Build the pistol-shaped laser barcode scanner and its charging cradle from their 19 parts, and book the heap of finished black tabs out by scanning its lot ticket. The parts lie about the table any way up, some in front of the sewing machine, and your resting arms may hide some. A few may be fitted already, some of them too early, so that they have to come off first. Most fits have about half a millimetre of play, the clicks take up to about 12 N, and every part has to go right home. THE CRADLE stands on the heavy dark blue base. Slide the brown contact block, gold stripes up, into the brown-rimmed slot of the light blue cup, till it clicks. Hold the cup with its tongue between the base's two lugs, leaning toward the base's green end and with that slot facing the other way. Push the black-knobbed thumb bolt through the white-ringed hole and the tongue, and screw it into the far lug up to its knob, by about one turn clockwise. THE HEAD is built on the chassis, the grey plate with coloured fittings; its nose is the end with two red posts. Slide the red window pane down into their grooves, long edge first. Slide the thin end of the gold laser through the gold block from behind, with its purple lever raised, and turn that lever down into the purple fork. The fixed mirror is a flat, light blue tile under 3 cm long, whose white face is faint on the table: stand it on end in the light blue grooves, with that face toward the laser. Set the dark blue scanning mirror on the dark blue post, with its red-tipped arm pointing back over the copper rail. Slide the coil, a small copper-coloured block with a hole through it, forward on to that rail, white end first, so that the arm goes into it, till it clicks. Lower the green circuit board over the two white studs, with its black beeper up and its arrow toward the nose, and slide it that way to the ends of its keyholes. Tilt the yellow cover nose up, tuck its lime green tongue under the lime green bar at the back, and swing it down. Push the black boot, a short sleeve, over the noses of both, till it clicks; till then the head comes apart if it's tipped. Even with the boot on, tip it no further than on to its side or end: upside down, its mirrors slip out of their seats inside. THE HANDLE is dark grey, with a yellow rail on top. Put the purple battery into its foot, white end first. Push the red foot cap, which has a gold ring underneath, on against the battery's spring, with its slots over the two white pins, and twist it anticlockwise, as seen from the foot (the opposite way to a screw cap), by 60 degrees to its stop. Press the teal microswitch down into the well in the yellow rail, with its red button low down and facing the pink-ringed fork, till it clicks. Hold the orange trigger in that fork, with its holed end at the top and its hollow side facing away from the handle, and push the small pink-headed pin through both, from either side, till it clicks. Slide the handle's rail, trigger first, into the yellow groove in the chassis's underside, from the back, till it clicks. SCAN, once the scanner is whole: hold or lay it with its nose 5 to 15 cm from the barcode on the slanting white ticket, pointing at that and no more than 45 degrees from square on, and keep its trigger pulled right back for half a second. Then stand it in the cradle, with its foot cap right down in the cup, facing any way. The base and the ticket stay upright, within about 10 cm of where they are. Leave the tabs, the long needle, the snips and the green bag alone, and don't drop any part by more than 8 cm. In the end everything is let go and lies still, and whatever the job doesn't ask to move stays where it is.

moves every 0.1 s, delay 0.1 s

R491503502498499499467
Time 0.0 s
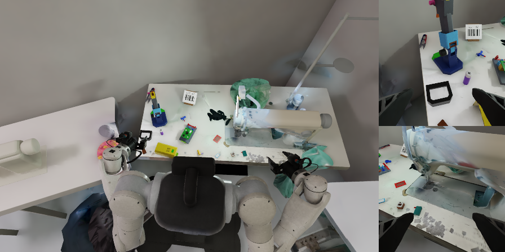C562 R601761349471556577594500535077e569741242 L429766380525559576595499470083e435751259

R481507504497497498467
R466511507495494498481
R457515509493493497500e505493493
R452515511493492497500e508493495
R451516509492492497500
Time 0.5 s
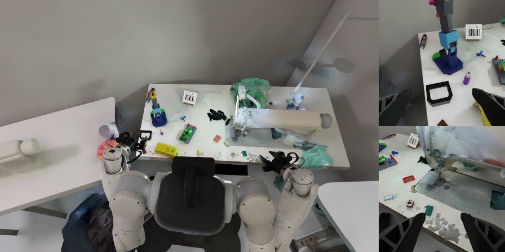C562 R583768353467566568590500544051e571740242 L429766380525559576595499470083e435751259

R452515510493492497500
R451514510493492497500
R461511508494493497500
R470507507496494498500
R485503504499497499500
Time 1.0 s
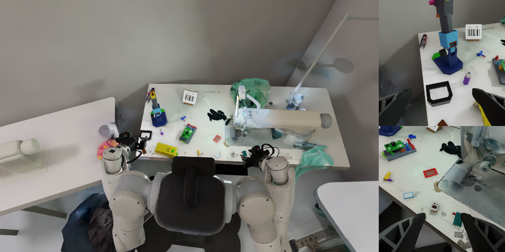C562 R566774357464574557585501553051e575740244 L429766380525559576595499470083e435751259

R494500502
hold
hold
Le487494495
Le475488490
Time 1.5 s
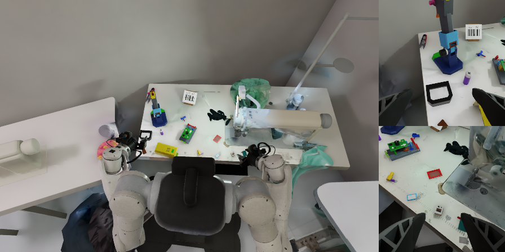C562 R564774357464574557584500554051e576740245 L429765381525559577595498470083e433749258

L500502499e470484489
Le468482490
L500502499e465479490
L500503498e463475490
L500503498e461473492
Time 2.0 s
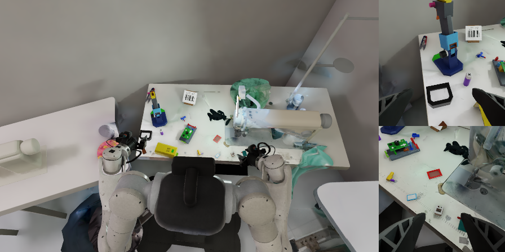C562 R564774357464574557584500554051e576740245 L429765381525559577595499469083e419741254

L500502499e460470494
L501502499e460468497
L501503499e461467498
L501502499e462465501
L500502499e463464503
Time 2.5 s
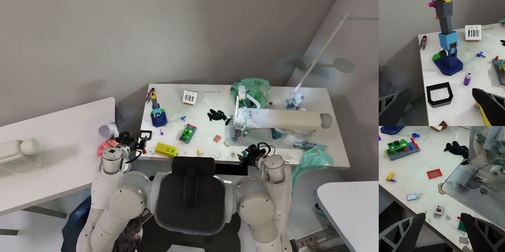C562 R564774357464574557584500554051e576740245 L429765380525559577595500469083e405730253

L500502499e465463505
Le466462508
Le467461511
Le469460513
L501502500e471460515
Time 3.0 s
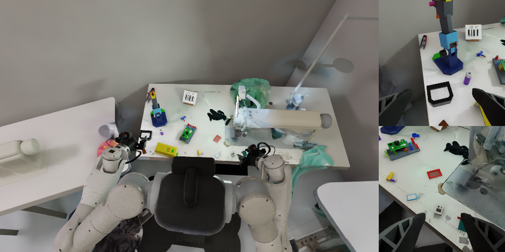C562 R564774357464574557584500554051e576740245 L428766380525559577595500469083e394717255

L502502500e473459517
L502501500e475459520
L502501500e477459522
L503501500e479459524
L504502500e482460526
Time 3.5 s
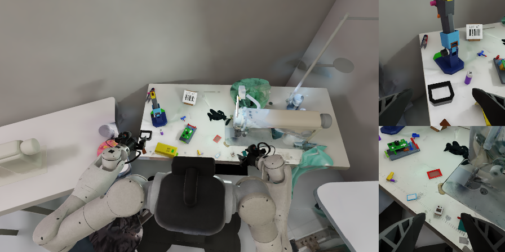C562 R564774357464574557584500554051e576740245 L428766380524559577595500470083e385703261

L505501501e484461528
L505501501e488469524
L506501501
L505501502
L504500502
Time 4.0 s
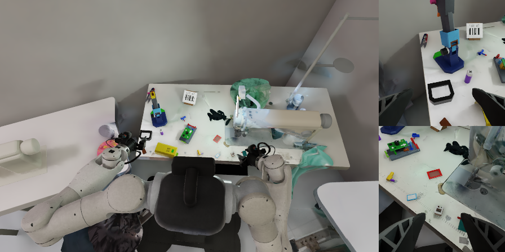C562 R564774357464574557584500554051e576740245 L428766380525560576595499470083e381693267

L502500501
hold
Re512491497
Re524482495
R500501498e528477495
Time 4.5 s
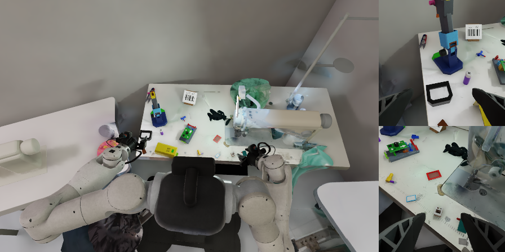C562 R564774357464574557585500553051e580737244 L429766380525559576595499470083e381691269

R500501498e529475496
Re532472498
Re534468500
Re534466502
Re534464504
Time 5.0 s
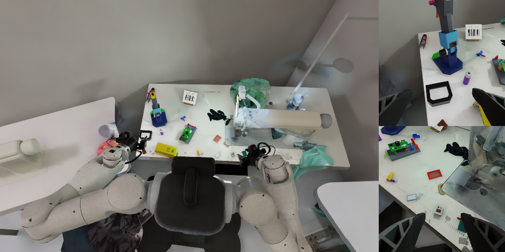C562 R564774357464574557584500554051e591726243 L429766380525559576595499470083e380691269

Re534462507
Re533461509
Re531461512
Re530460514
Re528460516
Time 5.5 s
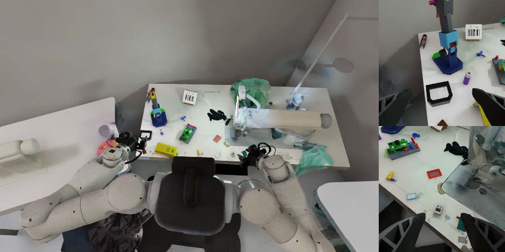C562 R565774357464574557584499554051e603712245 L429766380525559576595499470083e380691269

R498501501e526460519
R498501501e525460521
R498501500e522460523
R497501501e520460525
R496501502e518462527
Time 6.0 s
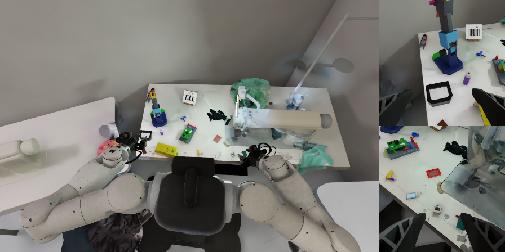C562 R565774357465574557584499554051e611698251 L429766380525559576595499470083e380691269

R496501501
R496501501
R496499503
R497499503
R498500501
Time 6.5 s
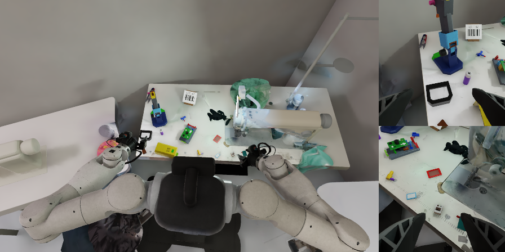C562 R564774357464574557584500554051e614692255 L429766380525559576595499470083e380691269

hold
hold
hold
hold
hold
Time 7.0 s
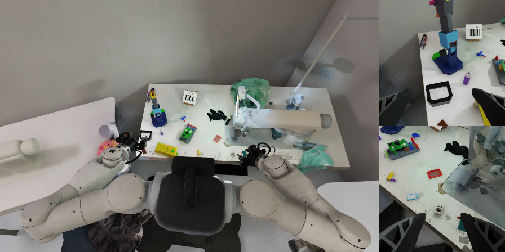C562 R564774357464574557584500554051e615691256 L429766380525559576595499470083e380691270

L506500498497505506500
L511501496494511512500
L522500495492520518500
L527502493489526522500e494505530
L530503493489530521500e494504539
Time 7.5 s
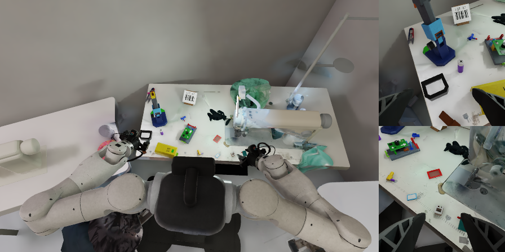C562 R564774357464574557584500554051e615690256 L438768377526578557578518440083e379690282

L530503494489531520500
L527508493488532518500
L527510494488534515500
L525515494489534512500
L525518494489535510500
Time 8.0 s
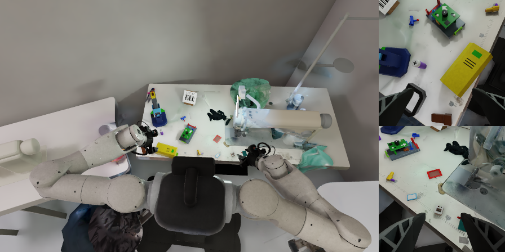C562 R564774357464574557584500554051e615690256 L452773373527593525526517405083e381687307

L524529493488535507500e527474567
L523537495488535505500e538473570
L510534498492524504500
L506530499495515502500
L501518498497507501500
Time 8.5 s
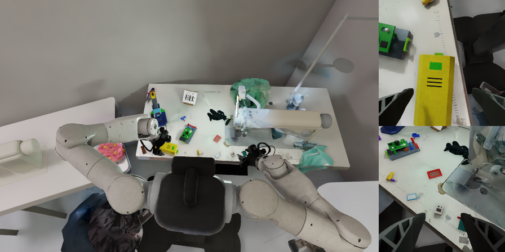C562 R564774357464574557584500554051e615690256 L463789370525597494473501404083e393680333

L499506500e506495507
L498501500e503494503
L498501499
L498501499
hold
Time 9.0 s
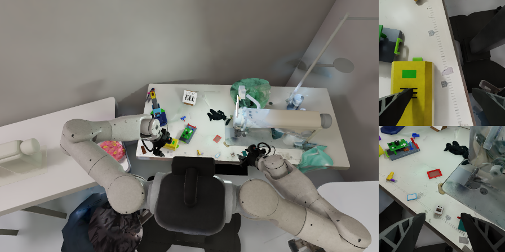C562 R564774357464574557584500554051e615690256 L463790370525597493472500404083e396679336

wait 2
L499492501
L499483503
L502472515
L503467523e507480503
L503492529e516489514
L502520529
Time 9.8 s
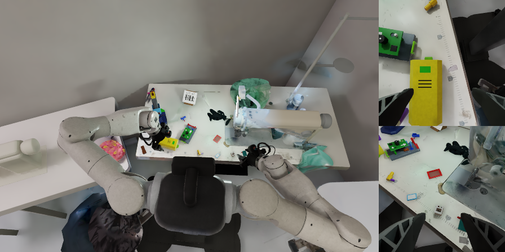C562 R564774357464574557584500554051e615690256 L463783378525597493472500404083e398676338

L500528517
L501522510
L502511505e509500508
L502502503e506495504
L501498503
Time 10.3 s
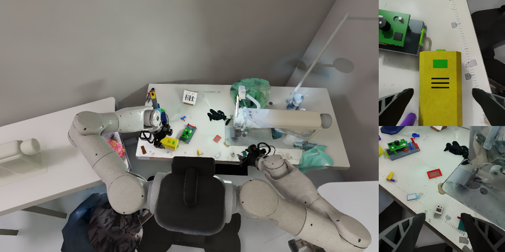C562 R564774357464574557584500554051e615690256 L463791381524597492472499404083e404677343

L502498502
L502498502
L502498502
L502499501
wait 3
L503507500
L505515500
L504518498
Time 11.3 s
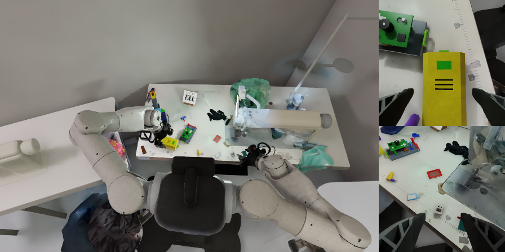C562 R564774357464574557584500554051e615690256 L464793382525597493472500404083e405677345

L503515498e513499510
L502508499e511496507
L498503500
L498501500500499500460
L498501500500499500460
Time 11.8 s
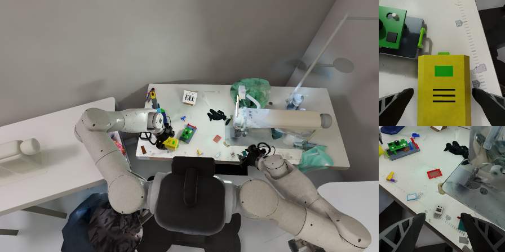C562 R564774357464574557584500554051e615690256 L466797382525597493472500404069e408678347

L498501499499499500460
L499501499499500500460
L499501499500500500460
L499501499500500500460
hold
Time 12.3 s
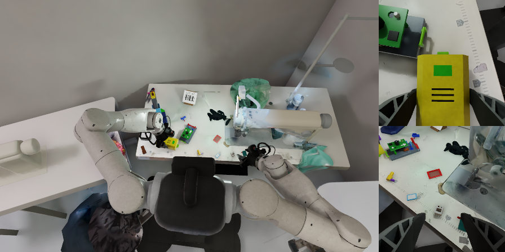C562 R564774357464574557584500554051e615690258 L465797382525597493473500404062e408678347

hold
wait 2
R492500505501495494529 L500495499
R483500510502489488529 L500490499
R467499517504480481517 L492481499
R459499522504474475500e514499581 L483475498e489478487
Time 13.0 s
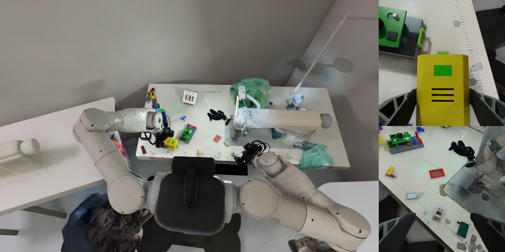C562 R558775361470579554574484565079e616689272 L463793381525597492473499404062e406676344

R452500523503471475500e504488601 L472475495e483477479
R452500525504470475500 L464476493
R458502525503470474500 L469482493
R456503525501470475500 L479485496
R456503527500469477500e432458589 L491491499
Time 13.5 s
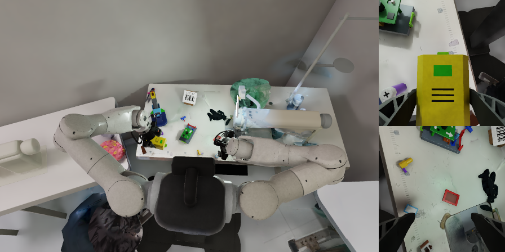C562 R532777374483590541509460591080e602678323 L447783377525597492473499404062e397669335

R456504528499469477500e417452575 L499496502
R462506530499469476500 L502498502
R459507529498469478500 L502498502
R460510529497469479500 L502498502
R459512530496468480500 L502498502
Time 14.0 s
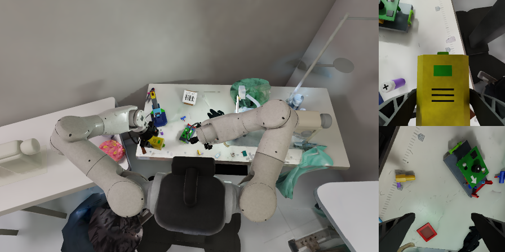C562 R508782386499596529442476578080e562666349 L447783377525597492473499404062e396668333

R461517530495468481500 L502498502
R461521530494468481500 L501499502
R471523523495476486500 L501499501
R480521518497484491500
R494512510499493495500
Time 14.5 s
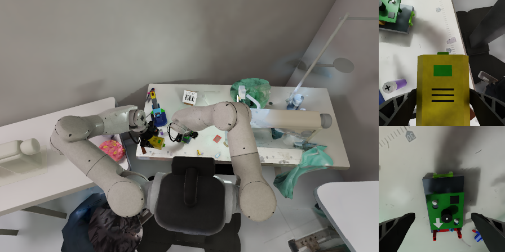C562 R493791396511597522411500546080e534670352 L447783377525597493472500404062e396668333

R499503504
R503500502
R502500502
R502500502
hold
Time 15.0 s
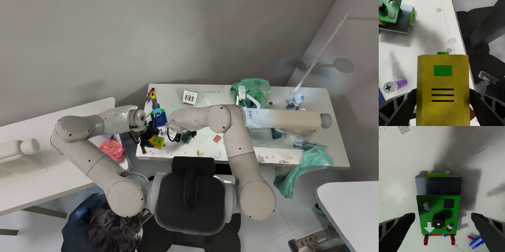C562 R492792397512597522411500545080e531674352 L447782377525597493472500404062e396668333

hold
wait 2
R503507502
R505515504
R504517503
R502515502
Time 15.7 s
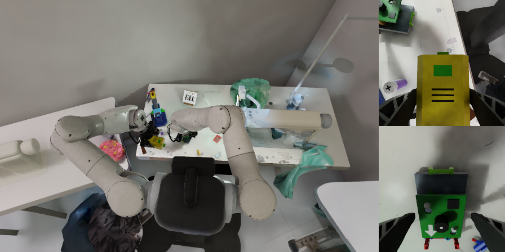C562 R495797398512597522411501545080e530676353 L447782377525597493473500404062e396668333

R500508501
R499503500
R498500501500499501460
R498500500500499501460
R499500500500500500460
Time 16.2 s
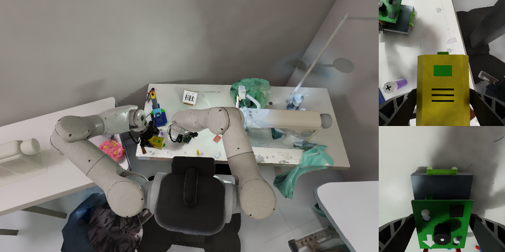C562 R494799399511597522411500545062e530679353 L447782377525597493473500404062e396668333

R500500499500500500460
R500500500500500500460
R500500500500500500460
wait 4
R500493500
R500485500
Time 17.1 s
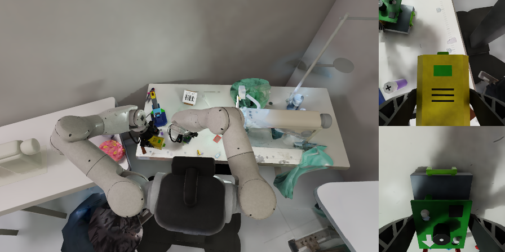C562 R495797398512597522411501545062e531676353 L447782377525597493473500404062e396668333

R496485494497487500490
R492489487495473500490
R492494482495464500490
R493497480495460500490
R493499478496459501490e508489499
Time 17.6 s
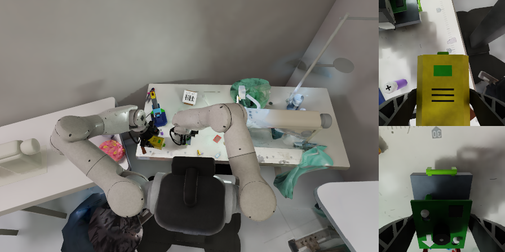C562 R490794391501598518400502496062e532670352 L447782377525597493473500404062e396668333

R492500478498459501490e509492500
R490500477499460502490
R489499476499459503490
R492500478501459503490
R492500478503459503490e507497500
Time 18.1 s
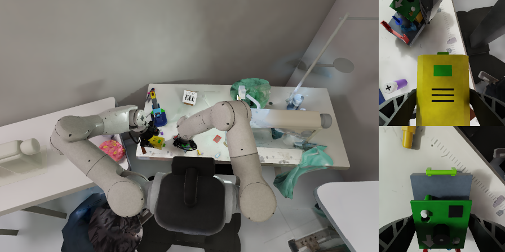C562 R485794379484598511439499421062e534666351 L447782377525597493473500404062e396668333

R492502480503464503490e508501502
R491504482503470504490
R495509489502484503490
R500513495500496500490
R499510499
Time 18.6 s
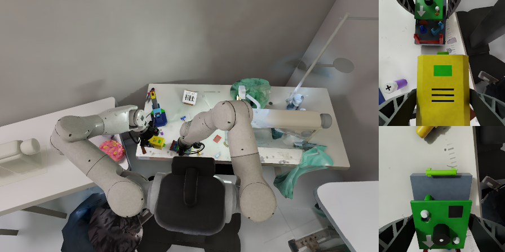C562 R483797373477597508469500405062e535666351 L447782377525597493473500404062e396668333

R498505500e506508503
R499502501e507505503
R498500500
hold
hold
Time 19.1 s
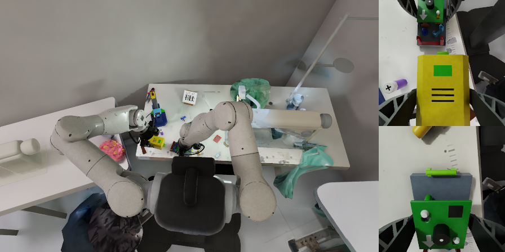C562 R483798373477597508469500405062e536669352 L447782377525597493473500404062e396668333

R499499500500500501516
R499499500500500501516
R499500500500500500513
hold
hold
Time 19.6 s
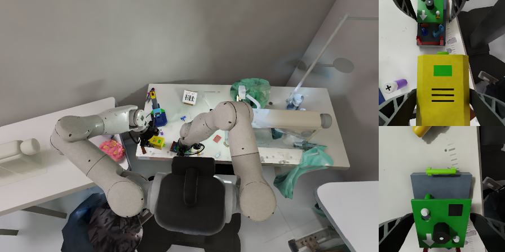C562 R482798374477597508469500405076e536667352 L447782377525597493473500404062e396668333

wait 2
R501493500
R502486500
R503470500500502500500
R504458498499504500500
R510447498499511500500 L511495504500499500490
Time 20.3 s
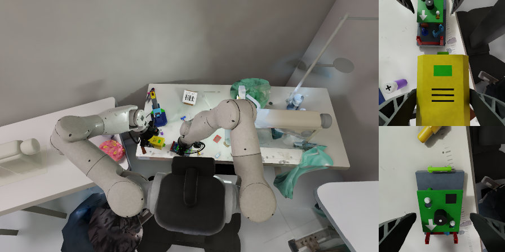C562 R484785373477597508464499407076e541657348 L448782378525597493473500404062e399668335

R517441497499517499500 L523491508500497500490
R532446495500521498468 L542490515500496500490
R543454494500523498468 L554493519500495500490
R555469491499525498481e544471474 L558497523501494500490
R561479492500526499500e546479474 L557501522500494500490
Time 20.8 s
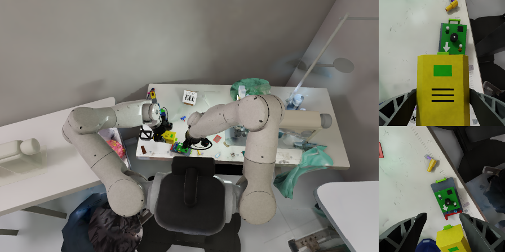C562 R502763371484598514432500427045e555640338 L470778385526597495481500402062e409668344

R564492489499526499500 L558506522500494500490
R565499490500525499500 L557509524501494500490
R565507490500523500500 L555516523500494500490
R565513490501522500500 L554521523500493500490
R563520490501521500500 L544529519501494500490e551521515
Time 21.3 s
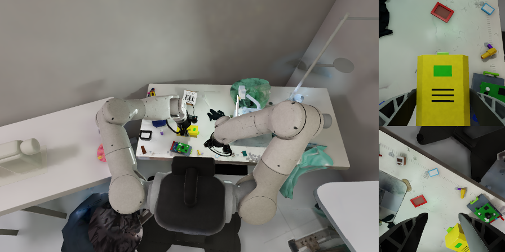C562 R537765366493597522406500467045e577638327 L503786396526596498493500400062e432677357

R561525489500520500500e537516491 L535534516501496500490e548521510
R559531490500518500500e535521496 L514527511
R556536490500517501500 L502517506
R552540491500515501500 L497509504
R550544492500513501500 L499506501e512494500
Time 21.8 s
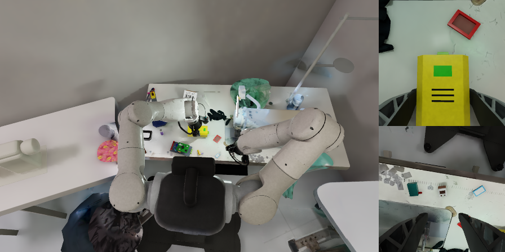C562 R566782363498597525400499496045e591647326 L510796399526596499496500400062e446683360

R539538492500509500500 L499503501e514489500
R528530494500506500500 L497500503
R513516497 L497500502
R505506497
hold
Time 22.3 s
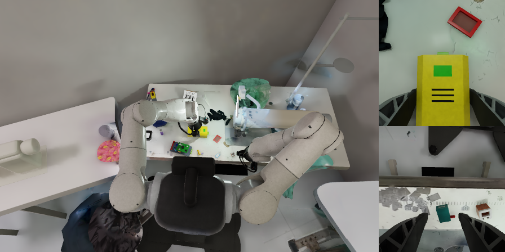C562 R575792362500597526400499503045e596656329 L510796400526597499495500400062e448682360

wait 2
R499507501
R499513503500499500500
R499514504
R499513503
R498511503
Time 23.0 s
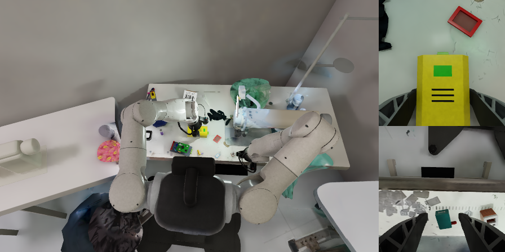C562 R575797363500597526400499502045e596660331 L509796400526597499495500400062e448682360

R499509503
R499505503
R499502502
R499500502500499500460
R500499501500499500460
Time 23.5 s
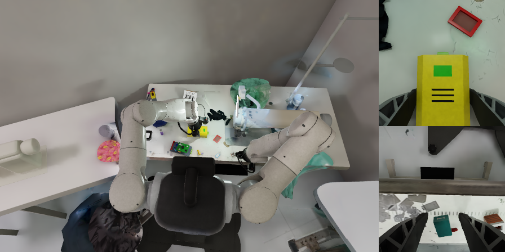C562 R575799363499597525400499502025e596663333 L509796400526597499495500400062e448682360

R500499501500500500470
R500500501500500500480
R500500500500500500480
R500500500500500500480
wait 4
L500500500500500500516
L500500500500500500516
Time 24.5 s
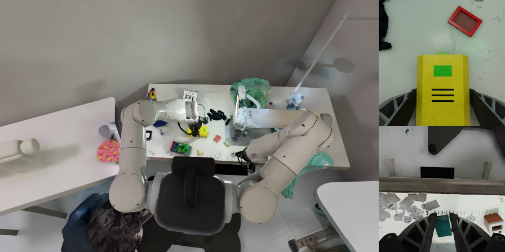C562 R575799363499597525400499502021e596663333 L509796400526597499495500400069e448682360

L500500500500500500514
hold
hold
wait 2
R500489500 L499494500
R500478500 L497488500
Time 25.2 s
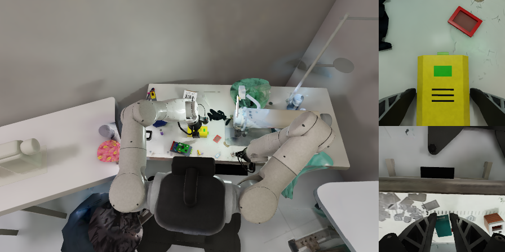C562 R574798363499597525400499502021e596662332 L509796400526597499495501400076e447679360

R500483501 L492476500503503500500
R500494501 L488467499505508500500e491463493
L479466497513520499500e485455488
L469470495519530500500
L465479490520533502460
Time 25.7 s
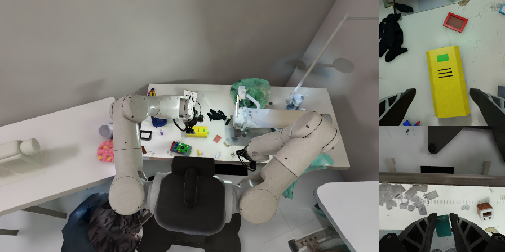C562 R574794364499597526400499502021e596658330 L500780401528595511469520407076e441664355

L467485491520532503460
L465490490520532504473
L465492492521531505493
L465496491521530507500
L465499491522530508500
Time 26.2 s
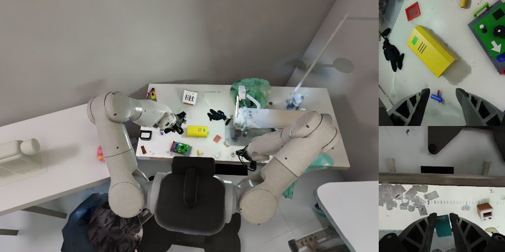C562 R574794364499597526400499502021e596658330 L482774398533589531422544456037e432651348

L464502492522529510500e492493493
L464504492522528511500e495498497
L466506494523528512500
L465509494523527514500
L465516493523526515500
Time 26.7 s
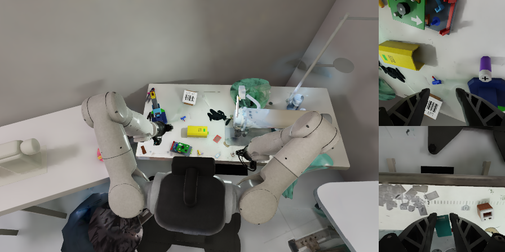C562 R574794364499597526400499502021e596658330 L464776396538578550407530523037e432651348

L465521493523525516500
L473522494518519514500
L480521497513514511500
L491512499506508506500e503517508
L496505500e495504501
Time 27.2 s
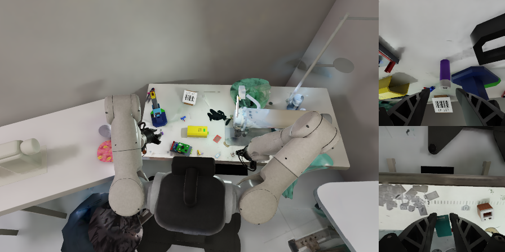C562 R574794364499597526400499502021e596658330 L452785393539571559417500556037e439662355

L500499503
L501499502
L501499502
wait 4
L502505503501496500500
L505510507501493500500
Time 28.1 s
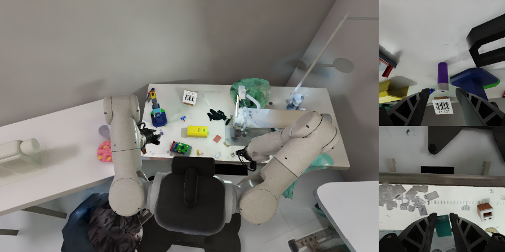C562 R574794364499597526400499502021e596658330 L452785395537570561416499554037e438663355

L507512506500495499500
L506511506500496500500e490508501
L503509506e487507500
L504507506
L502505503
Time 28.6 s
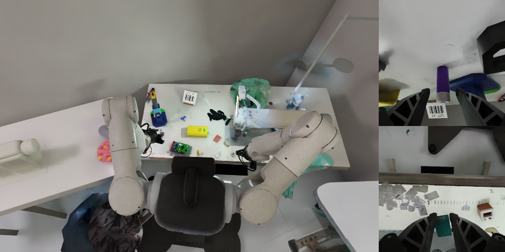C562 R574794364499597526400499502021e596658330 L455790398534570563413499548037e436667356

L500502500
L499501499499500500463
L499501500500500500463
L499500501500500500478
L499500500500500500483
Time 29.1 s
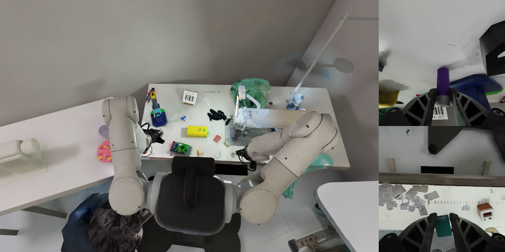C562 R574794364499597526400499502020e596658330 L455791398534570563413499549018e435667356

L500500499500500500483
L500500500500500500483
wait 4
L500493499
L500486500
L500487498493494492490
L500492494486488484490e453488482
L500497494481483479490e447495478
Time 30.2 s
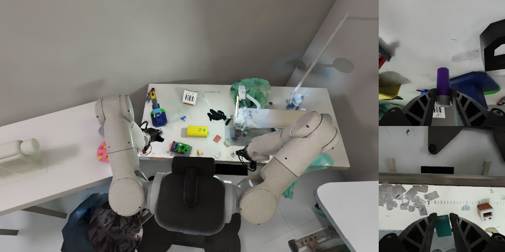C562 R574794364499597526400499502020e596658330 L454787397537573558409514540017e428663352

L501501494478481477490
L501501496478480477490
L500501495477479479490
L500502495475479480490
L500502495474479481490
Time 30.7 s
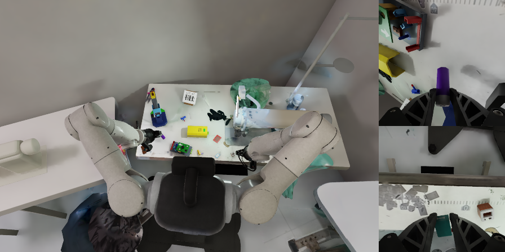C562 R574794364499597526400499502020e596658330 L455789391549578539419557487018e409665344

L499503495474479483490
L499504494473480484490
L499505494472480485490
L498505494472479487490
L498504493471480488490
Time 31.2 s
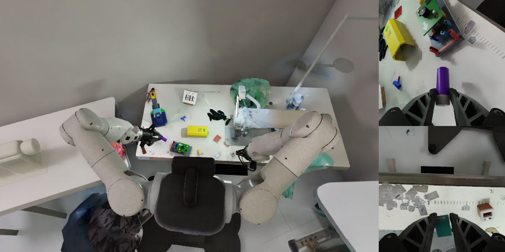C562 R574794364499597526400499502020e596658330 L455791387561577519454554429018e404670342

L498504493470480489490
L498505494469481491490
L499505493469482492490
L499507495474485494490e501518504
L499510496479489496490e498520502
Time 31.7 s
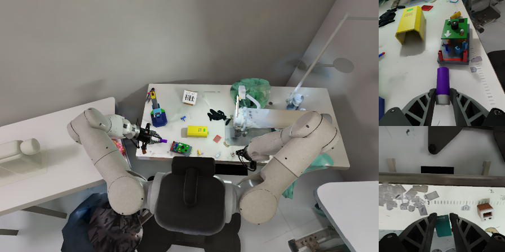C562 R574794364499597526400499502020e596658330 L455793383570571499491508401017e407676345

L498511499489494498490
L498511501
L500508500
L501505500
L501502501
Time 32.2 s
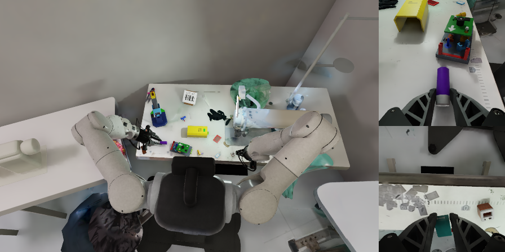C562 R574794364499597526400499502020e596658330 L454798382572570496497498400017e407682346

hold
hold
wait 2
L500500500500500500516
L500500500500500500516
L500500500500500500513
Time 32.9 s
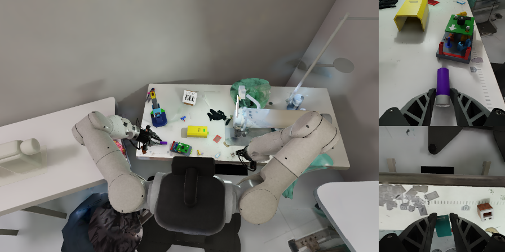C562 R574794364499597526400499502020e596658330 L454798382572570496496498400031e407682347

hold
hold
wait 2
L496494500
L493488500
L490481504500494503500
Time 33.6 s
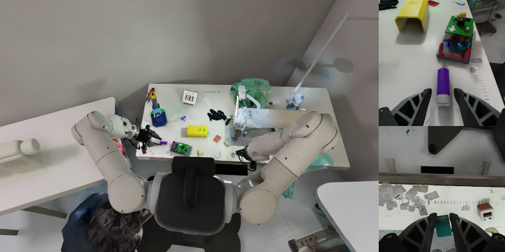C562 R574794364499597526400499502020e596658330 L453795383572570497496499400032e406678345

L489477507499488507500
L495475516499476511516
L500476522499467515516
L503475521501464512509
L504475521504464509500
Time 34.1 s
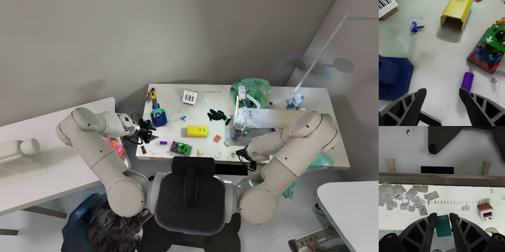C562 R574794364499597526400499502020e596658330 L449783395549582528545504411047e403664339

L502476520506463506500
L504475521509464503500e492499491
L504476521512464500500e491510497
L505477521514465497500
L504478521518467494500
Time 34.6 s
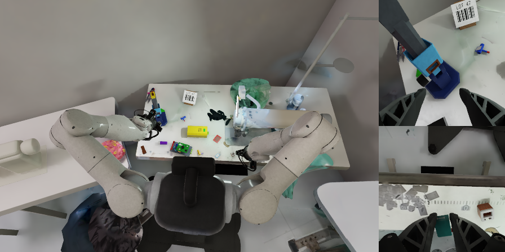C562 R574794364499597526400499502020e596658330 L448768410507571571594519472047e404663338

L504477523521469492500
L503479521523472490500
L502479523526474489500
L501485518521481490500
L501489513516488492500
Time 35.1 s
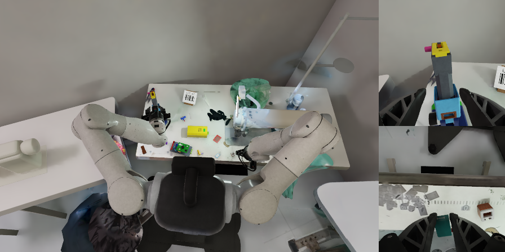C562 R574794364499597526400499502020e596658330 L448757421479538590598501522047e412672348

L499494507508494496500
L500500502
hold
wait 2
L497503507
L496506515500500501500
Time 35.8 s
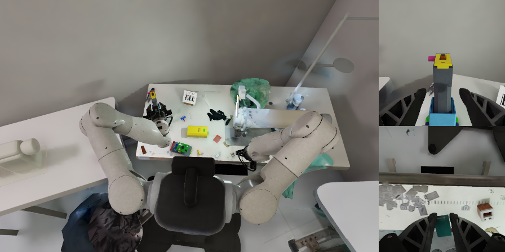C562 R574794364499597526400499502020e596658330 L448757423478534591597498524047e415675351

L494506517
L495506516501500501500
L496505514
L497505512
L499502507
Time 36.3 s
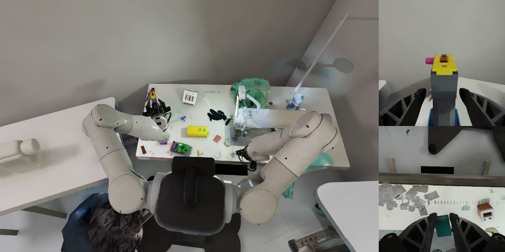C562 R574794364499597526400499502020e596658330 L446760431477533591597499525047e415678351

L500500502
L501500500500500500460
L501500500500500500460
L501500500500500500467
L500500500500500500473
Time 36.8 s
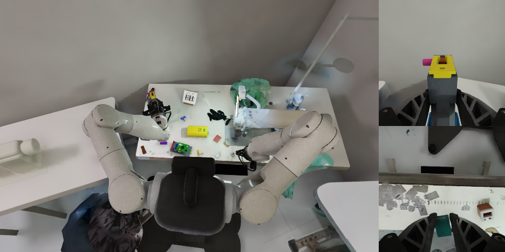C562 R574794364499597526400499502020e596658330 L446760432477533591597499525028e415678351

L500500500500500500473
L500500500500500500473
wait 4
L500498500
L500497500501500501490
L501495500502500502490
L501495501
L501494502
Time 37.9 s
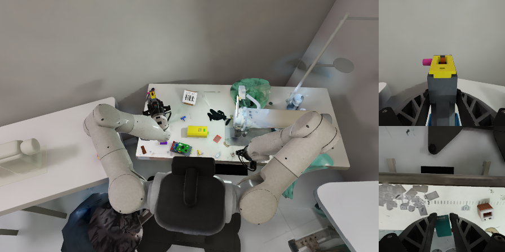C562 R574794364499597526400499502020e596658330 L446759432476532592597501525028e416678352

L500494502
L500494501
L500494501
L500494502
L500494502
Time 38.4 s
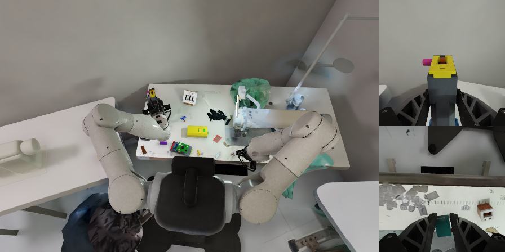C562 R574794364499597526400499502020e596658330 L445757432476532592597501525028e416676351

L500494502
L500495501
L500495501
L500494502
L500493502
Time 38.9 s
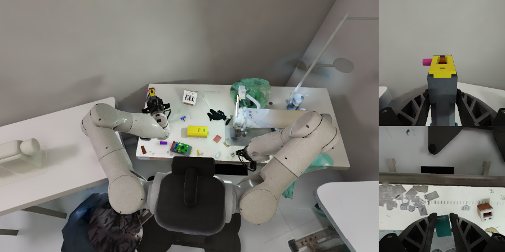C562 R574794364499597526400499502020e596658330 L445754433476532592597501525028e415675351

L500494501
L501495501
L501494502
L500494502
L500494502
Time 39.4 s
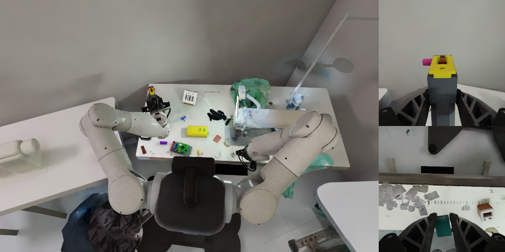C562 R574794364499597526400499502020e596658330 L445753434476532592597501525028e414674350

L500495501
L501494502
L500494502
L500494502
L500496501
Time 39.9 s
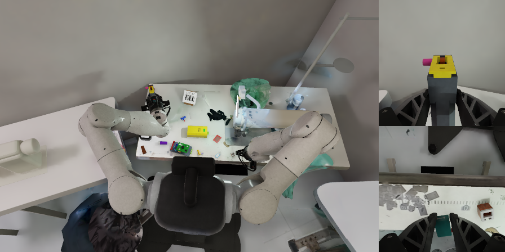C562 R574794364499597526400499502020e596658330 L445750434476532592597501525028e414673350

L501498500e503496501
Le503496501
L501498500
hold
hold
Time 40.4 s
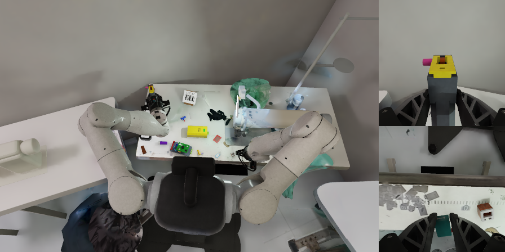C562 R574794364499597526400499502020e596657329 L445750434476532592597501525028e414672350

hold
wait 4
R493490501501503502490 L500495502501500500490
R486480502501506504490 L500490504
R474466506502511508490 L509484489493507503490
R464457510503516512490 L517481473485514505490
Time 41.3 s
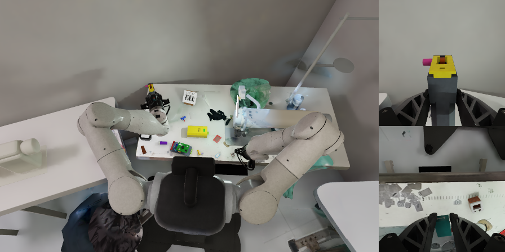C562 R567784364495596527402491515020e598654324 L447745431481537591598505518028e410667344

R457455512504519515490 L526487459482522504490
R455456513504521517490 L530496451480527504490
R452460514503524519490 L529506448482529504490
R450463515502526521490 L530509449486530502490
R449467514500526524490 L527519451489530500490e474508470
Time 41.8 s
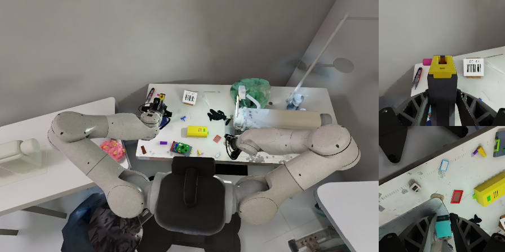C562 R546766370480591536422463551020e604653315 L461746409518562576595510469028e398659330

R448470514499527526490 L526524454493529499490e478514478
R449474515497527527490 L521536459495525498490
R450478514495526528490 L519542465497523497490
R454482514494526528490 L510539477498515498490
R456485514493525528490 L504531487499508499490
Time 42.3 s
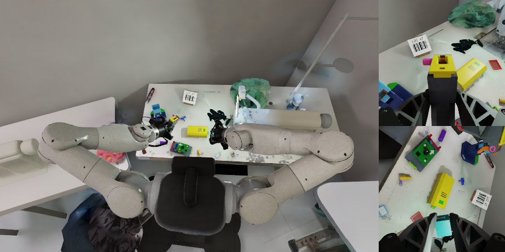C562 R518752379456576547490444582020e608666318 L473764389552566555571504429028e392665325

R457488514491523529490 L501516495500503499490
R458490514489522530490 L499506499
R460493514488521530490
R461494514487520530490
R464497513486518531490 L499500501
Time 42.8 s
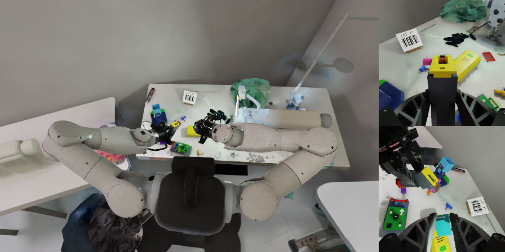C562 R499747385440559554545469584020e605677327 L474767388553566554570503428028e392667327

R466498513485517531490
R470502514483516531490e483514521
R470503514483515532490e481513520
R477507514483513531490
R480509512481510531490
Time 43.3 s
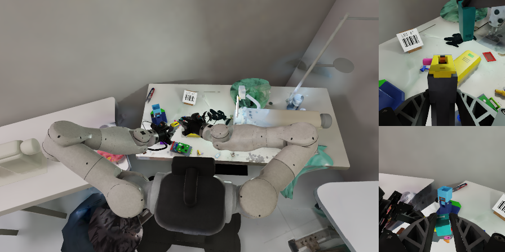C562 R481746393425532558567537565020e597686337 L473767388553566554570503428028e392667327

R491511510485508524490
R498511508490505517490e485497512
R501508504494502508490e492497506
R502503503
R501500502
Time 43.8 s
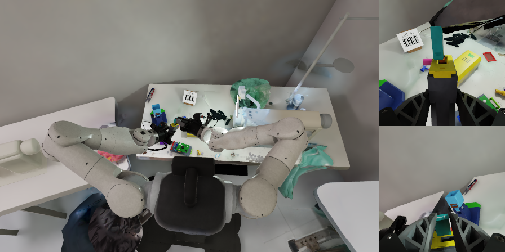C562 R479749395423524559560558555020e592688342 L473767388553566554570503428028e392667327

R501499502
R501499501
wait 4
R501501500501500501490
R502502499
R502505498501500501490e493492505
R502505498502500501490e490489507
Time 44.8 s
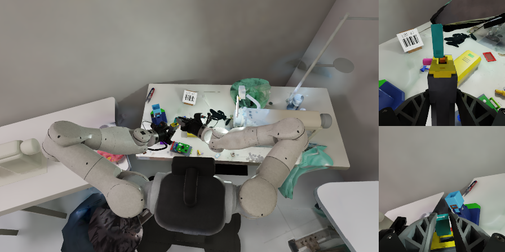C562 R480749395423522560559559555020e591687342 L473767388553566554570503428028e392667327

R501505498
R501504499
R500502499
R499503499e487487508
R499503498e484484509
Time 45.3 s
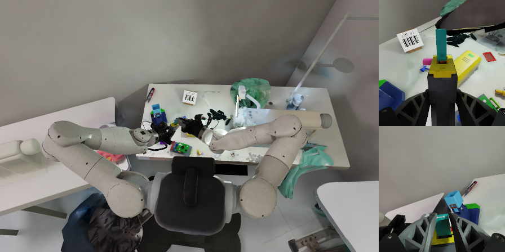C562 R480750394423521560559558556020e588684344 L473767388553566554570503428028e392667327

R500502499
R500502500
R499503499
R499504499e490495505
R499505498e488494506
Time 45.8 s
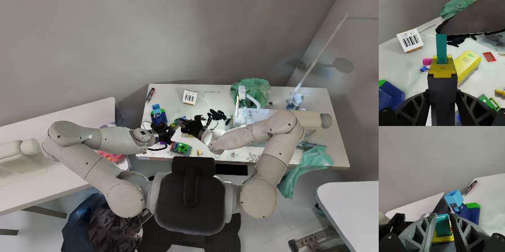C562 R480751394423521560559558556020e584681346 L473767388553566554570503428028e392667327

R499503499
R499503499
R499503499
R499504499
R499504499
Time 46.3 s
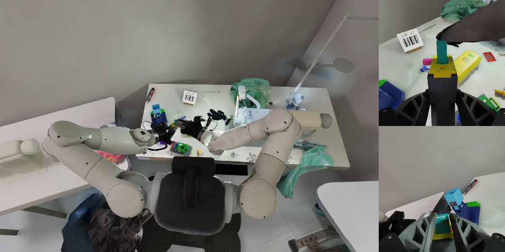C562 R479752394423521560559558556020e582680348 L473767388553566554570503428028e392667327

R499503499e492496503
R499503499e492495504
hold
hold
hold
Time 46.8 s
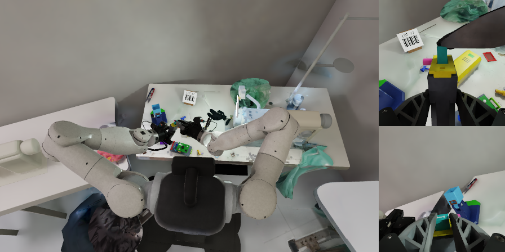C562 R479753393423521560559558556021e580679348 L473767388553566554570503428028e392667327

hold
R500500500500499500516
R500500500500500501516
R501500501500500500513
hold
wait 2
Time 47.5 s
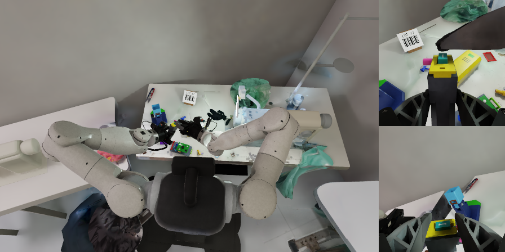C562 R479753393422521560559558556035e580678348 L473767388553566554570503428028e392667327

hold
R504496496
R509491493
R506476495501493485500
R502464498501486471500
R498458504504480467465
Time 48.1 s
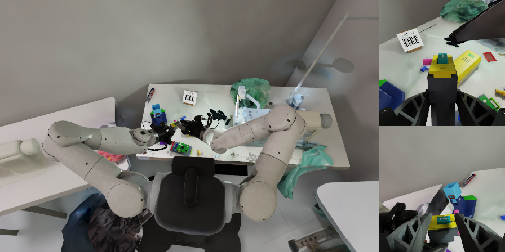C562 R481746391423539551564546562035e579666344 L473767388553566554570503428028e392667327

R499470505504477466465
R498479508503473469479
R498486509501470472500e465476496
R499495510498468475500e462494508
R498500510496467478500
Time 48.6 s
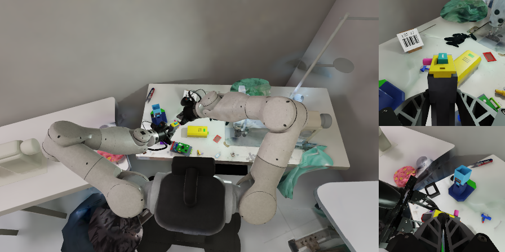C562 R481739391439579512537515591000e563645340 L473767388553566554570503428028e392667327

R498511509494465481500
R498519508492464484500
R500525508492472489500
R498526507494480494500
R500517505497490497500
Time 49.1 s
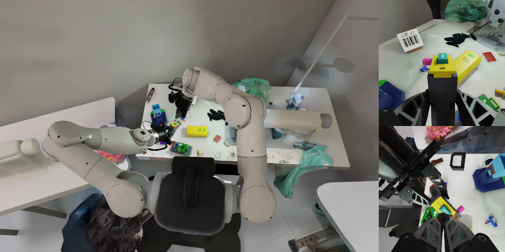C562 R481749394466590471485525596000e542657349 L473767388553565554570503428028e392667327

R499506503
hold
hold
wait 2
R500505498
R499508497
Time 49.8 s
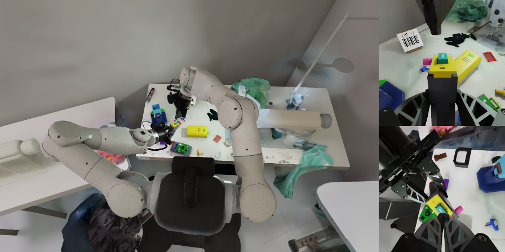C562 R480750394467590471485525596000e538662351 L473767388553565554570503428028e392667327

R498510496
R497510496
R496510496
R496510496
R496510496
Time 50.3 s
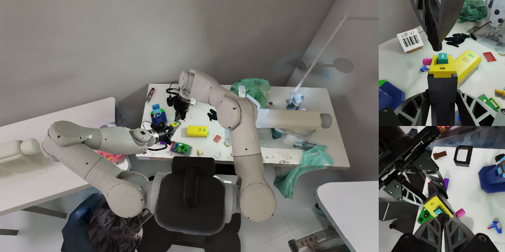C562 R479754393467590471485525596000e538663351 L473767388553565554570503428028e392667327

R496509495
R496509495
R496510495
R496511495
R496512494 L501498502
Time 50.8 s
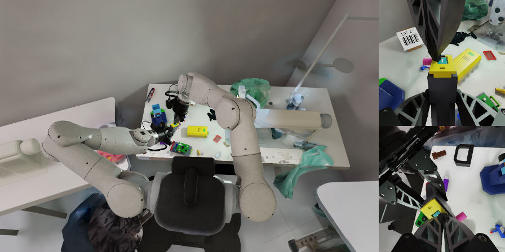C562 R478758392467590472485524596000e537665351 L473768387552567554570503429028e392667327

R497509494 L502496503
R498507494e503505502 L503496503
R498506494e503504502 L504495503
R498505494 L504495503
R498505494 L503495503
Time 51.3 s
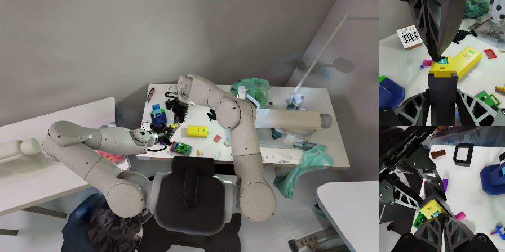C562 R477759392467590472485524596000e538665352 L472768387552567553570503429028e392667327

R498505494 L503494503
R498505494 L503495503
R498505494 L504495503
R500499496 L504495503
R502494497 L504495503
R507479502501502502500 L497495504506506504490
R512467507504504504500 L489498505510512509490
R527468521513512510540 L482504505516517515490
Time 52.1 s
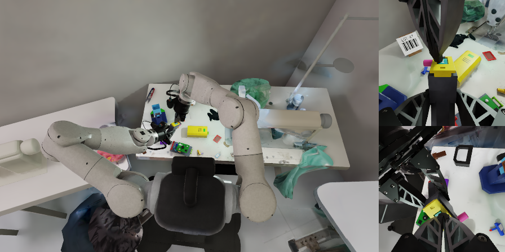C562 R482750396461590480490518598005e547660349 L472765390555563555559518421028e394665328

R538476530520519515540 L479507506521521519490
R535495519514515512540 L482507506521522521490
R522512508508509509522 L484507508522522522490
R510512502504505505508e521508499 L488506508523522522490
R505506498e510505500 L489507507523521522490
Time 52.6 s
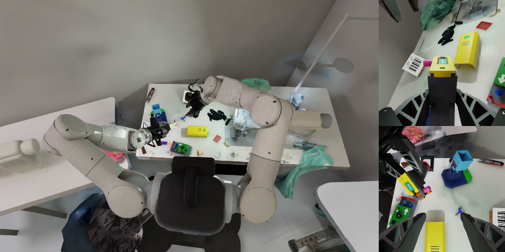C562 R495750404446584507508497600051e564652345 L467766394557558558507567426028e399660332

R497499498 L491507507523521522490e512499512
L492507507523521522490e512500513
L493506508524520522490
L495505508524520523490
L496505507524519523490
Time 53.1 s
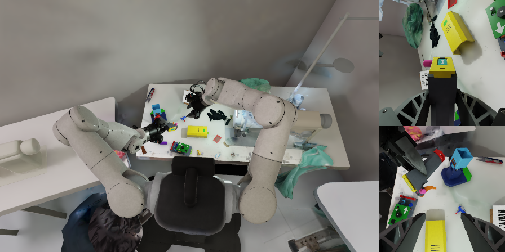C562 R494750404445583507508497600051e566653345 L466767397558555560458584464028e407659339

L498505508525519523490
L499505508525519523490
L501504508525520523490
L502504508525519523490
L503504508526518523490
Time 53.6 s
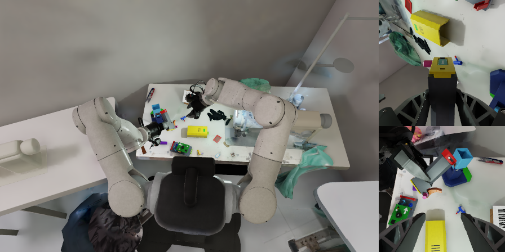C562 R494750404445583507508497600051e566653345 L469767401560550563424561524028e422660348

L505504507526518524490
L507503507526518524490
L510503507526518524490
L511503507526518524490e484507499
L516498512531518525490
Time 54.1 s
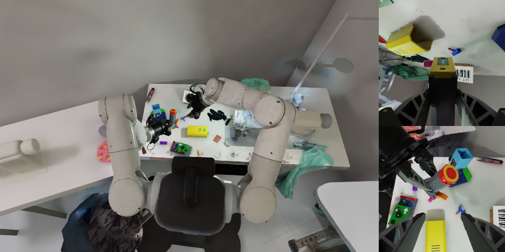C562 R494750404445583507508497600051e566653345 L474770403561548563424512564028e437662355

L524495513536521528490e514508506
L527493512534520525490
L529493510530518521490e532507508
L520494505519511512490
L507497502507503503490
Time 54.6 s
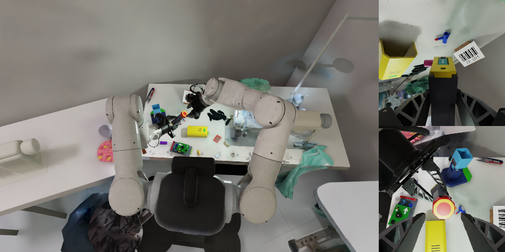C562 R494750404445583507508497600051e566653345 L484769407562541567447460575028e441664356

L498501500e497502500
L497502500e495501500
L497501500
hold
L498501500
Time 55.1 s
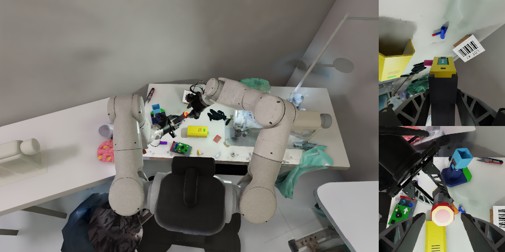C562 R494750404445583507508497600051e566653345 L484769407562541567447459574028e442664356

hold
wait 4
R497507501
R494514502500501499500
R492516501
R492513501
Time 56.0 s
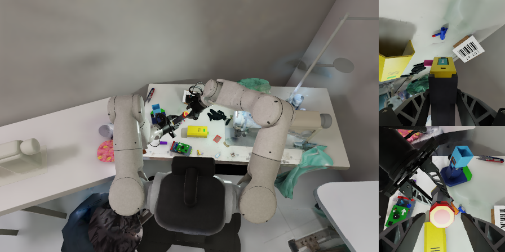C562 R492754404446584507509497600051e565655346 L483769407562541567447459574028e442665356

R496507501
R498502500
R499499501500500500460
R499499501500500500460
R500500501500500500463
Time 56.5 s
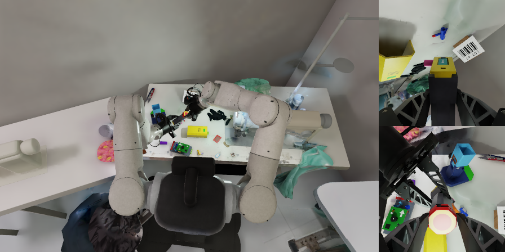C562 R491755405446584507510497600036e563656348 L483769407562541567447459574028e442665356

R500500500500500500465
R500500500500500500465
R500500500500500500465
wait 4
R499501500
R498503500
R499502500496507500490
R499502500491513501490
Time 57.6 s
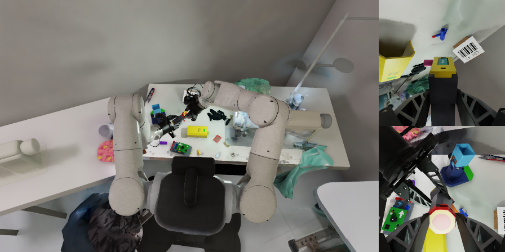C562 R491756405446584508514500599036e563657348 L483769407562541567447459574028e442665356

R499501499490515502490
R500501499490515502490
R500501499490515501490
R499501499490515501490
R499501499490515501490
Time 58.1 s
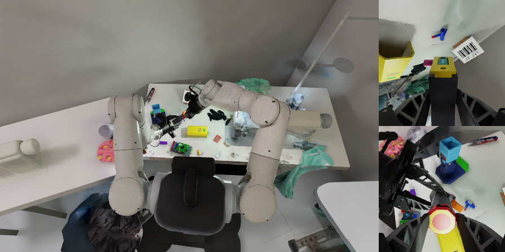C562 R491756404446584507544521588036e565658348 L483769407562541567447459574028e442665356

R499501500490515501490
R499501500490515502490
R499501499491515502490e508507501
R500501499491515501490
R499501499490515502490
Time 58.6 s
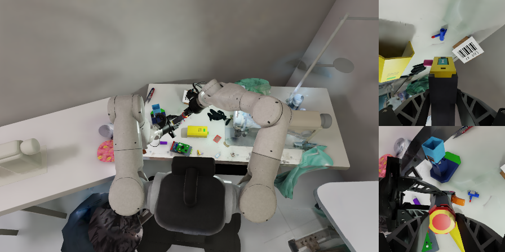C562 R491756404446584507565536566036e567660348 L483769407562541567447459574028e442665356

R499501499490515502490
R499501499490515501490
R499501499490515501490
R499501499490515501490
R500500499495506501490
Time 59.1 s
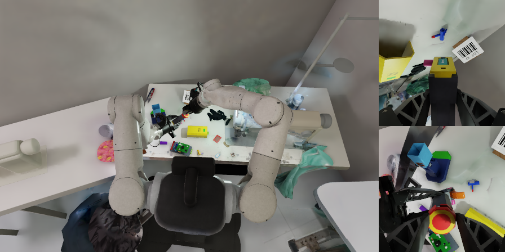C562 R491755404446584507579547540036e568661348 L483769407562541567447459574028e442665356

R501499499501498500490
hold
hold
hold
hold
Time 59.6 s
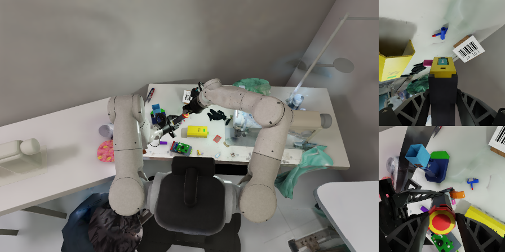C562 R491755404446584507578547542036e568661348 L483769407562541567447459574028e442665356

R500499499
R501497499
R502497499
R502496499
R501497499 L498501500
R501497499
R502497499
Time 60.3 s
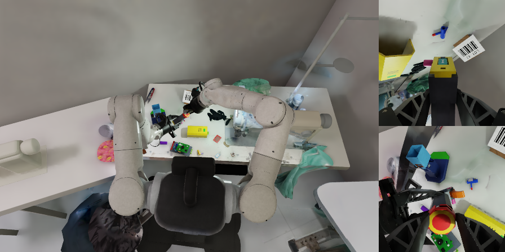C562 R492754404446584507578547542036e569660348 L483769407562541567447459574028e442665356

R502496500
R502496499
R502497500
R502497500
R503497501
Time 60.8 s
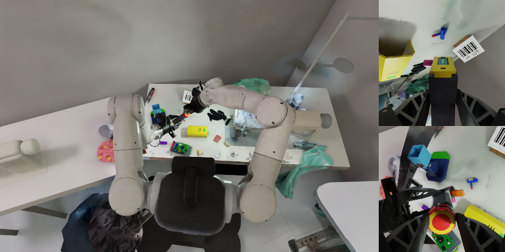C562 R493753404446584507578547542036e569659347 L483769407562541567447459574028e442665356

R503496501
R504496501
R503498501
R502499501
hold
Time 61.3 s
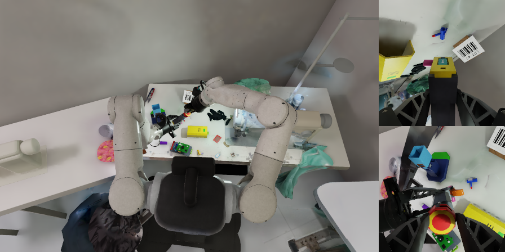C562 R494752404446584507577546544036e569659347 L482769407562542566447460575028e438662354

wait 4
R503505498504493497490 L489499500498501501490
R504510496508486495490 L478498500496502502490
R505518491513476492490 L462490503491506505490e458477482
R507525487516468489490 L454485504486511508490e447470473
R507527484515466489490 L471476507482514510490
R507526484514466489490 L497473504477518510490
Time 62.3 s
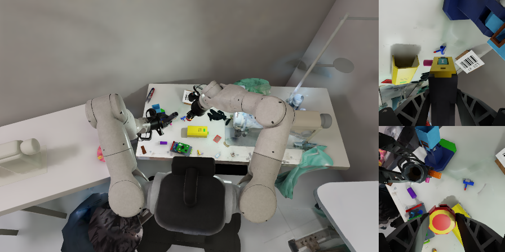C562 R497760400457590506553520583036e567659348 L467766406565561546463473589028e429655349

R508526485513465488490 L517477504484514506490e504484492
R508526485512464488490 L525483505491508504490
R509526486511463489490e485503504 L517493502497504502490
R509526485509463489490e485504504 L505498501
R508527484507463489490
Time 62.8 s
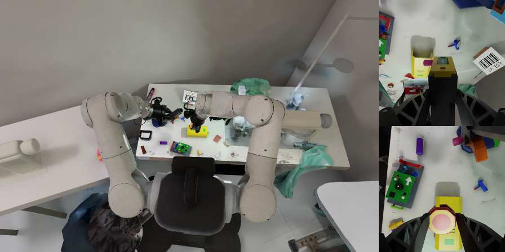C562 R502775393475597504481492598036e557658349 L475760406565571526477486596028e429650346

R508527484507463489490
R509527485506463489490
R509527485504462489490
R509527485503462489490
R510526486502462490490e479511503
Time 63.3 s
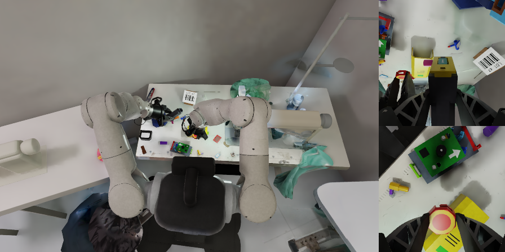C562 R506788386493600502420494560036e545661351 L474760406565571526477486596028e429650346

R508525488500467491490e483513503
R506524490499474493490
R502519495500486497490
R501515499500497499490
R500509500
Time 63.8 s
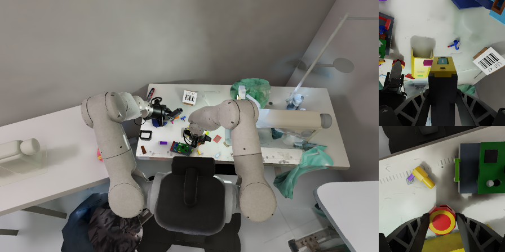C562 R509797382501600501406501533036e539666352 L474760406565571526477486596028e429650346

R499506500
R500503500
R500501500
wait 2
R499501500500500500516
R499501500500500500516
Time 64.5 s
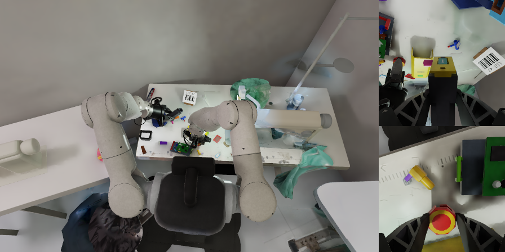C562 R508798382501600501406501533037e539667353 L475760406565571526477486596028e429650346

R500500500500500500513
hold
hold
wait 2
R500494500 L482490500494505500490
R500487500 L465480501488511501490
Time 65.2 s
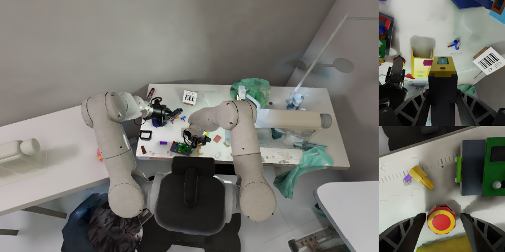C562 R509797383501600501406501533050e540665352 L470757405567573515484494599028e427651347

R494474499500504502500 L455475508487511501490
R489465499500508504500 L457475507487511500490
R474465500499521510500 L475486507494506500490
R461469500497532514500 L493496507
R455479498495535516486
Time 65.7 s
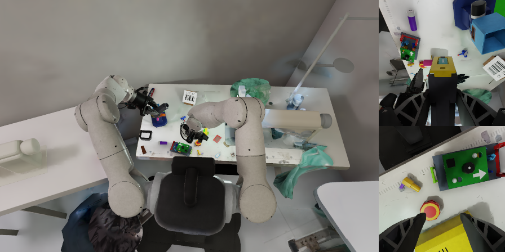C562 R499783382489599501421491560050e544660351 L457750407567574497496507600028e422656347

R453488498494535516486e521514506
R454498497491534516492e518525510
R452504496489534517500
R455515497487533516500
R455522497485532516500
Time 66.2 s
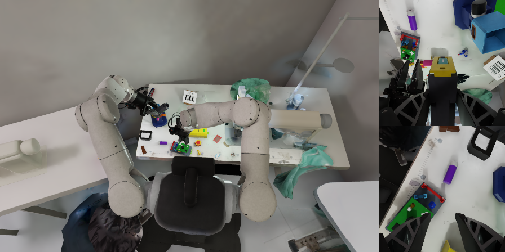C562 R473784382459591502484491598037e551671354 L457750407567574497496507600028e422656347

R467526497488524512500
R478526497491516509500e488525503
R489515498495508505500e488509501
R499506500
hold
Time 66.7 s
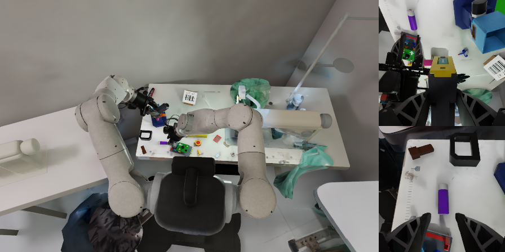C562 R465791382450586502505501600037e549682356 L457750407567574497496507600028e422656347

hold
hold
R497505501
R494510501
R494512500e481501499
R494511499e478497499
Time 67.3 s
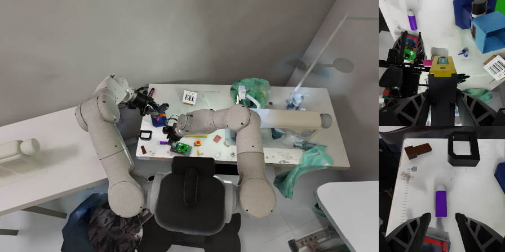C562 R463795382449586501505502600037e546684356 L457750407567574497496507600028e422656347

R497509502
R497508502
R498505500
R499502498e492496499
R500500499500500499464e493494499
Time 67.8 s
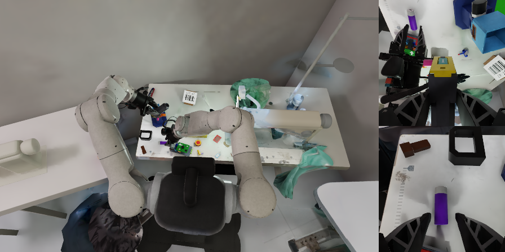C562 R461798382449586502505501600037e541684356 L457750407567574497496507600028e422656347

R501500500501500499464
R500500500500500500478
R500500499500500500483
R500500500500500500483
R500500500500500500483
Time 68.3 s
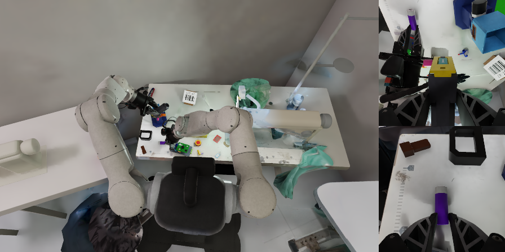C562 R462798382450586502505501600018e539681355 L457750407567574497496507600028e422656347

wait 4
R500492500
R500485500
R503470502509492497490
R507460503518484495490e491449490
R509451504524477492490e488439483
R514451504527473488490
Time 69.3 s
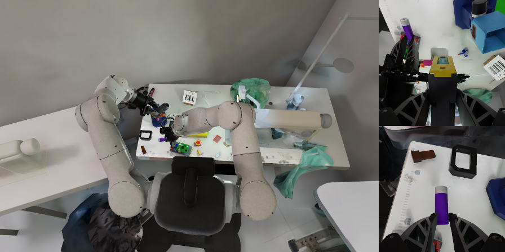C562 R464782383455588512484479596018e538666351 L457750407567574497496507600028e421656347

R513449504527473486490 L495501489499499499490
R512449503527473485490 L491502479498499498490
R512448504526473484490e498454468 L486505463495498496490
R513448504525473483490e502460467 L486507452494498495490
R511448503523474482490 L488510446491497493490
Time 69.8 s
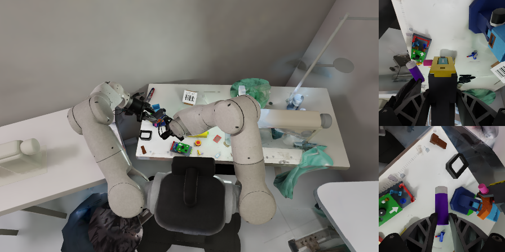C562 R472754386469587538428453551018e533639334 L451752390572569494494515599028e415655342

R512449503523474480490 L494510447489497491490
R508460502518480483490e499475468 L500514447486497489490
R507470502513486487490e505485480 L506517448484496487490
R502485500506493494490 L522520466481496486490
R501495499 L536521484479497485490
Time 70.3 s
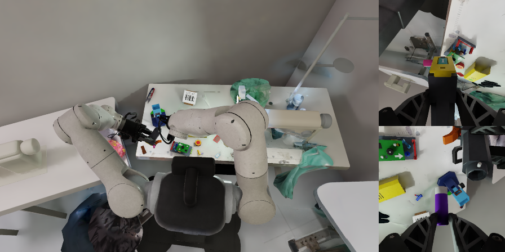C562 R475738387477583551409463519018e533628322 L454759369584551483493541591028e407660340

L531514504487498490490
Re508502507 L520509513494499496490
Re508502507 L511503511
R499502498 L503501503
R499501499 L499501500
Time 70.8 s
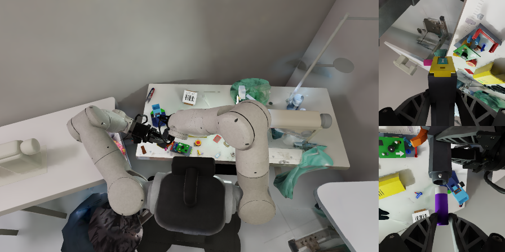C562 R475739387477583551409463519018e534628322 L465763372589540479496552585028e408671346

R500500501
hold
hold
hold
hold
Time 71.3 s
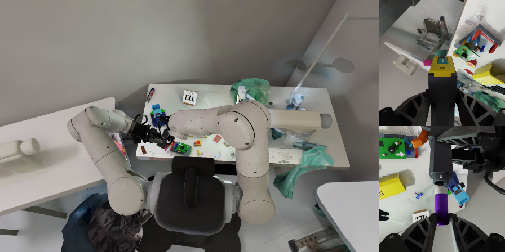C562 R475739387477583551409464519018e534628323 L464763372589540479496552585028e408672346

hold
R500501499
R499502499499500500490
R499504498
R499504498499501501490
R500504499e506504508
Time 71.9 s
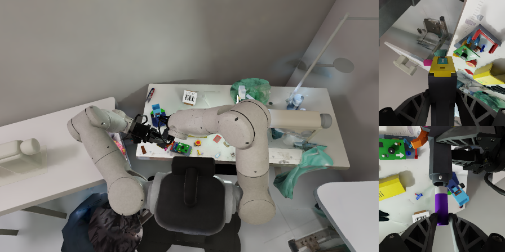C562 R475739387477583551409463520018e535629324 L464763372589540479496552585028e408672346

R499503498e507504508
R499503497
R499503497
R500502498
R499502498
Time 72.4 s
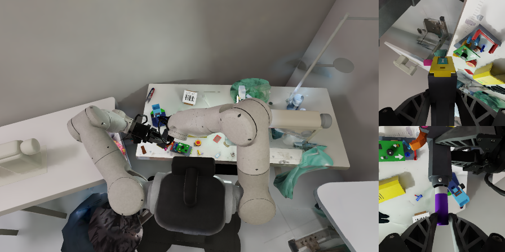C562 R475740386477583550409463520018e536630326 L464763372589540479496552585028e408672346

R499503498
R499504497e504504506
R499504497e504504507
R499504496
R498505496
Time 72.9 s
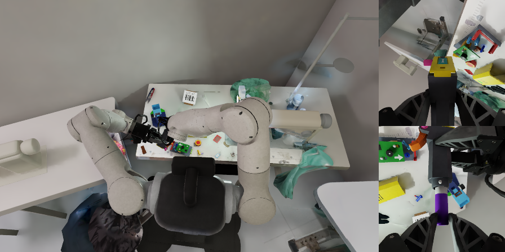C562 R474741386477583551409463520018e536631327 L464763371589540479496552585028e408672346

R498505495
R498505495
R498504496
R498504497
R498504497e503504506
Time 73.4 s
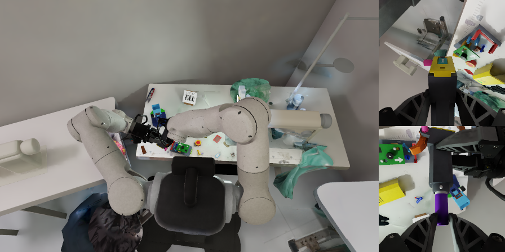C562 R473743385477583550409463520018e536632328 L464763372589540479496552585028e408672346

R498504497e504505507
R498504497
R499503498
R499502498
R498503497
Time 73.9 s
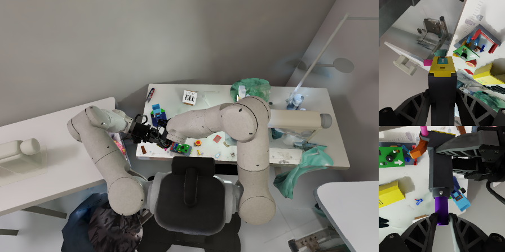C562 R473744384477583550409463520018e537633330 L464763372589540479496552585028e408672346

R498504497
R498504497
R498504497
R498503497e503504506
R498503497e504505506
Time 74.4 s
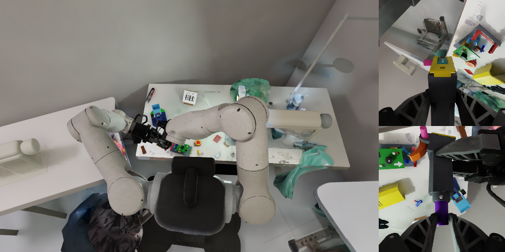C562 R472745383477583550409463520018e536634331 L464763372589540479496552585028e408672346

R498504497
R498504497
R498503497
R498503497
R498503498
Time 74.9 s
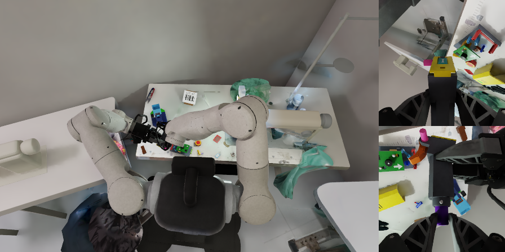C562 R472746382477583550409463520018e537635332 L464763372589540479496552585028e408672346

R499503498
R499502498
R499501499e503503504
R499501499e503503504
hold
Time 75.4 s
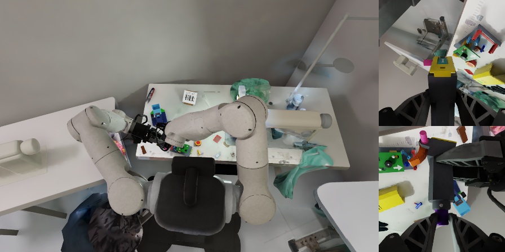C562 R471747382477583550409463520017e537636333 L464763371589540479496552585028e408672346

hold
hold
R500500500500500500516
R500500500500500500516
R500501500499500500513
hold
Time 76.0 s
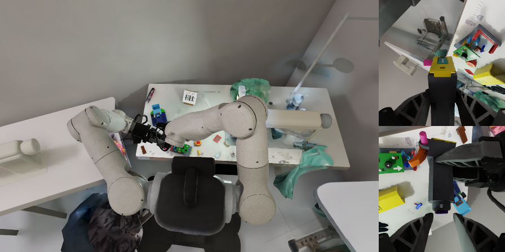C562 R471747382477584550409463520032e537636333 L464763371589540479496552585028e409670346

hold
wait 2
R501494497 L500513505504497511490
R502488495 L499526510508493523490
R508491493499500498500 L500528509509493527490
R514497492498500497500 L500529507509493527490
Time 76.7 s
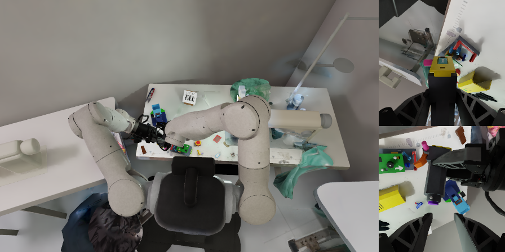C562 R473744380478585549409465521032e538636333 L464774377573569495472536589028e415663347

R524521495495501495522 L500516502505496514490
R534542500493502492522 L500503496
R538553500491502490511 L498501498
R536552501492502491500
R536552502492502491500e498530524
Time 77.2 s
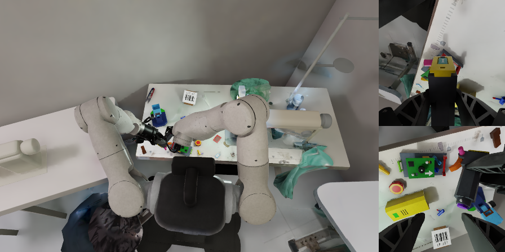C562 R488762380491591539406479526053e538641338 L464776377567574498468532589028e420658347

R536553501491502491500e500533525
R536553500491503492500
R537553501492502491500
R529542500494501492500
R521531500495501494500e504526513
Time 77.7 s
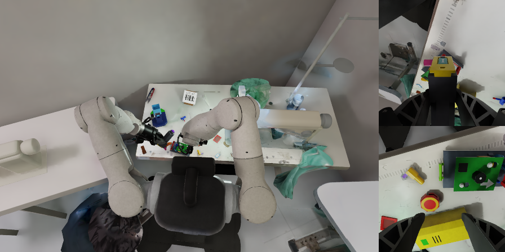C562 R506788380506596526405497531053e537655347 L464776377567574498468532589028e420658347

R510515500497501497500e507515508
R503505500
R500500500
hold
hold
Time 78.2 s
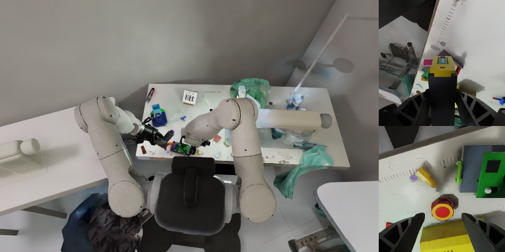C562 R508791381509597524405501531053e537661350 L464776377567574498468532589028e420658347

R500509501500499501500
R500517503
R502517504
R500514503
R500508502
R500503501e503505502
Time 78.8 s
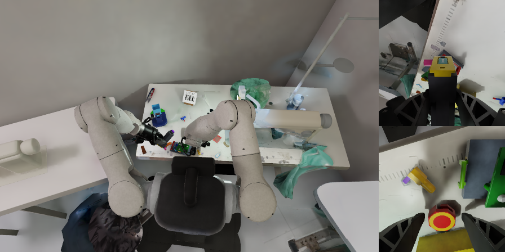C562 R509798382508597524405500531053e537666352 L464776377567574498468532589028e420658347

R500500501501499500460
R500500500500500500460
R499500499500500500461
R499500500500500500465
R499500500500500500465
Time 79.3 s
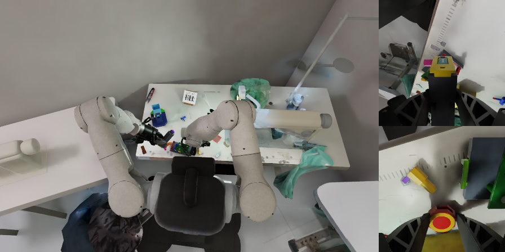C562 R509798382508597524405500530036e538666352 L464776377567574498468532589028e419659348

R500501500500500500465
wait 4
R500493500 L509491513505505491490
R500487500 L518482526509510482490
R498468502500500501490 L519480534512510480490
R497454502499500502490 L519480534513509480490
R493443506499499504490 L510488521508504489490
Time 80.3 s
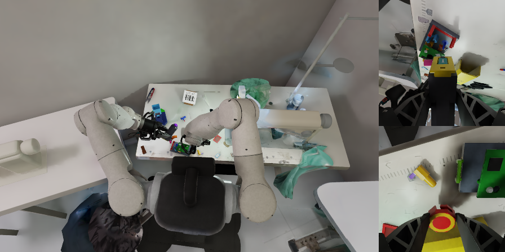C562 R508787382507597523405499530036e541658349 L473768387585552495491524597028e416667349

R491440507499499505490 L501497509503500498490
R487440509498499507490 L500499502
R484441509497499508490e529475483 L500499502
R479443513497499511490e530484487 L500499502
R472446516496499514490
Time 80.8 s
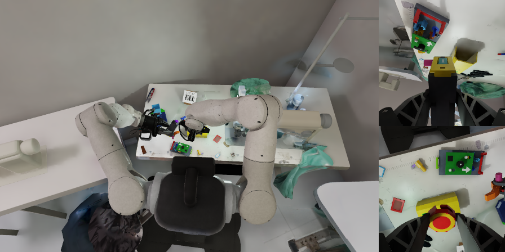C562 R500758385493598516405488528036e552645342 L473768389586550497491522597028e415671349

R463458521493499519490
R455469525491498523490
R464491521492498519490
R473507516494499514490
R487509507496500507490
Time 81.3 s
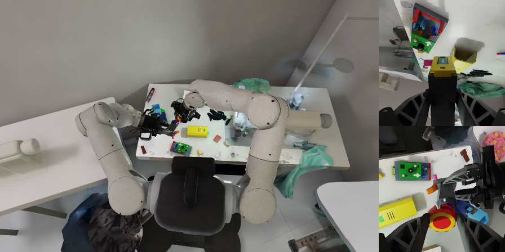C562 R482747394461592501412462528036e559649344 L473768389586550497491521597028e415671349

R497503502
R499499501
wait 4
R500501500
R499503500
R499504500
R499505501
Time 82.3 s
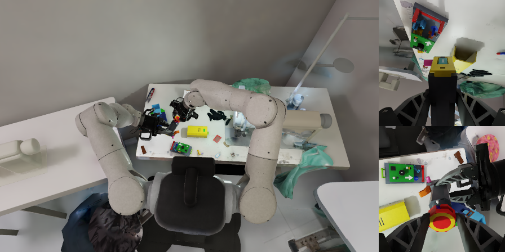C562 R481748394459591501413461529036e558652346 L473768389586550497491521597028e415671349

R500503501
R500503500
R500504500
R500504499
R501504499
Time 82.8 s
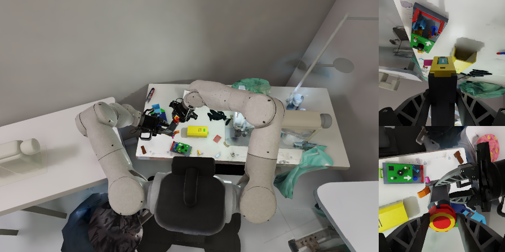C562 R480749394459591501413460529036e558653347 L473768389586550497491521597028e415671349

R501503499
R500504499
R500504499
R500503500
R500503500
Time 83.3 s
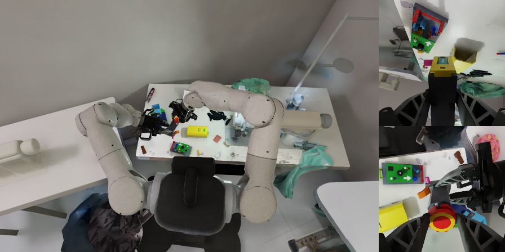C562 R480750394459591501413460529036e557653347 L473768389586550497491521597028e415671349

R500505499
R499506498
R499506498
R499506497 L502498500
R500500500 L502498500
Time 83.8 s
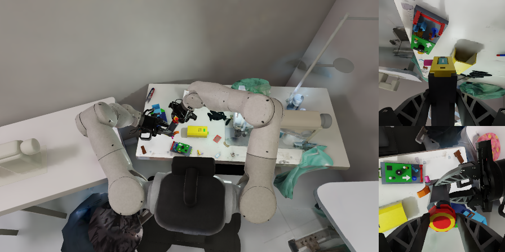C562 R479751395459591502413460529036e557653347 L472768389586551497491522597028e415671349

R500500500 L502498500
L502498500
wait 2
R502501498
R504500496
R503500497
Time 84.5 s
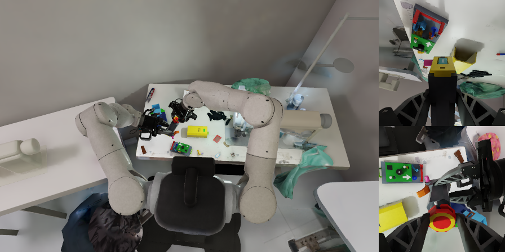C562 R480750395459591501413460529036e557653347 L473768389586550496491521597028e415671349

R502501498
R501502498
R501502498
R501502498
R501502498
R501502498
R501501499
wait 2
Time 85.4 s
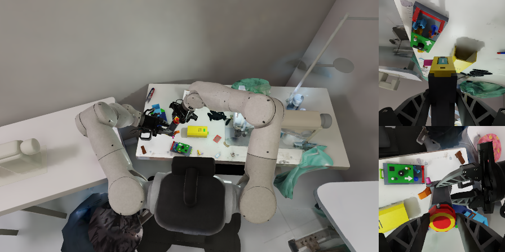C562 R480751394459591501413461529036e557653347 L473767389586550497491521597028e415671349

hold
R501498501501500498490
R502497502501499497490
R501497502
R500498502
R499499501
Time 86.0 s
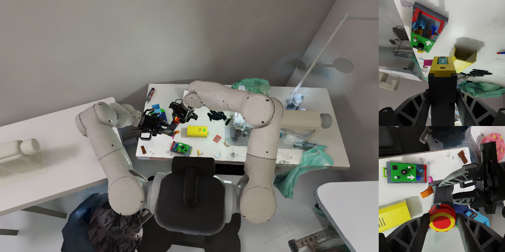C562 R481750394462592501411463528036e556652347 L473767389586550497491521597028e415671349

R499500501
R499501501
R499501501
R499502501
R498502501
R498503500
R499503500
R499503500
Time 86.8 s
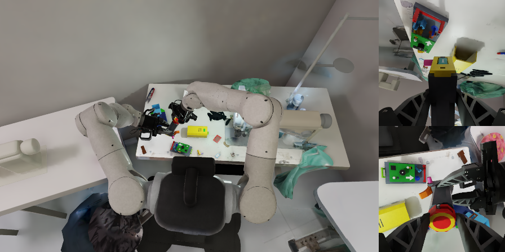C562 R480752394462592501411463528036e556653347 L473768389586550497491521597028e415671349

R498504499
R498504500
R499502500
hold
hold
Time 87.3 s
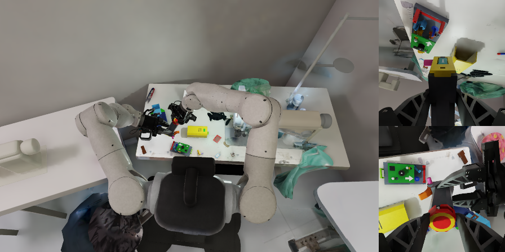C562 R479753393462592501411463528036e556654347 L473768389586551497491521597028e415671349

hold
R500501500
R499503500500501501490
R498503499
R498503499500501501490
R499502499504494503490
R499502499507487504490 L502499500
R500501498507485504490 L502498500
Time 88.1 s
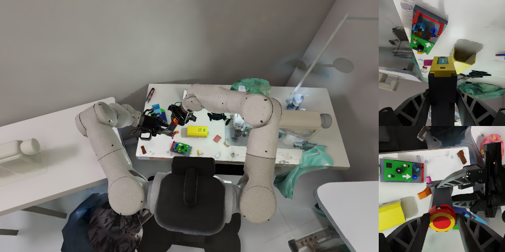C562 R479753394458591503411458517036e557654347 L472768389586551497490521597028e415671349

R500501498507485504490 L502498500
R500501498507486504490 L503498500
R500501498507486504490 L503498500
R500501498507485504490 L502498500
R500501498507485504490 L502498500
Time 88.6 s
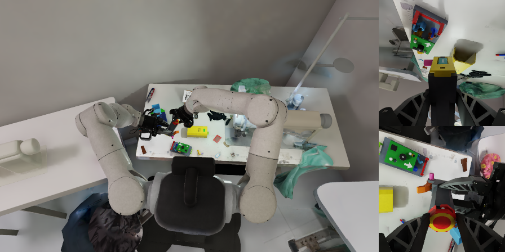C562 R478753394451587503414452485036e561655347 L472768389586551497491521597028e415671349

R500502498507486504490 L502498500
R500502498507486504490 L502499500
R500502498507485504490 L502499500
R500502498506485504490 L502499500
R499501499506486504490 L501498500
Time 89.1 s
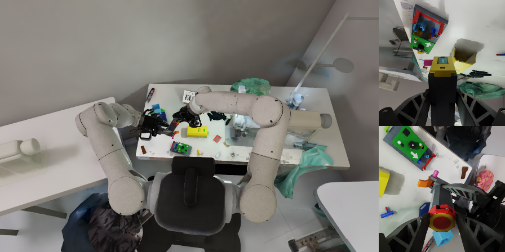C562 R479753393444583501426450455035e566659348 L472768389586551497491522597028e415671349

R499501499507486504490 L501498500
R499501499507485504490
R499501499507485504490
R499502499507487504490
R499502499506488504490
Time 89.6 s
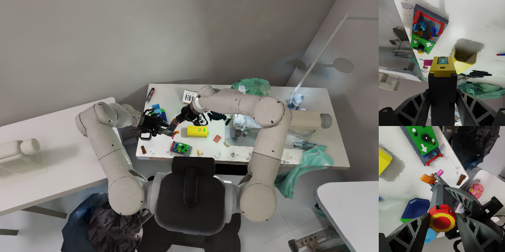C562 R479753393439579496445454431035e568662349 L473768389586551497491522597028e415671349

R500500500502496501490
R501497500498504499490
R501498500498503499490
hold
hold
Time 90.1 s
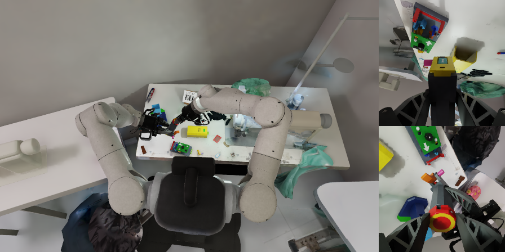C562 R479753393438579495446453430035e568662349 L473767389586550497491521597028e415671349

hold
hold
R500500500500500500516
R500500500500500500516
R500500500500500500513
L499502500
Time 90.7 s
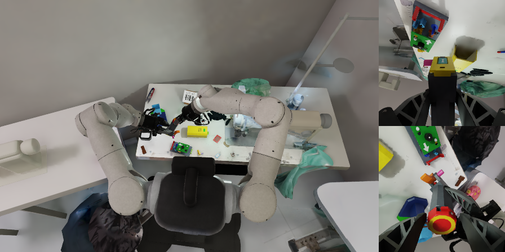C562 R479753393438579495446453430050e568662349 L473767389587550497492521597028e415671349

L499502500
L499502500
L499502500
R503493501
R506487501
R515483493500503500500 L498498489497500502490
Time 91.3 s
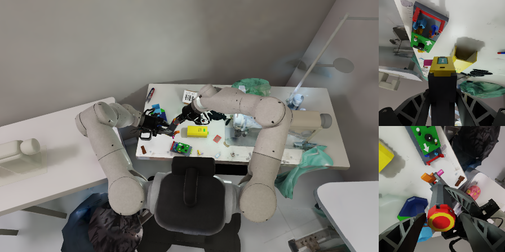C562 R480750394438579495446453430050e571660346 L473767389586550497491521597028e415668349

R521483483499505500500 L496496478494501504490
R527490465495515500500 L493489463486501510490
R529498451492525500500 L490484454479501516490
R520503446488531501500 L490478463476502519490
R509503453487535503500 L489477477474501522490
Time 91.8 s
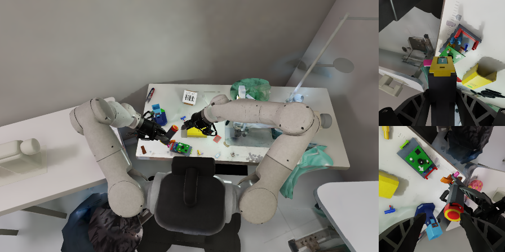C562 R492746376439578513424445466050e585654337 L467761371569567475482550585028e420656346

R496504467487537506500 L492482499481501518490
R487504478487537508500 L494488514488501512490
R470503496488534510500e489521522 L497495512494500505490
R457504511489531512500e475530534 L500498505
R460503516492520509500
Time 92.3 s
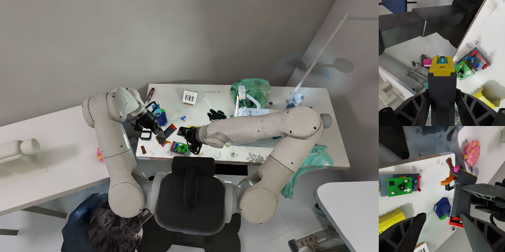C562 R482748373442573535431433525050e586657338 L465757374559572463475560576028e429652348

R470502516496510505500
R485500512499505503500
R495500503
hold
hold
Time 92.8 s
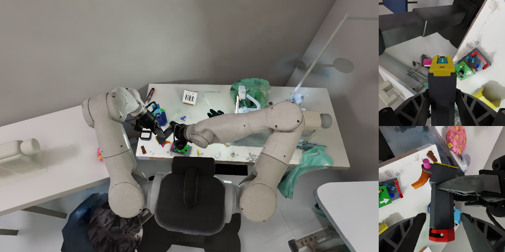C562 R474748377441572538437430533050e578664345 L465757374559572463475560576028e429652348

hold
R496504503
R493508505499501500500
R492510504
R493508504
R494508503
R494507503
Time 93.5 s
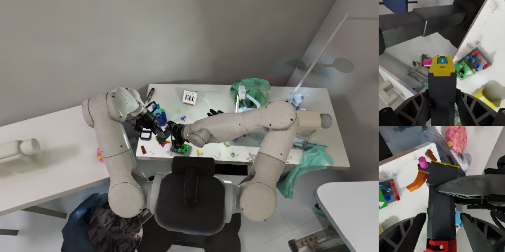C562 R471752379442572538437431535050e575665347 L465757374559572463475560576028e429652348

R497504502e493497502
Re496495500
R501501501500500500460
R501501500500500500460
R500500500500500500464
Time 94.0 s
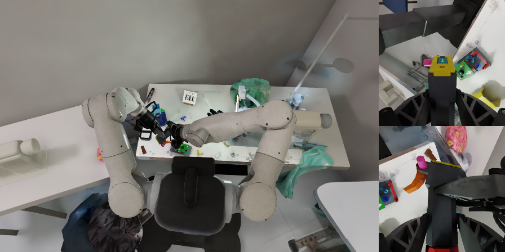C562 R470753380442572538437431535036e574665348 L465757374559572463475560576028e429652348

R500500500500500500465
R500500500500500500465
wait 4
L500500500500500500516
L500500500500500500516
L500500500500500500513
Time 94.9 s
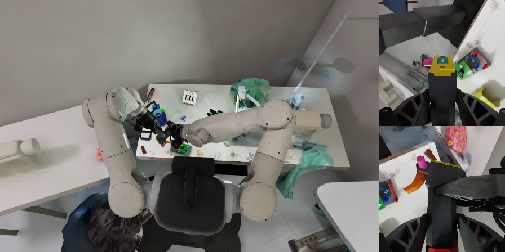C562 R470753380442572538437431535036e574666348 L466756374559571463475560576041e429652347

hold
hold
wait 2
L497495502
L494489504
L485483506500499502500
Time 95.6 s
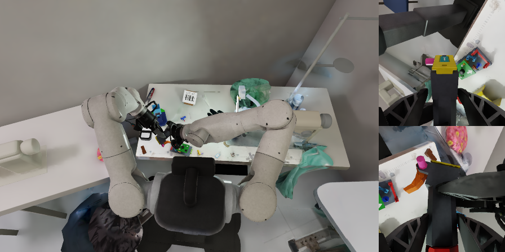C562 R470753380442572538437431535036e573666348 L465754374559571463475560576042e429650346

L478480507500497504500
R501506503495506502490 L461489503498487514500
R503512506489512504490e498508503 L447500498495477523500e494476479
R505522511482520506490e498518506 L451506492495472525500e499474477
R507529515479526507490 L459508490497470524500
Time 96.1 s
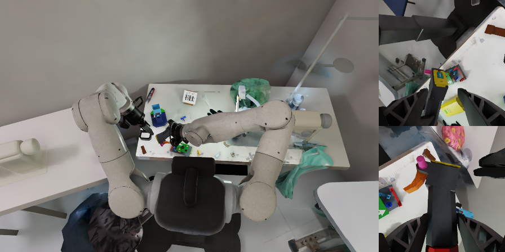C562 R471760383445575536452436561036e573672350 L442751375543588478432548556042e429640338

R507533516477529508490 L466512488498468523500
R507533516477530508490e497529506 L470516488500467522500
R506532516478531507490e493524505 L477523486502467520500
R507532516479530506490 L481529486503466519500
R507533515480531507490 L488541484505466516500
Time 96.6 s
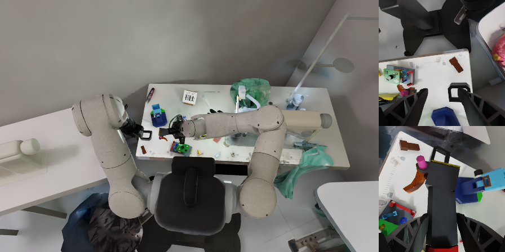C562 R475776391454583532506467594036e570683353 L428763373513599503401513500042e436636336

R506533515480532507490e480504506 L494551484507467515500
R507532516481532505490e474498507 L503558482505473511500
R510531519483532504490 L510560485505479507500e495539534
R508528516487526503490 L511548489503487504500e490536528
R507527510490519502490e476500504 L511535491501493502500
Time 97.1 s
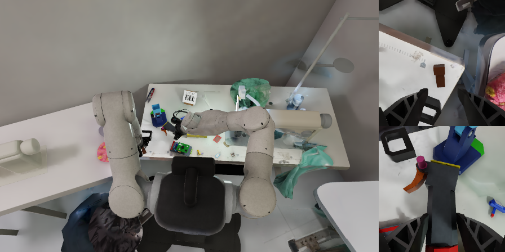C562 R478790397461588528555497584036e562687355 L430788368494599515407500462042e440644345

R504520505495509501490e480497503 L506518497501497501500
R504514504 L502506498
R501508502
R500506499e487493501
R500503499e489491501
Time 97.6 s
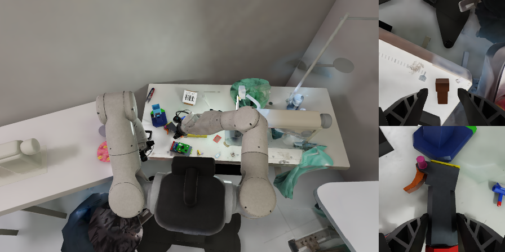C562 R478797399462588527562502579036e555687356 L431792367493598516408500460042e439650349

R502500502
R501500501
hold
hold
L500506501
L500512501
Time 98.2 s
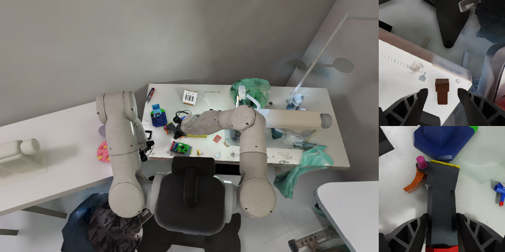C562 R479797399463589528561501579036e553685356 L431793367493599516408500460042e439651350

L499513502
L500511502
L500510503
L500509502
L500505502
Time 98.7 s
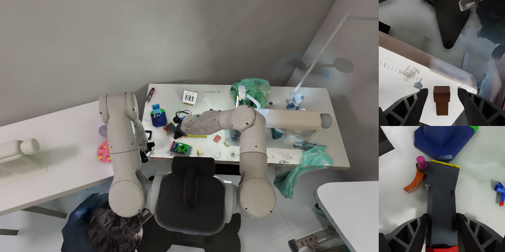C562 R479797399463589527561501579036e553685356 L431799368493599515408499460042e439656352

hold
L500500501501500499460
L500500500500500499460
L499500499500500500473
L500500499500500500480
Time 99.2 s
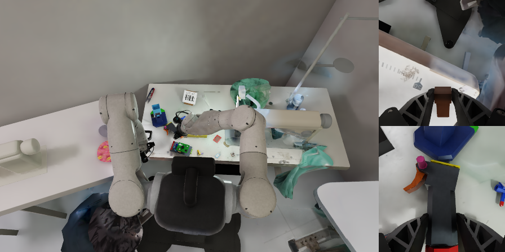C562 R479797399463589527561501579036e553685356 L431799369493598516408500460021e438657353

L500500499500500500480
L500500499500500500480
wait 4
R500500500500500500516
R500500500500500500516
R500500500500500500513
hold
hold
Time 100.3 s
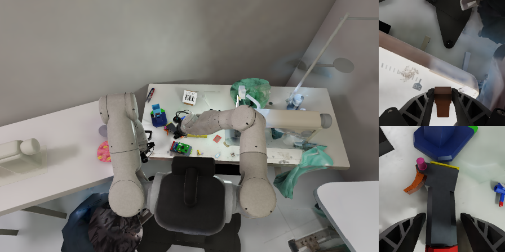C562 R479797399463589528561501579050e553684356 L431799368493598516408500460021e438656352

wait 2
R502495498 L500493501
R503488497 L500486501
R505476495502496499500e500469497 L513483504495510495490
R506467492505492499500e501459495 L525483505490520490490
R509468488513479497500 L533485513491526486490
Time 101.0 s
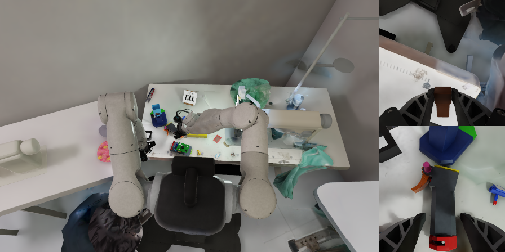C562 R480786396460587529552495585050e554675354 L438793368506600505403508479021e439653351

R509473484518469496500 L538488515490530483490
R510482480520468495471 L541489516492531480490
R510487481522469496471 L541490517494531479490
R511493480522469495484 L540490516496529477490
R511495480523470494500 L542490517498528475490e485530510
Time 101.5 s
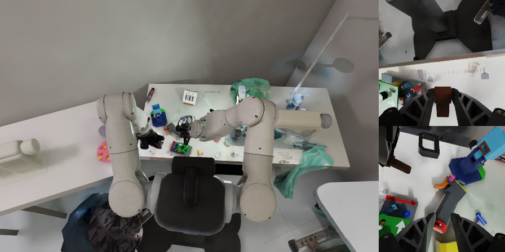C562 R483778389448578535501460592023e554662351 L459787373538591480413542527021e437659353

R511497481524471493500 L540490516500527474490
R511499481525472493500 L541490517502526472490
R509501484520479494500 L531493514503519477490
R508502487514485495500 L521496512503512483490
R503501494507492497500e499501500 L510498507502506492490
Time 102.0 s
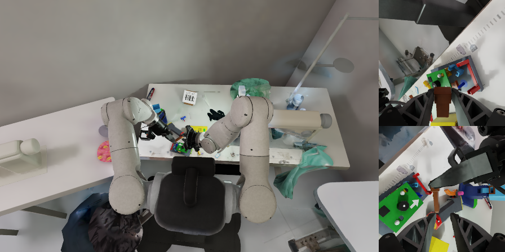C562 R487777381439569539460430559023e549657350 L478783378561568460457571556021e434674358

R503501498e504501501 L502500505
L500499503
L500500502
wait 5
R495505502500501500500
R491509503500502500500
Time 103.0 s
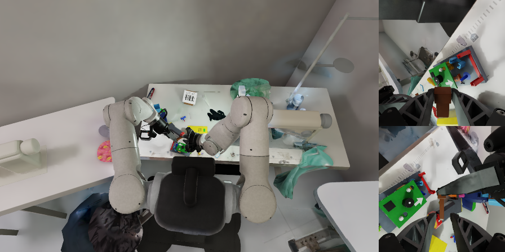C562 R486778381439569540459430559023e548659350 L478783379561568460458571557021e434677358

R490510503
R491509503499501500500
R493508504
R493507504
R497505503
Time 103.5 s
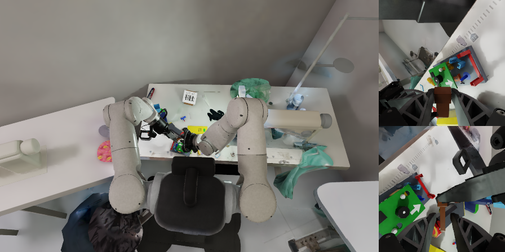C562 R483782382440569540460431560023e546662351 L478783379561568460458571557021e434677358

R499502501
R500501500500500499478
R500501500500500499478
R500500501500500500491
R500501500500500500494
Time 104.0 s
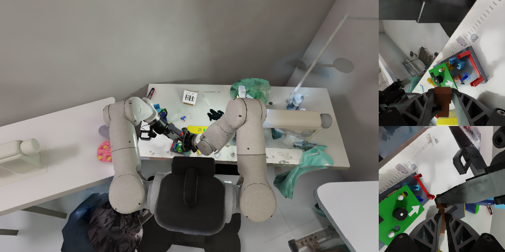C562 R482782383440569540460431560007e545663352 L478783379561568460458571557022e434677358

R500501500500500500494
R500501500500500500494
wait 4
L501499500500500500516
L501499500500500500516
L500499500500500500513
hold
hold
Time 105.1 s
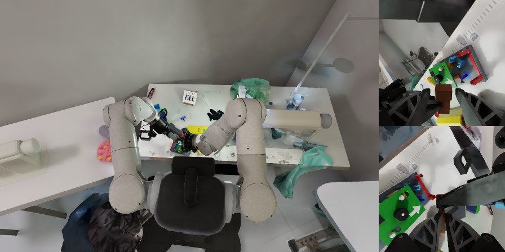C562 R482782382440569540460431560007e548664352 L478783379561568460458571557036e434676358

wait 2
R506500497495505505494 L497495502
R512501494490509509494 L494490504
R523504488481515515494 L493484505501497500500
R529505484475520519494 L493481505502494500500
R533507483473522519494 L514489493504479499500
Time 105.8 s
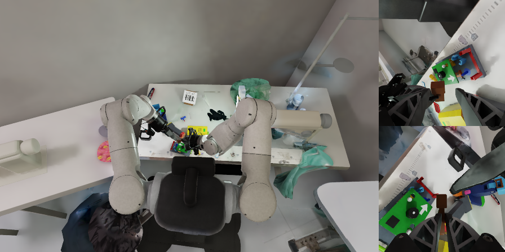C562 R490783379434565536488443582007e560667351 L476777381563569464456570556036e430672356

R531506482473521520494 L534500482507465498500
R532506483472520520494 L543502467504464492500
R533506482471519519494 L545501466503464487500
R526505488478515514494 L535502472501472488500
R519504492484511510494 L526502476499482489500
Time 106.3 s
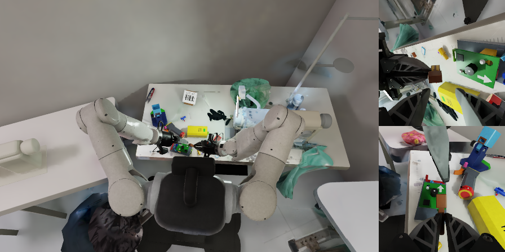C562 R505785370424557530531492595007e582674347 L494778372578560517438573528036e417666349

R509502496492505505494 L512501490500491494500
R505502500 L503501495499498498500
hold
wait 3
L505503502501499501500
L510506503503498501500
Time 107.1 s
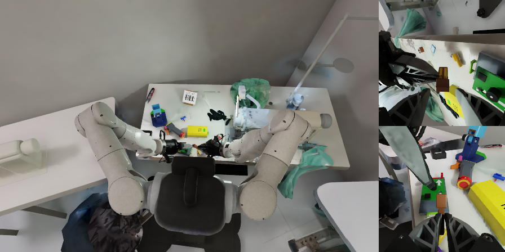C562 R507785369423556530536500593007e586676344 L498778370579556524439576523036e415671350

L512507502
L510507501501500501500
L508505503
L507505502
L503504502
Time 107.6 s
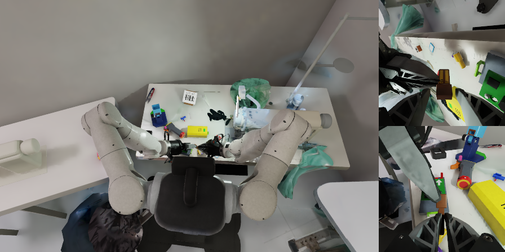C562 R507785369423556530536500593007e586676344 L503781371579556526439575525036e418674352

L501502501e507499503
L500500500500500500464e506498502
L500500500501500500464
L500500500501500500479
L500500500500500500480
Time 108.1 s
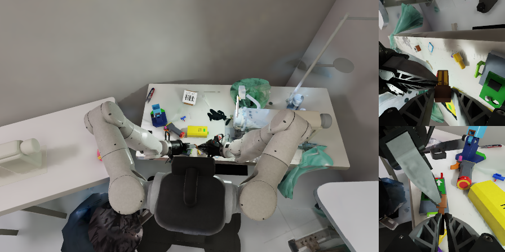C562 R507785369423556530536500593007e586676344 L503782371579556527438575525021e420675353

L500499500500500500480
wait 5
R500500500500500500516
R500500500500500500516
R500500500500500500512
hold
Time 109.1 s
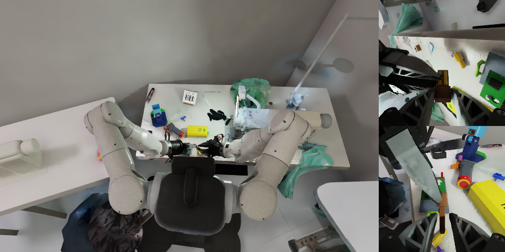C562 R508786369423556530536500593021e587675344 L503781371579556527439575525021e420674353

hold
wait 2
R505493498
R510486496
R512483495 L503500503506503505490
R512483495 L506500506513506510490
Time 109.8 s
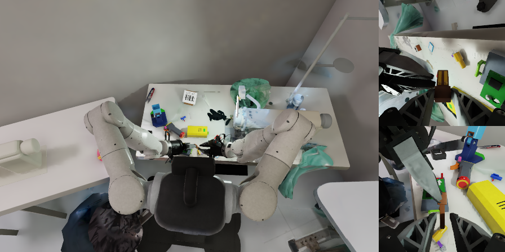C562 R511781367423556530536500593021e589672342 L504781372576558528436570531021e426671353

R507489498 L504497510521512516490
R502496500 L500497512526516522490
L495495515527518524490e561464500
L491495514526519524490
L487496516525519525490
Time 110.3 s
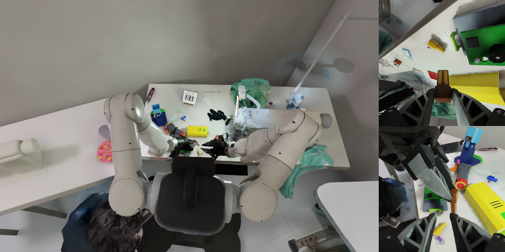C562 R513779367423556530536500593021e591669340 L503780378562570536433523570021e447660353

L486496516523519526490
L483495516522520526490
L482495516521521527490e543488479
L479495517519522528490e534491480
L480494518518522528490
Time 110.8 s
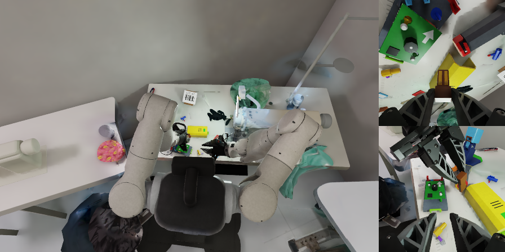C562 R513779367423556530536500593021e590669340 L493778387538579547475460588021e475651344

Re497498502 L487496512511512516490e516497489
L487496511509512517490e509497492
Re498498501 L490497508506509513490e503497495
Re499499501 L498497504503503503490e493497502
L490497509507510512490
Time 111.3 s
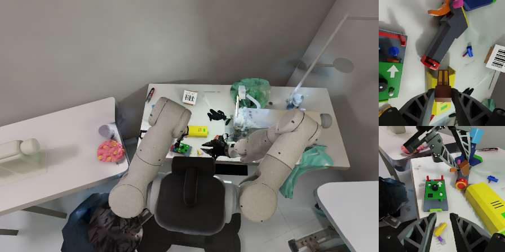C562 R513779367423556530536500593021e590669340 L488777391530580552497447585021e482649339

Re498499501 L490499507506510513490e504499497
Re499499501 L497498505503503504490e488495504
L490496510506509513490
Re500500500 L490498508505510513490e503498497
Re500500500 L497497506502503504490e487495504
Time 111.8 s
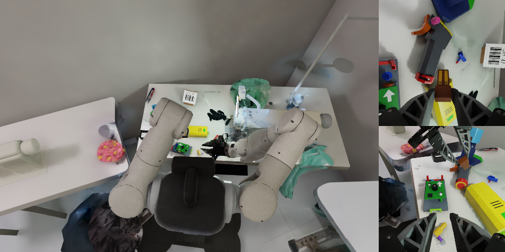C562 R513779367423556530536500593021e590669340 L483777394520581555524442578021e483649338

L489496509505509513490
Re499499500 L491497508505510513490e502499498
L484495513506513518490e503500498
Re500500500 L488497509504510513490e499499500
Re500500500 L497498505502503504490e491497504
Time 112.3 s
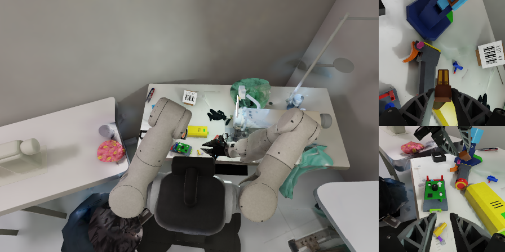C562 R513779367423556530536500593021e590669340 L477776397511581558550445567021e482648338

L488497509505509514490
Re500500500 L489498508504510513490e502501500
Re500500500 L496499504501503504490e487497506
L485497509503509514490
Re499499500 L487498508503510514490e502501500
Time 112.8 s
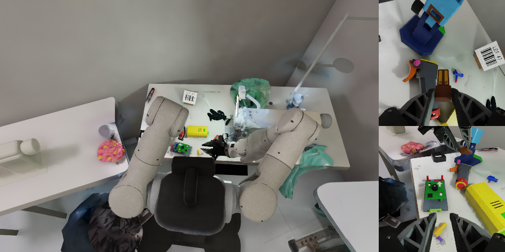C562 R513779367423556530536500593021e589669340 L471775400502579562570455555021e480648339

L481497511503512519490e503504501
Re499499500 L486498508502509514490e499502502
Re500500500 L496498504502502504490e492498504
L482498508502509515490
Re500500500 L483499507501509515490e502504502
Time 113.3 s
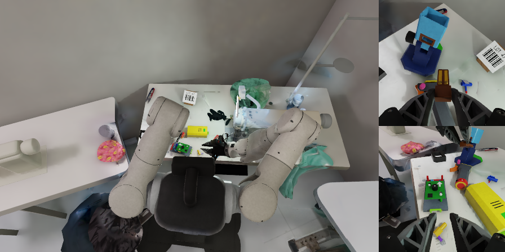C562 R513779367423556530536500593021e589669341 L463774404492576565587474541021e482650340

L476496512502511519490e503506503
L472496512501513522490
L471497510501511520490
L484498507501506510490e498504504
L495499503e495499503
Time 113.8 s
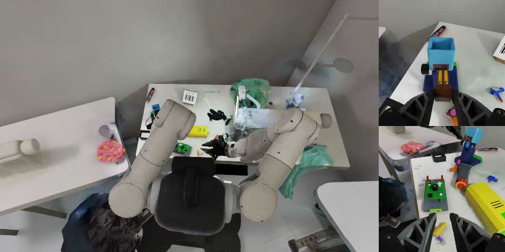C562 R513779367423556530536500593021e589669341 L452773407482571568597499526021e485653340

hold
hold
L500499502
hold
hold
hold
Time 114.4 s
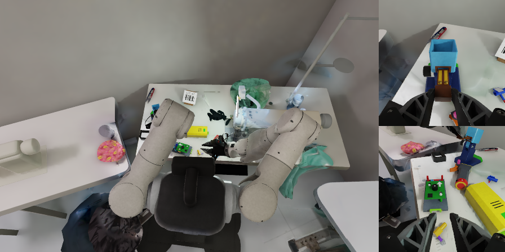C562 R513779367423556530536500593021e589669341 L452773408482571568597499526021e483653341

hold
L500500501
L500501502500499501490
L500501502e485496507
L501502502e479494509
L500501502
L501501502
Le483496506
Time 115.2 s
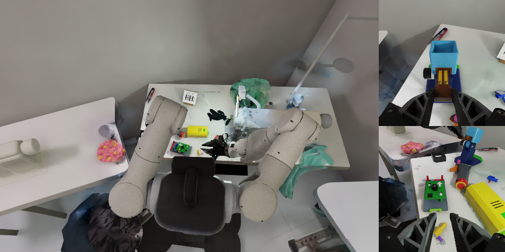C562 R513779367423556530536500593021e589669341 L452773409481571568596500526021e477652344

L500501501e478495508
hold
hold
hold
hold
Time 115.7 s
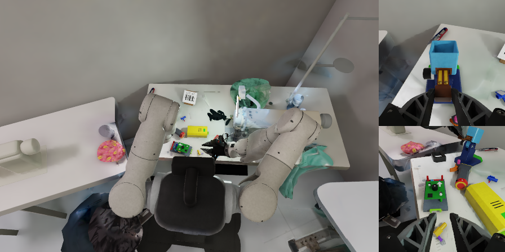C562 R513779367423556530536500593021e589669341 L452773409481571568596500527021e472651346

L500500502
L500501504
L499501505e484499506
L498500504e480498506
L499500503
L499501504
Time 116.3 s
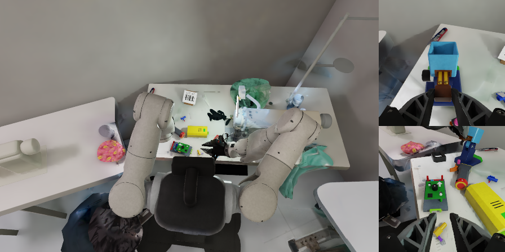C562 R513779367423556530536500593021e589669341 L451774411481571568596500527021e468651347

L499501505
L498500504e487499503
L498500504e485499504
L499501504499500499490
L499501505
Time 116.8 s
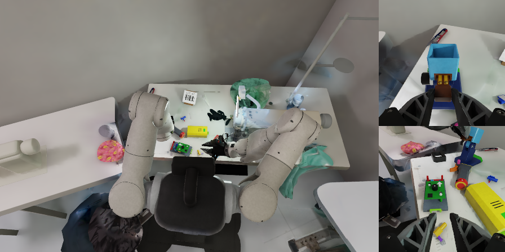C562 R513779367423556530536500593021e589669341 L451774413482572567597500526021e465652349

L498500504
L499501503
L498501504
L498501505e493501503
L499500503e493501502
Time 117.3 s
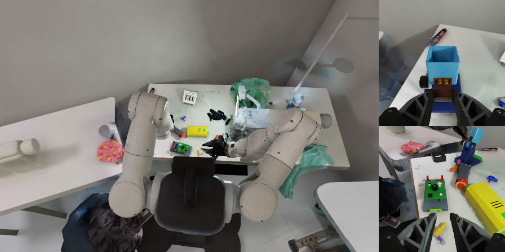C562 R513779367423556530536500593021e589669341 L450775415482572567597500526021e464652349

L499500503
L499501504
L498501505499500501490
L499500504
L499500504
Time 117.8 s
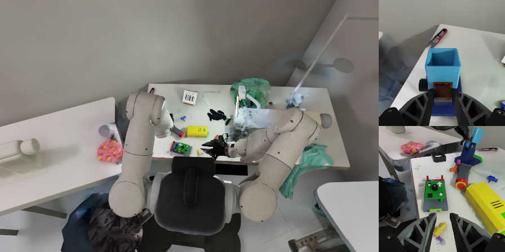C562 R513779367423556530536500593021e589669341 L450775416482573566596500526021e463653350

L499501503
L498501504
L498500505
L500500500
L500500500
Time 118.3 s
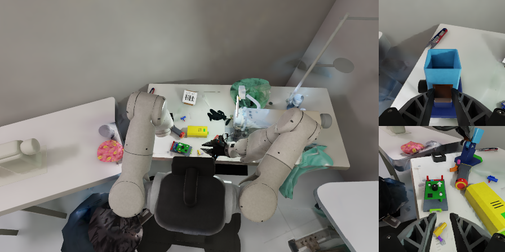C562 R513779367423556530536500593021e589669341 L450776417482573566597501526022e463653350

hold
hold
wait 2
L500500501500500500516
L500500501500500500516
L500500500500500500513
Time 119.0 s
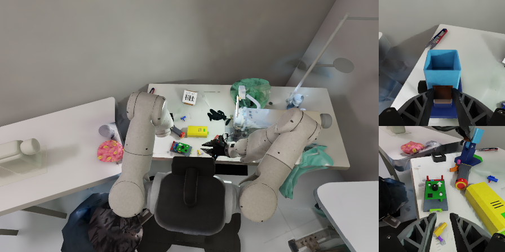C562 R513779367423556530536500593021e589669341 L450776417482572567597500526035e463653350

hold
hold
hold
hold
R503502502503498494530 L501495496
R506504505507496487530 L502489493
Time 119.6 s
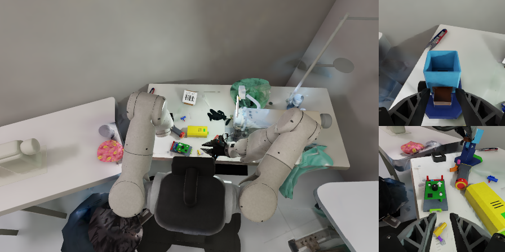C562 R513780367424558530535497594034e586666341 L450775416482573566597501526036e461652349

R508506508512491478517 L505484490500497495500
R511508510515488472500 L506483487500494491500
R511508511515486470500 L509491487499487481500
R512509510513485470500e461481507 L513499487499481471500
R510508511512483470500e460485506 L514501487498478468481
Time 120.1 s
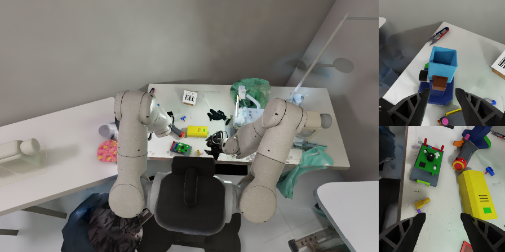C562 R521785373458584535500462592051e567656345 L455770410492578562583471547032e447646346

R510507512510483470500 L514501487497478469481
R510507512508482469500 L515501487496478470489
R511508513507482469500 L515501487495477470500
R510508513504481469500 L516501487493477470500
R510509513502481469500 L515502486492477470500
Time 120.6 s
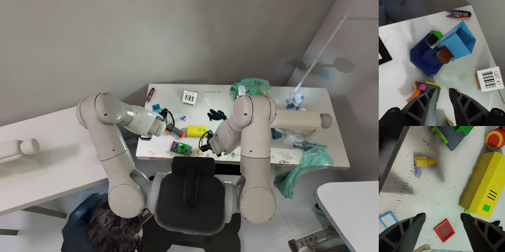C562 R528790378494593536453465581051e544654347 L461771404510582556536445575018e423650343

R510508515501481469500e458513499 L515501487491477471500
R510509513499482469500e465520500 L514502487490477472500e467518489
R506508510499487476500 L515501488489477472500e471519488
R503506507499490483500 L514501487487477473500
R503503504499495491500e501509504 L511500491489482479500
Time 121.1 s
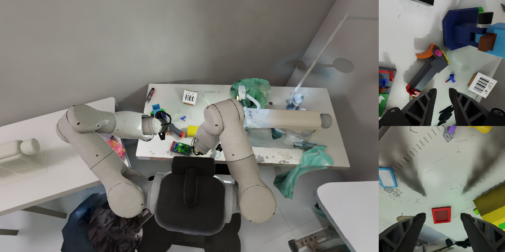C562 R533793384529587539422499562051e526660347 L469772396532582547468462587018e405659337

R501501503500498497500e518505509 L508500493492487485500
L504500497496494492500
R498501499
hold
hold
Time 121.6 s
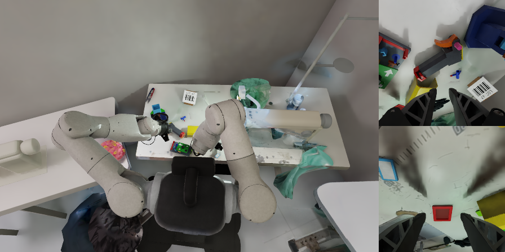C562 R533793384530587539421500562051e529662348 L471772395536581546458471586018e400663335

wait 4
R500501500
R501503501
R501504501e516506507
R502503502e520507509
R500504500
R500504500
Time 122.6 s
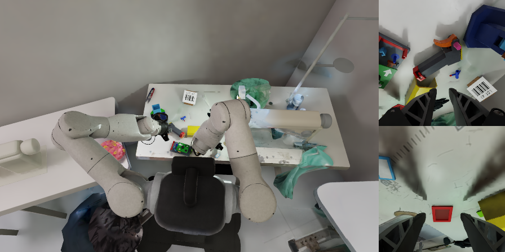C562 R533795385530587539421500562051e533664350 L470772395537581546457471586018e400664335

R501504501
R502504502e511506505
R502503502e513506505
R500504500
R500503501
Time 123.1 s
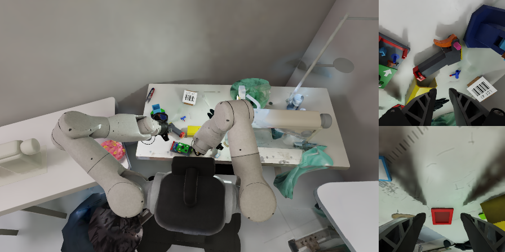C562 R534796386530587539421500562051e536666352 L470772395537581546457471586018e400664335

R501503502
R502504502
R502504501e507505503
R502503501e508505503
R501503501
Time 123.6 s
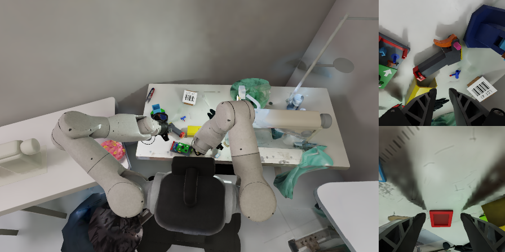C562 R534798387530587539421500562051e537668352 L470772395537581546457471586018e400664335

R501503501
R502504501
R502503501
R501503501
R501503500
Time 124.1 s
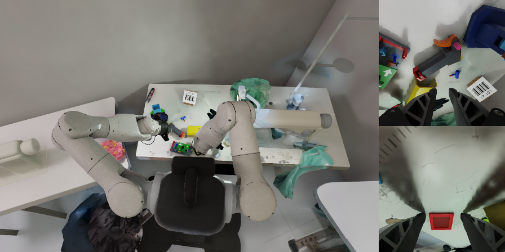C562 R535799387530587539421500562051e538669353 L470772395537581546457471586018e400664335

R501503500
R501502500
R501502500
R500503500
R500500500
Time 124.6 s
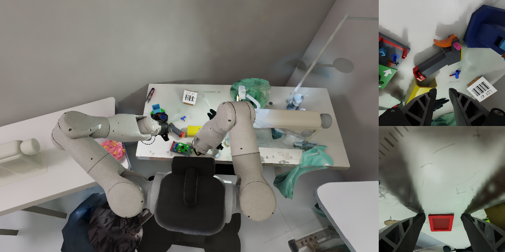C562 R535800388530587539422499562051e538670353 L470772395537581546457471586018e400664335

R500500500
hold
hold
R501501499500500500460
R501501499500500500460
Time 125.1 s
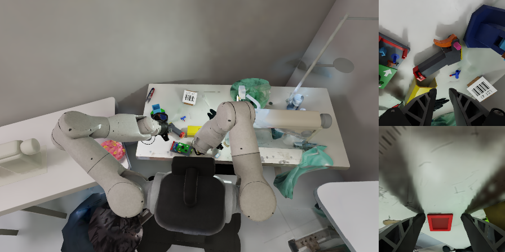C562 R535800388530587539421499562037e538670353 L470772395537581546457471586018e400664335

R501501499500500500463
R500502498500500500469
R500502498500500500469
R500502498500500500469
R500502498
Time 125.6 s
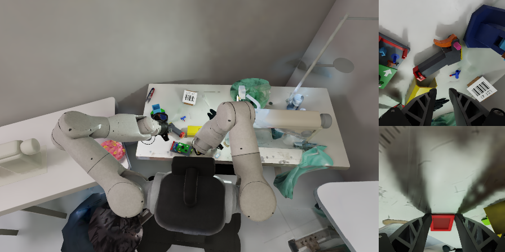C562 R535800388530587540421499562032e538669353 L470772395537581546457471586018e399664334

R500502498
R500502497
R500502497
R500502498
R500502498
R500502497
R500502497
R500502498
R500502498
R500495497 L501501498497495495500
R500488497 L501502495493490489500
R489473498498494504490 L501504492487484482500
R479462498497487508490 L502504490483479478500
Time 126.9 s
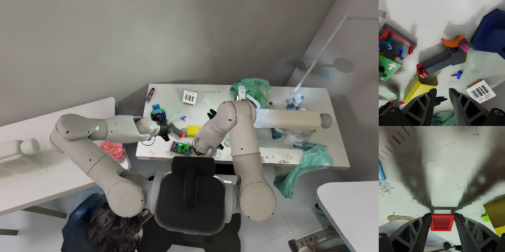C562 R532793386524589539417498556032e540662350 L471773392545579541438494578018e395669331

R464462498497477514490 L501505490481478477500
R454468496497471518490 L502505489481479477500
R452476494500469519490e523479490 L501505490479479478500
R452483494503469519490e521492496 L502505489478480478500
R453492491506470519490 L501505490477481480500
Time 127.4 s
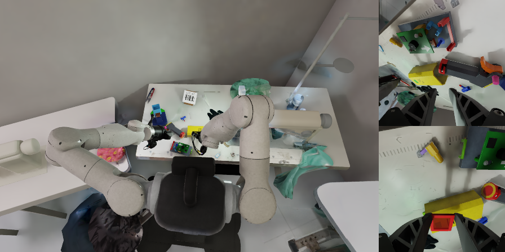C562 R506780384471588538406467504032e547653347 L473775386563571532423549541018e388678325

R452496492509471520490 L501506489476481480500
R454504491511472519490 L501505490475482480500
R454507494515473520490 L501506488474482481500
R465512494513480516490 L500504492480486486500
R476515495509487511490 L500504493485491489500e505497508
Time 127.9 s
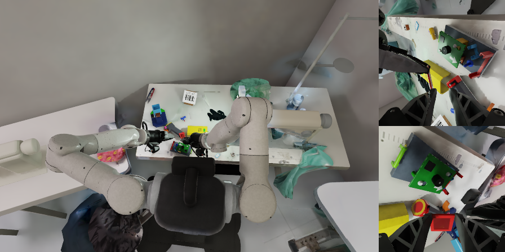C562 R484782380429563532431445454032e549663352 L474777381576560525440580491018e387682323

R487508498505494506490 L500501498492496494500e505494509
R497503500 L499502499
hold
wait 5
L505504501
L509507501500499501500
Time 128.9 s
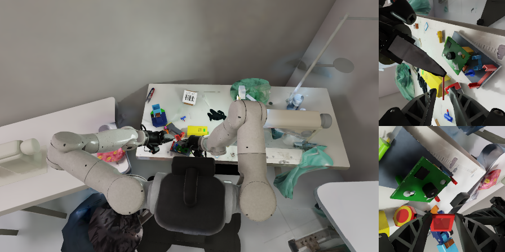C562 R482783380426559531434444450032e548670354 L475778381577559524442581486018e388682326

L509507501
L509507500e512494517
L508506501e514493519
L505506502
L502503501
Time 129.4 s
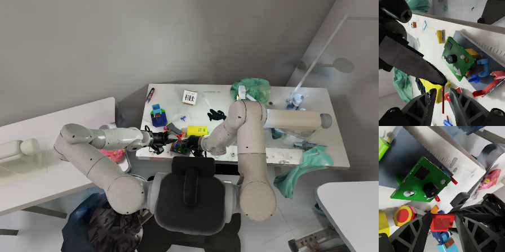C562 R482783380426559531434444450032e548670354 L479782381576560525442580486018e393681332

hold
L500500501500500501482
L500500501500500501482
L501499501500500500494
hold
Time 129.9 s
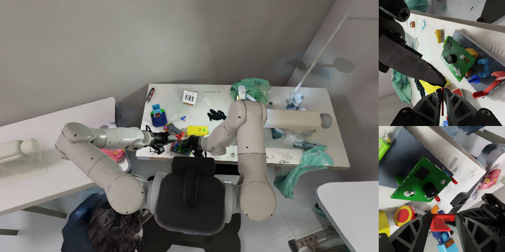C562 R482783380426559531434444450032e548670354 L479782381576560525441580485002e393681334

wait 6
R499500499500500500516
R499500499500500500516
R499500499500500500513
R500500500
hold
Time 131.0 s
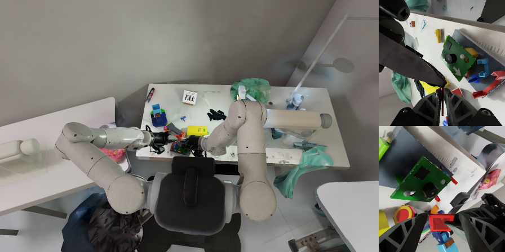C562 R482783380426559531434444450046e549669354 L479782381576560525441580485002e393681334

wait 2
R504495498
R508490497
R517485493 L499496498500503507499
R523483489 L498491497499505515499e509472504
R536496477 L499488496497509523499e520460511
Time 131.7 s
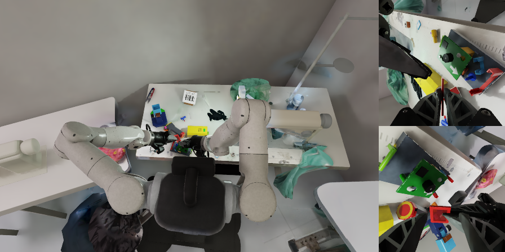C562 R487778377426559531434444450046e552666353 L478781381569569522432572487002e397675335

R546508467 L497490494496512530499
R542514468 L497492495495514531499
R531511476 L498496494494515531499
R516505488 L496501497493515531499
R506503496 L495503498491516530499
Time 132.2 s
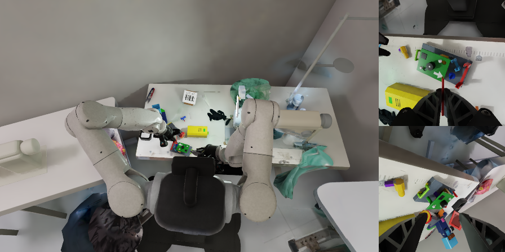C562 R503781364426559531434444450046e558666352 L475779377516599497401516506002e422659346

L495508499489516529499
L496512499488515529499
Re509501499 L497515500490511522499
Re510501499 L499515502492508515499
L497509502496504508499
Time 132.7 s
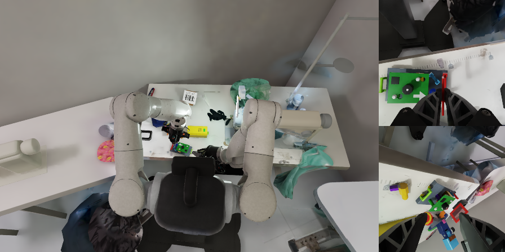C562 R504781364426559531434444450046e560666352 L473784376474595480406480527002e448660355

L500504502
L498501501
hold
hold
hold
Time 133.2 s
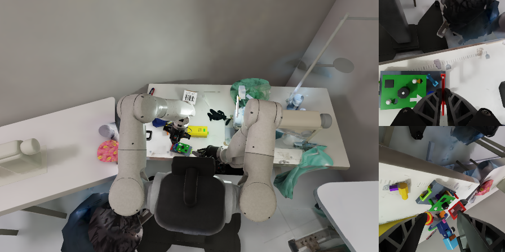C562 R504781364426559531434444450046e561666352 L473785376473594480407479529002e452663356

hold
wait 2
L500502500
L499504500501501499499
L499504499
L500503497
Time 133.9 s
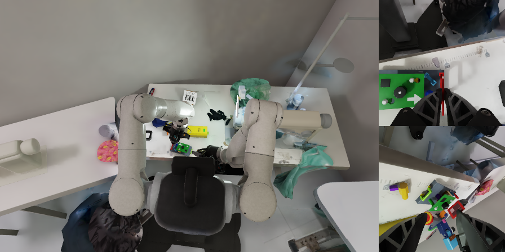C562 R504781364426559531434444450046e561666352 L472786377473595482407479529002e451663356

L500503498
L500502499
L500502500
L500502500
L500502500
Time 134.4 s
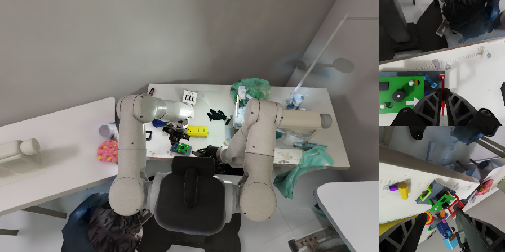C562 R504781364426559531434444450046e561666352 L472788376473594481407479529002e451664356

L500503500
L499504500
L499504500
L500504500
L500505501
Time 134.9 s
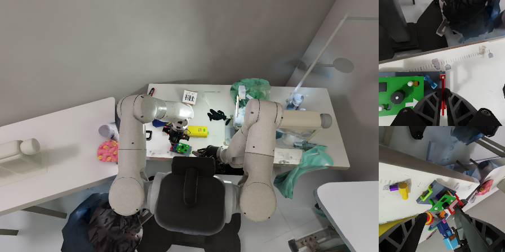C562 R504781364426559531434444450046e561666352 L472789376473594481407479529002e451665357

L500505501
L500504500
L500504500e505499499
L500504500e506499499
L499503500
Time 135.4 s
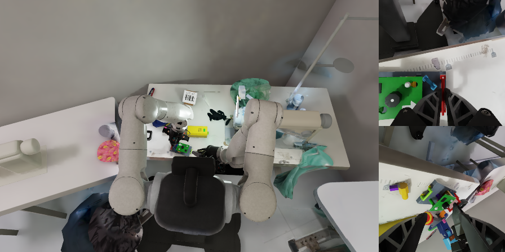C562 R504781364426559531434444450046e561666352 L472792376473594481407479529002e452667357

L500503501
L500500500
hold
hold
hold
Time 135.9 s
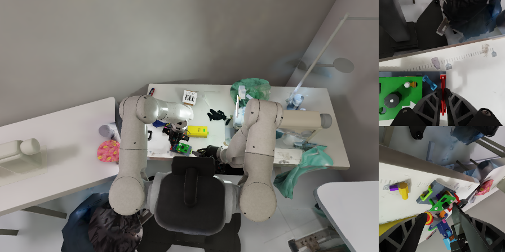C562 R504781364426559531434444450046e561666352 L472792377473595481407479529002e452667357

hold
L500500500500500500516
L500500500500500500516
L500500500500500500512
hold
hold
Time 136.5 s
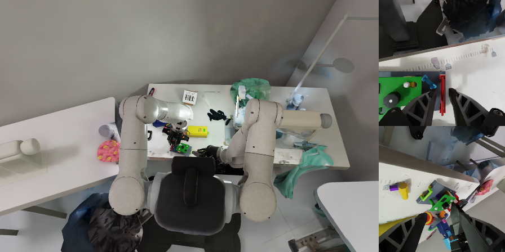C562 R504781364426559531434444450046e559666352 L471792377473595481407479529017e452666357

hold
hold
R499503501505494496534 L502494501
R498507502510489493534 L503489501
R497513505516482488520 L505483502500503498500
R496519506521476485500 L507479501500506495500
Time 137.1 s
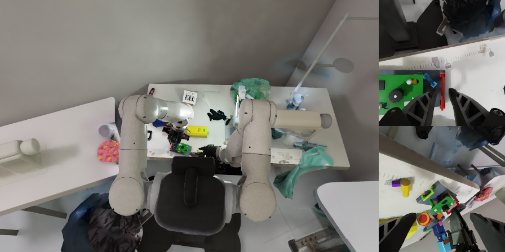C562 R502785366428563528441463428079e548668352 L473787377475595482407481532017e448663356

R495520507522473484500e449509499 L511486498503515487510
R496520506521473484500e452511495 L513495493505525481510
R496514507517479489500 L514499486506528480506
R498511503512484492500 L516498486508527480500
R501506501506492496500 L516498486510527481500
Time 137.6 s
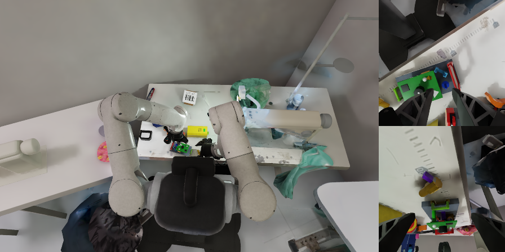C562 R500792368432570521468498405079e530671352 L479784376500600499426501567026e433660353

R501502500501498499500e512498503 L515498487512528483500
Re520495505 L511498489509522487500
R498498503 L507499491507515491500
R499499501 L503499496504507496500
Re505498501 L500500497
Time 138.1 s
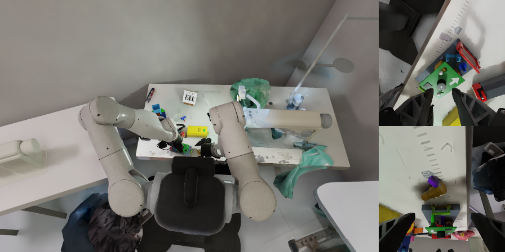C562 R500793368432571521470499405079e531671352 L484783371523597511453501589027e421660349

Re506498501
hold
hold
hold
hold
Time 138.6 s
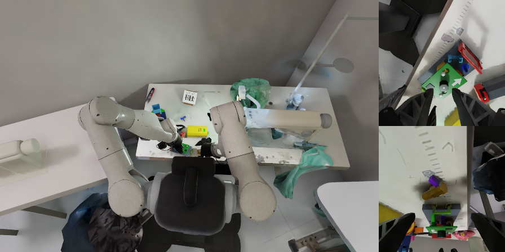C562 R500793368432571521470499405079e531671352 L484783371523597511453501588027e420660349

hold
hold
hold
R496505501
R491509503
R490511502
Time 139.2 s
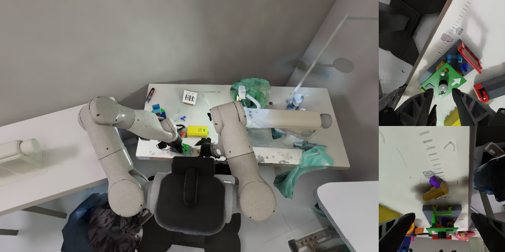C562 R498795369432571521470499405079e533672353 L484783372523597511453501588027e420660349

R491510502e516507505
R492509501e521505506
R491505503
R494504500
R499502500e505502501
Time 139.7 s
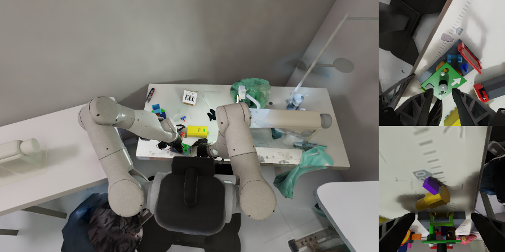C562 R495798370432571521470499405079e537675354 L484783372523597511453501588027e420660349

R500501500501500500460e505500501
R500500500500500500460
R499500499499499500460
R500500499500500500460
R500501500500500500460
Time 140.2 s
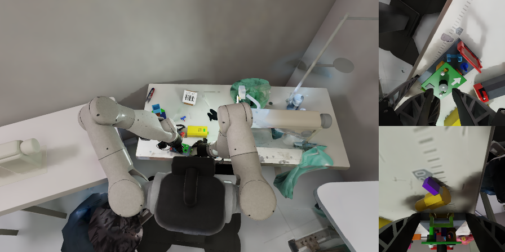C562 R495798370432571521470500405062e538675354 L484783372523597511453501588027e420660349

R500501499500499500460
hold
hold
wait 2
L502506501
L503512502501498500500
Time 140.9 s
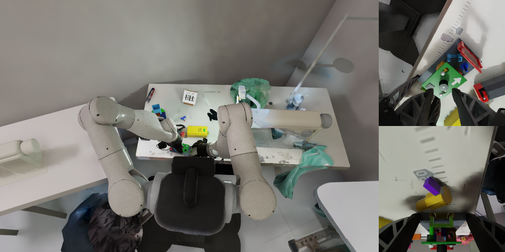C562 R495798370432570521470500404062e538675354 L485785372523597511453501588027e421662349

L502513502
L502511501
L502510502
L502509502
L501505502
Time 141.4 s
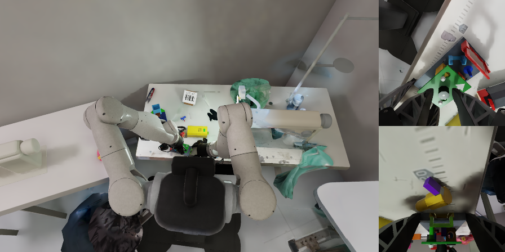C562 R495798370432570521470500404062e538675354 L486790372523597512452501588027e423665352

L501501501
L500500501500500501474
L500500500500500501474
L500500501500499500486
L500500500500499500487
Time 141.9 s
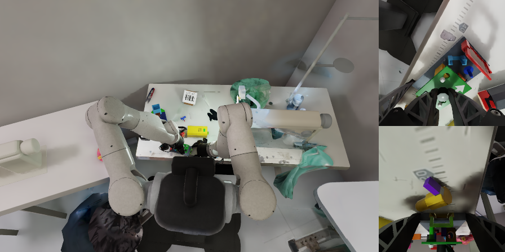C562 R495798370432570521470500404062e538675354 L486790373522597512451500587014e424665352

L500500500500500500487
hold
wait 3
L502500500
L504500499
L503500499
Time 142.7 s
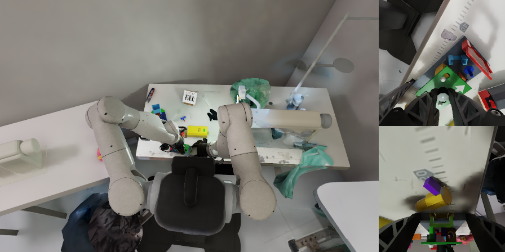C562 R495798370432570521470500404062e538675354 L487790372522597512451500587014e424665352

L503500499
L504500498
L504500498
L501499499
hold
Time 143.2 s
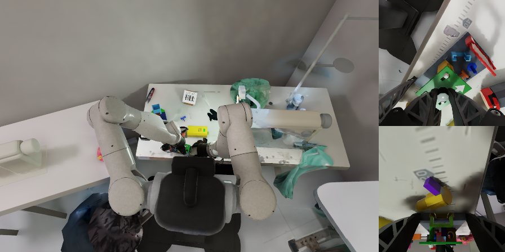C562 R495798370432570521470500404062e538675354 L488790372522597512451500587014e425665353

L500497499
L500495499
L500495500
L500495500e503494499
L500495499e503493499
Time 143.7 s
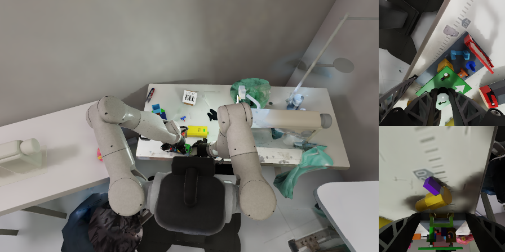C562 R495798370432570521470500404062e538675354 L488788372522597512451500587014e425664352

L500496499
L500496498
L500496498
L500498499
hold
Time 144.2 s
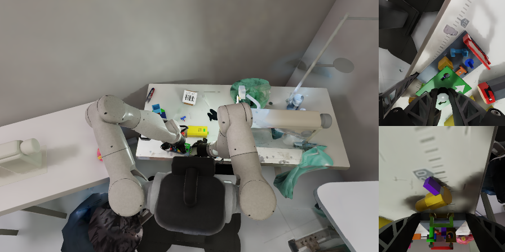C562 R495798370432570521470500404062e538675354 L488786372522597512451500587014e425662351

hold
hold
R500500500500500499516
R500500500500500499516
R500499500500501500513
R499498501
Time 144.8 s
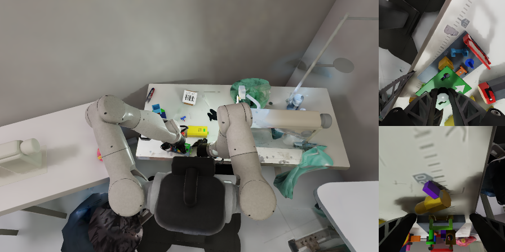C562 R495799370433571521470500405076e538675354 L488786372522597512451500587014e425662351

R499498500
hold
hold
R502494499 L488494500500498500490
R506488498 L476489500500497500490
R521485497496504499500e529481499 L457490500500495501490
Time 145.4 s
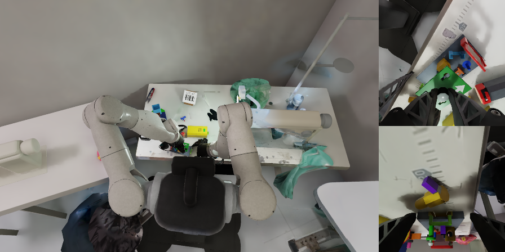C562 R498796369433571521469499405076e543671353 L481783373522597513448500586014e418660346

R534484495491509497500e542475498 L444492500500493500490
R542489496484521494500 L438499500500492500490
R546496494478530492500 L439504500500491500490
R541497492478534492460 L440512499500491500490
R535497493480535492460 L441518500500492500490
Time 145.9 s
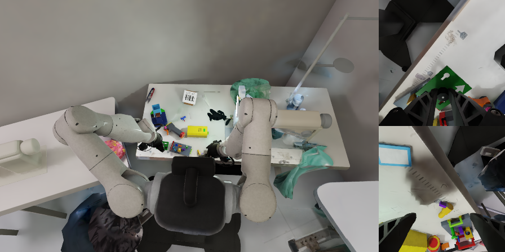C562 R520793366455587522427478435053e558661350 L449785372520597515437501577014e403659336

R528498493483535492474 L452527502500494501490
R526498495485536491493 L463533503501495501490
R521498493487537492500 L480526500
R518498495490538492500 L493517499
R513499493493539491500 L500509501
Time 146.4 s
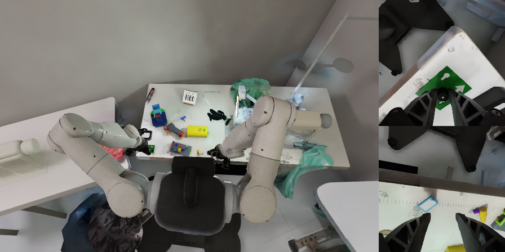C562 R534793364487597521401485506037e567658347 L438797373519597517432500573014e398665334

R509499494495539491500 L499506501
R501500492497538492500e508518506 L499503502
R497500494500539491500e503524509 L499501501
R488501495501531494500
R483501497502522496500
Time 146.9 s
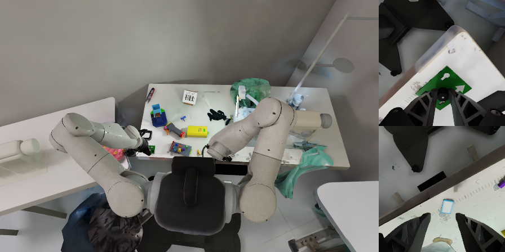C562 R536792361514597519423499564037e569663349 L438798373518597517432500573014e398666335

R489501499501510498500
R494501499
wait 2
R500502500
R500504500
R500504501
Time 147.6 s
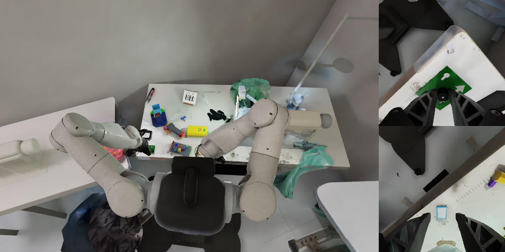C562 R533793361518597518429500571037e566667351 L437798373518597517432500573014e398666335

R501504501
R501504501e491497502
R501505501e489496502
R502503503
R502503502
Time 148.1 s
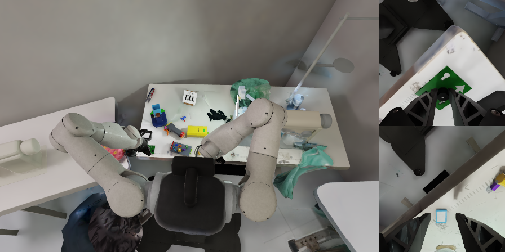C562 R533795361518597518429500570037e564667352 L437798373518597517432500573014e398666335

R501504501
R501504500
R501504501e491498501
R501504501e490497501
R502503503
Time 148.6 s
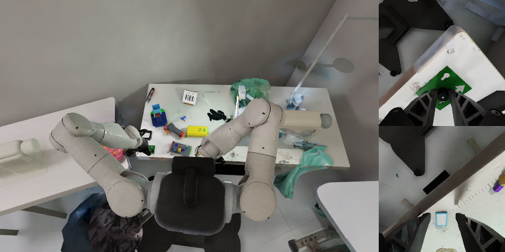C562 R533797361518597518429500570037e562668352 L437798373518597517432500574014e398666335

R502504502
R502504501
R502504500
R501504501e492499501
R501504501e491498501
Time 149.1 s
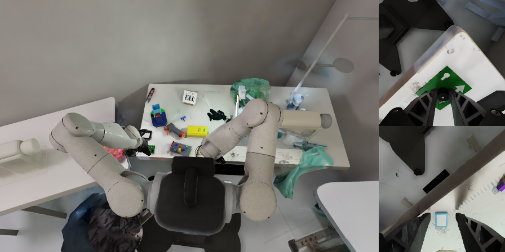C562 R534799361517597518429500571037e561668352 L437798373518597517432500574014e398666335

R502502502
R501502502
R501503501
R501503500
R501503500
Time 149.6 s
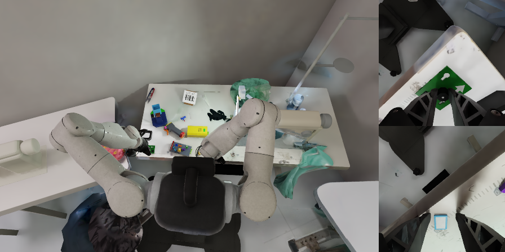C562 R534799362518597518429500571037e559668353 L437798373518597517432500574014e398666335

R500503501e492498501
R500503500e491498501
R500500500
hold
hold
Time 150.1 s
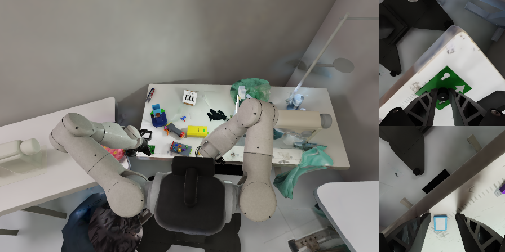C562 R534800362518597518429500571036e557668353 L437798373518597517432500574014e398666335

hold
R501501500500500500464
R502502500500500500464
R502502499500500500478
R502502499500500500484
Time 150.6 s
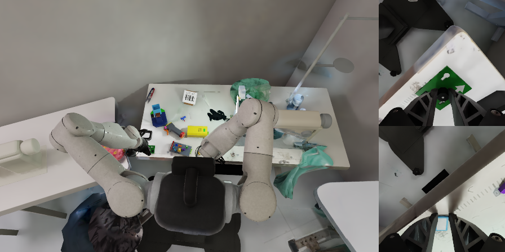C562 R534800362517597518429499570017e557668353 L437798373518597517432500574014e398666335

R502502499500500500484
R502502499499501500484
R502502499
R502502499
R502502499
R502502499
R502502499
R502502499
R502502499
R502502499
R502502499 L500500500500500500516
R502502499 L500500500500500500516
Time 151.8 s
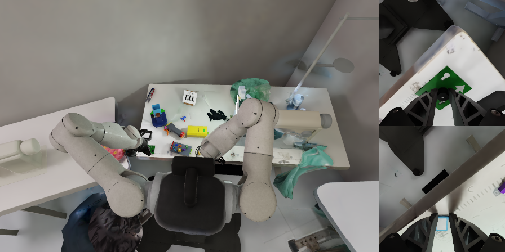C562 R534800362517597518429499571017e557668353 L437798373518597517432500574016e398666335

R502502499 L500500500500500500513
R502502499
R502502499
R502502499
R502502499
R502495499 L499493499
R502488499 L499486498
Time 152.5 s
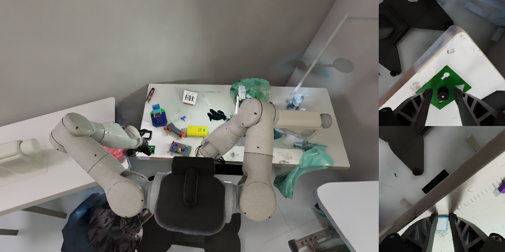C562 R534799362517597518429500571017e558666352 L437797373518597517432499574029e398665334

R493483502502490505490 L508476497496498497500
R483483504503479510490 L516468497493497495500
R481486504505472512490 L537470501488496490500
R478488505508468514490 L555476502482494485500
R478490503511468514490 L560483506480493485488
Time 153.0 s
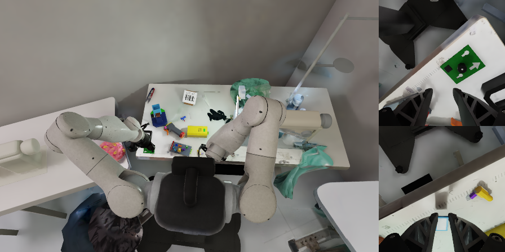C562 R523791365485595529408476530017e559659350 L455783372534594497429528564027e403662336

R478490504514468513490 L560489507480493485488
R478491504517469512490 L562492506479494485493
R478492504519470511490 L561494506478494486500
R478493502521472510490 L562496507478494487500
R478493505524474510490 L562498507477494487500
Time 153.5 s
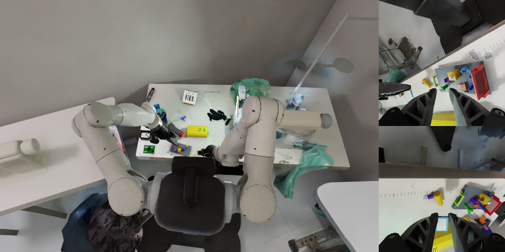C562 R511786367449576540414458470017e557660350 L485779373557576469435565539018e416670349

R483496502519480507490 L548499506481496490500
R488499501514486505490e498519506 L534501506486497493500e538519516
R494499501508493503490e503511503 L517500505493498497500e526505509
R501501502 L503502503
L498500502
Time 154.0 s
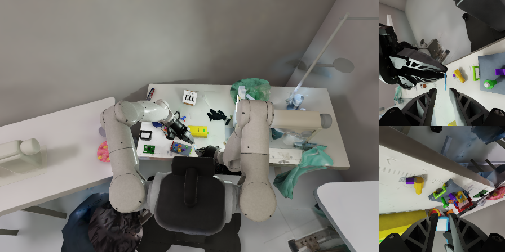C562 R505784368434562542427461444017e554668353 L501778374566562457441578522018e430681358

hold
hold
L503503498500499499500
L506507495
L507509492e513498503
L508507493500499499500e517496504
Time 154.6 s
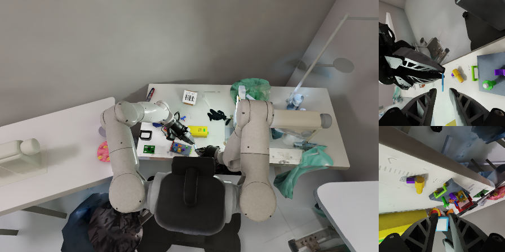C562 R505784368434562542427461444017e554668353 L503781373567561458441578521018e431681358

L506506495
L505505495
L504503497
L502501498e507498501
L502500499500501500482e506498501
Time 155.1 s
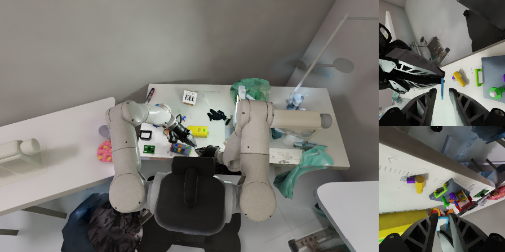C562 R505784368434562542427461444017e554668353 L505783371567561458441579520018e435681359

L500500500500501500482
L500499501500500500494
hold
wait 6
R500500500500500500516
R500500500500500500516
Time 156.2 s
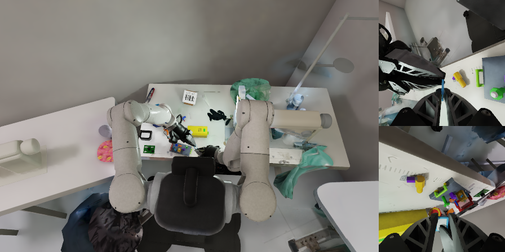C562 R505784368434562542427461444019e554668353 L505783372567561458441578521002e437680359

R500500500500500500512
hold
hold
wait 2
R503495497 L495497499502496507499
R507489495 L491494499503493513499
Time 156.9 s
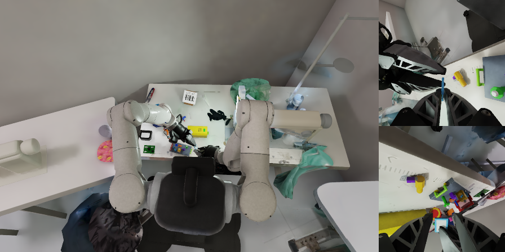C562 R505784368434562542427461444031e555667353 L504783372565565461437575520002e437675358

R516485494 L484490498506488521499
R524485493 L478492497508484527499
R529497496e528496494 L476492494509482527499
R530508499e532507497 L475496494510480527499
R519508502 L474500494512479525499
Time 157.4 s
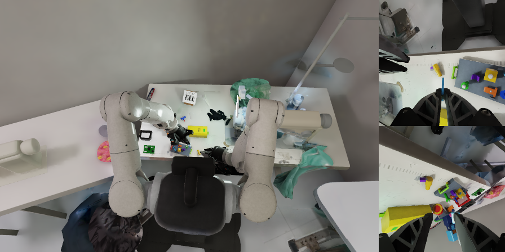C562 R516780365433562542428461443031e562664351 L493779373537592491407538502002e444653351

R507503501 L474502495514479524499
L475504494515479522499
Re514500496 L476506495517479520499
Re518500495 L475511495520478518499
R499498503 L476515494521479516499
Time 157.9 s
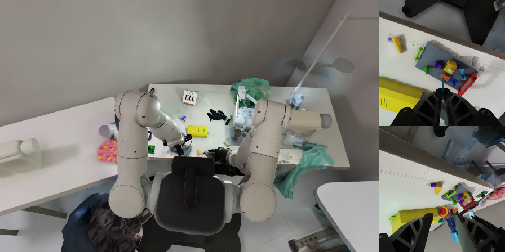C562 R518781365434562542427461444031e569665350 L478782374491593535407505463002e461647346

L482517492516484512499
L489517495512489508499
Re517501495 L495510499506495504499e505522511
Re516501495 L500504499
hold
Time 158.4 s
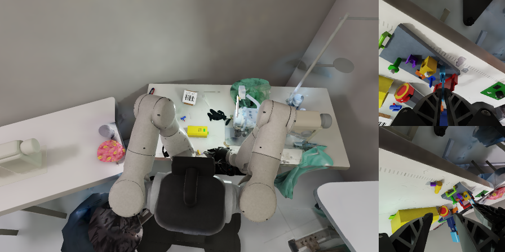C562 R518781365434562542427461444031e571665349 L474788373476586545413502451002e468657350

hold
hold
hold
hold
hold
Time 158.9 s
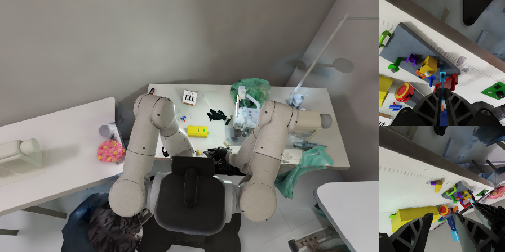C562 R518781365434562542427461444031e572665349 L474788373476586545413502451002e468657351

hold
hold
hold
L501502499
L501504499499499500499
L501504499
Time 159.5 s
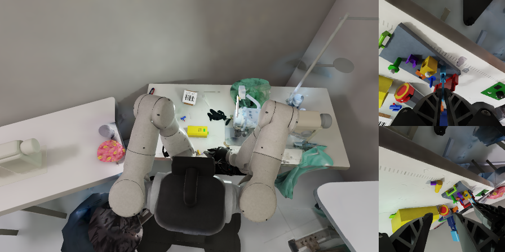C562 R518781365434562542427461444031e573666348 L474788373476586545413501451002e468657351

L500503500
L500502499
L499502500
L499502500
L499502500
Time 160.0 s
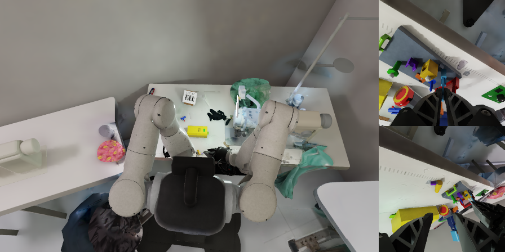C562 R518781365434562542427461444031e573666348 L474790372476587544413501450002e468659351

L500502500
L500503500
L499504500
L499504500
L499504501
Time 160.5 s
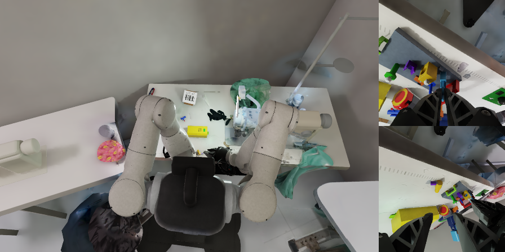C562 R518781365434562542427461444031e573666348 L474791372476587544413501450002e468660352

L500505501
L500504500
L500503500
L499503500
L499502500
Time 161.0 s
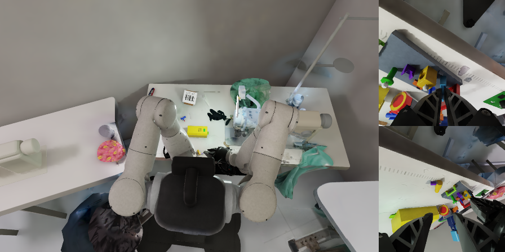C562 R518781365434562542427461444031e573666348 L474793372476586544413501450002e469662353

L500500500
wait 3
L500500500500500500516
L500500500500500500516
L500500500500500500511
hold
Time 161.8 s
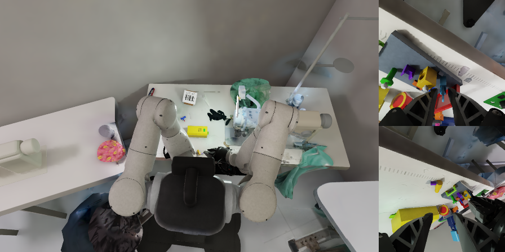C562 R518781365434562542427461444031e573666348 L474793372476586544413501450016e469661352

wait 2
L501494498
L502489496
L504481498
L505475502498500499500
L509479524496499497506
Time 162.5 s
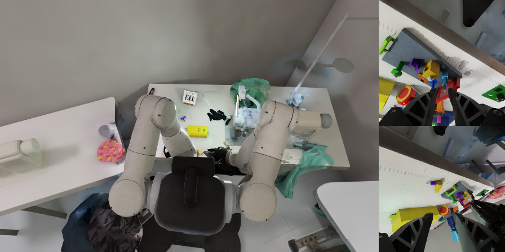C562 R518781365434562542427461444031e573666348 L477785373477588542413501450017e467656350

L511485544494499497506
L512490558495498496500
L512495559495498496500e487508508
L512502557494498496500e488520514
L513507556494498496500
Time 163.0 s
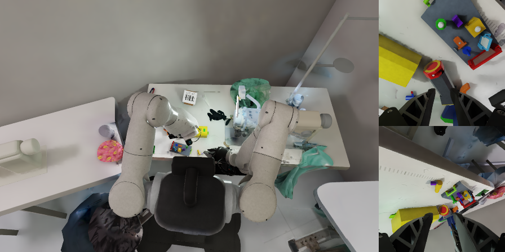C562 R518781365434562542427461444031e573666348 L483783397482593531414500449021e464656350

L512514555494498496500
L511519554495498496500
L508520540496499498500
L505519528498499499500
L502511514
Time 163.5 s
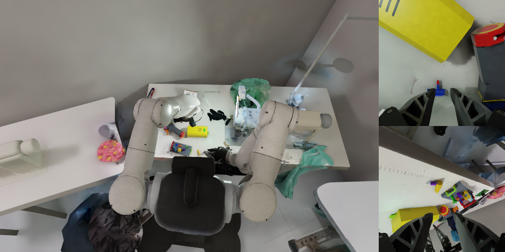C562 R518781365434562542427461444031e573665348 L488792419486597521415499447021e464671357

L500503505
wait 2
L499501499
L499501498
L500501499
L499507500
L497512502500501500500
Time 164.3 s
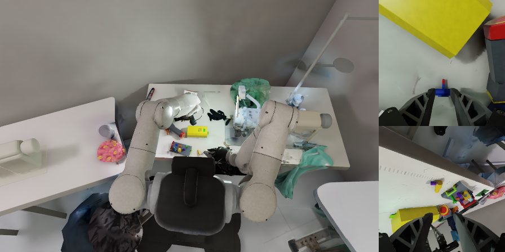C562 R518781365434562542427461444031e573665348 L487794420486597521415499447021e465677358

L497513502
L498511503
L499510503
L499509503
L499505502
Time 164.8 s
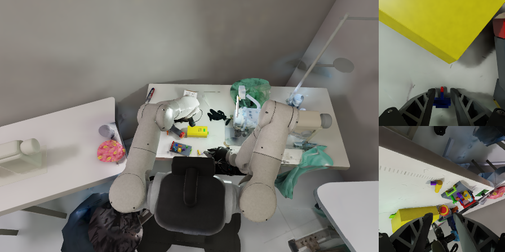C562 R518781365434562542427461444031e573665348 L486799421486597521415499447021e465681358

hold
L500499501500500499479
L500499501500500499479
L500499501500500500491
hold
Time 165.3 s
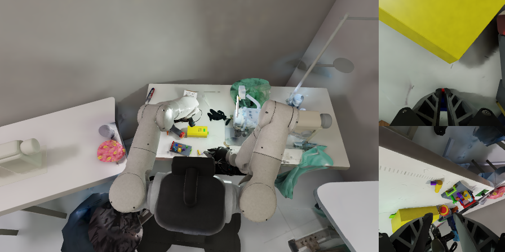C562 R518781365434562542427461444031e575665347 L486799421486597521415499447003e464680358

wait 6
R499500500494505503494 L500494500
R497499501488510505494 L500487500
R493495504481517510500 L503475490501504496498
R491493505476522513500e539502479 L506468479501508492498
R490492505475524514500 L509470463501513488498
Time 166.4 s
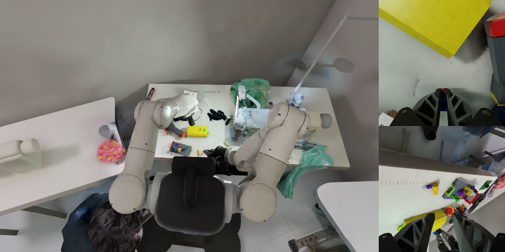C562 R517781366437566540424437483026e585666342 L489788417497597524411508455003e459669356

R489491505475525514500 L513477451502517484498
R489492505475525513500 L513486443503518483498
R490493505475525513500 L514491441505518483498
R490494504475525513500 L514496440506518483498
R490494503475525512500 L514499440507517483498
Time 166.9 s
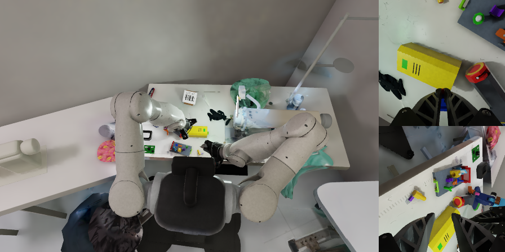C562 R513778368439570538444429543026e597670335 L497781393533590529409538486003e448656353

R491494502481519510500 L513504441509516483498
R493495502487514507500 L514508441510516483498
R497499500493507503500 L510512452507512487498
R498499500 L506513466505508491498
L503508484503504496498
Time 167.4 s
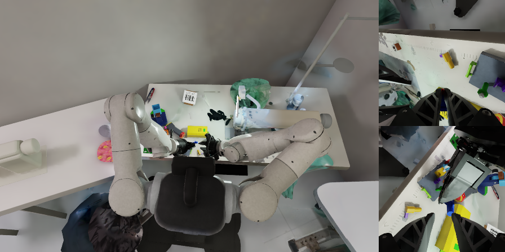C562 R511777369440571536463436567026e600673332 L503785370562572531422561517003e442662355

L500503493
hold
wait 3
R496505501500500501500
R492509503501500502500
R491511503
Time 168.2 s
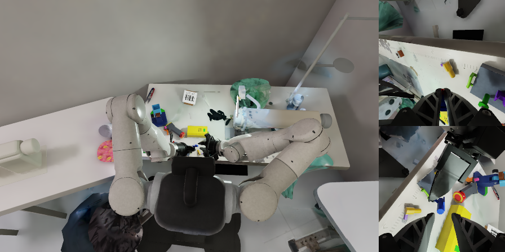C562 R509778370439570536465435567026e599674334 L503785368563571531423561517003e442665356

R492510503e486503514
R493508503e485499514
R495507502
R497505501
R498502501
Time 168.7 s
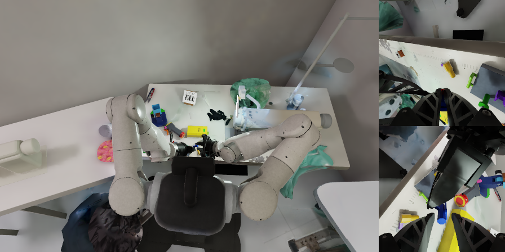C562 R506782371438570536465435567026e595676338 L503785368563571531423561517003e442665356

R499500501501499500474
R500500500501499500474
R500500500501500500488
R500500500500500500491
R500500500500500500491
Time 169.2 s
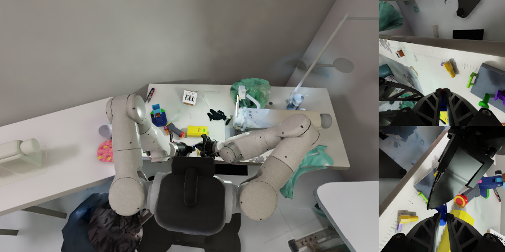C562 R506782371438570536465434566010e594676339 L503785368563571531423561517003e442665356

R500500500500500500491
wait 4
L500500500500500500516
L500500500500500500516
L500500500500500500512
hold
hold
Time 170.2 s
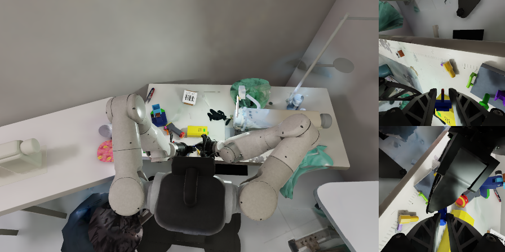C562 R506782371438570536465434566010e594676339 L503785368563571531423561517017e441664356

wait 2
L496495498
L491491496
L480486496499500500500
Re492493505 L472483496498501500500
R495495501504494494491e480482511 L455491504496503500500
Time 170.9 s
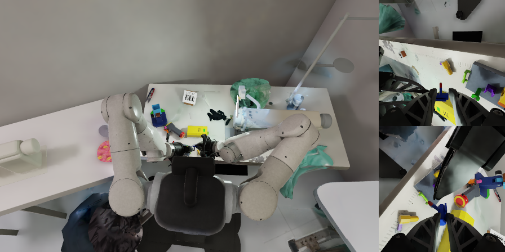C562 R506782371438570537465434567010e590674340 L496780366564572529423561517017e437660354

R489491502508488487491 L442499511494505500500
R479489505512480480491 L435503519494505501500
R472489507514473475491 L436502519495505501500
R469491510514469474491 L435502520495504501500
R470494511513469474491 L435503519495505501500
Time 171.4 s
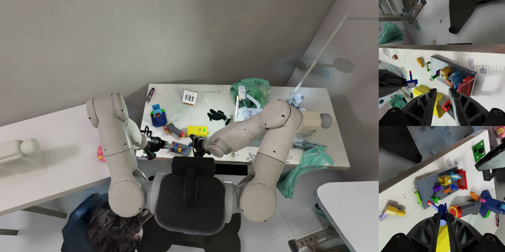C562 R496779373455584530421447531010e568661346 L465780371566574511425564517017e428657350

R469498511511468474491 L435504518495506501500
R469501511510466475491 L435504517494506500500e476523500
R470506512508465476491 L447503515496504500500e479521500
R471511511505466476491 L460502514498502501500
R476512509503474482491e465517500 L481501507
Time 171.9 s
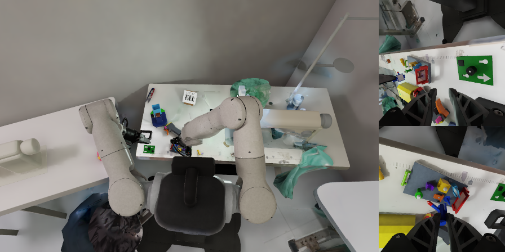C562 R482782377482596522406489468010e537654347 L438782377567574498427566518017e419665350

R481513507502480488491e483522506 L493501504
R490510501500490495491
R495504499
hold
hold
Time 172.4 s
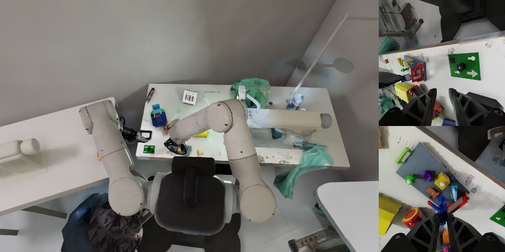C562 R477785379488597522412499452010e529660348 L436782378567575498427566518017e419667350

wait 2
R500502499499501499491
R500504500
R500504500498501499491e510511508
R500503500e514512509
R497502499
R498502498
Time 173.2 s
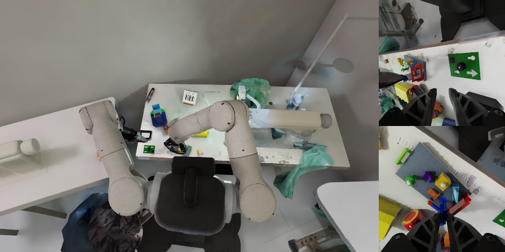C562 R477787379489597520412500453010e532663350 L436782378567575498427566518017e419667350

R500502500
Re509508505
R500502500e510508505
R499503498
R499503499
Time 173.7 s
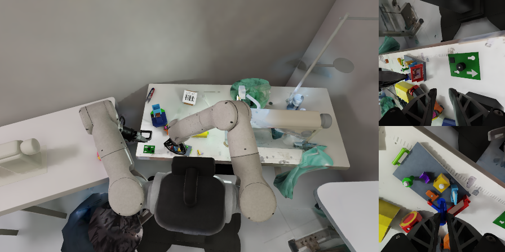C562 R477788379489597520412500453010e533665351 L436782378567575498427566518017e419667350

R500503500
R500504500
R500504500
R500504500
R500504500e504506503
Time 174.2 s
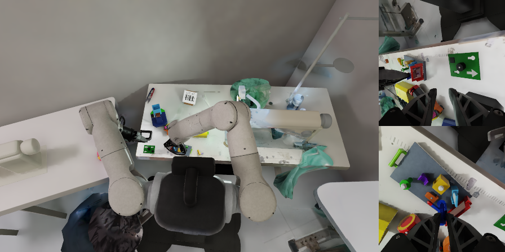C562 R477789379489597520412500453010e534667351 L436782378567575498427566518017e419667350

R500504500e504506503
R500503500
R500502500
R500503500
R500504500
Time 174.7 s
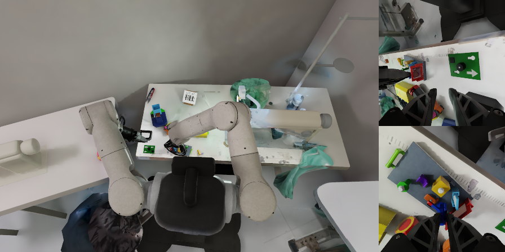C562 R477791379489597520412499453010e534668352 L436782378567575498427566518017e419667350

R500502500
hold
R500500500
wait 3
R500500500500500500514
R500500500500500500507
hold
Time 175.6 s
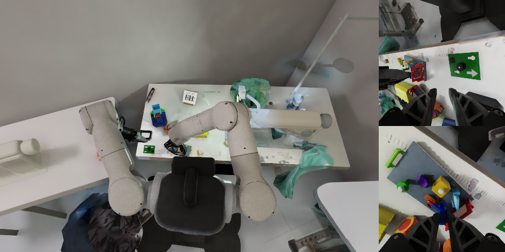C562 R477791379489597520412500453018e534669352 L436782378567575498427566518017e419667350

hold
hold
hold
hold
R502495496 L512496498497498503511
R504491493 L523492497494496506511
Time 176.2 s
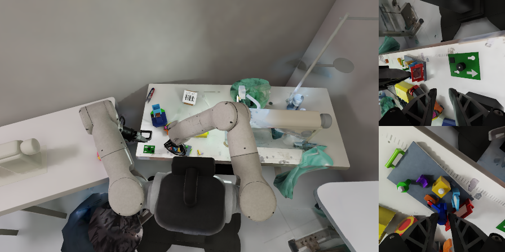C562 R477790379489597520412500453017e535667352 L437782378565576498425565515022e423664350

R509486485 L543489495490494510506
R514483478499500501500 L556491493487492514500
R528488470498499504500 L564494491487491515500
R539494467497498506500 L561498489488491515500
R550498468495498506500 L560502488489491515500e558486493
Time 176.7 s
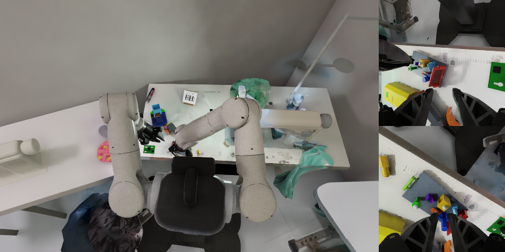C562 R490785366482597516413492452017e549659349 L468779376543589489410542487028e450652349

R553497473495498506500 L559505490489491516500e558493491
R556497478496499506500 L559508490490491516500
R556497481496499507500 L559511494492491516500
R557497486495499507500e555492479 L556518494492491516500e541518495
R558497490495499507500e553494475 L555524495493491515500e523525503
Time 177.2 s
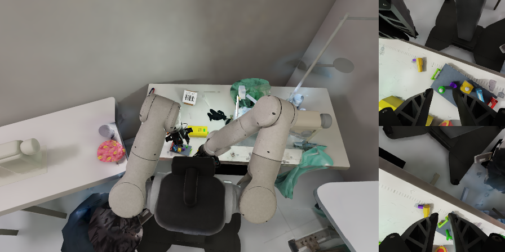C562 R518783356468595508417476449017e572653342 L497786372518596479407509463028e476655346

R558497498496500507500 L543523497496493510500
R558497503496500506500 L530522498498496507500
R545498512497500505500 L512513501499498504500e492515511
R533499516499500503500 L505503501e481505512
R516499511 L500499502
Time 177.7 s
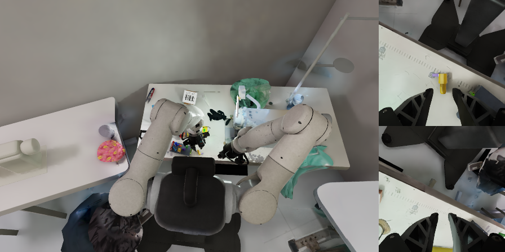C562 R539782359459591502421466449017e588652333 L508792371511597477409500458028e480663348

R506500504
hold
hold
L498506498
L498512497500499501500
L499513497e486512511
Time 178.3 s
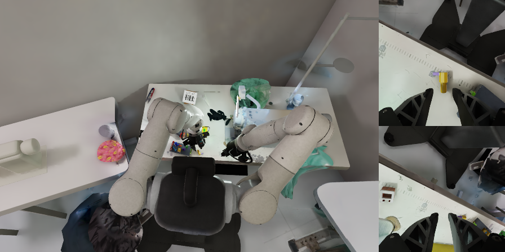C562 R540782359459591502421466449017e589652333 L507795370510597477409500458028e477664350

L501511498e481512512
L503509498
L503508497
L501504500
Le493504504
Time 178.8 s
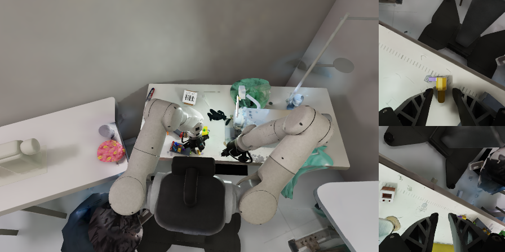C562 R540782359459591502421466449017e589652333 L508799369511597476409500457028e473668353

L500500502500500500473e492503504
L501500500500500500473
L501500500500500500486
L500500500500500500492
L500500500500500500492
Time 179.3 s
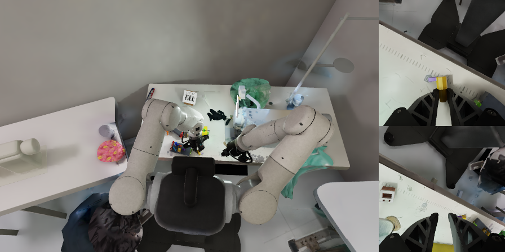C562 R540782359459591502421466449017e589652332 L508799369510597477409499458009e470667354

L500500500500500500492
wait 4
R492497502507503501504 L500493500
R485494505513506502500 L500486500
R467487504515509505500 L494477503506498489492
R453481509516511508500 L487472504512496479492e451464498
R446479507508509513500 L475471502516494474492e434468498
R447481506501507515500 L478471499517494468492
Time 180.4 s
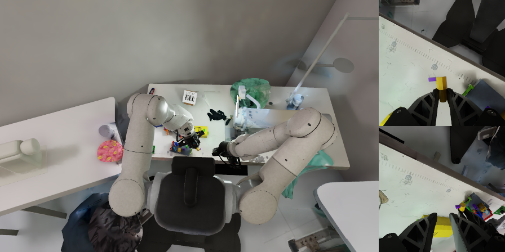C562 R523775365453582531416469455020e593655331 L504787373538592495416532457009e455659353

R449481510498504522500 L474472498516493467492
R449480509496501528500 L474472499516493467492
R468487510497501524500 L479479499513495474492
R480493506498500520500 L484486500509496481492
R492499503499501510500 L493493500504498491492
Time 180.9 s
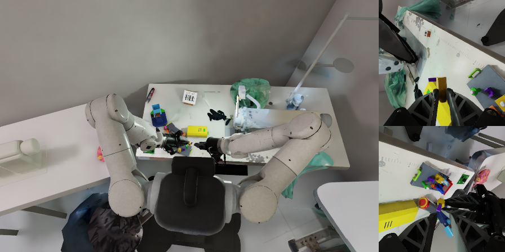C562 R503766369423557530436435460020e597666333 L493774374579557522451580466009e426660351

R498501501 L496500500
Le496501499
Le496501499
hold
hold
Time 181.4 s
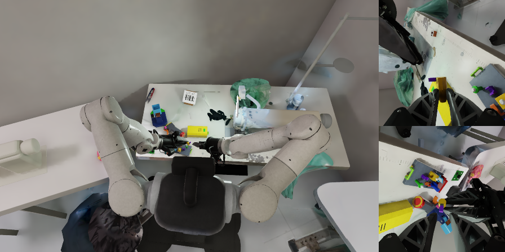C562 R502766369423556530436434460020e597670334 L493774374579557523451581466009e422662350

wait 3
R495504502499499502500
R491507504497498504500
R491508504497498503500
R491507504
R492506503
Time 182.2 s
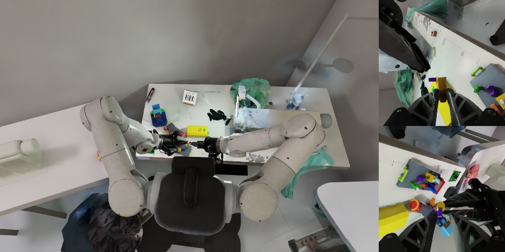C562 R498769371420554527440431461020e595672337 L493774374579557523451581466009e422662350

R493505503500499501500
R496503503e491499507
R499501501e493497505
R501501501500500499480
R501501501500500499480
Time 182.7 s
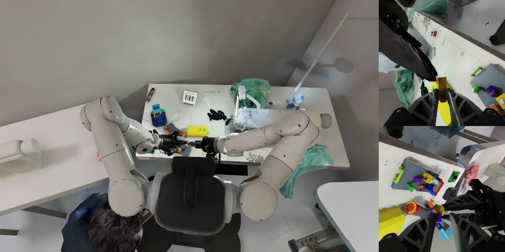C562 R497771371420554527440430461008e592673340 L493774374579557523451581466009e422662350

R499499500500499500492
R499499499500499500495
R499499499500500500495
R499499499500500501495
hold
hold
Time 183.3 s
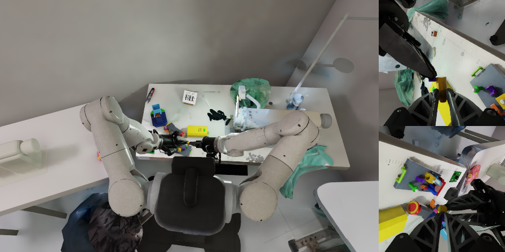C562 R497771371420554527440430461006e592673340 L493774374579557523452581466009e422662350

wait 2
L500500500500500500516
L500500500500500500516
L500500500500500500512
R501502501
R501501501
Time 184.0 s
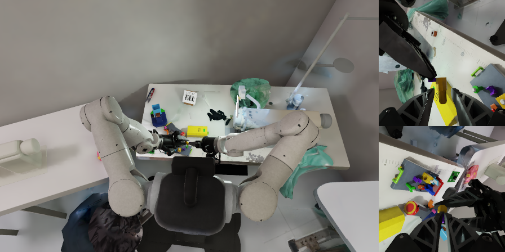C562 R496770371419553526441430461006e592673340 L493774374579557523452581466024e422661349

R501501501
hold
L497496499
L493491498
R500501500506495496495 L486485497499499500500
R498501499512491493495 L483481496498499500500
R496503497519485489495 L479489500484495500540
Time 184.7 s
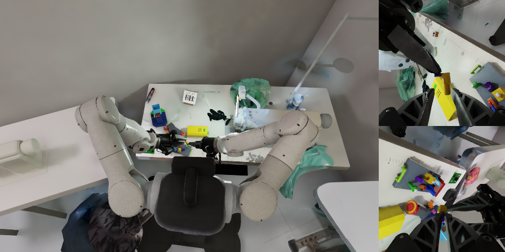C562 R496771371421556526440440446006e586670342 L487768373578559520452578460031e422657347

R494507493524480486495e464479516 L476499503470491501540
R493513493525477485495e456481518 L474506510467489503540
R495519492524476484495 L474510510467489504523
R496530495523478485495 L474519510468488505511e517512514
R495539495522478486495 L473527509468488507500e516523518
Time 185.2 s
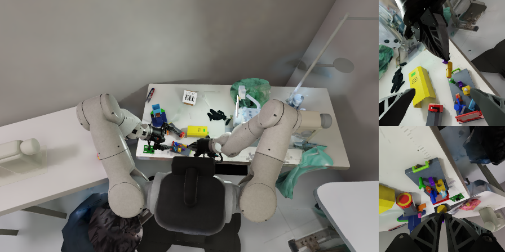C562 R492781369428565522462489408006e569667350 L474774375572569496463533413079e426658349

R497539494515484490495 L476538508471490507500
R499533496508490494495 L478547508475491507500
R501519498503496497495 L484541505483494505500e487543510
R501507499 L490532505491497504500e476533501
L497515506497497501500
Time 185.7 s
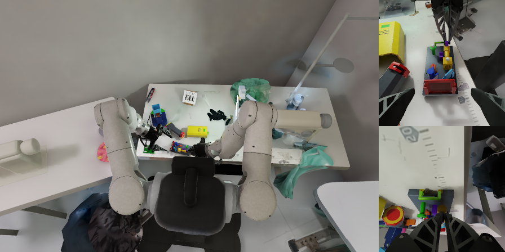C562 R492791367430568521473502404006e558672354 L466792377567571480473499404079e428672355

Re494499500 L500504503
Re494499500
hold
hold
hold
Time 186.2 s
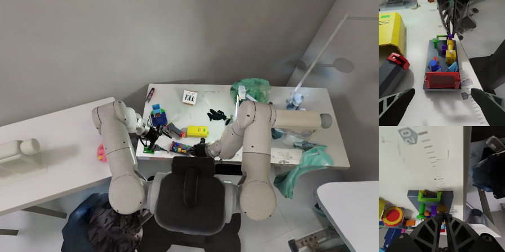C562 R492791367430568521473502404006e557672354 L466793378568571481474499403079e426676355

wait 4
L504504499
L508509498
L509511497
L508510497e491509498
L507508498e488508497
L507506499
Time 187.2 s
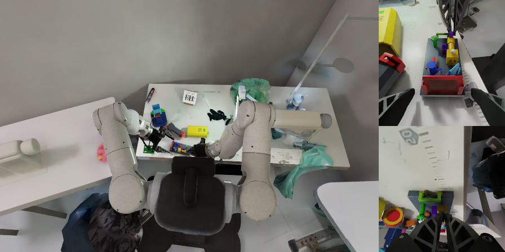C562 R492791367430568521473502404006e556672354 L470798377568571481474499403079e425679356

L504503499
hold
L500500500501501500460
L500500500501501500460
L500500499500500500460
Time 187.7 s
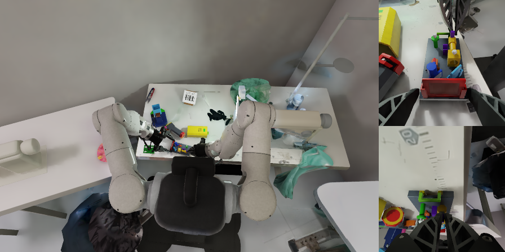C562 R492791367430568521473502404006e556672354 L471799377568571481474500403062e424680356

L500500499500500500460
L500500499500500500460
L500500500500500500460
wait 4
R498499500
R497499500501500500495
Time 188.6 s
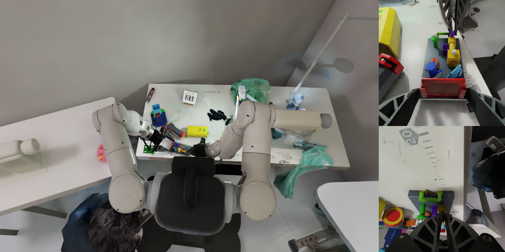C562 R492791367430568521473502404006e556672354 L471799377568571481474499403062e424680356

R496499500
R496500499
R496500500
R497500500e491499500
R497500500e490498500
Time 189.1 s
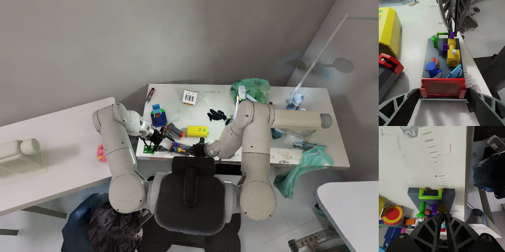C562 R490791368430568522473503404006e555672354 L471799377568571481474499403062e424680356

hold
R498500500
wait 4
R498500501
R496500501
R496499501
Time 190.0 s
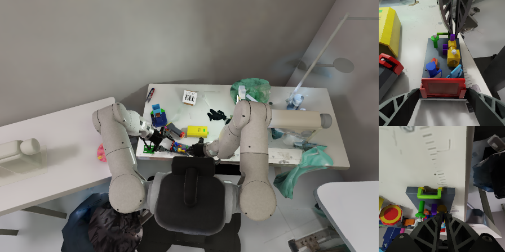C562 R489791368430568522473503404006e553672354 L471799377568571481474499403062e424680356

R496500501
R496500501
R496500501501499501495
R496500501e491500500
R497500501e490499500
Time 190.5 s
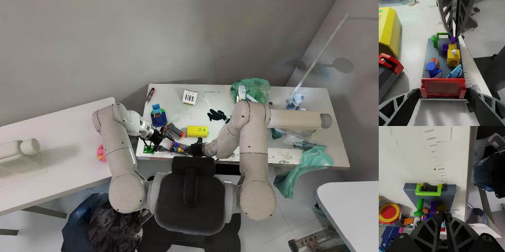C562 R487791368430568522473503404006e552672354 L471799377568571481474499403062e424680356

R498499501
R498499501
R497499501
R496499501
R496499501
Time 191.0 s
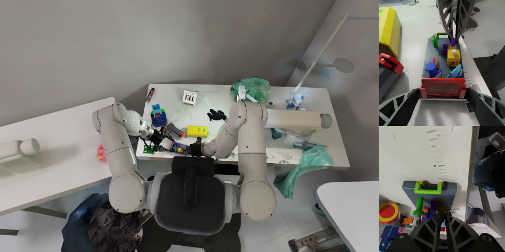C562 R487791369430568522473503404006e549672354 L471799377568571481474499403062e424680356

R496499500
R497499500
R497499500
R497499500
R497499500
R497499500
R497499500
R497499500500500501516
R497499500500500501516
R498500500500500500512
hold
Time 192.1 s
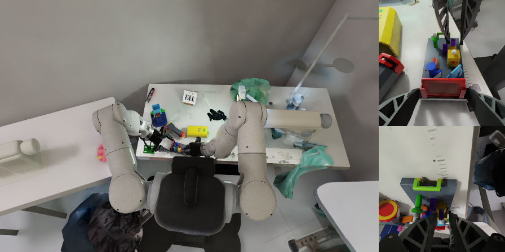C562 R485791369429567522474503404021e549671354 L471799377568571481474500403062e424680356

hold
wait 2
R504495499
R508489498
R505484495497500489500
R500482491493500477500
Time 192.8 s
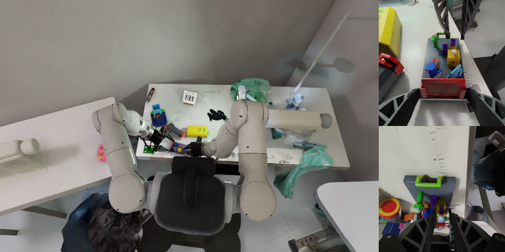C562 R488788367439577520472503404021e547667353 L471799377568571481474499403062e424680356

R491494492495498482479
R493514495497498489479
R498516497498500495492
R497504499
hold
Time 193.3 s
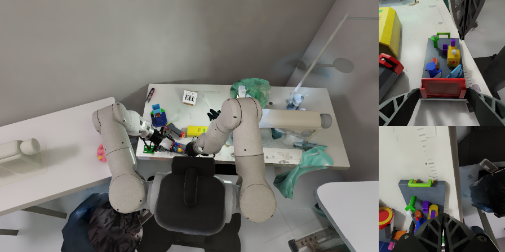C562 R486790366451586516474503403000e541661351 L471799377568571481474499403062e424680356

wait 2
R499501501
R499502502
R499503501
R500503500
R501501501
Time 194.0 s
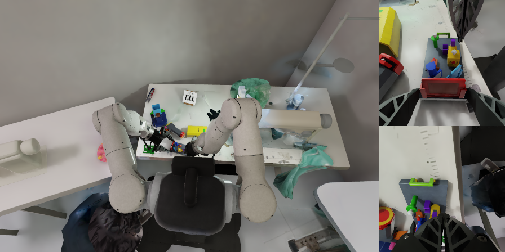C562 R486791366450585516474503404000e541661351 L471799377568571481474499403062e424680356

R501500502
R502499503
R502498504
R502499503
R502499503
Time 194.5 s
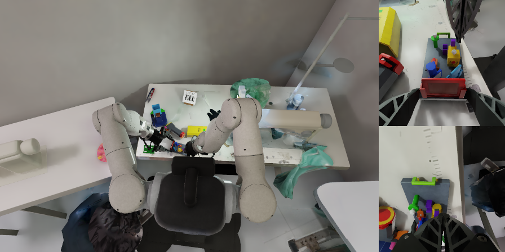C562 R486791367450585516474502403000e541661351 L471799377568571481474499403062e424680356

R503500504
R503500505
R503500504
R502500502
R503501503
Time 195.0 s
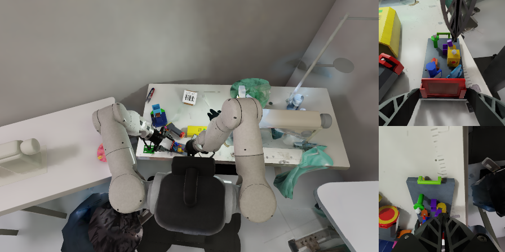C562 R486790369450585516474503404000e541661351 L471799377568571481474499403062e424680356

R503501503
R503502503
R503502503
R503502502
R502502502
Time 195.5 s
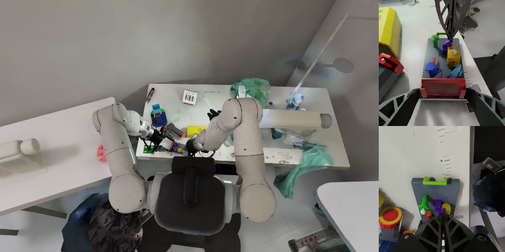C562 R487791371450585516474503404000e541662351 L471799377568571481474499403062e424680356

R502503502
R502504502
R503504502
R503503500
R503503500
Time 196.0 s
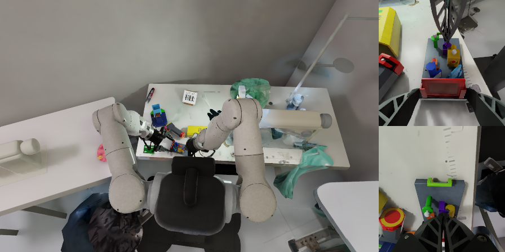C562 R487792372450585516474503404000e542663351 L471799377568571481474499403062e424680356

R503505500
R503506500
R503506499
R503504499
R504503498
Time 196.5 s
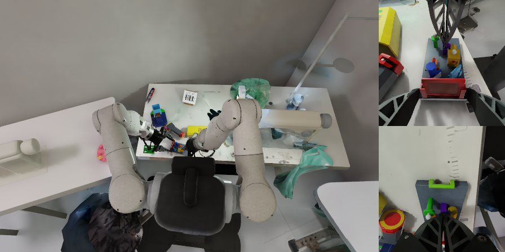C562 R486793372450585516474503404000e542664352 L471799377568571481474499403062e424680356

R504503498
R504503498
R504503498
R504502498
R504502498
R504502498
R502501499
R501499501
R501497501
R500495502500500500500
R500493500
R500491499
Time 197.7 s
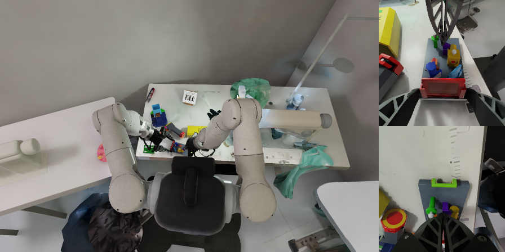C562 R487791373450585516474503403000e542662351 L471799377568571481474499403062e424680356

R502491496
R503492495
R502495497
R500498500
R500499500
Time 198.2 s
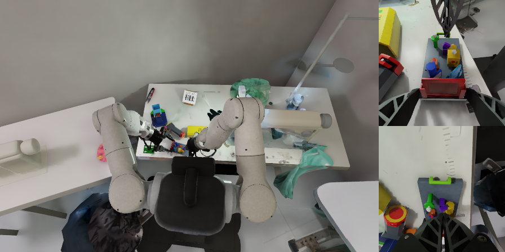C562 R488789371450585516474502404000e543660351 L471799377568571481474499403062e424680356

hold
R500500500
R501502500
R502503500
R502504501
R501503502
R500503501
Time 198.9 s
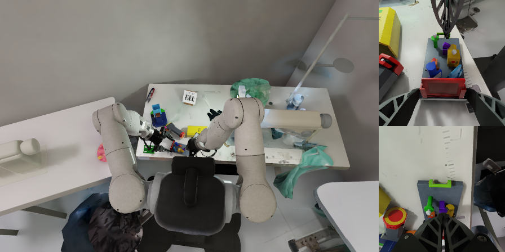C562 R489790371450585516474502403000e543661351 L471799377568571481474499403062e424680356

R500503501
R500503500
R500502500
R499503500
R499504501
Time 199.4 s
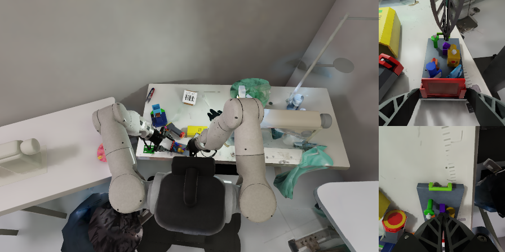C562 R489792371450585516474502404000e543662351 L471799377568571481474499403062e424680356

R499503501
R499503501
R499504500
R499504500
R499502500
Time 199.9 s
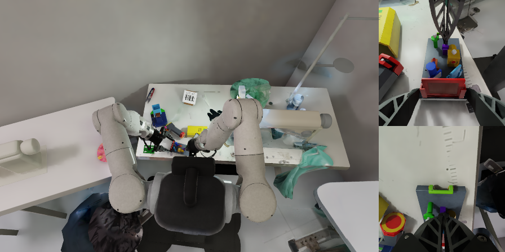C562 R488793371450585516474502404000e542663352 L471799377568571481474499403062e424680356

hold
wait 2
R501495499
R502490499
R511486492499504499500
R519485484498507499500
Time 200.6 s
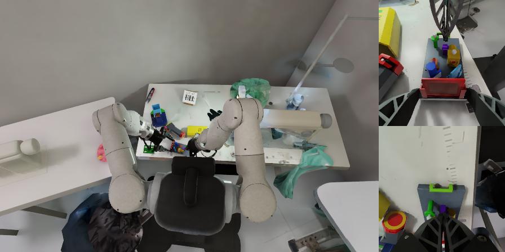C562 R491790369451586517470502404000e545661351 L471799377568571481474499403062e424680356

R535493476497514498537
R548500473497521496537
R556504473496524496526
R556503478496525498507
R559504483497525499500
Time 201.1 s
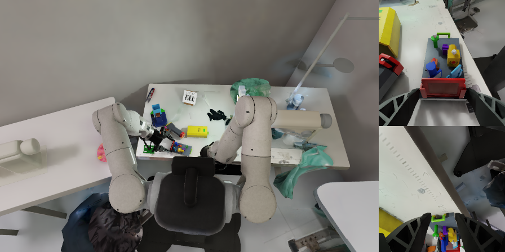C562 R514789360463588529439500421036e555657349 L471799377568571481474499403062e424680356

R559504486498525499500
R561505490499526499500
R560505493500526500500
R561505500501526501500
R560505505501526502500
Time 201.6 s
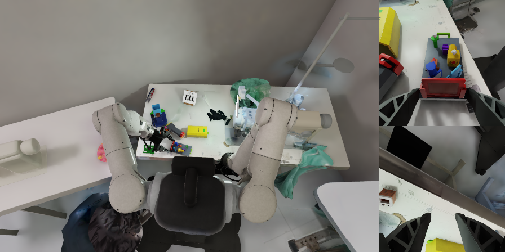C562 R544791357479588543410500456036e572660346 L471799377568571481474499403062e424680356

R546504511502520502500
R532502514502514501500
R515500510501507501500
R505499504e508500495
hold
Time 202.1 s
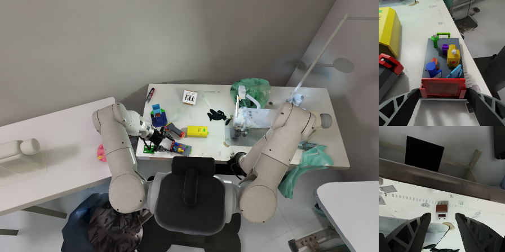C562 R559792361487587548403499477036e583661342 L471799377568571481474499403062e424680356

hold
hold
hold
R498505504
R497511506500499500500
R498513505
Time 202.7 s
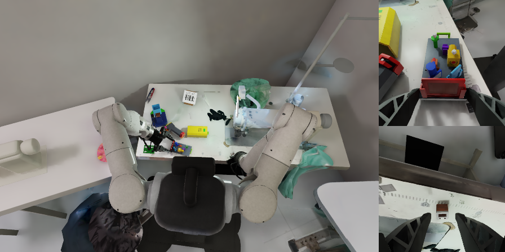C562 R558795363487587548403499476036e584663342 L471799377568571481474499403062e424680356

R498512505
R498511505
R498510504
R499506501
hold
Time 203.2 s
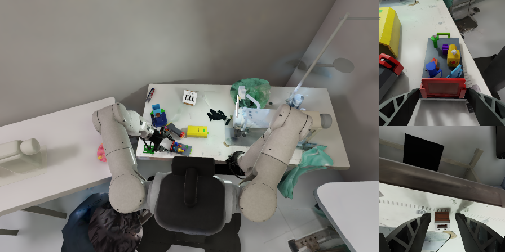C562 R557799365487587548403498476036e583667344 L471799377568571481474499403062e424680356

R500500500500499499464
R500500500500499499464
R500500500500500500478
R500500500500500500482
R500500500500500500482
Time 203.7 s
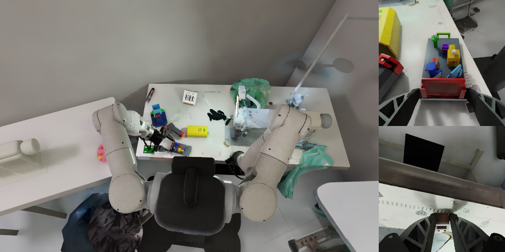C562 R557799365487587548403499476019e584667343 L471799377568571481474499403062e424680356

R500500500500500500482
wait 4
R500493500
R500486499
R495486500497508509490
R489488500495516518490
R483492503493522524490
R479496503491524528490
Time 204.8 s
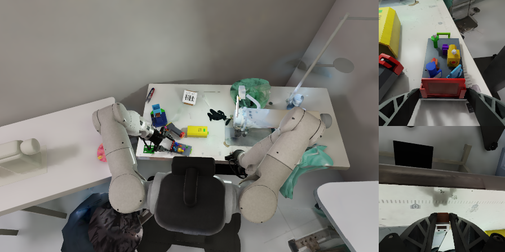C562 R553794364477587544403476496019e593666335 L471799377568571481474499403062e424680356

R479497506489525528490
R480499505487526527490
R479498505486525527490
R479499503485524527490
R479498504483523527490
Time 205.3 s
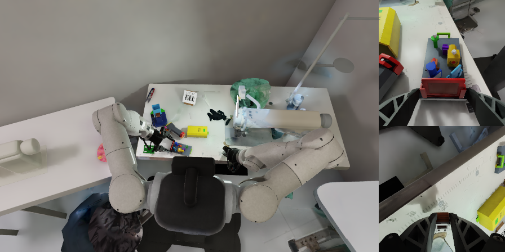C562 R542793365453579539437439548019e608675322 L471799377568571481474499403062e424680356

R479499503481523526490
R480499505480522525490
R480500503479521525490
R481500503478520524490e493510514
R481501502476519524490e489507520
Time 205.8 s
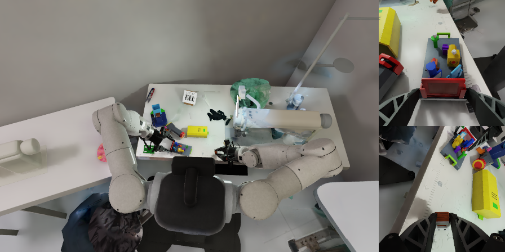C562 R529792366430564533500454589019e610685321 L471799377568571481474499403062e424680356

R481502502474517523490
R481502501473516523490
R484504502478512519490
R488507501482509515490e478506527
R494511500490505507490e476500529
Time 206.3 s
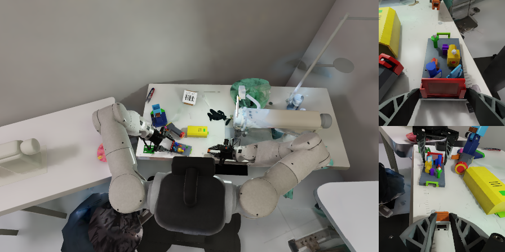C562 R520793368417548529531497595019e604690330 L471799377568571481474499403062e424680356

R501515497
R502510499
R501507499e488499512
R501504500e491498509
R502502499
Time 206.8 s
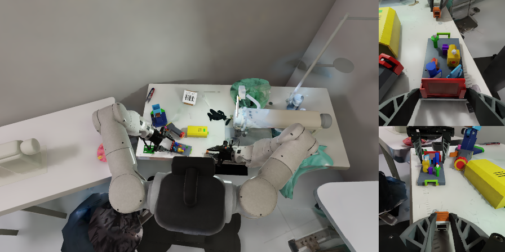C562 R521797367417549528531499595019e597690337 L471799377568571481474499403062e424680356

hold
hold
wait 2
R500500500500500500516
R499500500500500500516
R500500500500500500513
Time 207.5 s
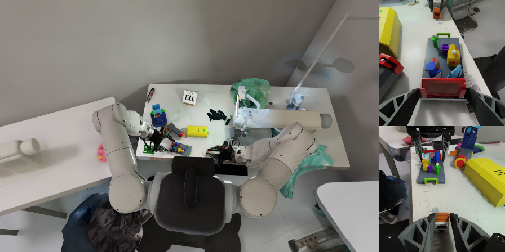C562 R521797367418549528532498595032e597690337 L471799377568571481474499403062e424680356

hold
hold
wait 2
R504496499
R508491497
R511486496499500496500
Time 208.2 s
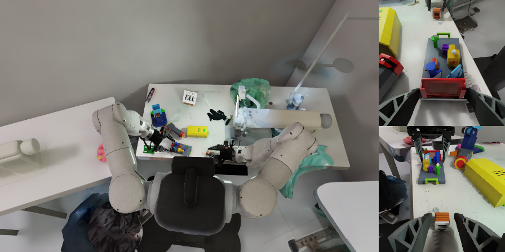C562 R522795367418549528532499595033e596685337 L471799377568571481474499403062e424680356

R513482496498500493500
R505484500494500481500e487451505
R497490503490500469500e468442516
R490488503490498466500
R490490503490498466500
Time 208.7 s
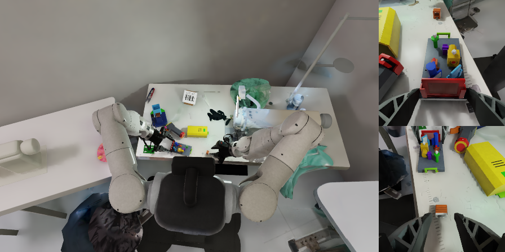C562 R526791366446582519532500595033e587668340 L471799377568571481474499403062e424680356

R489493503490498466500
R488494503490498467500
R488496505490498467500e433496517
R488497507490498467500e429508515
R488498505492499475500
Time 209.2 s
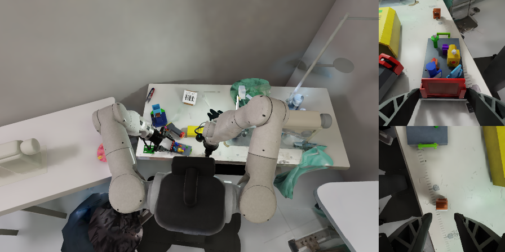C562 R523789366509600497531500595033e557658349 L471799377568571481474499403062e424680356

R490499505494499482500
R496501503497500490500
R495501502e487501499
Re494498499
hold
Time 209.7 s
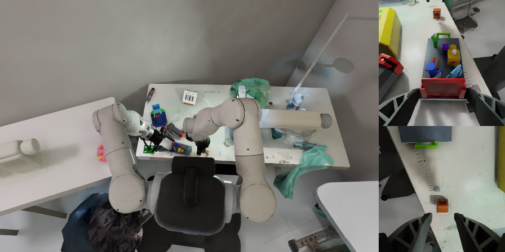C562 R521789367525597492530500595033e541662351 L471799377568571481474499403062e424680356

hold
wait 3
R502508500
R505516499
R506518498500501500500
R505515499e491508501
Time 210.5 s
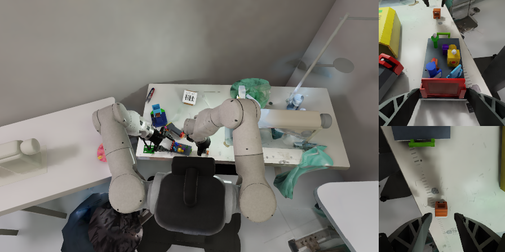C562 R522793367524597492531500595033e540663351 L471799377568571481474499403062e424680356

R503508499e491503500
R502502500
R500501500500500500467
R500501500500500500467
R501501500500500500481
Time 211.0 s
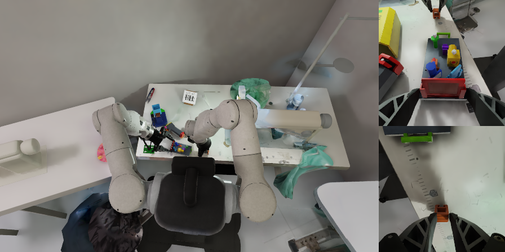C562 R523795367524597492531500595018e538665352 L471799377568571481474499403062e424680356

R500501500500500500483
R500501500500500500483
R501501500500499500483
hold
hold
hold
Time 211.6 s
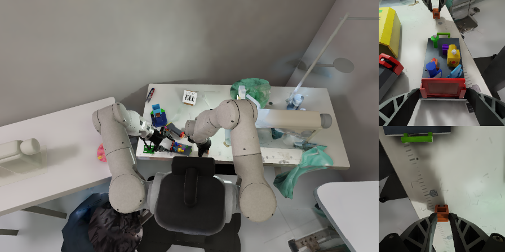C562 R523795367524597492531500595018e539662351 L471799377568571481474499403062e424680356

hold
R500494499
R500487499
R497467501498492502490
R493452502496483504490
R488448505496472506490
R485451505495465508490
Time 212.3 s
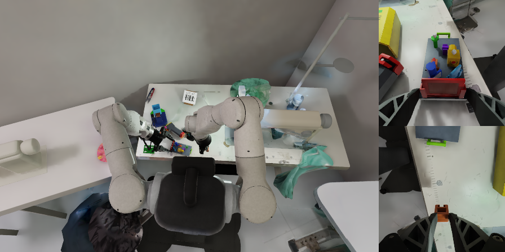C562 R519776368520598493499508600018e541651345 L471799377568571481474499403062e424680356

R485460504495463508490
R485467505497462508490
R484475503497462508490
R484479504497462508490
R485485503498461507490
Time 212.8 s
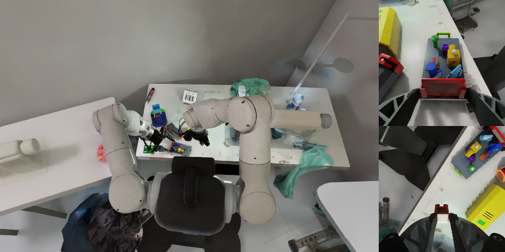C562 R512763370509599496437509577018e544640338 L471799377568571481474499403062e424680356

R485488504500462507490e513496498
R484493503500462507490e514500501
R482496502500462507490
R483500502502462507490
R483502503503462507490
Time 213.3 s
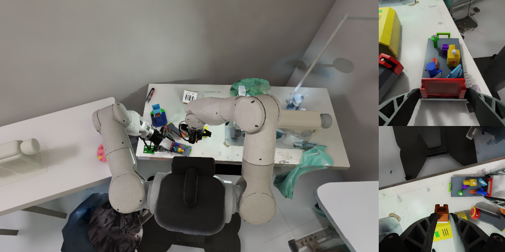C562 R503760373498600501401498515018e548640338 L471799377568571481474499403062e424680356

R484507501503462506490
R483510501503462506490
R483514501504462506490e513519515
R483517503506462506490e514523517
R482524501506462505490
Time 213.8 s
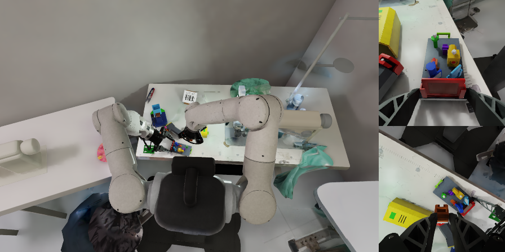C562 R495765375487599504417491444018e551647343 L471799377568571481474499403062e424680356

R482529501506462505490
R483539501507463505490
R484547501509465505490
R490544498506475503490
R495536498503484501490
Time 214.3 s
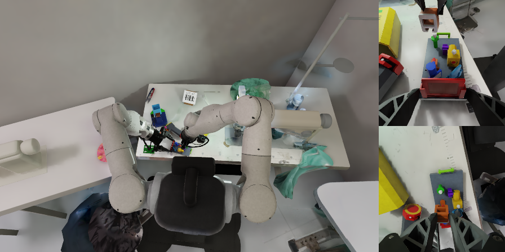C562 R487786376475597506470499405018e550661351 L471799377568571481474499403062e424680356

R498518500502492500490
R500506499
hold
hold
R500503501
R500506501501501500490
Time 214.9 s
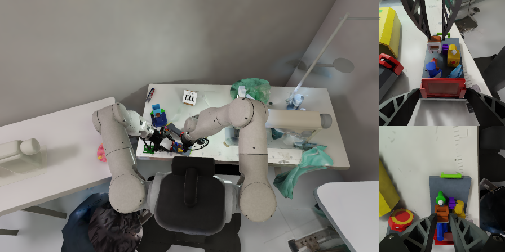C562 R487790376475597506474499403018e548665353 L471799377568571481474499403062e424680356

R500508500
R500509499501502500490
R499506501
R498502499e491498499
R498500500e490495498
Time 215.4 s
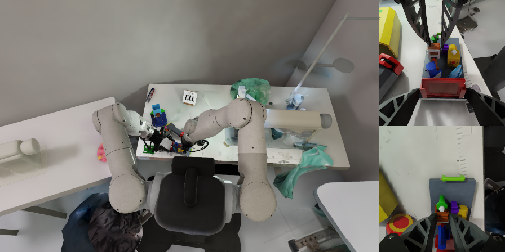C562 R486793376475596508472501404018e546667353 L471799377568571481474499403062e424680356

R499500501
hold
R498500501
R498500500
R498500500
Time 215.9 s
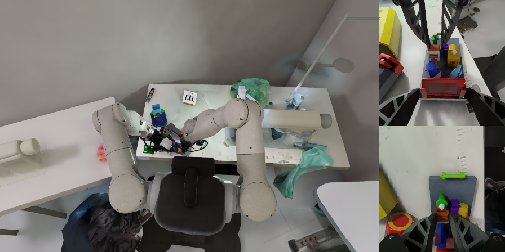C562 R486793376475597508472501404018e544666353 L471799377568571481474499403062e424680356

R498500500
R498500500e494498499
R498500500e494498499
hold
hold
hold
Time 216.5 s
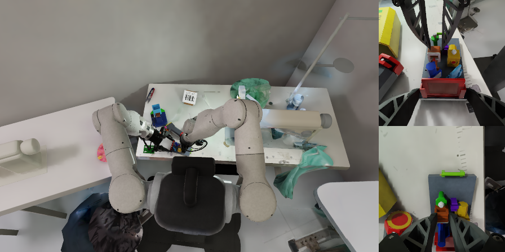C562 R485793376475596508472501404018e543666353 L471799377568571481474499403062e424680356

R497500501
R494500502
R491500502
R491500502
R492500502
R490500502
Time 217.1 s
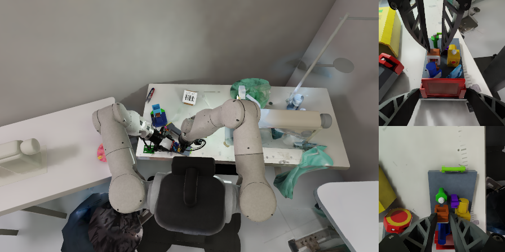C562 R482793377476597508472501404018e541666353 L471799377568571481474500403062e424680356

R491500502e490500499
R491500502e490500498
R500500500500500500490
R500500500 L502500499
L502500499
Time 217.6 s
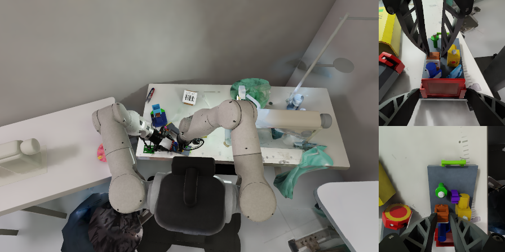C562 R482793378476597508472501404018e539666352 L470799377568571482474500403062e424680356

L502500499
L502500499
R499500500500500500514 L502500499500500500516
R499500500500500500507 L501500499500500500516
L501500499500500500513
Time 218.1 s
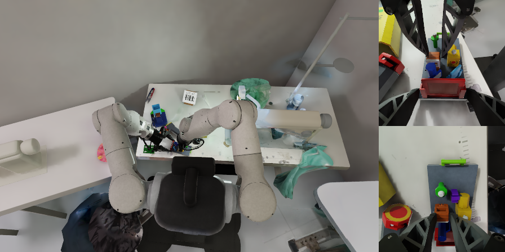C562 R481793378476597508472501404026e539666352 L471799377568571481474500403075e424680355

hold
hold
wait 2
R501492500 L496495501
R503485499 L493490502
R503481499 L485485502500499502500
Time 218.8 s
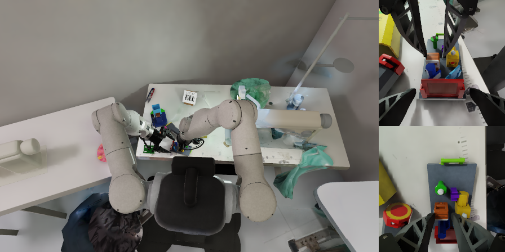C562 R482790378476597508472501404025e539665352 L470797377567572482474500403076e423676354

R503481498 L479482501500498505500
R501488499 L464488497501495515500e487468486
R500496500 L451495492502492522500e490462484
L449495490503490523460
L448496489503490524460
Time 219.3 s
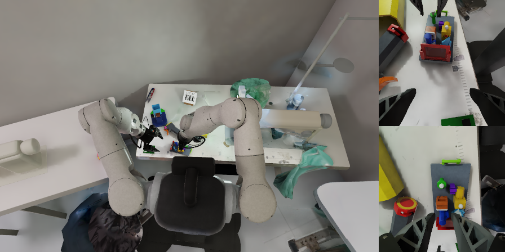C562 R483785378476597508472501404025e541660350 L448792376545589491487497401063e420663349

L460496490503492518471
L471497492502493513490
L486499495501497507500
L498499498
L500500500e496500498
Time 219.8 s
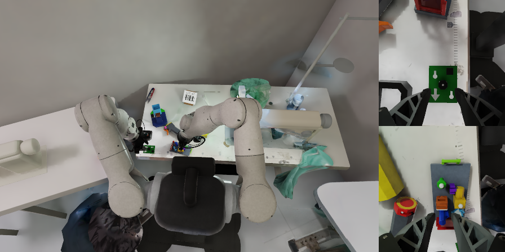C562 R483785378476597508472501404025e541660350 L435791373526596498496499400034e422654346

Le495501498
hold
hold
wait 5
L502506500
L504512500
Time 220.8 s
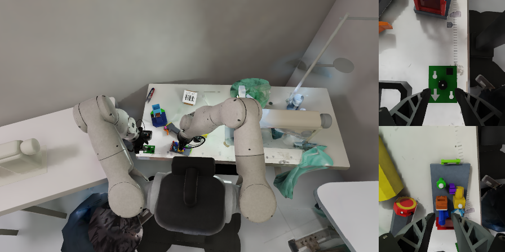C562 R483785378476597508472501404025e541660350 L436793373526597498496499400034e421656347

L504513499
L503512500
L502511500
L502510500
L501505500
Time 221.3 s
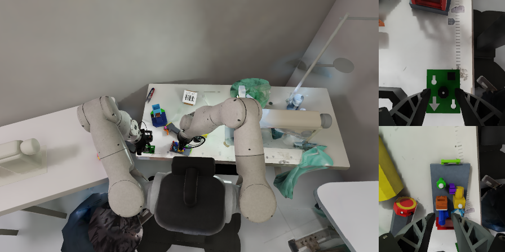C562 R483785378476597508472501404025e541660350 L437798373526596498496499400034e422659349

hold
L500501500500500501466
L500501500500500501466
L501500499500500500481
L501500499500500500487
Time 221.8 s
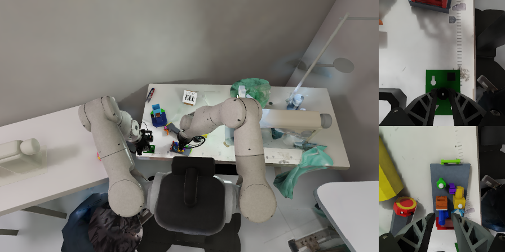C562 R483785378476597508472501404025e542660351 L437798373525597498496499400014e422660349

L501501499500500500487
L500501499500500500487
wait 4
R509504495502499507540 L500494499
R517508491504499515540 L500487499
R536516483505500523540 L508472500500501500490
R544519478507500530522 L516461499500502500490
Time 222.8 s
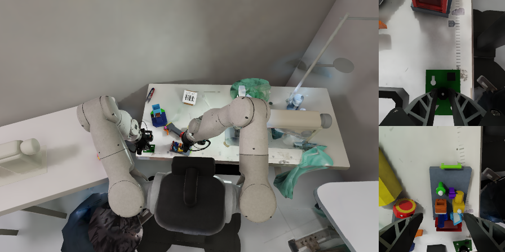C562 R487787376454588514474502403071e553664351 L439792373526597498496499400014e424655347

R542520477504501525509 L530461499501504500490
R532517481502501518500 L541465498500505500490
R516509493501501509500 L549475498500507500490
R508506499e496503502 L552483499500507500490e515490498
R500500502e490496502 L554493497500507500490e515499504
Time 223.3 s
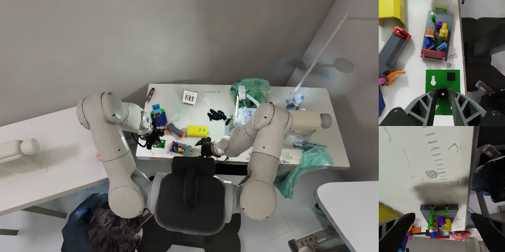C562 R500793368431570518473499404079e571674351 L463777373525597496486500401014e433645344

R501501502 L555500498500507500490
R502500503 L553513497500507500490
R501500503 L550521500500507500490
L535523499500505500490
L523522501
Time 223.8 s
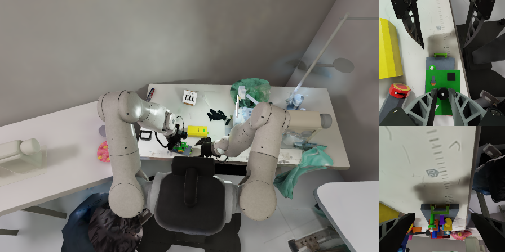C562 R500793369432570519473499404079e569674352 L486783372525597494475500403014e443649349

Re492497502 L509513501
Re492497502 L503503501e498505503
L499499502
hold
hold
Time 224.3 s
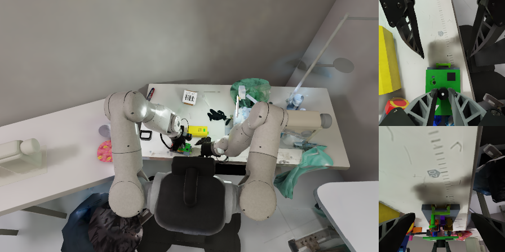C562 R500793369432571519473499404079e567674353 L488786372525597494475500403014e445653352

hold
R496504501
R492509502
R490511501500499499500
R491510501
R492508502
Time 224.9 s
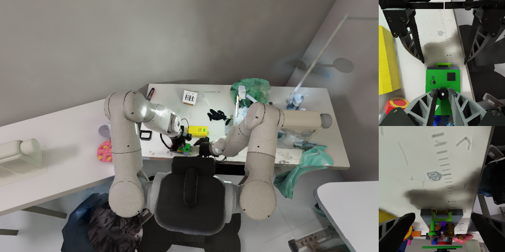C562 R497797370432571519474500403079e564676353 L488786372525597494475500403014e445653352

R492507501e486506504
R495504500e487502503
R499502498
R501501499500501500460
R499500499500500501460
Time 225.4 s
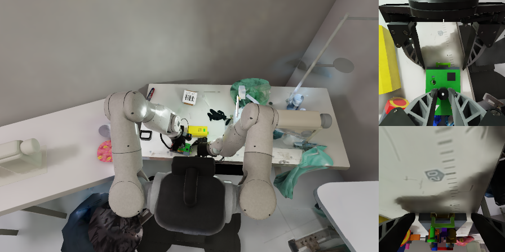C562 R496798371432571519473501404066e561678354 L488786372525597494475500403014e445653352

R499501497499500500460
R500501498499500500460
R500501498500500500460
R500501498500500500460
R500501498
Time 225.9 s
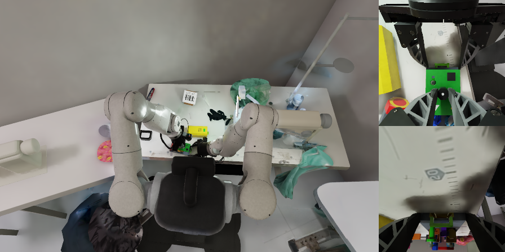C562 R495798371432571519473501404062e561678354 L488786372525597494475500403014e445653352

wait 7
L500502501
L499504501
L499505500499499500490
L499505501
L499504500
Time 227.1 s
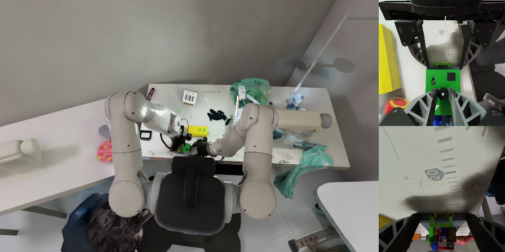C562 R495798371432571520473501404062e561678354 L488788373525597494476500403014e445654352

L499503499
L500503499
L500503500
L500503499
L500503499
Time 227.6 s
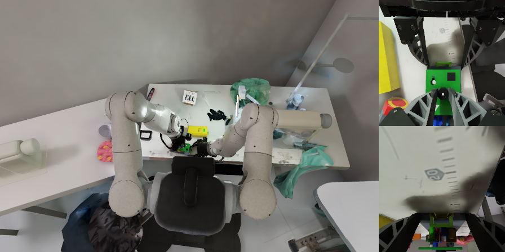C562 R495798371432571520473501404062e561678354 L488789373525597493476500403014e445655353

L500503500
L499503500
L500503500
L500503500
hold
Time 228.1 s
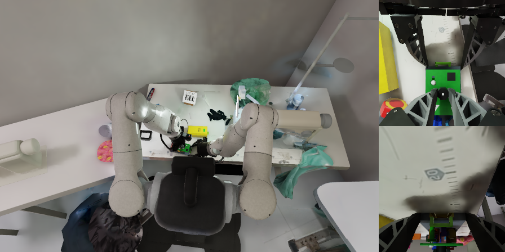C562 R495798371432571520473501404062e561678354 L487790373525597493476499403014e445656353

hold
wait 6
L499500500499499499490
L498500500
L498500500
L497500500
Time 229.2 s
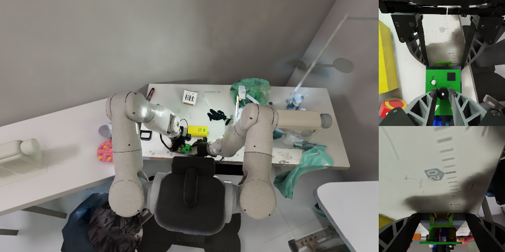C562 R495798371432571520473501404062e561678354 L487790373526596493476499403014e445656353

L497500500
L496500500
L496500500
L495500501
L495500501
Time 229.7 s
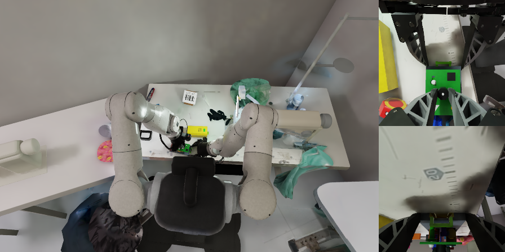C562 R495798371432571519473501404062e561678354 L487790373527596493476499403014e444656353

L494500501
L493500502
L492501502
L491501503
L491501503
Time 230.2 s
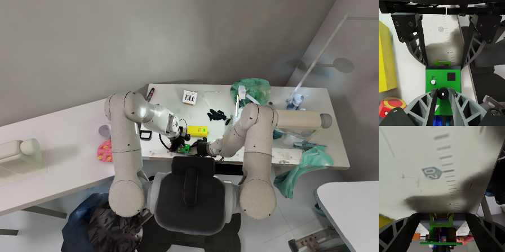C562 R495798371432571519473501404062e561678354 L486790373527596492476499403014e444656353

L493500503
L495500502
L496500502
L496500502
L496500502
L497500502
L497500502
L495500502
L493500501501499499490
L494500501
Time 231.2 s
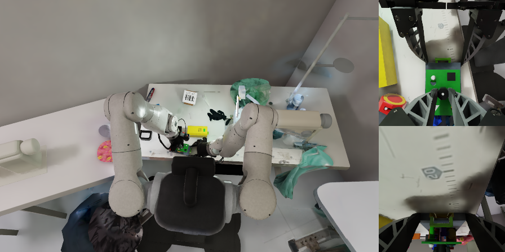C562 R495798370432571519473501404062e561678354 L485790373528596493476500403014e443656353

L495500501
L495500501
L495500501
L495500502
L495500502
L495500502
L495500502
R502501500500500500516 L495500502500500501516
R502501500500500500516 L495500502500500501516
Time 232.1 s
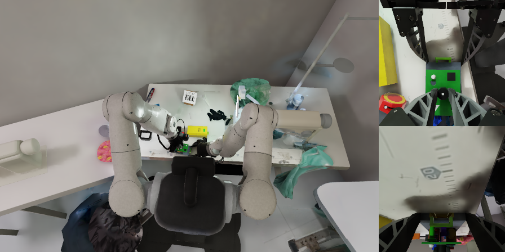C562 R495798370432571519473500404064e561678354 L485790373528596493476500403016e442656353

R501500501500500500513 L496500502500499501513
R497497503
R497497504
R498498503
R499498502
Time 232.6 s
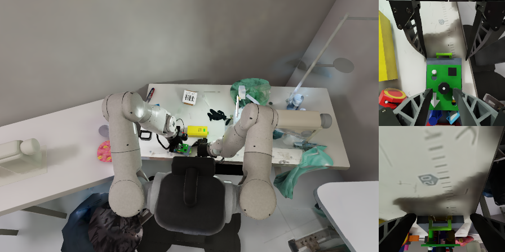C562 R495799370432571519474500404076e562677354 L483790373527596493477500403029e442655352

R503493500 L500493500
R507488499 L498487500
R518481492 L500475503
R526475485 L502466506500499500500
R538473476e515466487 L517465521501496501540
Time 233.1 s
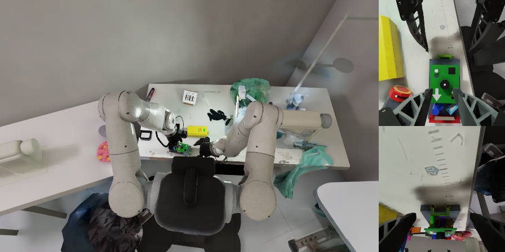C562 R501791367432570519474500404076e565671352 L484780375527596493478500403029e442652351

R545473470e518466484 L530470532500493501540
R540480473 L539487542501492501537e518512509
R529485480 L539505545501492501518
R514492490 L535526537500493501507
R505498497 L529538534501494501500
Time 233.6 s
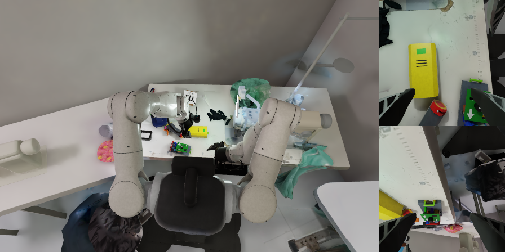C562 R517781356432571519474500404076e572659346 L503780395525597497493499400079e450658353

L519538520501496500500
L511531512501497500500
L504517506
Re505500498 L501506502
Re505500498
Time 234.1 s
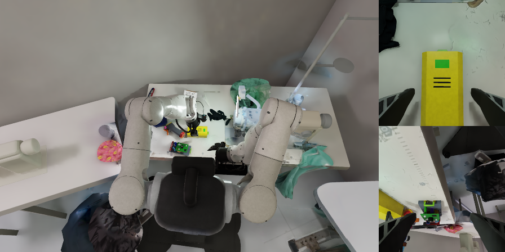C562 R518781356432571519473500404076e572659346 L507790400526597499496500400079e457670358

hold
hold
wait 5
L501506500
L502512499
L503513499
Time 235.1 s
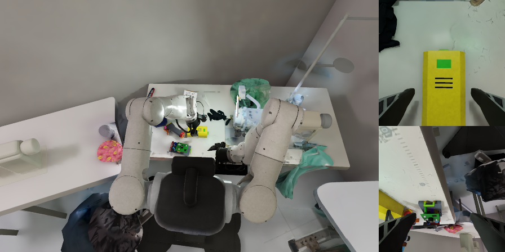C562 R517781356432571519473500404076e573659346 L507792400525597499496500400079e457671358

L504511500
L503510500
L502509500
L501505500e508502499
Le507499499
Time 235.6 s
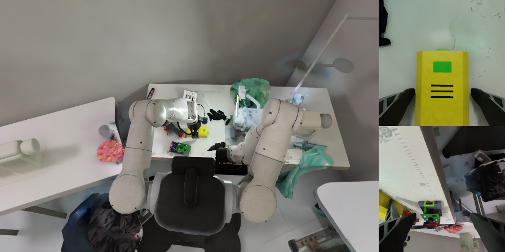C562 R517781356432571519473500404076e573659346 L508797399525597499496500400079e459675359

L500499501500501500460
L500498501500501500460
L500499501500500500460
L500499500500500500460
L500499500500500500460
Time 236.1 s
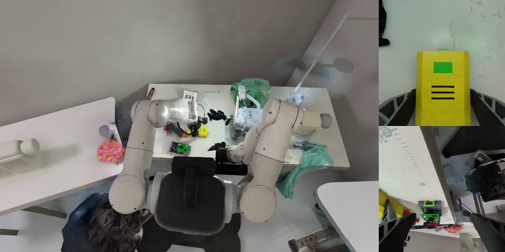C562 R517781356432571519473500404076e573659346 L508797400525597499496500400062e460674358

L500499500500500500460
L500500500
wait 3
L500493500
L500486500
L493471492500502502490
L485460483501504506490
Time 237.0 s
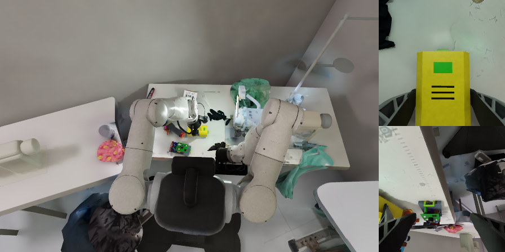C562 R517781356432571519473500404076e573659346 L507791398524597498495499400062e460668356

L474464470502506511490
L465474459502508514490
L460490452501509516490
L458500452502509517490
L467510461500508513490
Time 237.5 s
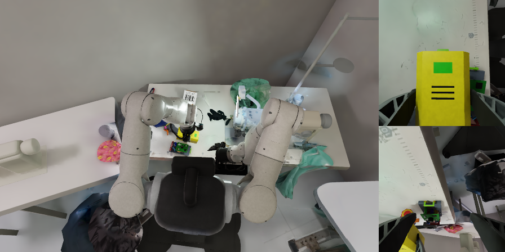C562 R517781356432571519473500404076e573659346 L488780378497600501480501402062e460650349

L476514472499506509490e503501500
L488509487500502505490e499504503
L498503494
hold
hold
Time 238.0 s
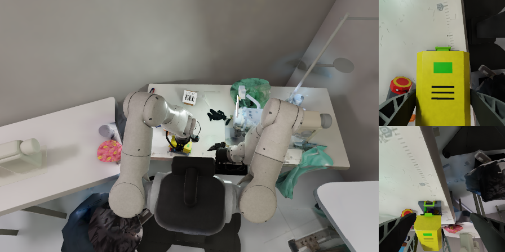C562 R517781356432571519473500404076e573659346 L484783373491600501477499403062e462649348

hold
L499502500
L499504500
L498505500
L498504501
L498504502
L499504502
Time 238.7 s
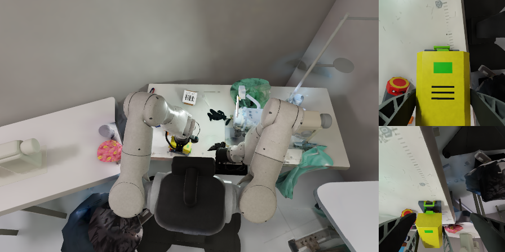C562 R517781356432571519473500404076e573659346 L483785373491600501477499403062e462650349

L499504502
L499505502
L498505501
L499504501
L500504501
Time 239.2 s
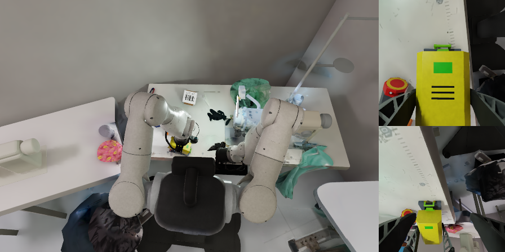C562 R517781356432571519473500404076e573659346 L482787373491600501477499403062e462652350

L500503501
L500503501
L500504501
L500503501
L501502501
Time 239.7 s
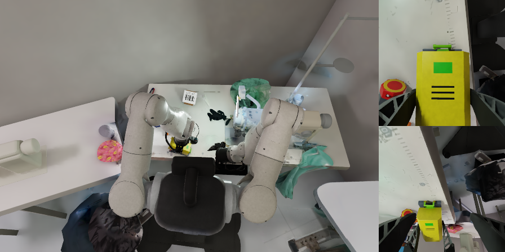C562 R517781356432571519473500404076e573659346 L482789373491600501477499403062e462653350

L502501501e497503502
L502501501e496503502
L502500501
L502500501
L502500501
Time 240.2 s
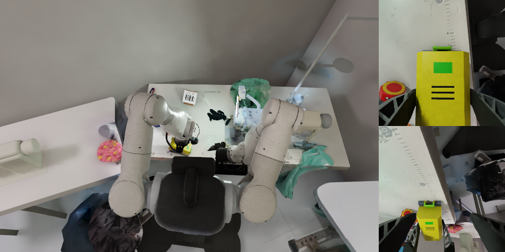C562 R517781356432571519473500404076e573659346 L483789373491600501477499403062e462654351

L503501500
L504501500
L504501500
L503501500
L502501500
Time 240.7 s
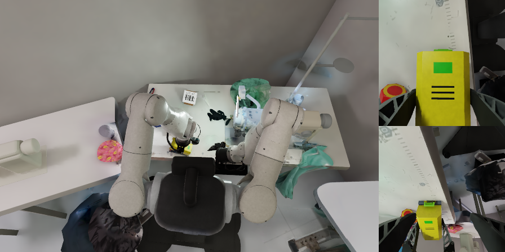C562 R517781356432571519473500404076e573659346 L484790373491600501477499403062e461655351

hold
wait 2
L500502500499501497490
L499503500499501493490
L496503500498500493490
L496504499498500493490
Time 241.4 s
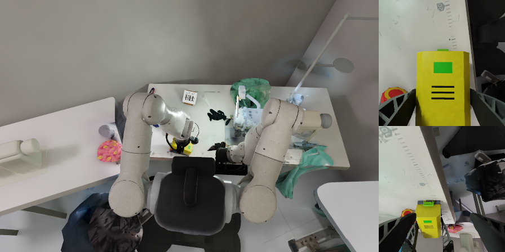C562 R517781356432571519473500404076e573659346 L485791373500600500476500403062e457655352

L497505499498500492490
L497504498498500493490
L498504499498500493490
L498504499497500492490
L497505499497500492490
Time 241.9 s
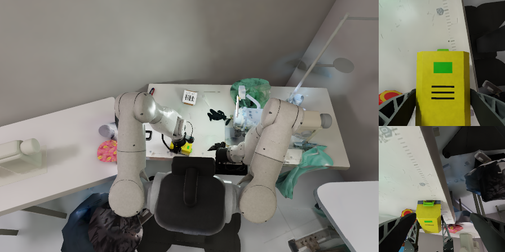C562 R517781356432571519473500404076e573659346 L484793373514599496476499403062e450657354

L497504500498500493490
L498504500499500495490
L498503500499500496490
L499503500499500496490
L498503500499499497490
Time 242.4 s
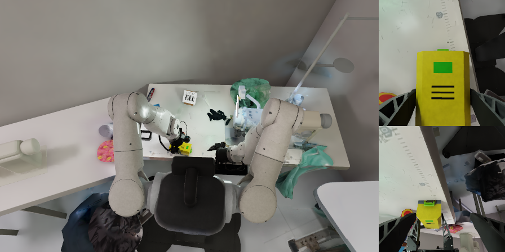C562 R517781356432571519473500404076e573659346 L484794373523597494476500403062e445659354

L498502500
L498501500
L498501500
L498501500
L498501500
L498501500
L498501500
L498501500
L498501500500500500516
L498501500500500500516
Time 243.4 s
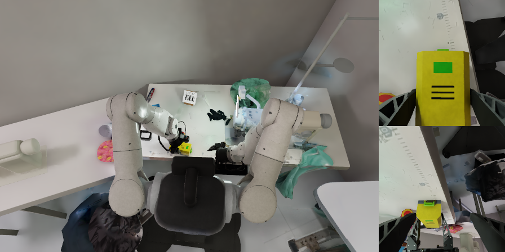C562 R517781356432571519473500404076e573659346 L484795373524597494476500403063e444660355

L498501500500500500514
hold
hold
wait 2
L499493500
L498487500
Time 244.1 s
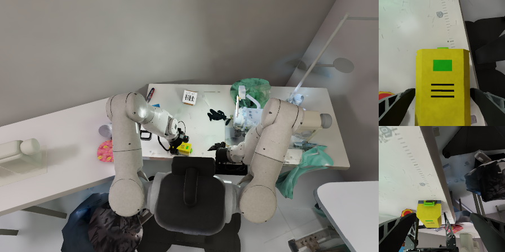C562 R517781356432571519473500404076e573659346 L483794373524597494476500403076e443657353

L491475502503505501500
L485466504507509501500
L472467510517518503506
L461473513524527506506
L457483510524529509500
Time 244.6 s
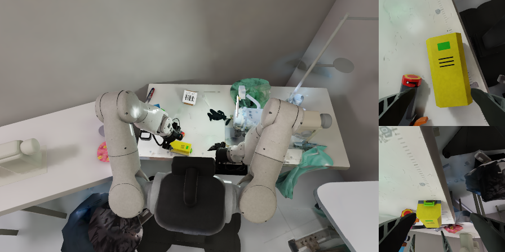C562 R517781356432571519473500404076e573659346 L472780379520597512450521416081e441646347

L457489511524528511500e499486488
L456497511523527514500e502496497
L457501512523527515500
L456509511522527518500
L455514511521525519500
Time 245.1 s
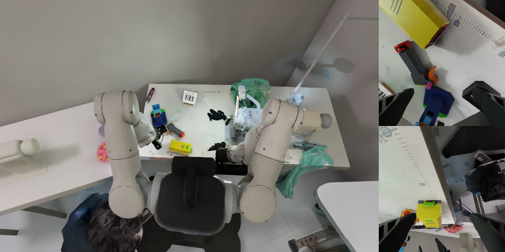C562 R517781356432571519473500404076e573659346 L447778389511586551408527473081e444649347

L457524510520524521500
L457531512520523524500
L470532508514517518500
L482529505509510511500
L492516504504505505500
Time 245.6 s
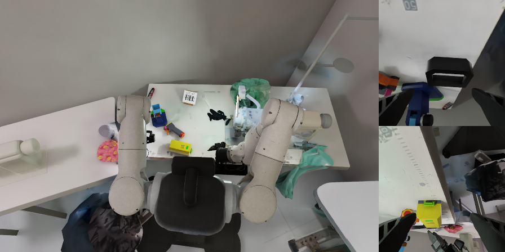C562 R517781356432571519473500404076e573659346 L431791394505571570400501506081e448667357

L497505501
L499499502
hold
hold
L501504504
L501509508501500501500
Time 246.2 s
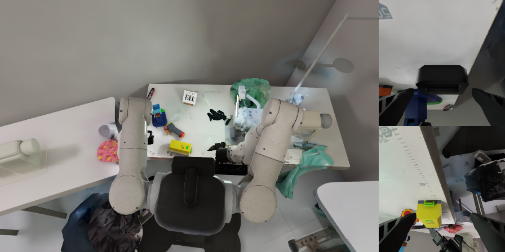C562 R517781356432571519473500404076e573659346 L430794395505571570400500507081e448674359

L502511508
L502510508
L501508508
L501507507
L501504504
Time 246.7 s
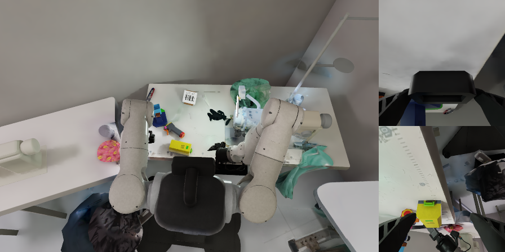C562 R517781356432571519473500404076e573659346 L431798398505571570400499508082e448677360

L501502501
L500501500500499499460
L500501500500499499460
L500500500500500500460
L500500499500500500460
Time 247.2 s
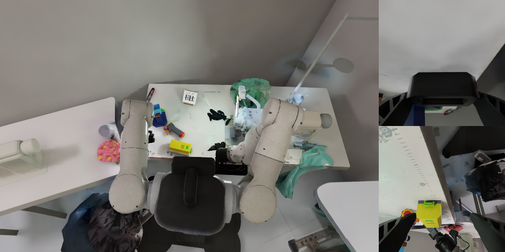C562 R517781356432571519473500404076e573659345 L431798399505571570400500507069e448677360

L500500499500500500460
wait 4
R497494502494506502500 L500494500
R494487503488512504500 L500487500
R488482506480520507500 L506481497494496492490
R485481508474527509500 L513480493488492483490
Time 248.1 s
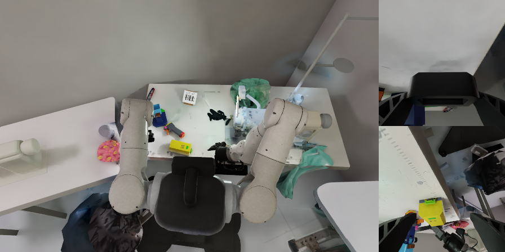C562 R515777357432571518452475416076e579657342 L433793397508575565400508502069e445670357

R482482509473528511500 L518482492484488477490
R482486508473528511500 L522488490481486474490
R482490509472528511500 L523492490479484475490
R482493507471527511500 L523494491478484476490
R483496509472527510500 L523495493477484478490
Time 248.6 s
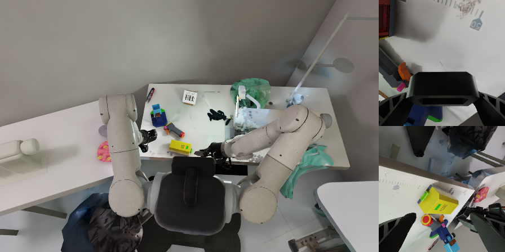C562 R507772361429568519430436469076e588660338 L443789390529587540415543468069e435658353

R482498509472527510500 L522497492475483480490
R483500508471526511500 L522498493475483481490
R483502508471526511500 L522500492474483482490e482511499
R484506509471526510500 L521503491472484484490
R483507508470526510500 L522505492472485485490
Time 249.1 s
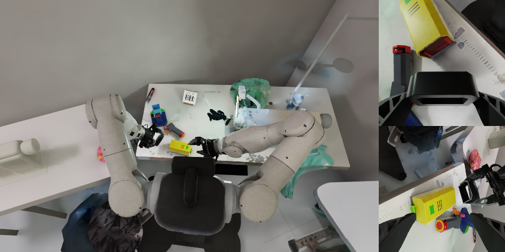C562 R498773366426564519451428549076e593671338 L456790382554584504453534419069e427663352

R484510509469526510500 L521509492471485487490
R484512508470525511500 L521513490469486489490
R484517508470525511500 L516514493476490492490e484536504
R484521508469525510500e483518515 L511514496483494494490e475534498
R484528508468524510500e477519518 L505506502492496497490
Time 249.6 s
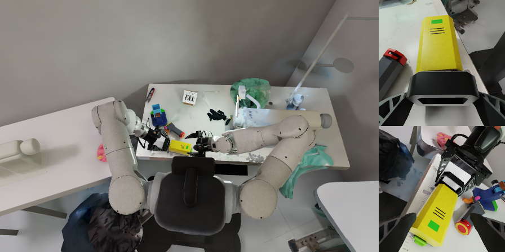C562 R490781370422560519499468595076e589683343 L464796377567571482474499403069e424675355

R486534508469524509500 L502502503
R490535505476519507500 L500499502e491502496
R491531503483513506500e458505521 L501499502e488503495
R498520502492506502500e470498514 L501499502
R503508501
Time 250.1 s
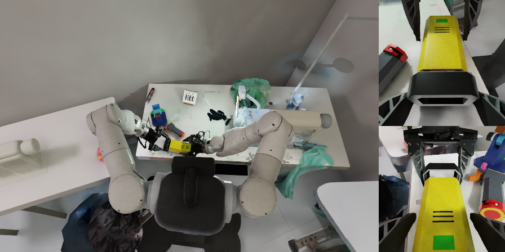C562 R485794372421558520525501597076e578689350 L465796378568571482474499403069e420679354

R502501501
hold
hold
hold
hold
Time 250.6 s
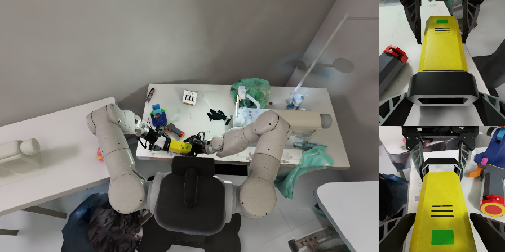C562 R486794373421558520525500597076e576689351 L465796378568571482474499403069e420679354

hold
hold
R499501501
R498502501
R497503500e483494506
R496503499e478491508
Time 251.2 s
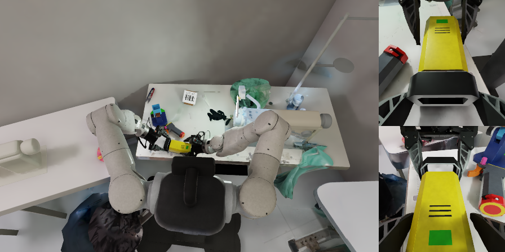C562 R485794373421558520526501597076e574688351 L465796378568571482474499403069e420679354

R499504500
R500504501
R498503501e485495504
R497503500500499499500e481494505
R499503501
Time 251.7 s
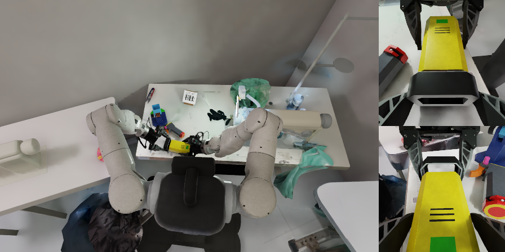C562 R483796373421558520525500597076e566686354 L465797378568571482474499403069e420679354

R499503501
R499503500e487497503
R498503499e483496503
R499502500
R498502500
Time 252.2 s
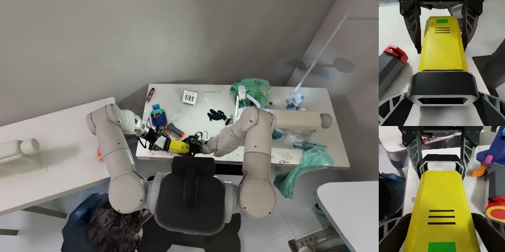C562 R483797374422559520524500597076e560685355 L465797378568571482474499403069e420679354

R497502500
R496503500e485499502
R496503500e482498502
R498503500
R499502500
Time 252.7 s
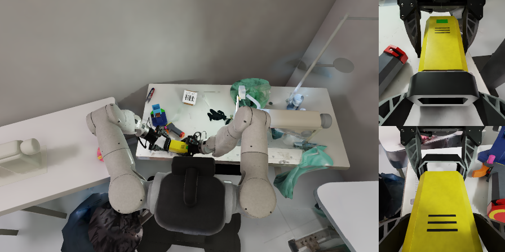C562 R481798374422559520524500597076e555685356 L465797378568571482474499403069e420679354

R497502500
R498502499e488499501
R498502499e487499501
R500503499
R501503500
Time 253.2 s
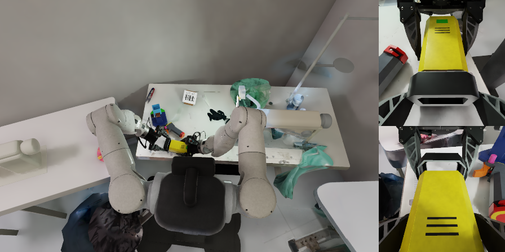C562 R480799374422559520524500597076e552685356 L465797378568571482474499403069e420679354

R500503498
R500503498
R500503499
R500502499e494500500
R500500500
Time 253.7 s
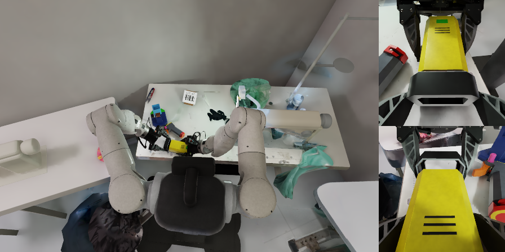C562 R480799375421558520525500597077e552685356 L465797378568571482474499403069e420679354

R500500500500500500500
hold
hold
hold
R501501499500500500460
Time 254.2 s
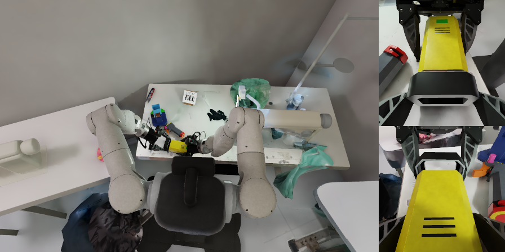C562 R480799375421558520525500597077e551685356 L465797378568571482474499403069e420679354

R501502499499500500460
R501502498499500500460
R501502498499500500460
R501502498499500500460
R501502498500500500460
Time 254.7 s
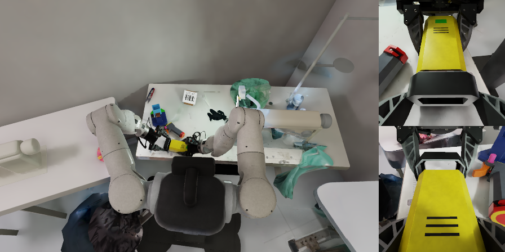C562 R480799375421558520524500597062e551685356 L465797378568571482474499403069e420679354

R501502498
R501502498
R501502498
R501502498
R501502498
R501502498
R501502498
R501502498
R501502498
R501502498
R501500498
R501497499
R501495499
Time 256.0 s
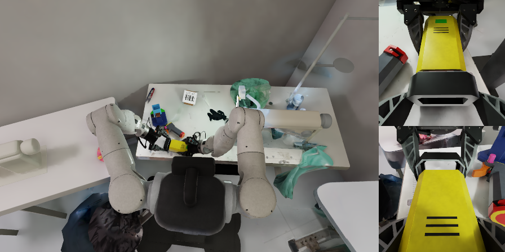C562 R480799374421558520524500597062e551685356 L465797378568571482474499403069e420679354

R499493501
R498494502
R498496502
R498497501
R498497502
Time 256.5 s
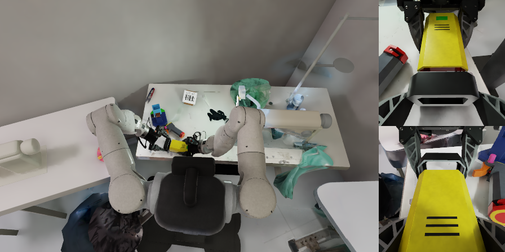C562 R481798374421558519524501597062e551684356 L465797378568571482474499403069e420679354

R498497502
R498497501
R498497501
R498498501
R499498501
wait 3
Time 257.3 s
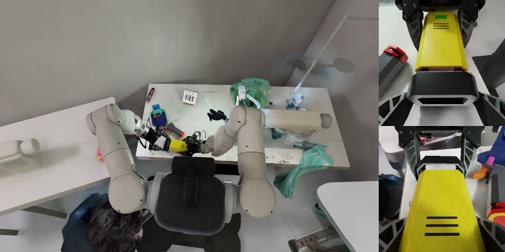C562 R480798374421558520524500597062e551684356 L465797378567572482474499403069e420679354

hold
L502500499
L504501499500499501490
L505501499501499502490
L504500499
L502499498
L502500499e494501498
L502500499e494501497
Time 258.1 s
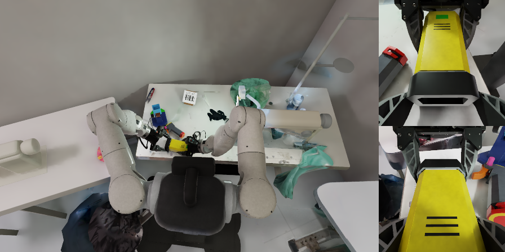C562 R480798374421558520524500597062e551683356 L466797378566573483475500403069e420678354

L503500499
L503500498
L503500498
L502500499
L502499499
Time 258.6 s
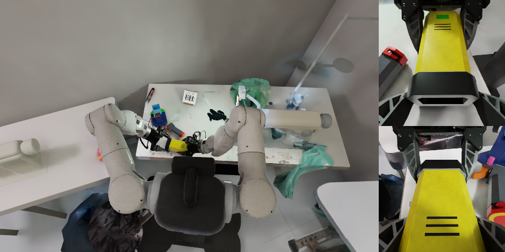C562 R480798374421558519524501597062e551683356 L467797377566573483475500403069e419678353

L502499499
L502499499
L502499499
L502499499
L502499499
L502500499
L502499499
L502499500
L502498500
L501498500
L501498500
L499498500
L499498501
L498499501
L499500501
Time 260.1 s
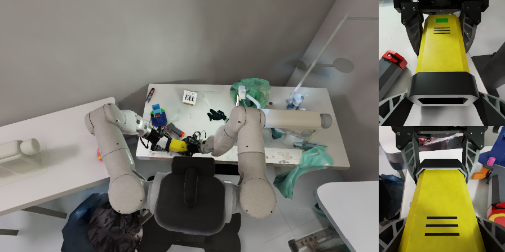C562 R480797374421558519524501597062e551683356 L467796377566573483475500403069e419677353

hold
L500501501
hold
L501501500
L501502500
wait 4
L503500499
L505500499
L506500499
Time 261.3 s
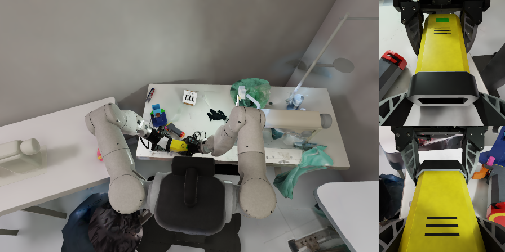C562 R480798374421558520524500597062e551683356 L468796377566573483475500403069e420677353

L506499499
L507499498
L509499498
L510499498
L508499498
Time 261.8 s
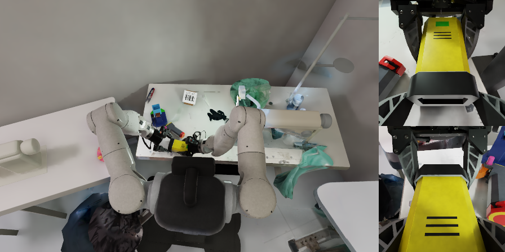C562 R481798374421558520524500597062e551683356 L471797377566573483475500403069e421677354

L510498497
R498499500 L512498497
R498499500 L510498497
R497498500 L509497497
R497498500 L509496497
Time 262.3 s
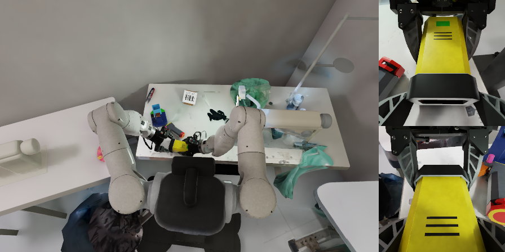C562 R481798374422559520525500597062e551684356 L472797376565574484476500403069e422677354

R497498500 L508496497
R497498500 L508496497
R497498500 L508496498
R497498500 L508496498
R497498500 L508496498
R497498500 L508496498499501498514
R497498500 L508496498499501498514
R497498500 L507497498500501498512
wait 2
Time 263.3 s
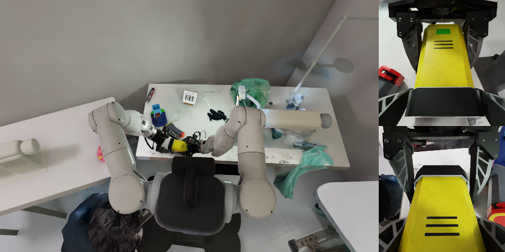C562 R480798374421558520524500597062e551683356 L474796376566573483475500403081e422675354

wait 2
L497495501
L494489502
R510495500 L492479509503502504500
R520489499 L492473514505504508500
R537481499 L500478528511510519500
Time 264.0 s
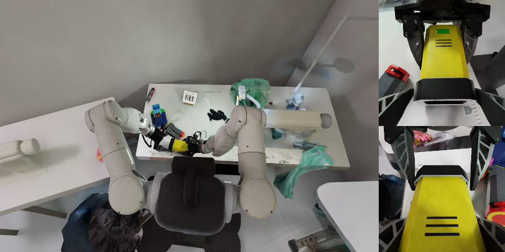C562 R484795374421558520524500597062e555680355 L471789379561577483473501404081e426670353

R546476498 L506487539516516528500
R551474499e543473488 L511494544516519530473
R550473498e549475484 L508503545514519531473
R539478500 L507510536509515524484
R528484500 L507514527506511517500e534520506
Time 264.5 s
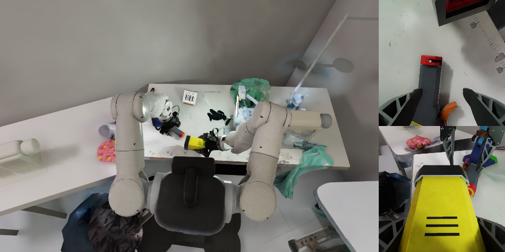C562 R507783373421558520524500597062e570669350 L474788398511599494443501418055e449661355

R514491498 L501509515503506509500
R505497499e512500495 L504501506
Re509503497 L500499503
hold
hold
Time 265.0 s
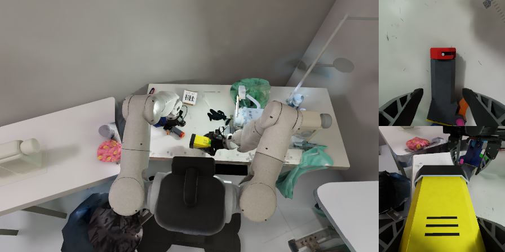C562 R510781373421558520525500597062e576666348 L474791402503600496439498421055e456665356

hold
hold
hold
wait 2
L500506499
L499512499
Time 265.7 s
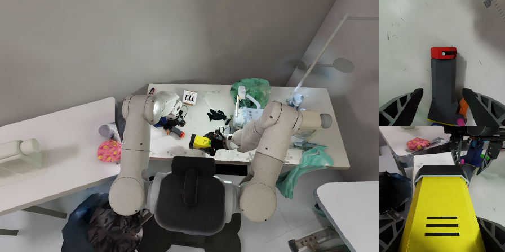C562 R510781373421558520524500597062e576666348 L474792402503600496439498421055e456666357

L499513500
L500512501
L500510501
L500509500
L500505501
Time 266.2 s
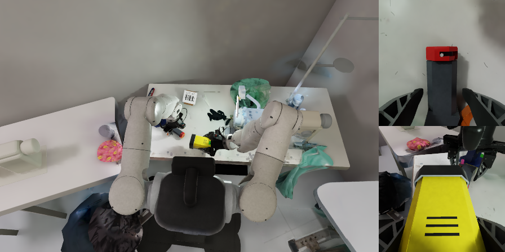C562 R510781373421558520524500597062e576666348 L474798402503600495439498421055e456670358

hold
L500500501501499501460
L501500501501499501460
L501500500500500500460
L501499500500500500465
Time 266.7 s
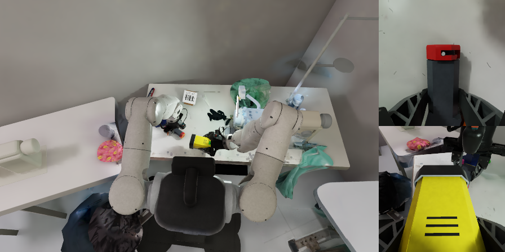C562 R510781373421558520524500597062e576666347 L474798402502600496439498420036e456670358

L501499500500500500465
L500500500500500500465
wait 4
R497490501495506499490 L500493500
R493480503489511498490 L500486500
R485472506484518497490 L486483496502504496490
R480471508479525496490 L471484490503509492490
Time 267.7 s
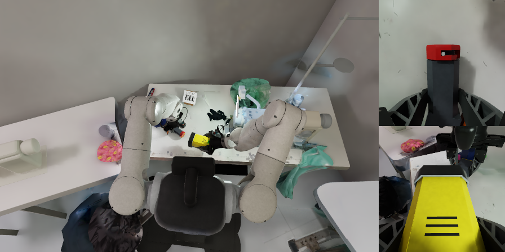C562 R508776374428565523542514590062e576661345 L473793402505600498437501423036e452665356

R476476506478527497490 L460485477506516487490
R476482507480528497490e503490493 L464485467509523482490
R477489506481530497490e502499499 L476485458511525481490
R476490506483531498490 L491484457514525480490
R481495503487524498490 L505484456517525480490
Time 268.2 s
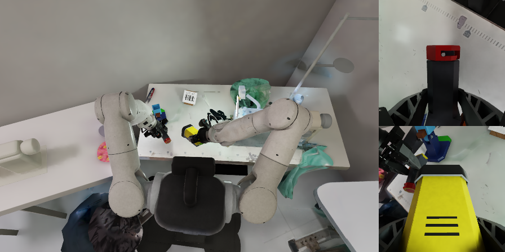C562 R497768378450580531584538537062e576655342 L459784385540591511416542465036e431654349

R485498501491517499490 L511484457519524481490e455498481
R493499502496509500490 L523483457520523481490e461503484
R496499502e508510502 L529482458522521482490
Re511510501 L537483459523518484490
L541485460523516485490
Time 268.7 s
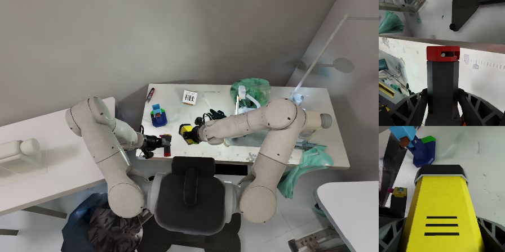C562 R494768378454583532588540525062e575657344 L471776367570569521428567518036e416656344

L546486463521514486490
R501500502 L549488467519511488490
L552490472517509490490
Re507507500 L554491474515508492490
Re509508500 L543494481510505494490
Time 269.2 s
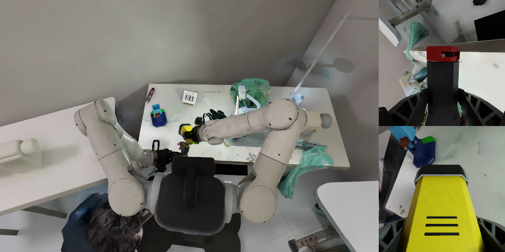C562 R494768378454583532588539526062e577658344 L496769353586544527449565556036e417667349

L532496486505503496490e505520508
L516498494503502498490e495512501
L505498498
hold
hold
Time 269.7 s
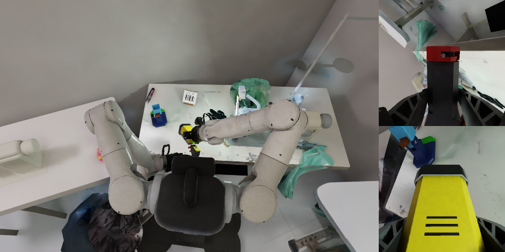C562 R494768378453582532588540525062e578659344 L504768349588540526453564561036e420673353

hold
hold
hold
L500499501
L500498503
L500498504e486501493
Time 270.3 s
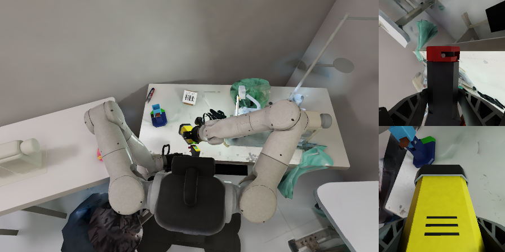C562 R494768378454582532588540525062e579660344 L504768349588540525454564561036e419673352

L499498504e482502491
L499498505
L500498504
L499499504
L498501504e487503493
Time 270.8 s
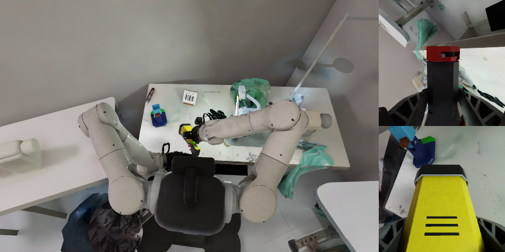C562 R494768378454582532588540525062e579660344 L504767351588539525454564561036e415673350

L498501504e485505492
L499501503
L500501502
L499501502
L499501502e492502495
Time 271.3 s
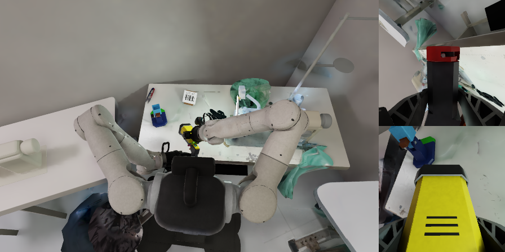C562 R494768378454582532588540525062e579660344 L504768352588540526454564561036e411675348

L499501502e491503494
hold
hold
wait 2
L498501503
L497503506
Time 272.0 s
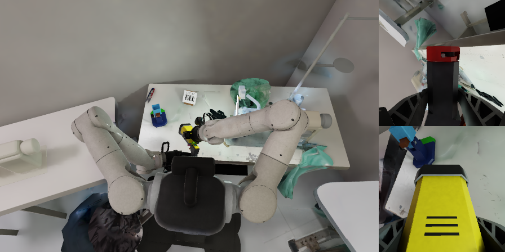C562 R494768378454582532588540525062e579660344 L503769353588540526454564561036e409676347

L496504508
L496504509
L495504509
L495504508
L496504508
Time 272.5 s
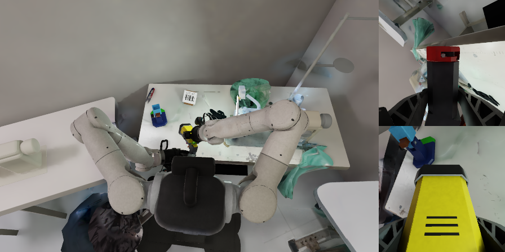C562 R494768378454582532588540525062e579660344 L501770357588540525454564561036e408676347

L496505508
L496504508
L496504508
L496504508
L495504509
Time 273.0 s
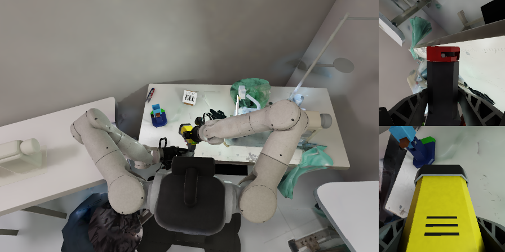C562 R494768378454582532588540525062e579660344 L499773360588540525454564561036e408678346

L495504509
L496504509
L496504508e505500504
L496504508e506500504
L496504509
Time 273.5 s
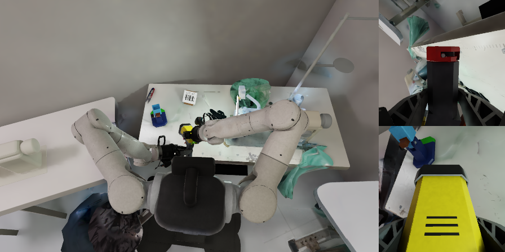C562 R494768378454582532588540525062e579660344 L497775364588539525454564561036e408679347

L495505509
L495504509
L495504509
L497503507e506499504
L496503507e507499505
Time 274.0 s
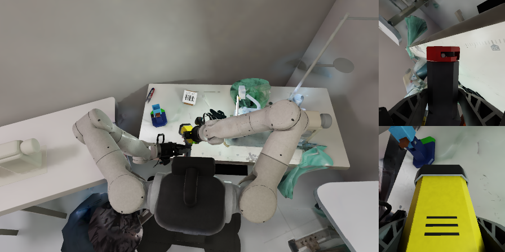C562 R494768379454582532588540525062e579660344 L496776367589539525455565561036e409680347

L495504509
L494505510
L494505509
R499500497 L494505508
R499500497 L494505508499497502490
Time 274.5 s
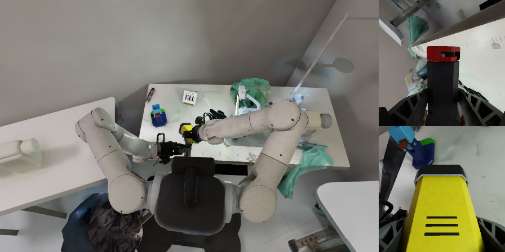C562 R495768379454582533588540525062e579660344 L496776368590538523456565562036e410680349

R499500497 L494505508499497502490
R499500497 L493505508500498502490
R499500497 L493505508
R499500497 L494505508500497502490
R499500497 L494505507500497502490
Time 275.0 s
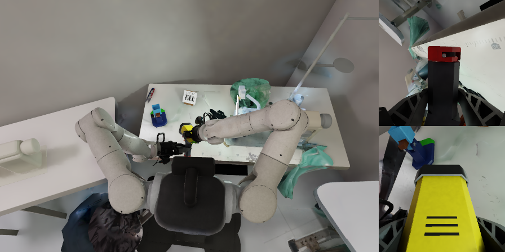C562 R495768379454582533588539525062e579660344 L496777368590538523456566562036e410680349

R499500497 L494505507500497502490
R499500497 L494505507500497502514
R499500497 L494505507500497502507
R499500497 L494504507500497502505
R499500497 L496502505
R499500497 L496502505
R499500497 L496502505
R503500509500500498490 L494497504
R506499521500502497490 L491491504
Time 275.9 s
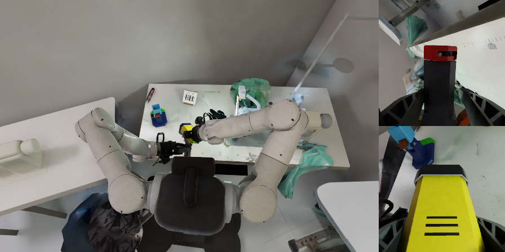C562 R495768379454583532589539525062e578660344 L495776369589539524455565561045e410679348

R512498542501505496490 L491486509501498500500
R515496556501506496490 L495482512
R517495562500506497490e501515506 L503488532502498499537
R516495562498505498490e500520508 L510495549504497499537
R516496561492504500490 L512498556505497499524
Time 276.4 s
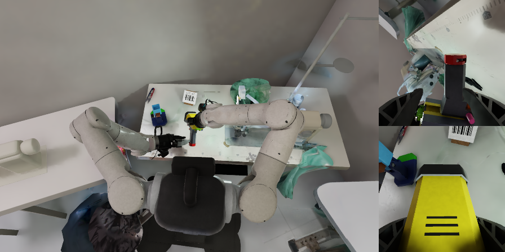C562 R504768406463588529593533517062e574665348 L495770385588536530453563562077e411677348

R515495561488503502490 L511499556505497499505
R513494552487502503490 L511499557505497498500e524512515
R511496539487501503490 L511499557505496498500e527513516
R504497522493501502490 L509500545504497499500
R501497512 L506500533503498500500
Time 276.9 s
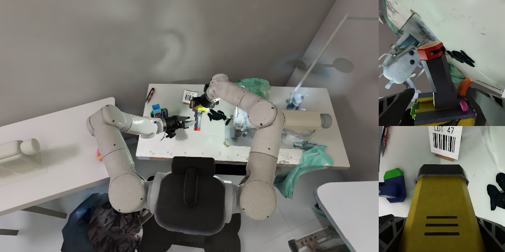C562 R509768423461591512592539508062e566674353 L501769412587531538451559564080e419682354

R498497503 L502501517
R498498502 L500500505
R499497502
R499498502
R500498502
hold
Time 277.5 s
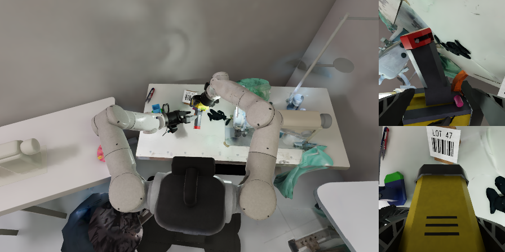C562 R509767423460591512592539508062e565675353 L502769414587531538451559565080e422684355

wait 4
L505502501
L509503503
L514504505
L517506507501500499500
L516505506e522505507
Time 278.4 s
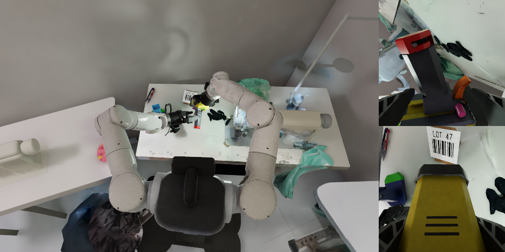C562 R509767424460591512592539508062e565675353 L508771416587530538452559564080e426686356

L511504505e521501507
L505501503
L500500502
L500500501501500500460
L500499501501500500460
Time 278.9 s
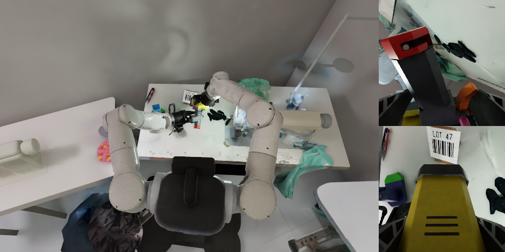C562 R509767424460591512592539508062e565675353 L510772417588529538452559565059e430687358

L500500501501500500470
L498502501500499501485
L498501501500499501485
L498501501500499500485
L498501501
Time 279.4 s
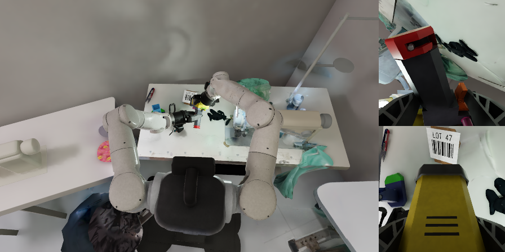C562 R509767424460591512592539508062e565675353 L510771417588529538452559565052e431687358

L498501501
L498501502
L498501502
L498501502
L498501502
L498501502
L498501502
L498501501
L498501502
L498501502
L498501502
L498501502
L498501502
L498501502
L498501502
L498501502500500501527
L498501502500500501527
L499500501500500500519
hold
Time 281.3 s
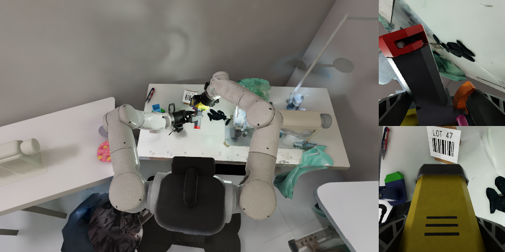C562 R509767423460591512592539508062e565675353 L509772417587530539451558565077e430687358

hold
hold
hold
L495497498
L488495495
L479494491501500501500
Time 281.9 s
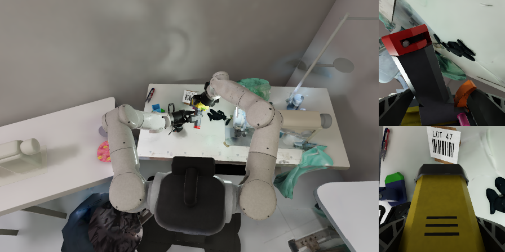C562 R509767424460591512592539508062e565675353 L506770416587530539451558565077e428682357

L473493488501500502500
L459498481496499512500e492460493
L449504474491498521500e498444489
R496488501501499501490 L445505471490497524500
R493477501502498501490 L445507469490497524500
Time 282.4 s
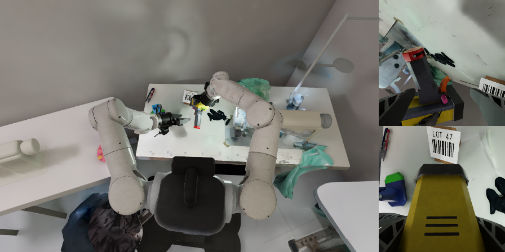C562 R508766424460591512592539509062e565673353 L484771407575554538435549558077e426667353

R484459503505495503490 L445506470491497523500
R478449504507492504490 L445505471491496523500
R469447506510490505490 L444506471491496524500
R463451507511488506490 L444506471492496524500
R455460506513486507490 L456504477494497519500
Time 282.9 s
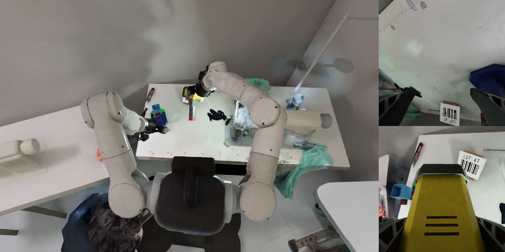C562 R493740427449584519584544531062e563666351 L452775392538587530414522546077e431647345

R452464508516486507490 L468503482495498514500
R448473508518486507490 L484502490497499508500
R443479509519485508490 L495500496
R442491509520485507490
R442499509521486507490
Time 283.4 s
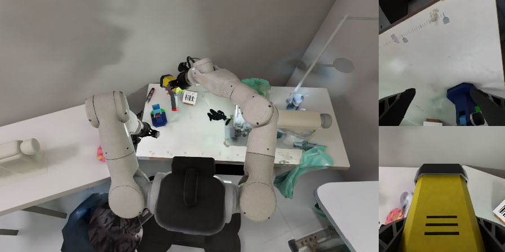C562 R465729432432567530565536567062e553668353 L446775389529592528411515544077e435643343

R443511508521487506490
R445519509521488505490e462524505
R461524506515492503490
R477525505510496502490
R492515505505499501490
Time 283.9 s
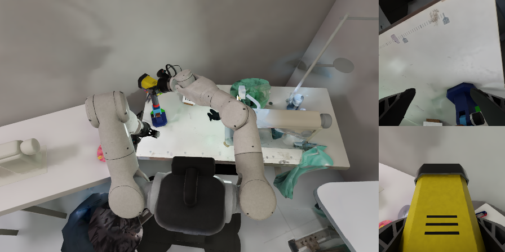C562 R444736435422552536551519584062e541675355 L446775388529592527411515544077e436643343

R498507501
hold
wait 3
R501502500
R501503499
R501504499
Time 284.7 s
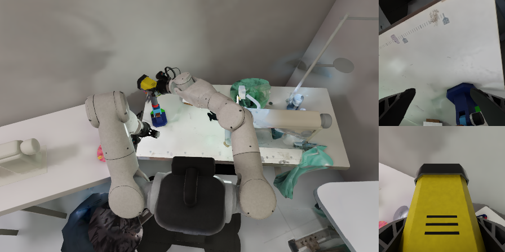C562 R443738435422552536551518584062e540678355 L446775388529592527411515544077e436643343

R503504500
R504504500
R503504500500500501490e496495499
R502504500e494494498
R502502500
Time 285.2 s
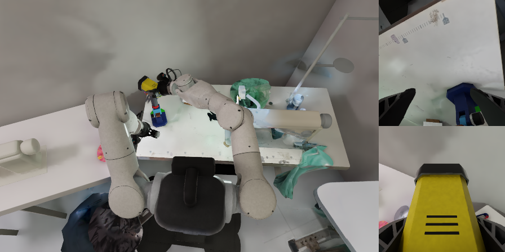C562 R444740435422551536551519584062e539678355 L446775388529592527411515544077e436643343

R501500501
R500501500
hold
R500502500
R500503499e495496499
R500503499e494496498
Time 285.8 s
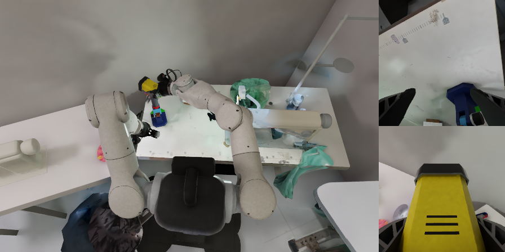C562 R444741435422551536551519584062e538677355 L446775388529592527411515544077e436643343

R501503499
R501503499
R500503499
R501503500
R501504500
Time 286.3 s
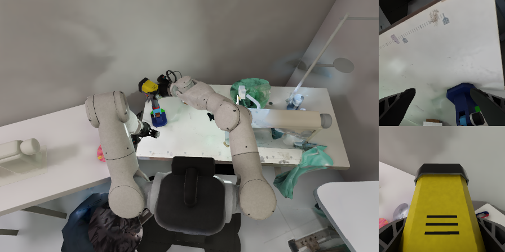C562 R444743434422551536551518584062e537676354 L446775388529592527411515544077e436643343

R501504500
R501505499e495498499
R501504499e495497499
R501503499
R501502500
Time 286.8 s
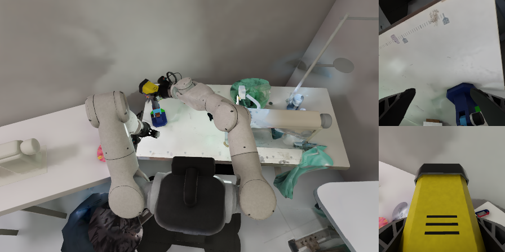C562 R445745434422551536551518584062e536676354 L446775388529592527411515544077e436643343

R500503499
R500504499
R501504499
R501504499
R501505499
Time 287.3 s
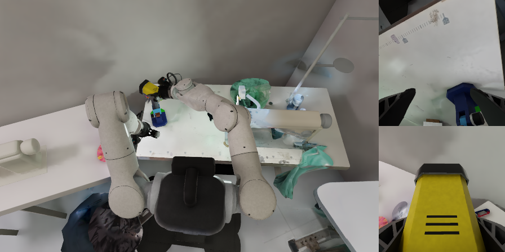C562 R444746433422551536551518584062e536677354 L446775388529592527411515544077e436643343

R501505500
R501505500e495499499
R501503500e495498499
R501502500
R501503500
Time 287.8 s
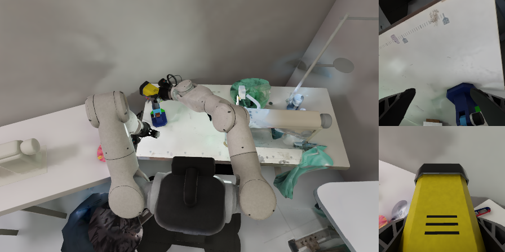C562 R445748433422551536551518584062e535677354 L446775388529592527411515544077e436643343

R501504499
R501503499
R501503500
R501503500
R501503500
R501502500
R501502500
R501502500
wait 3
R500500500
hold
hold
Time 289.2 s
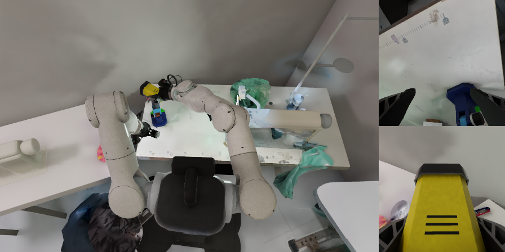C562 R445748433422551536551518584062e535677354 L446775388529592527411515544077e436643343

hold
R500500500500500500514
R500500500500500500507
R500500500500500500505
hold
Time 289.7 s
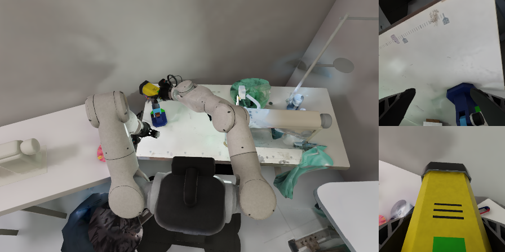C562 R445749433422551536551518584070e535677354 L446775388529592527411515544077e436643343

hold
hold
R502494499
R506488498
R512480498
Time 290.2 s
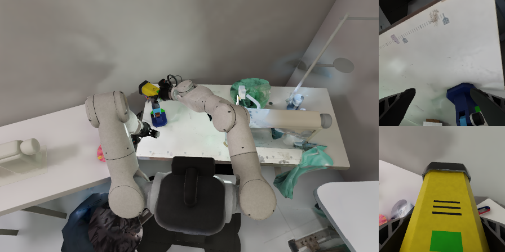C562 R447746432422551536551518584070e537673353 L446775388529592527411515544077e436643343

R515475497
R516472497
R516472496
R513477497
R509483497
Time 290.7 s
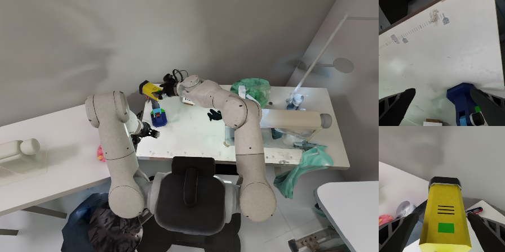C562 R454734431422551536551518584070e543664352 L446775388529592527411515544077e436643343

R504492498
R501496499
hold
hold
hold
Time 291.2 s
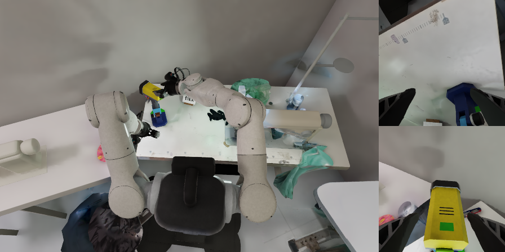C562 R455733430422551536551518584070e545661351 L446775388529592527411515544077e436643343

hold
hold
hold
hold
hold
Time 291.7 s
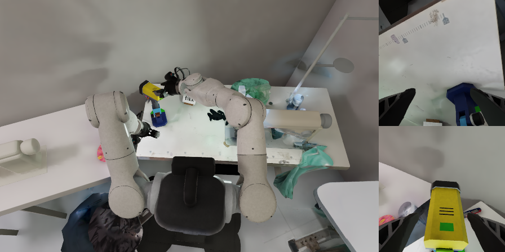C562 R455733430422551536551518584069e545661351 L446775388529592527411515544077e436643343

hold
hold
hold
hold
hold
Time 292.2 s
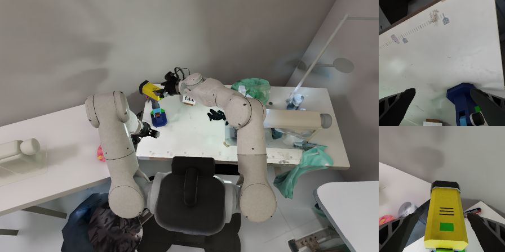C562 R455733430422551536551518584069e545661351 L446775388529592527411515544077e436643343

done
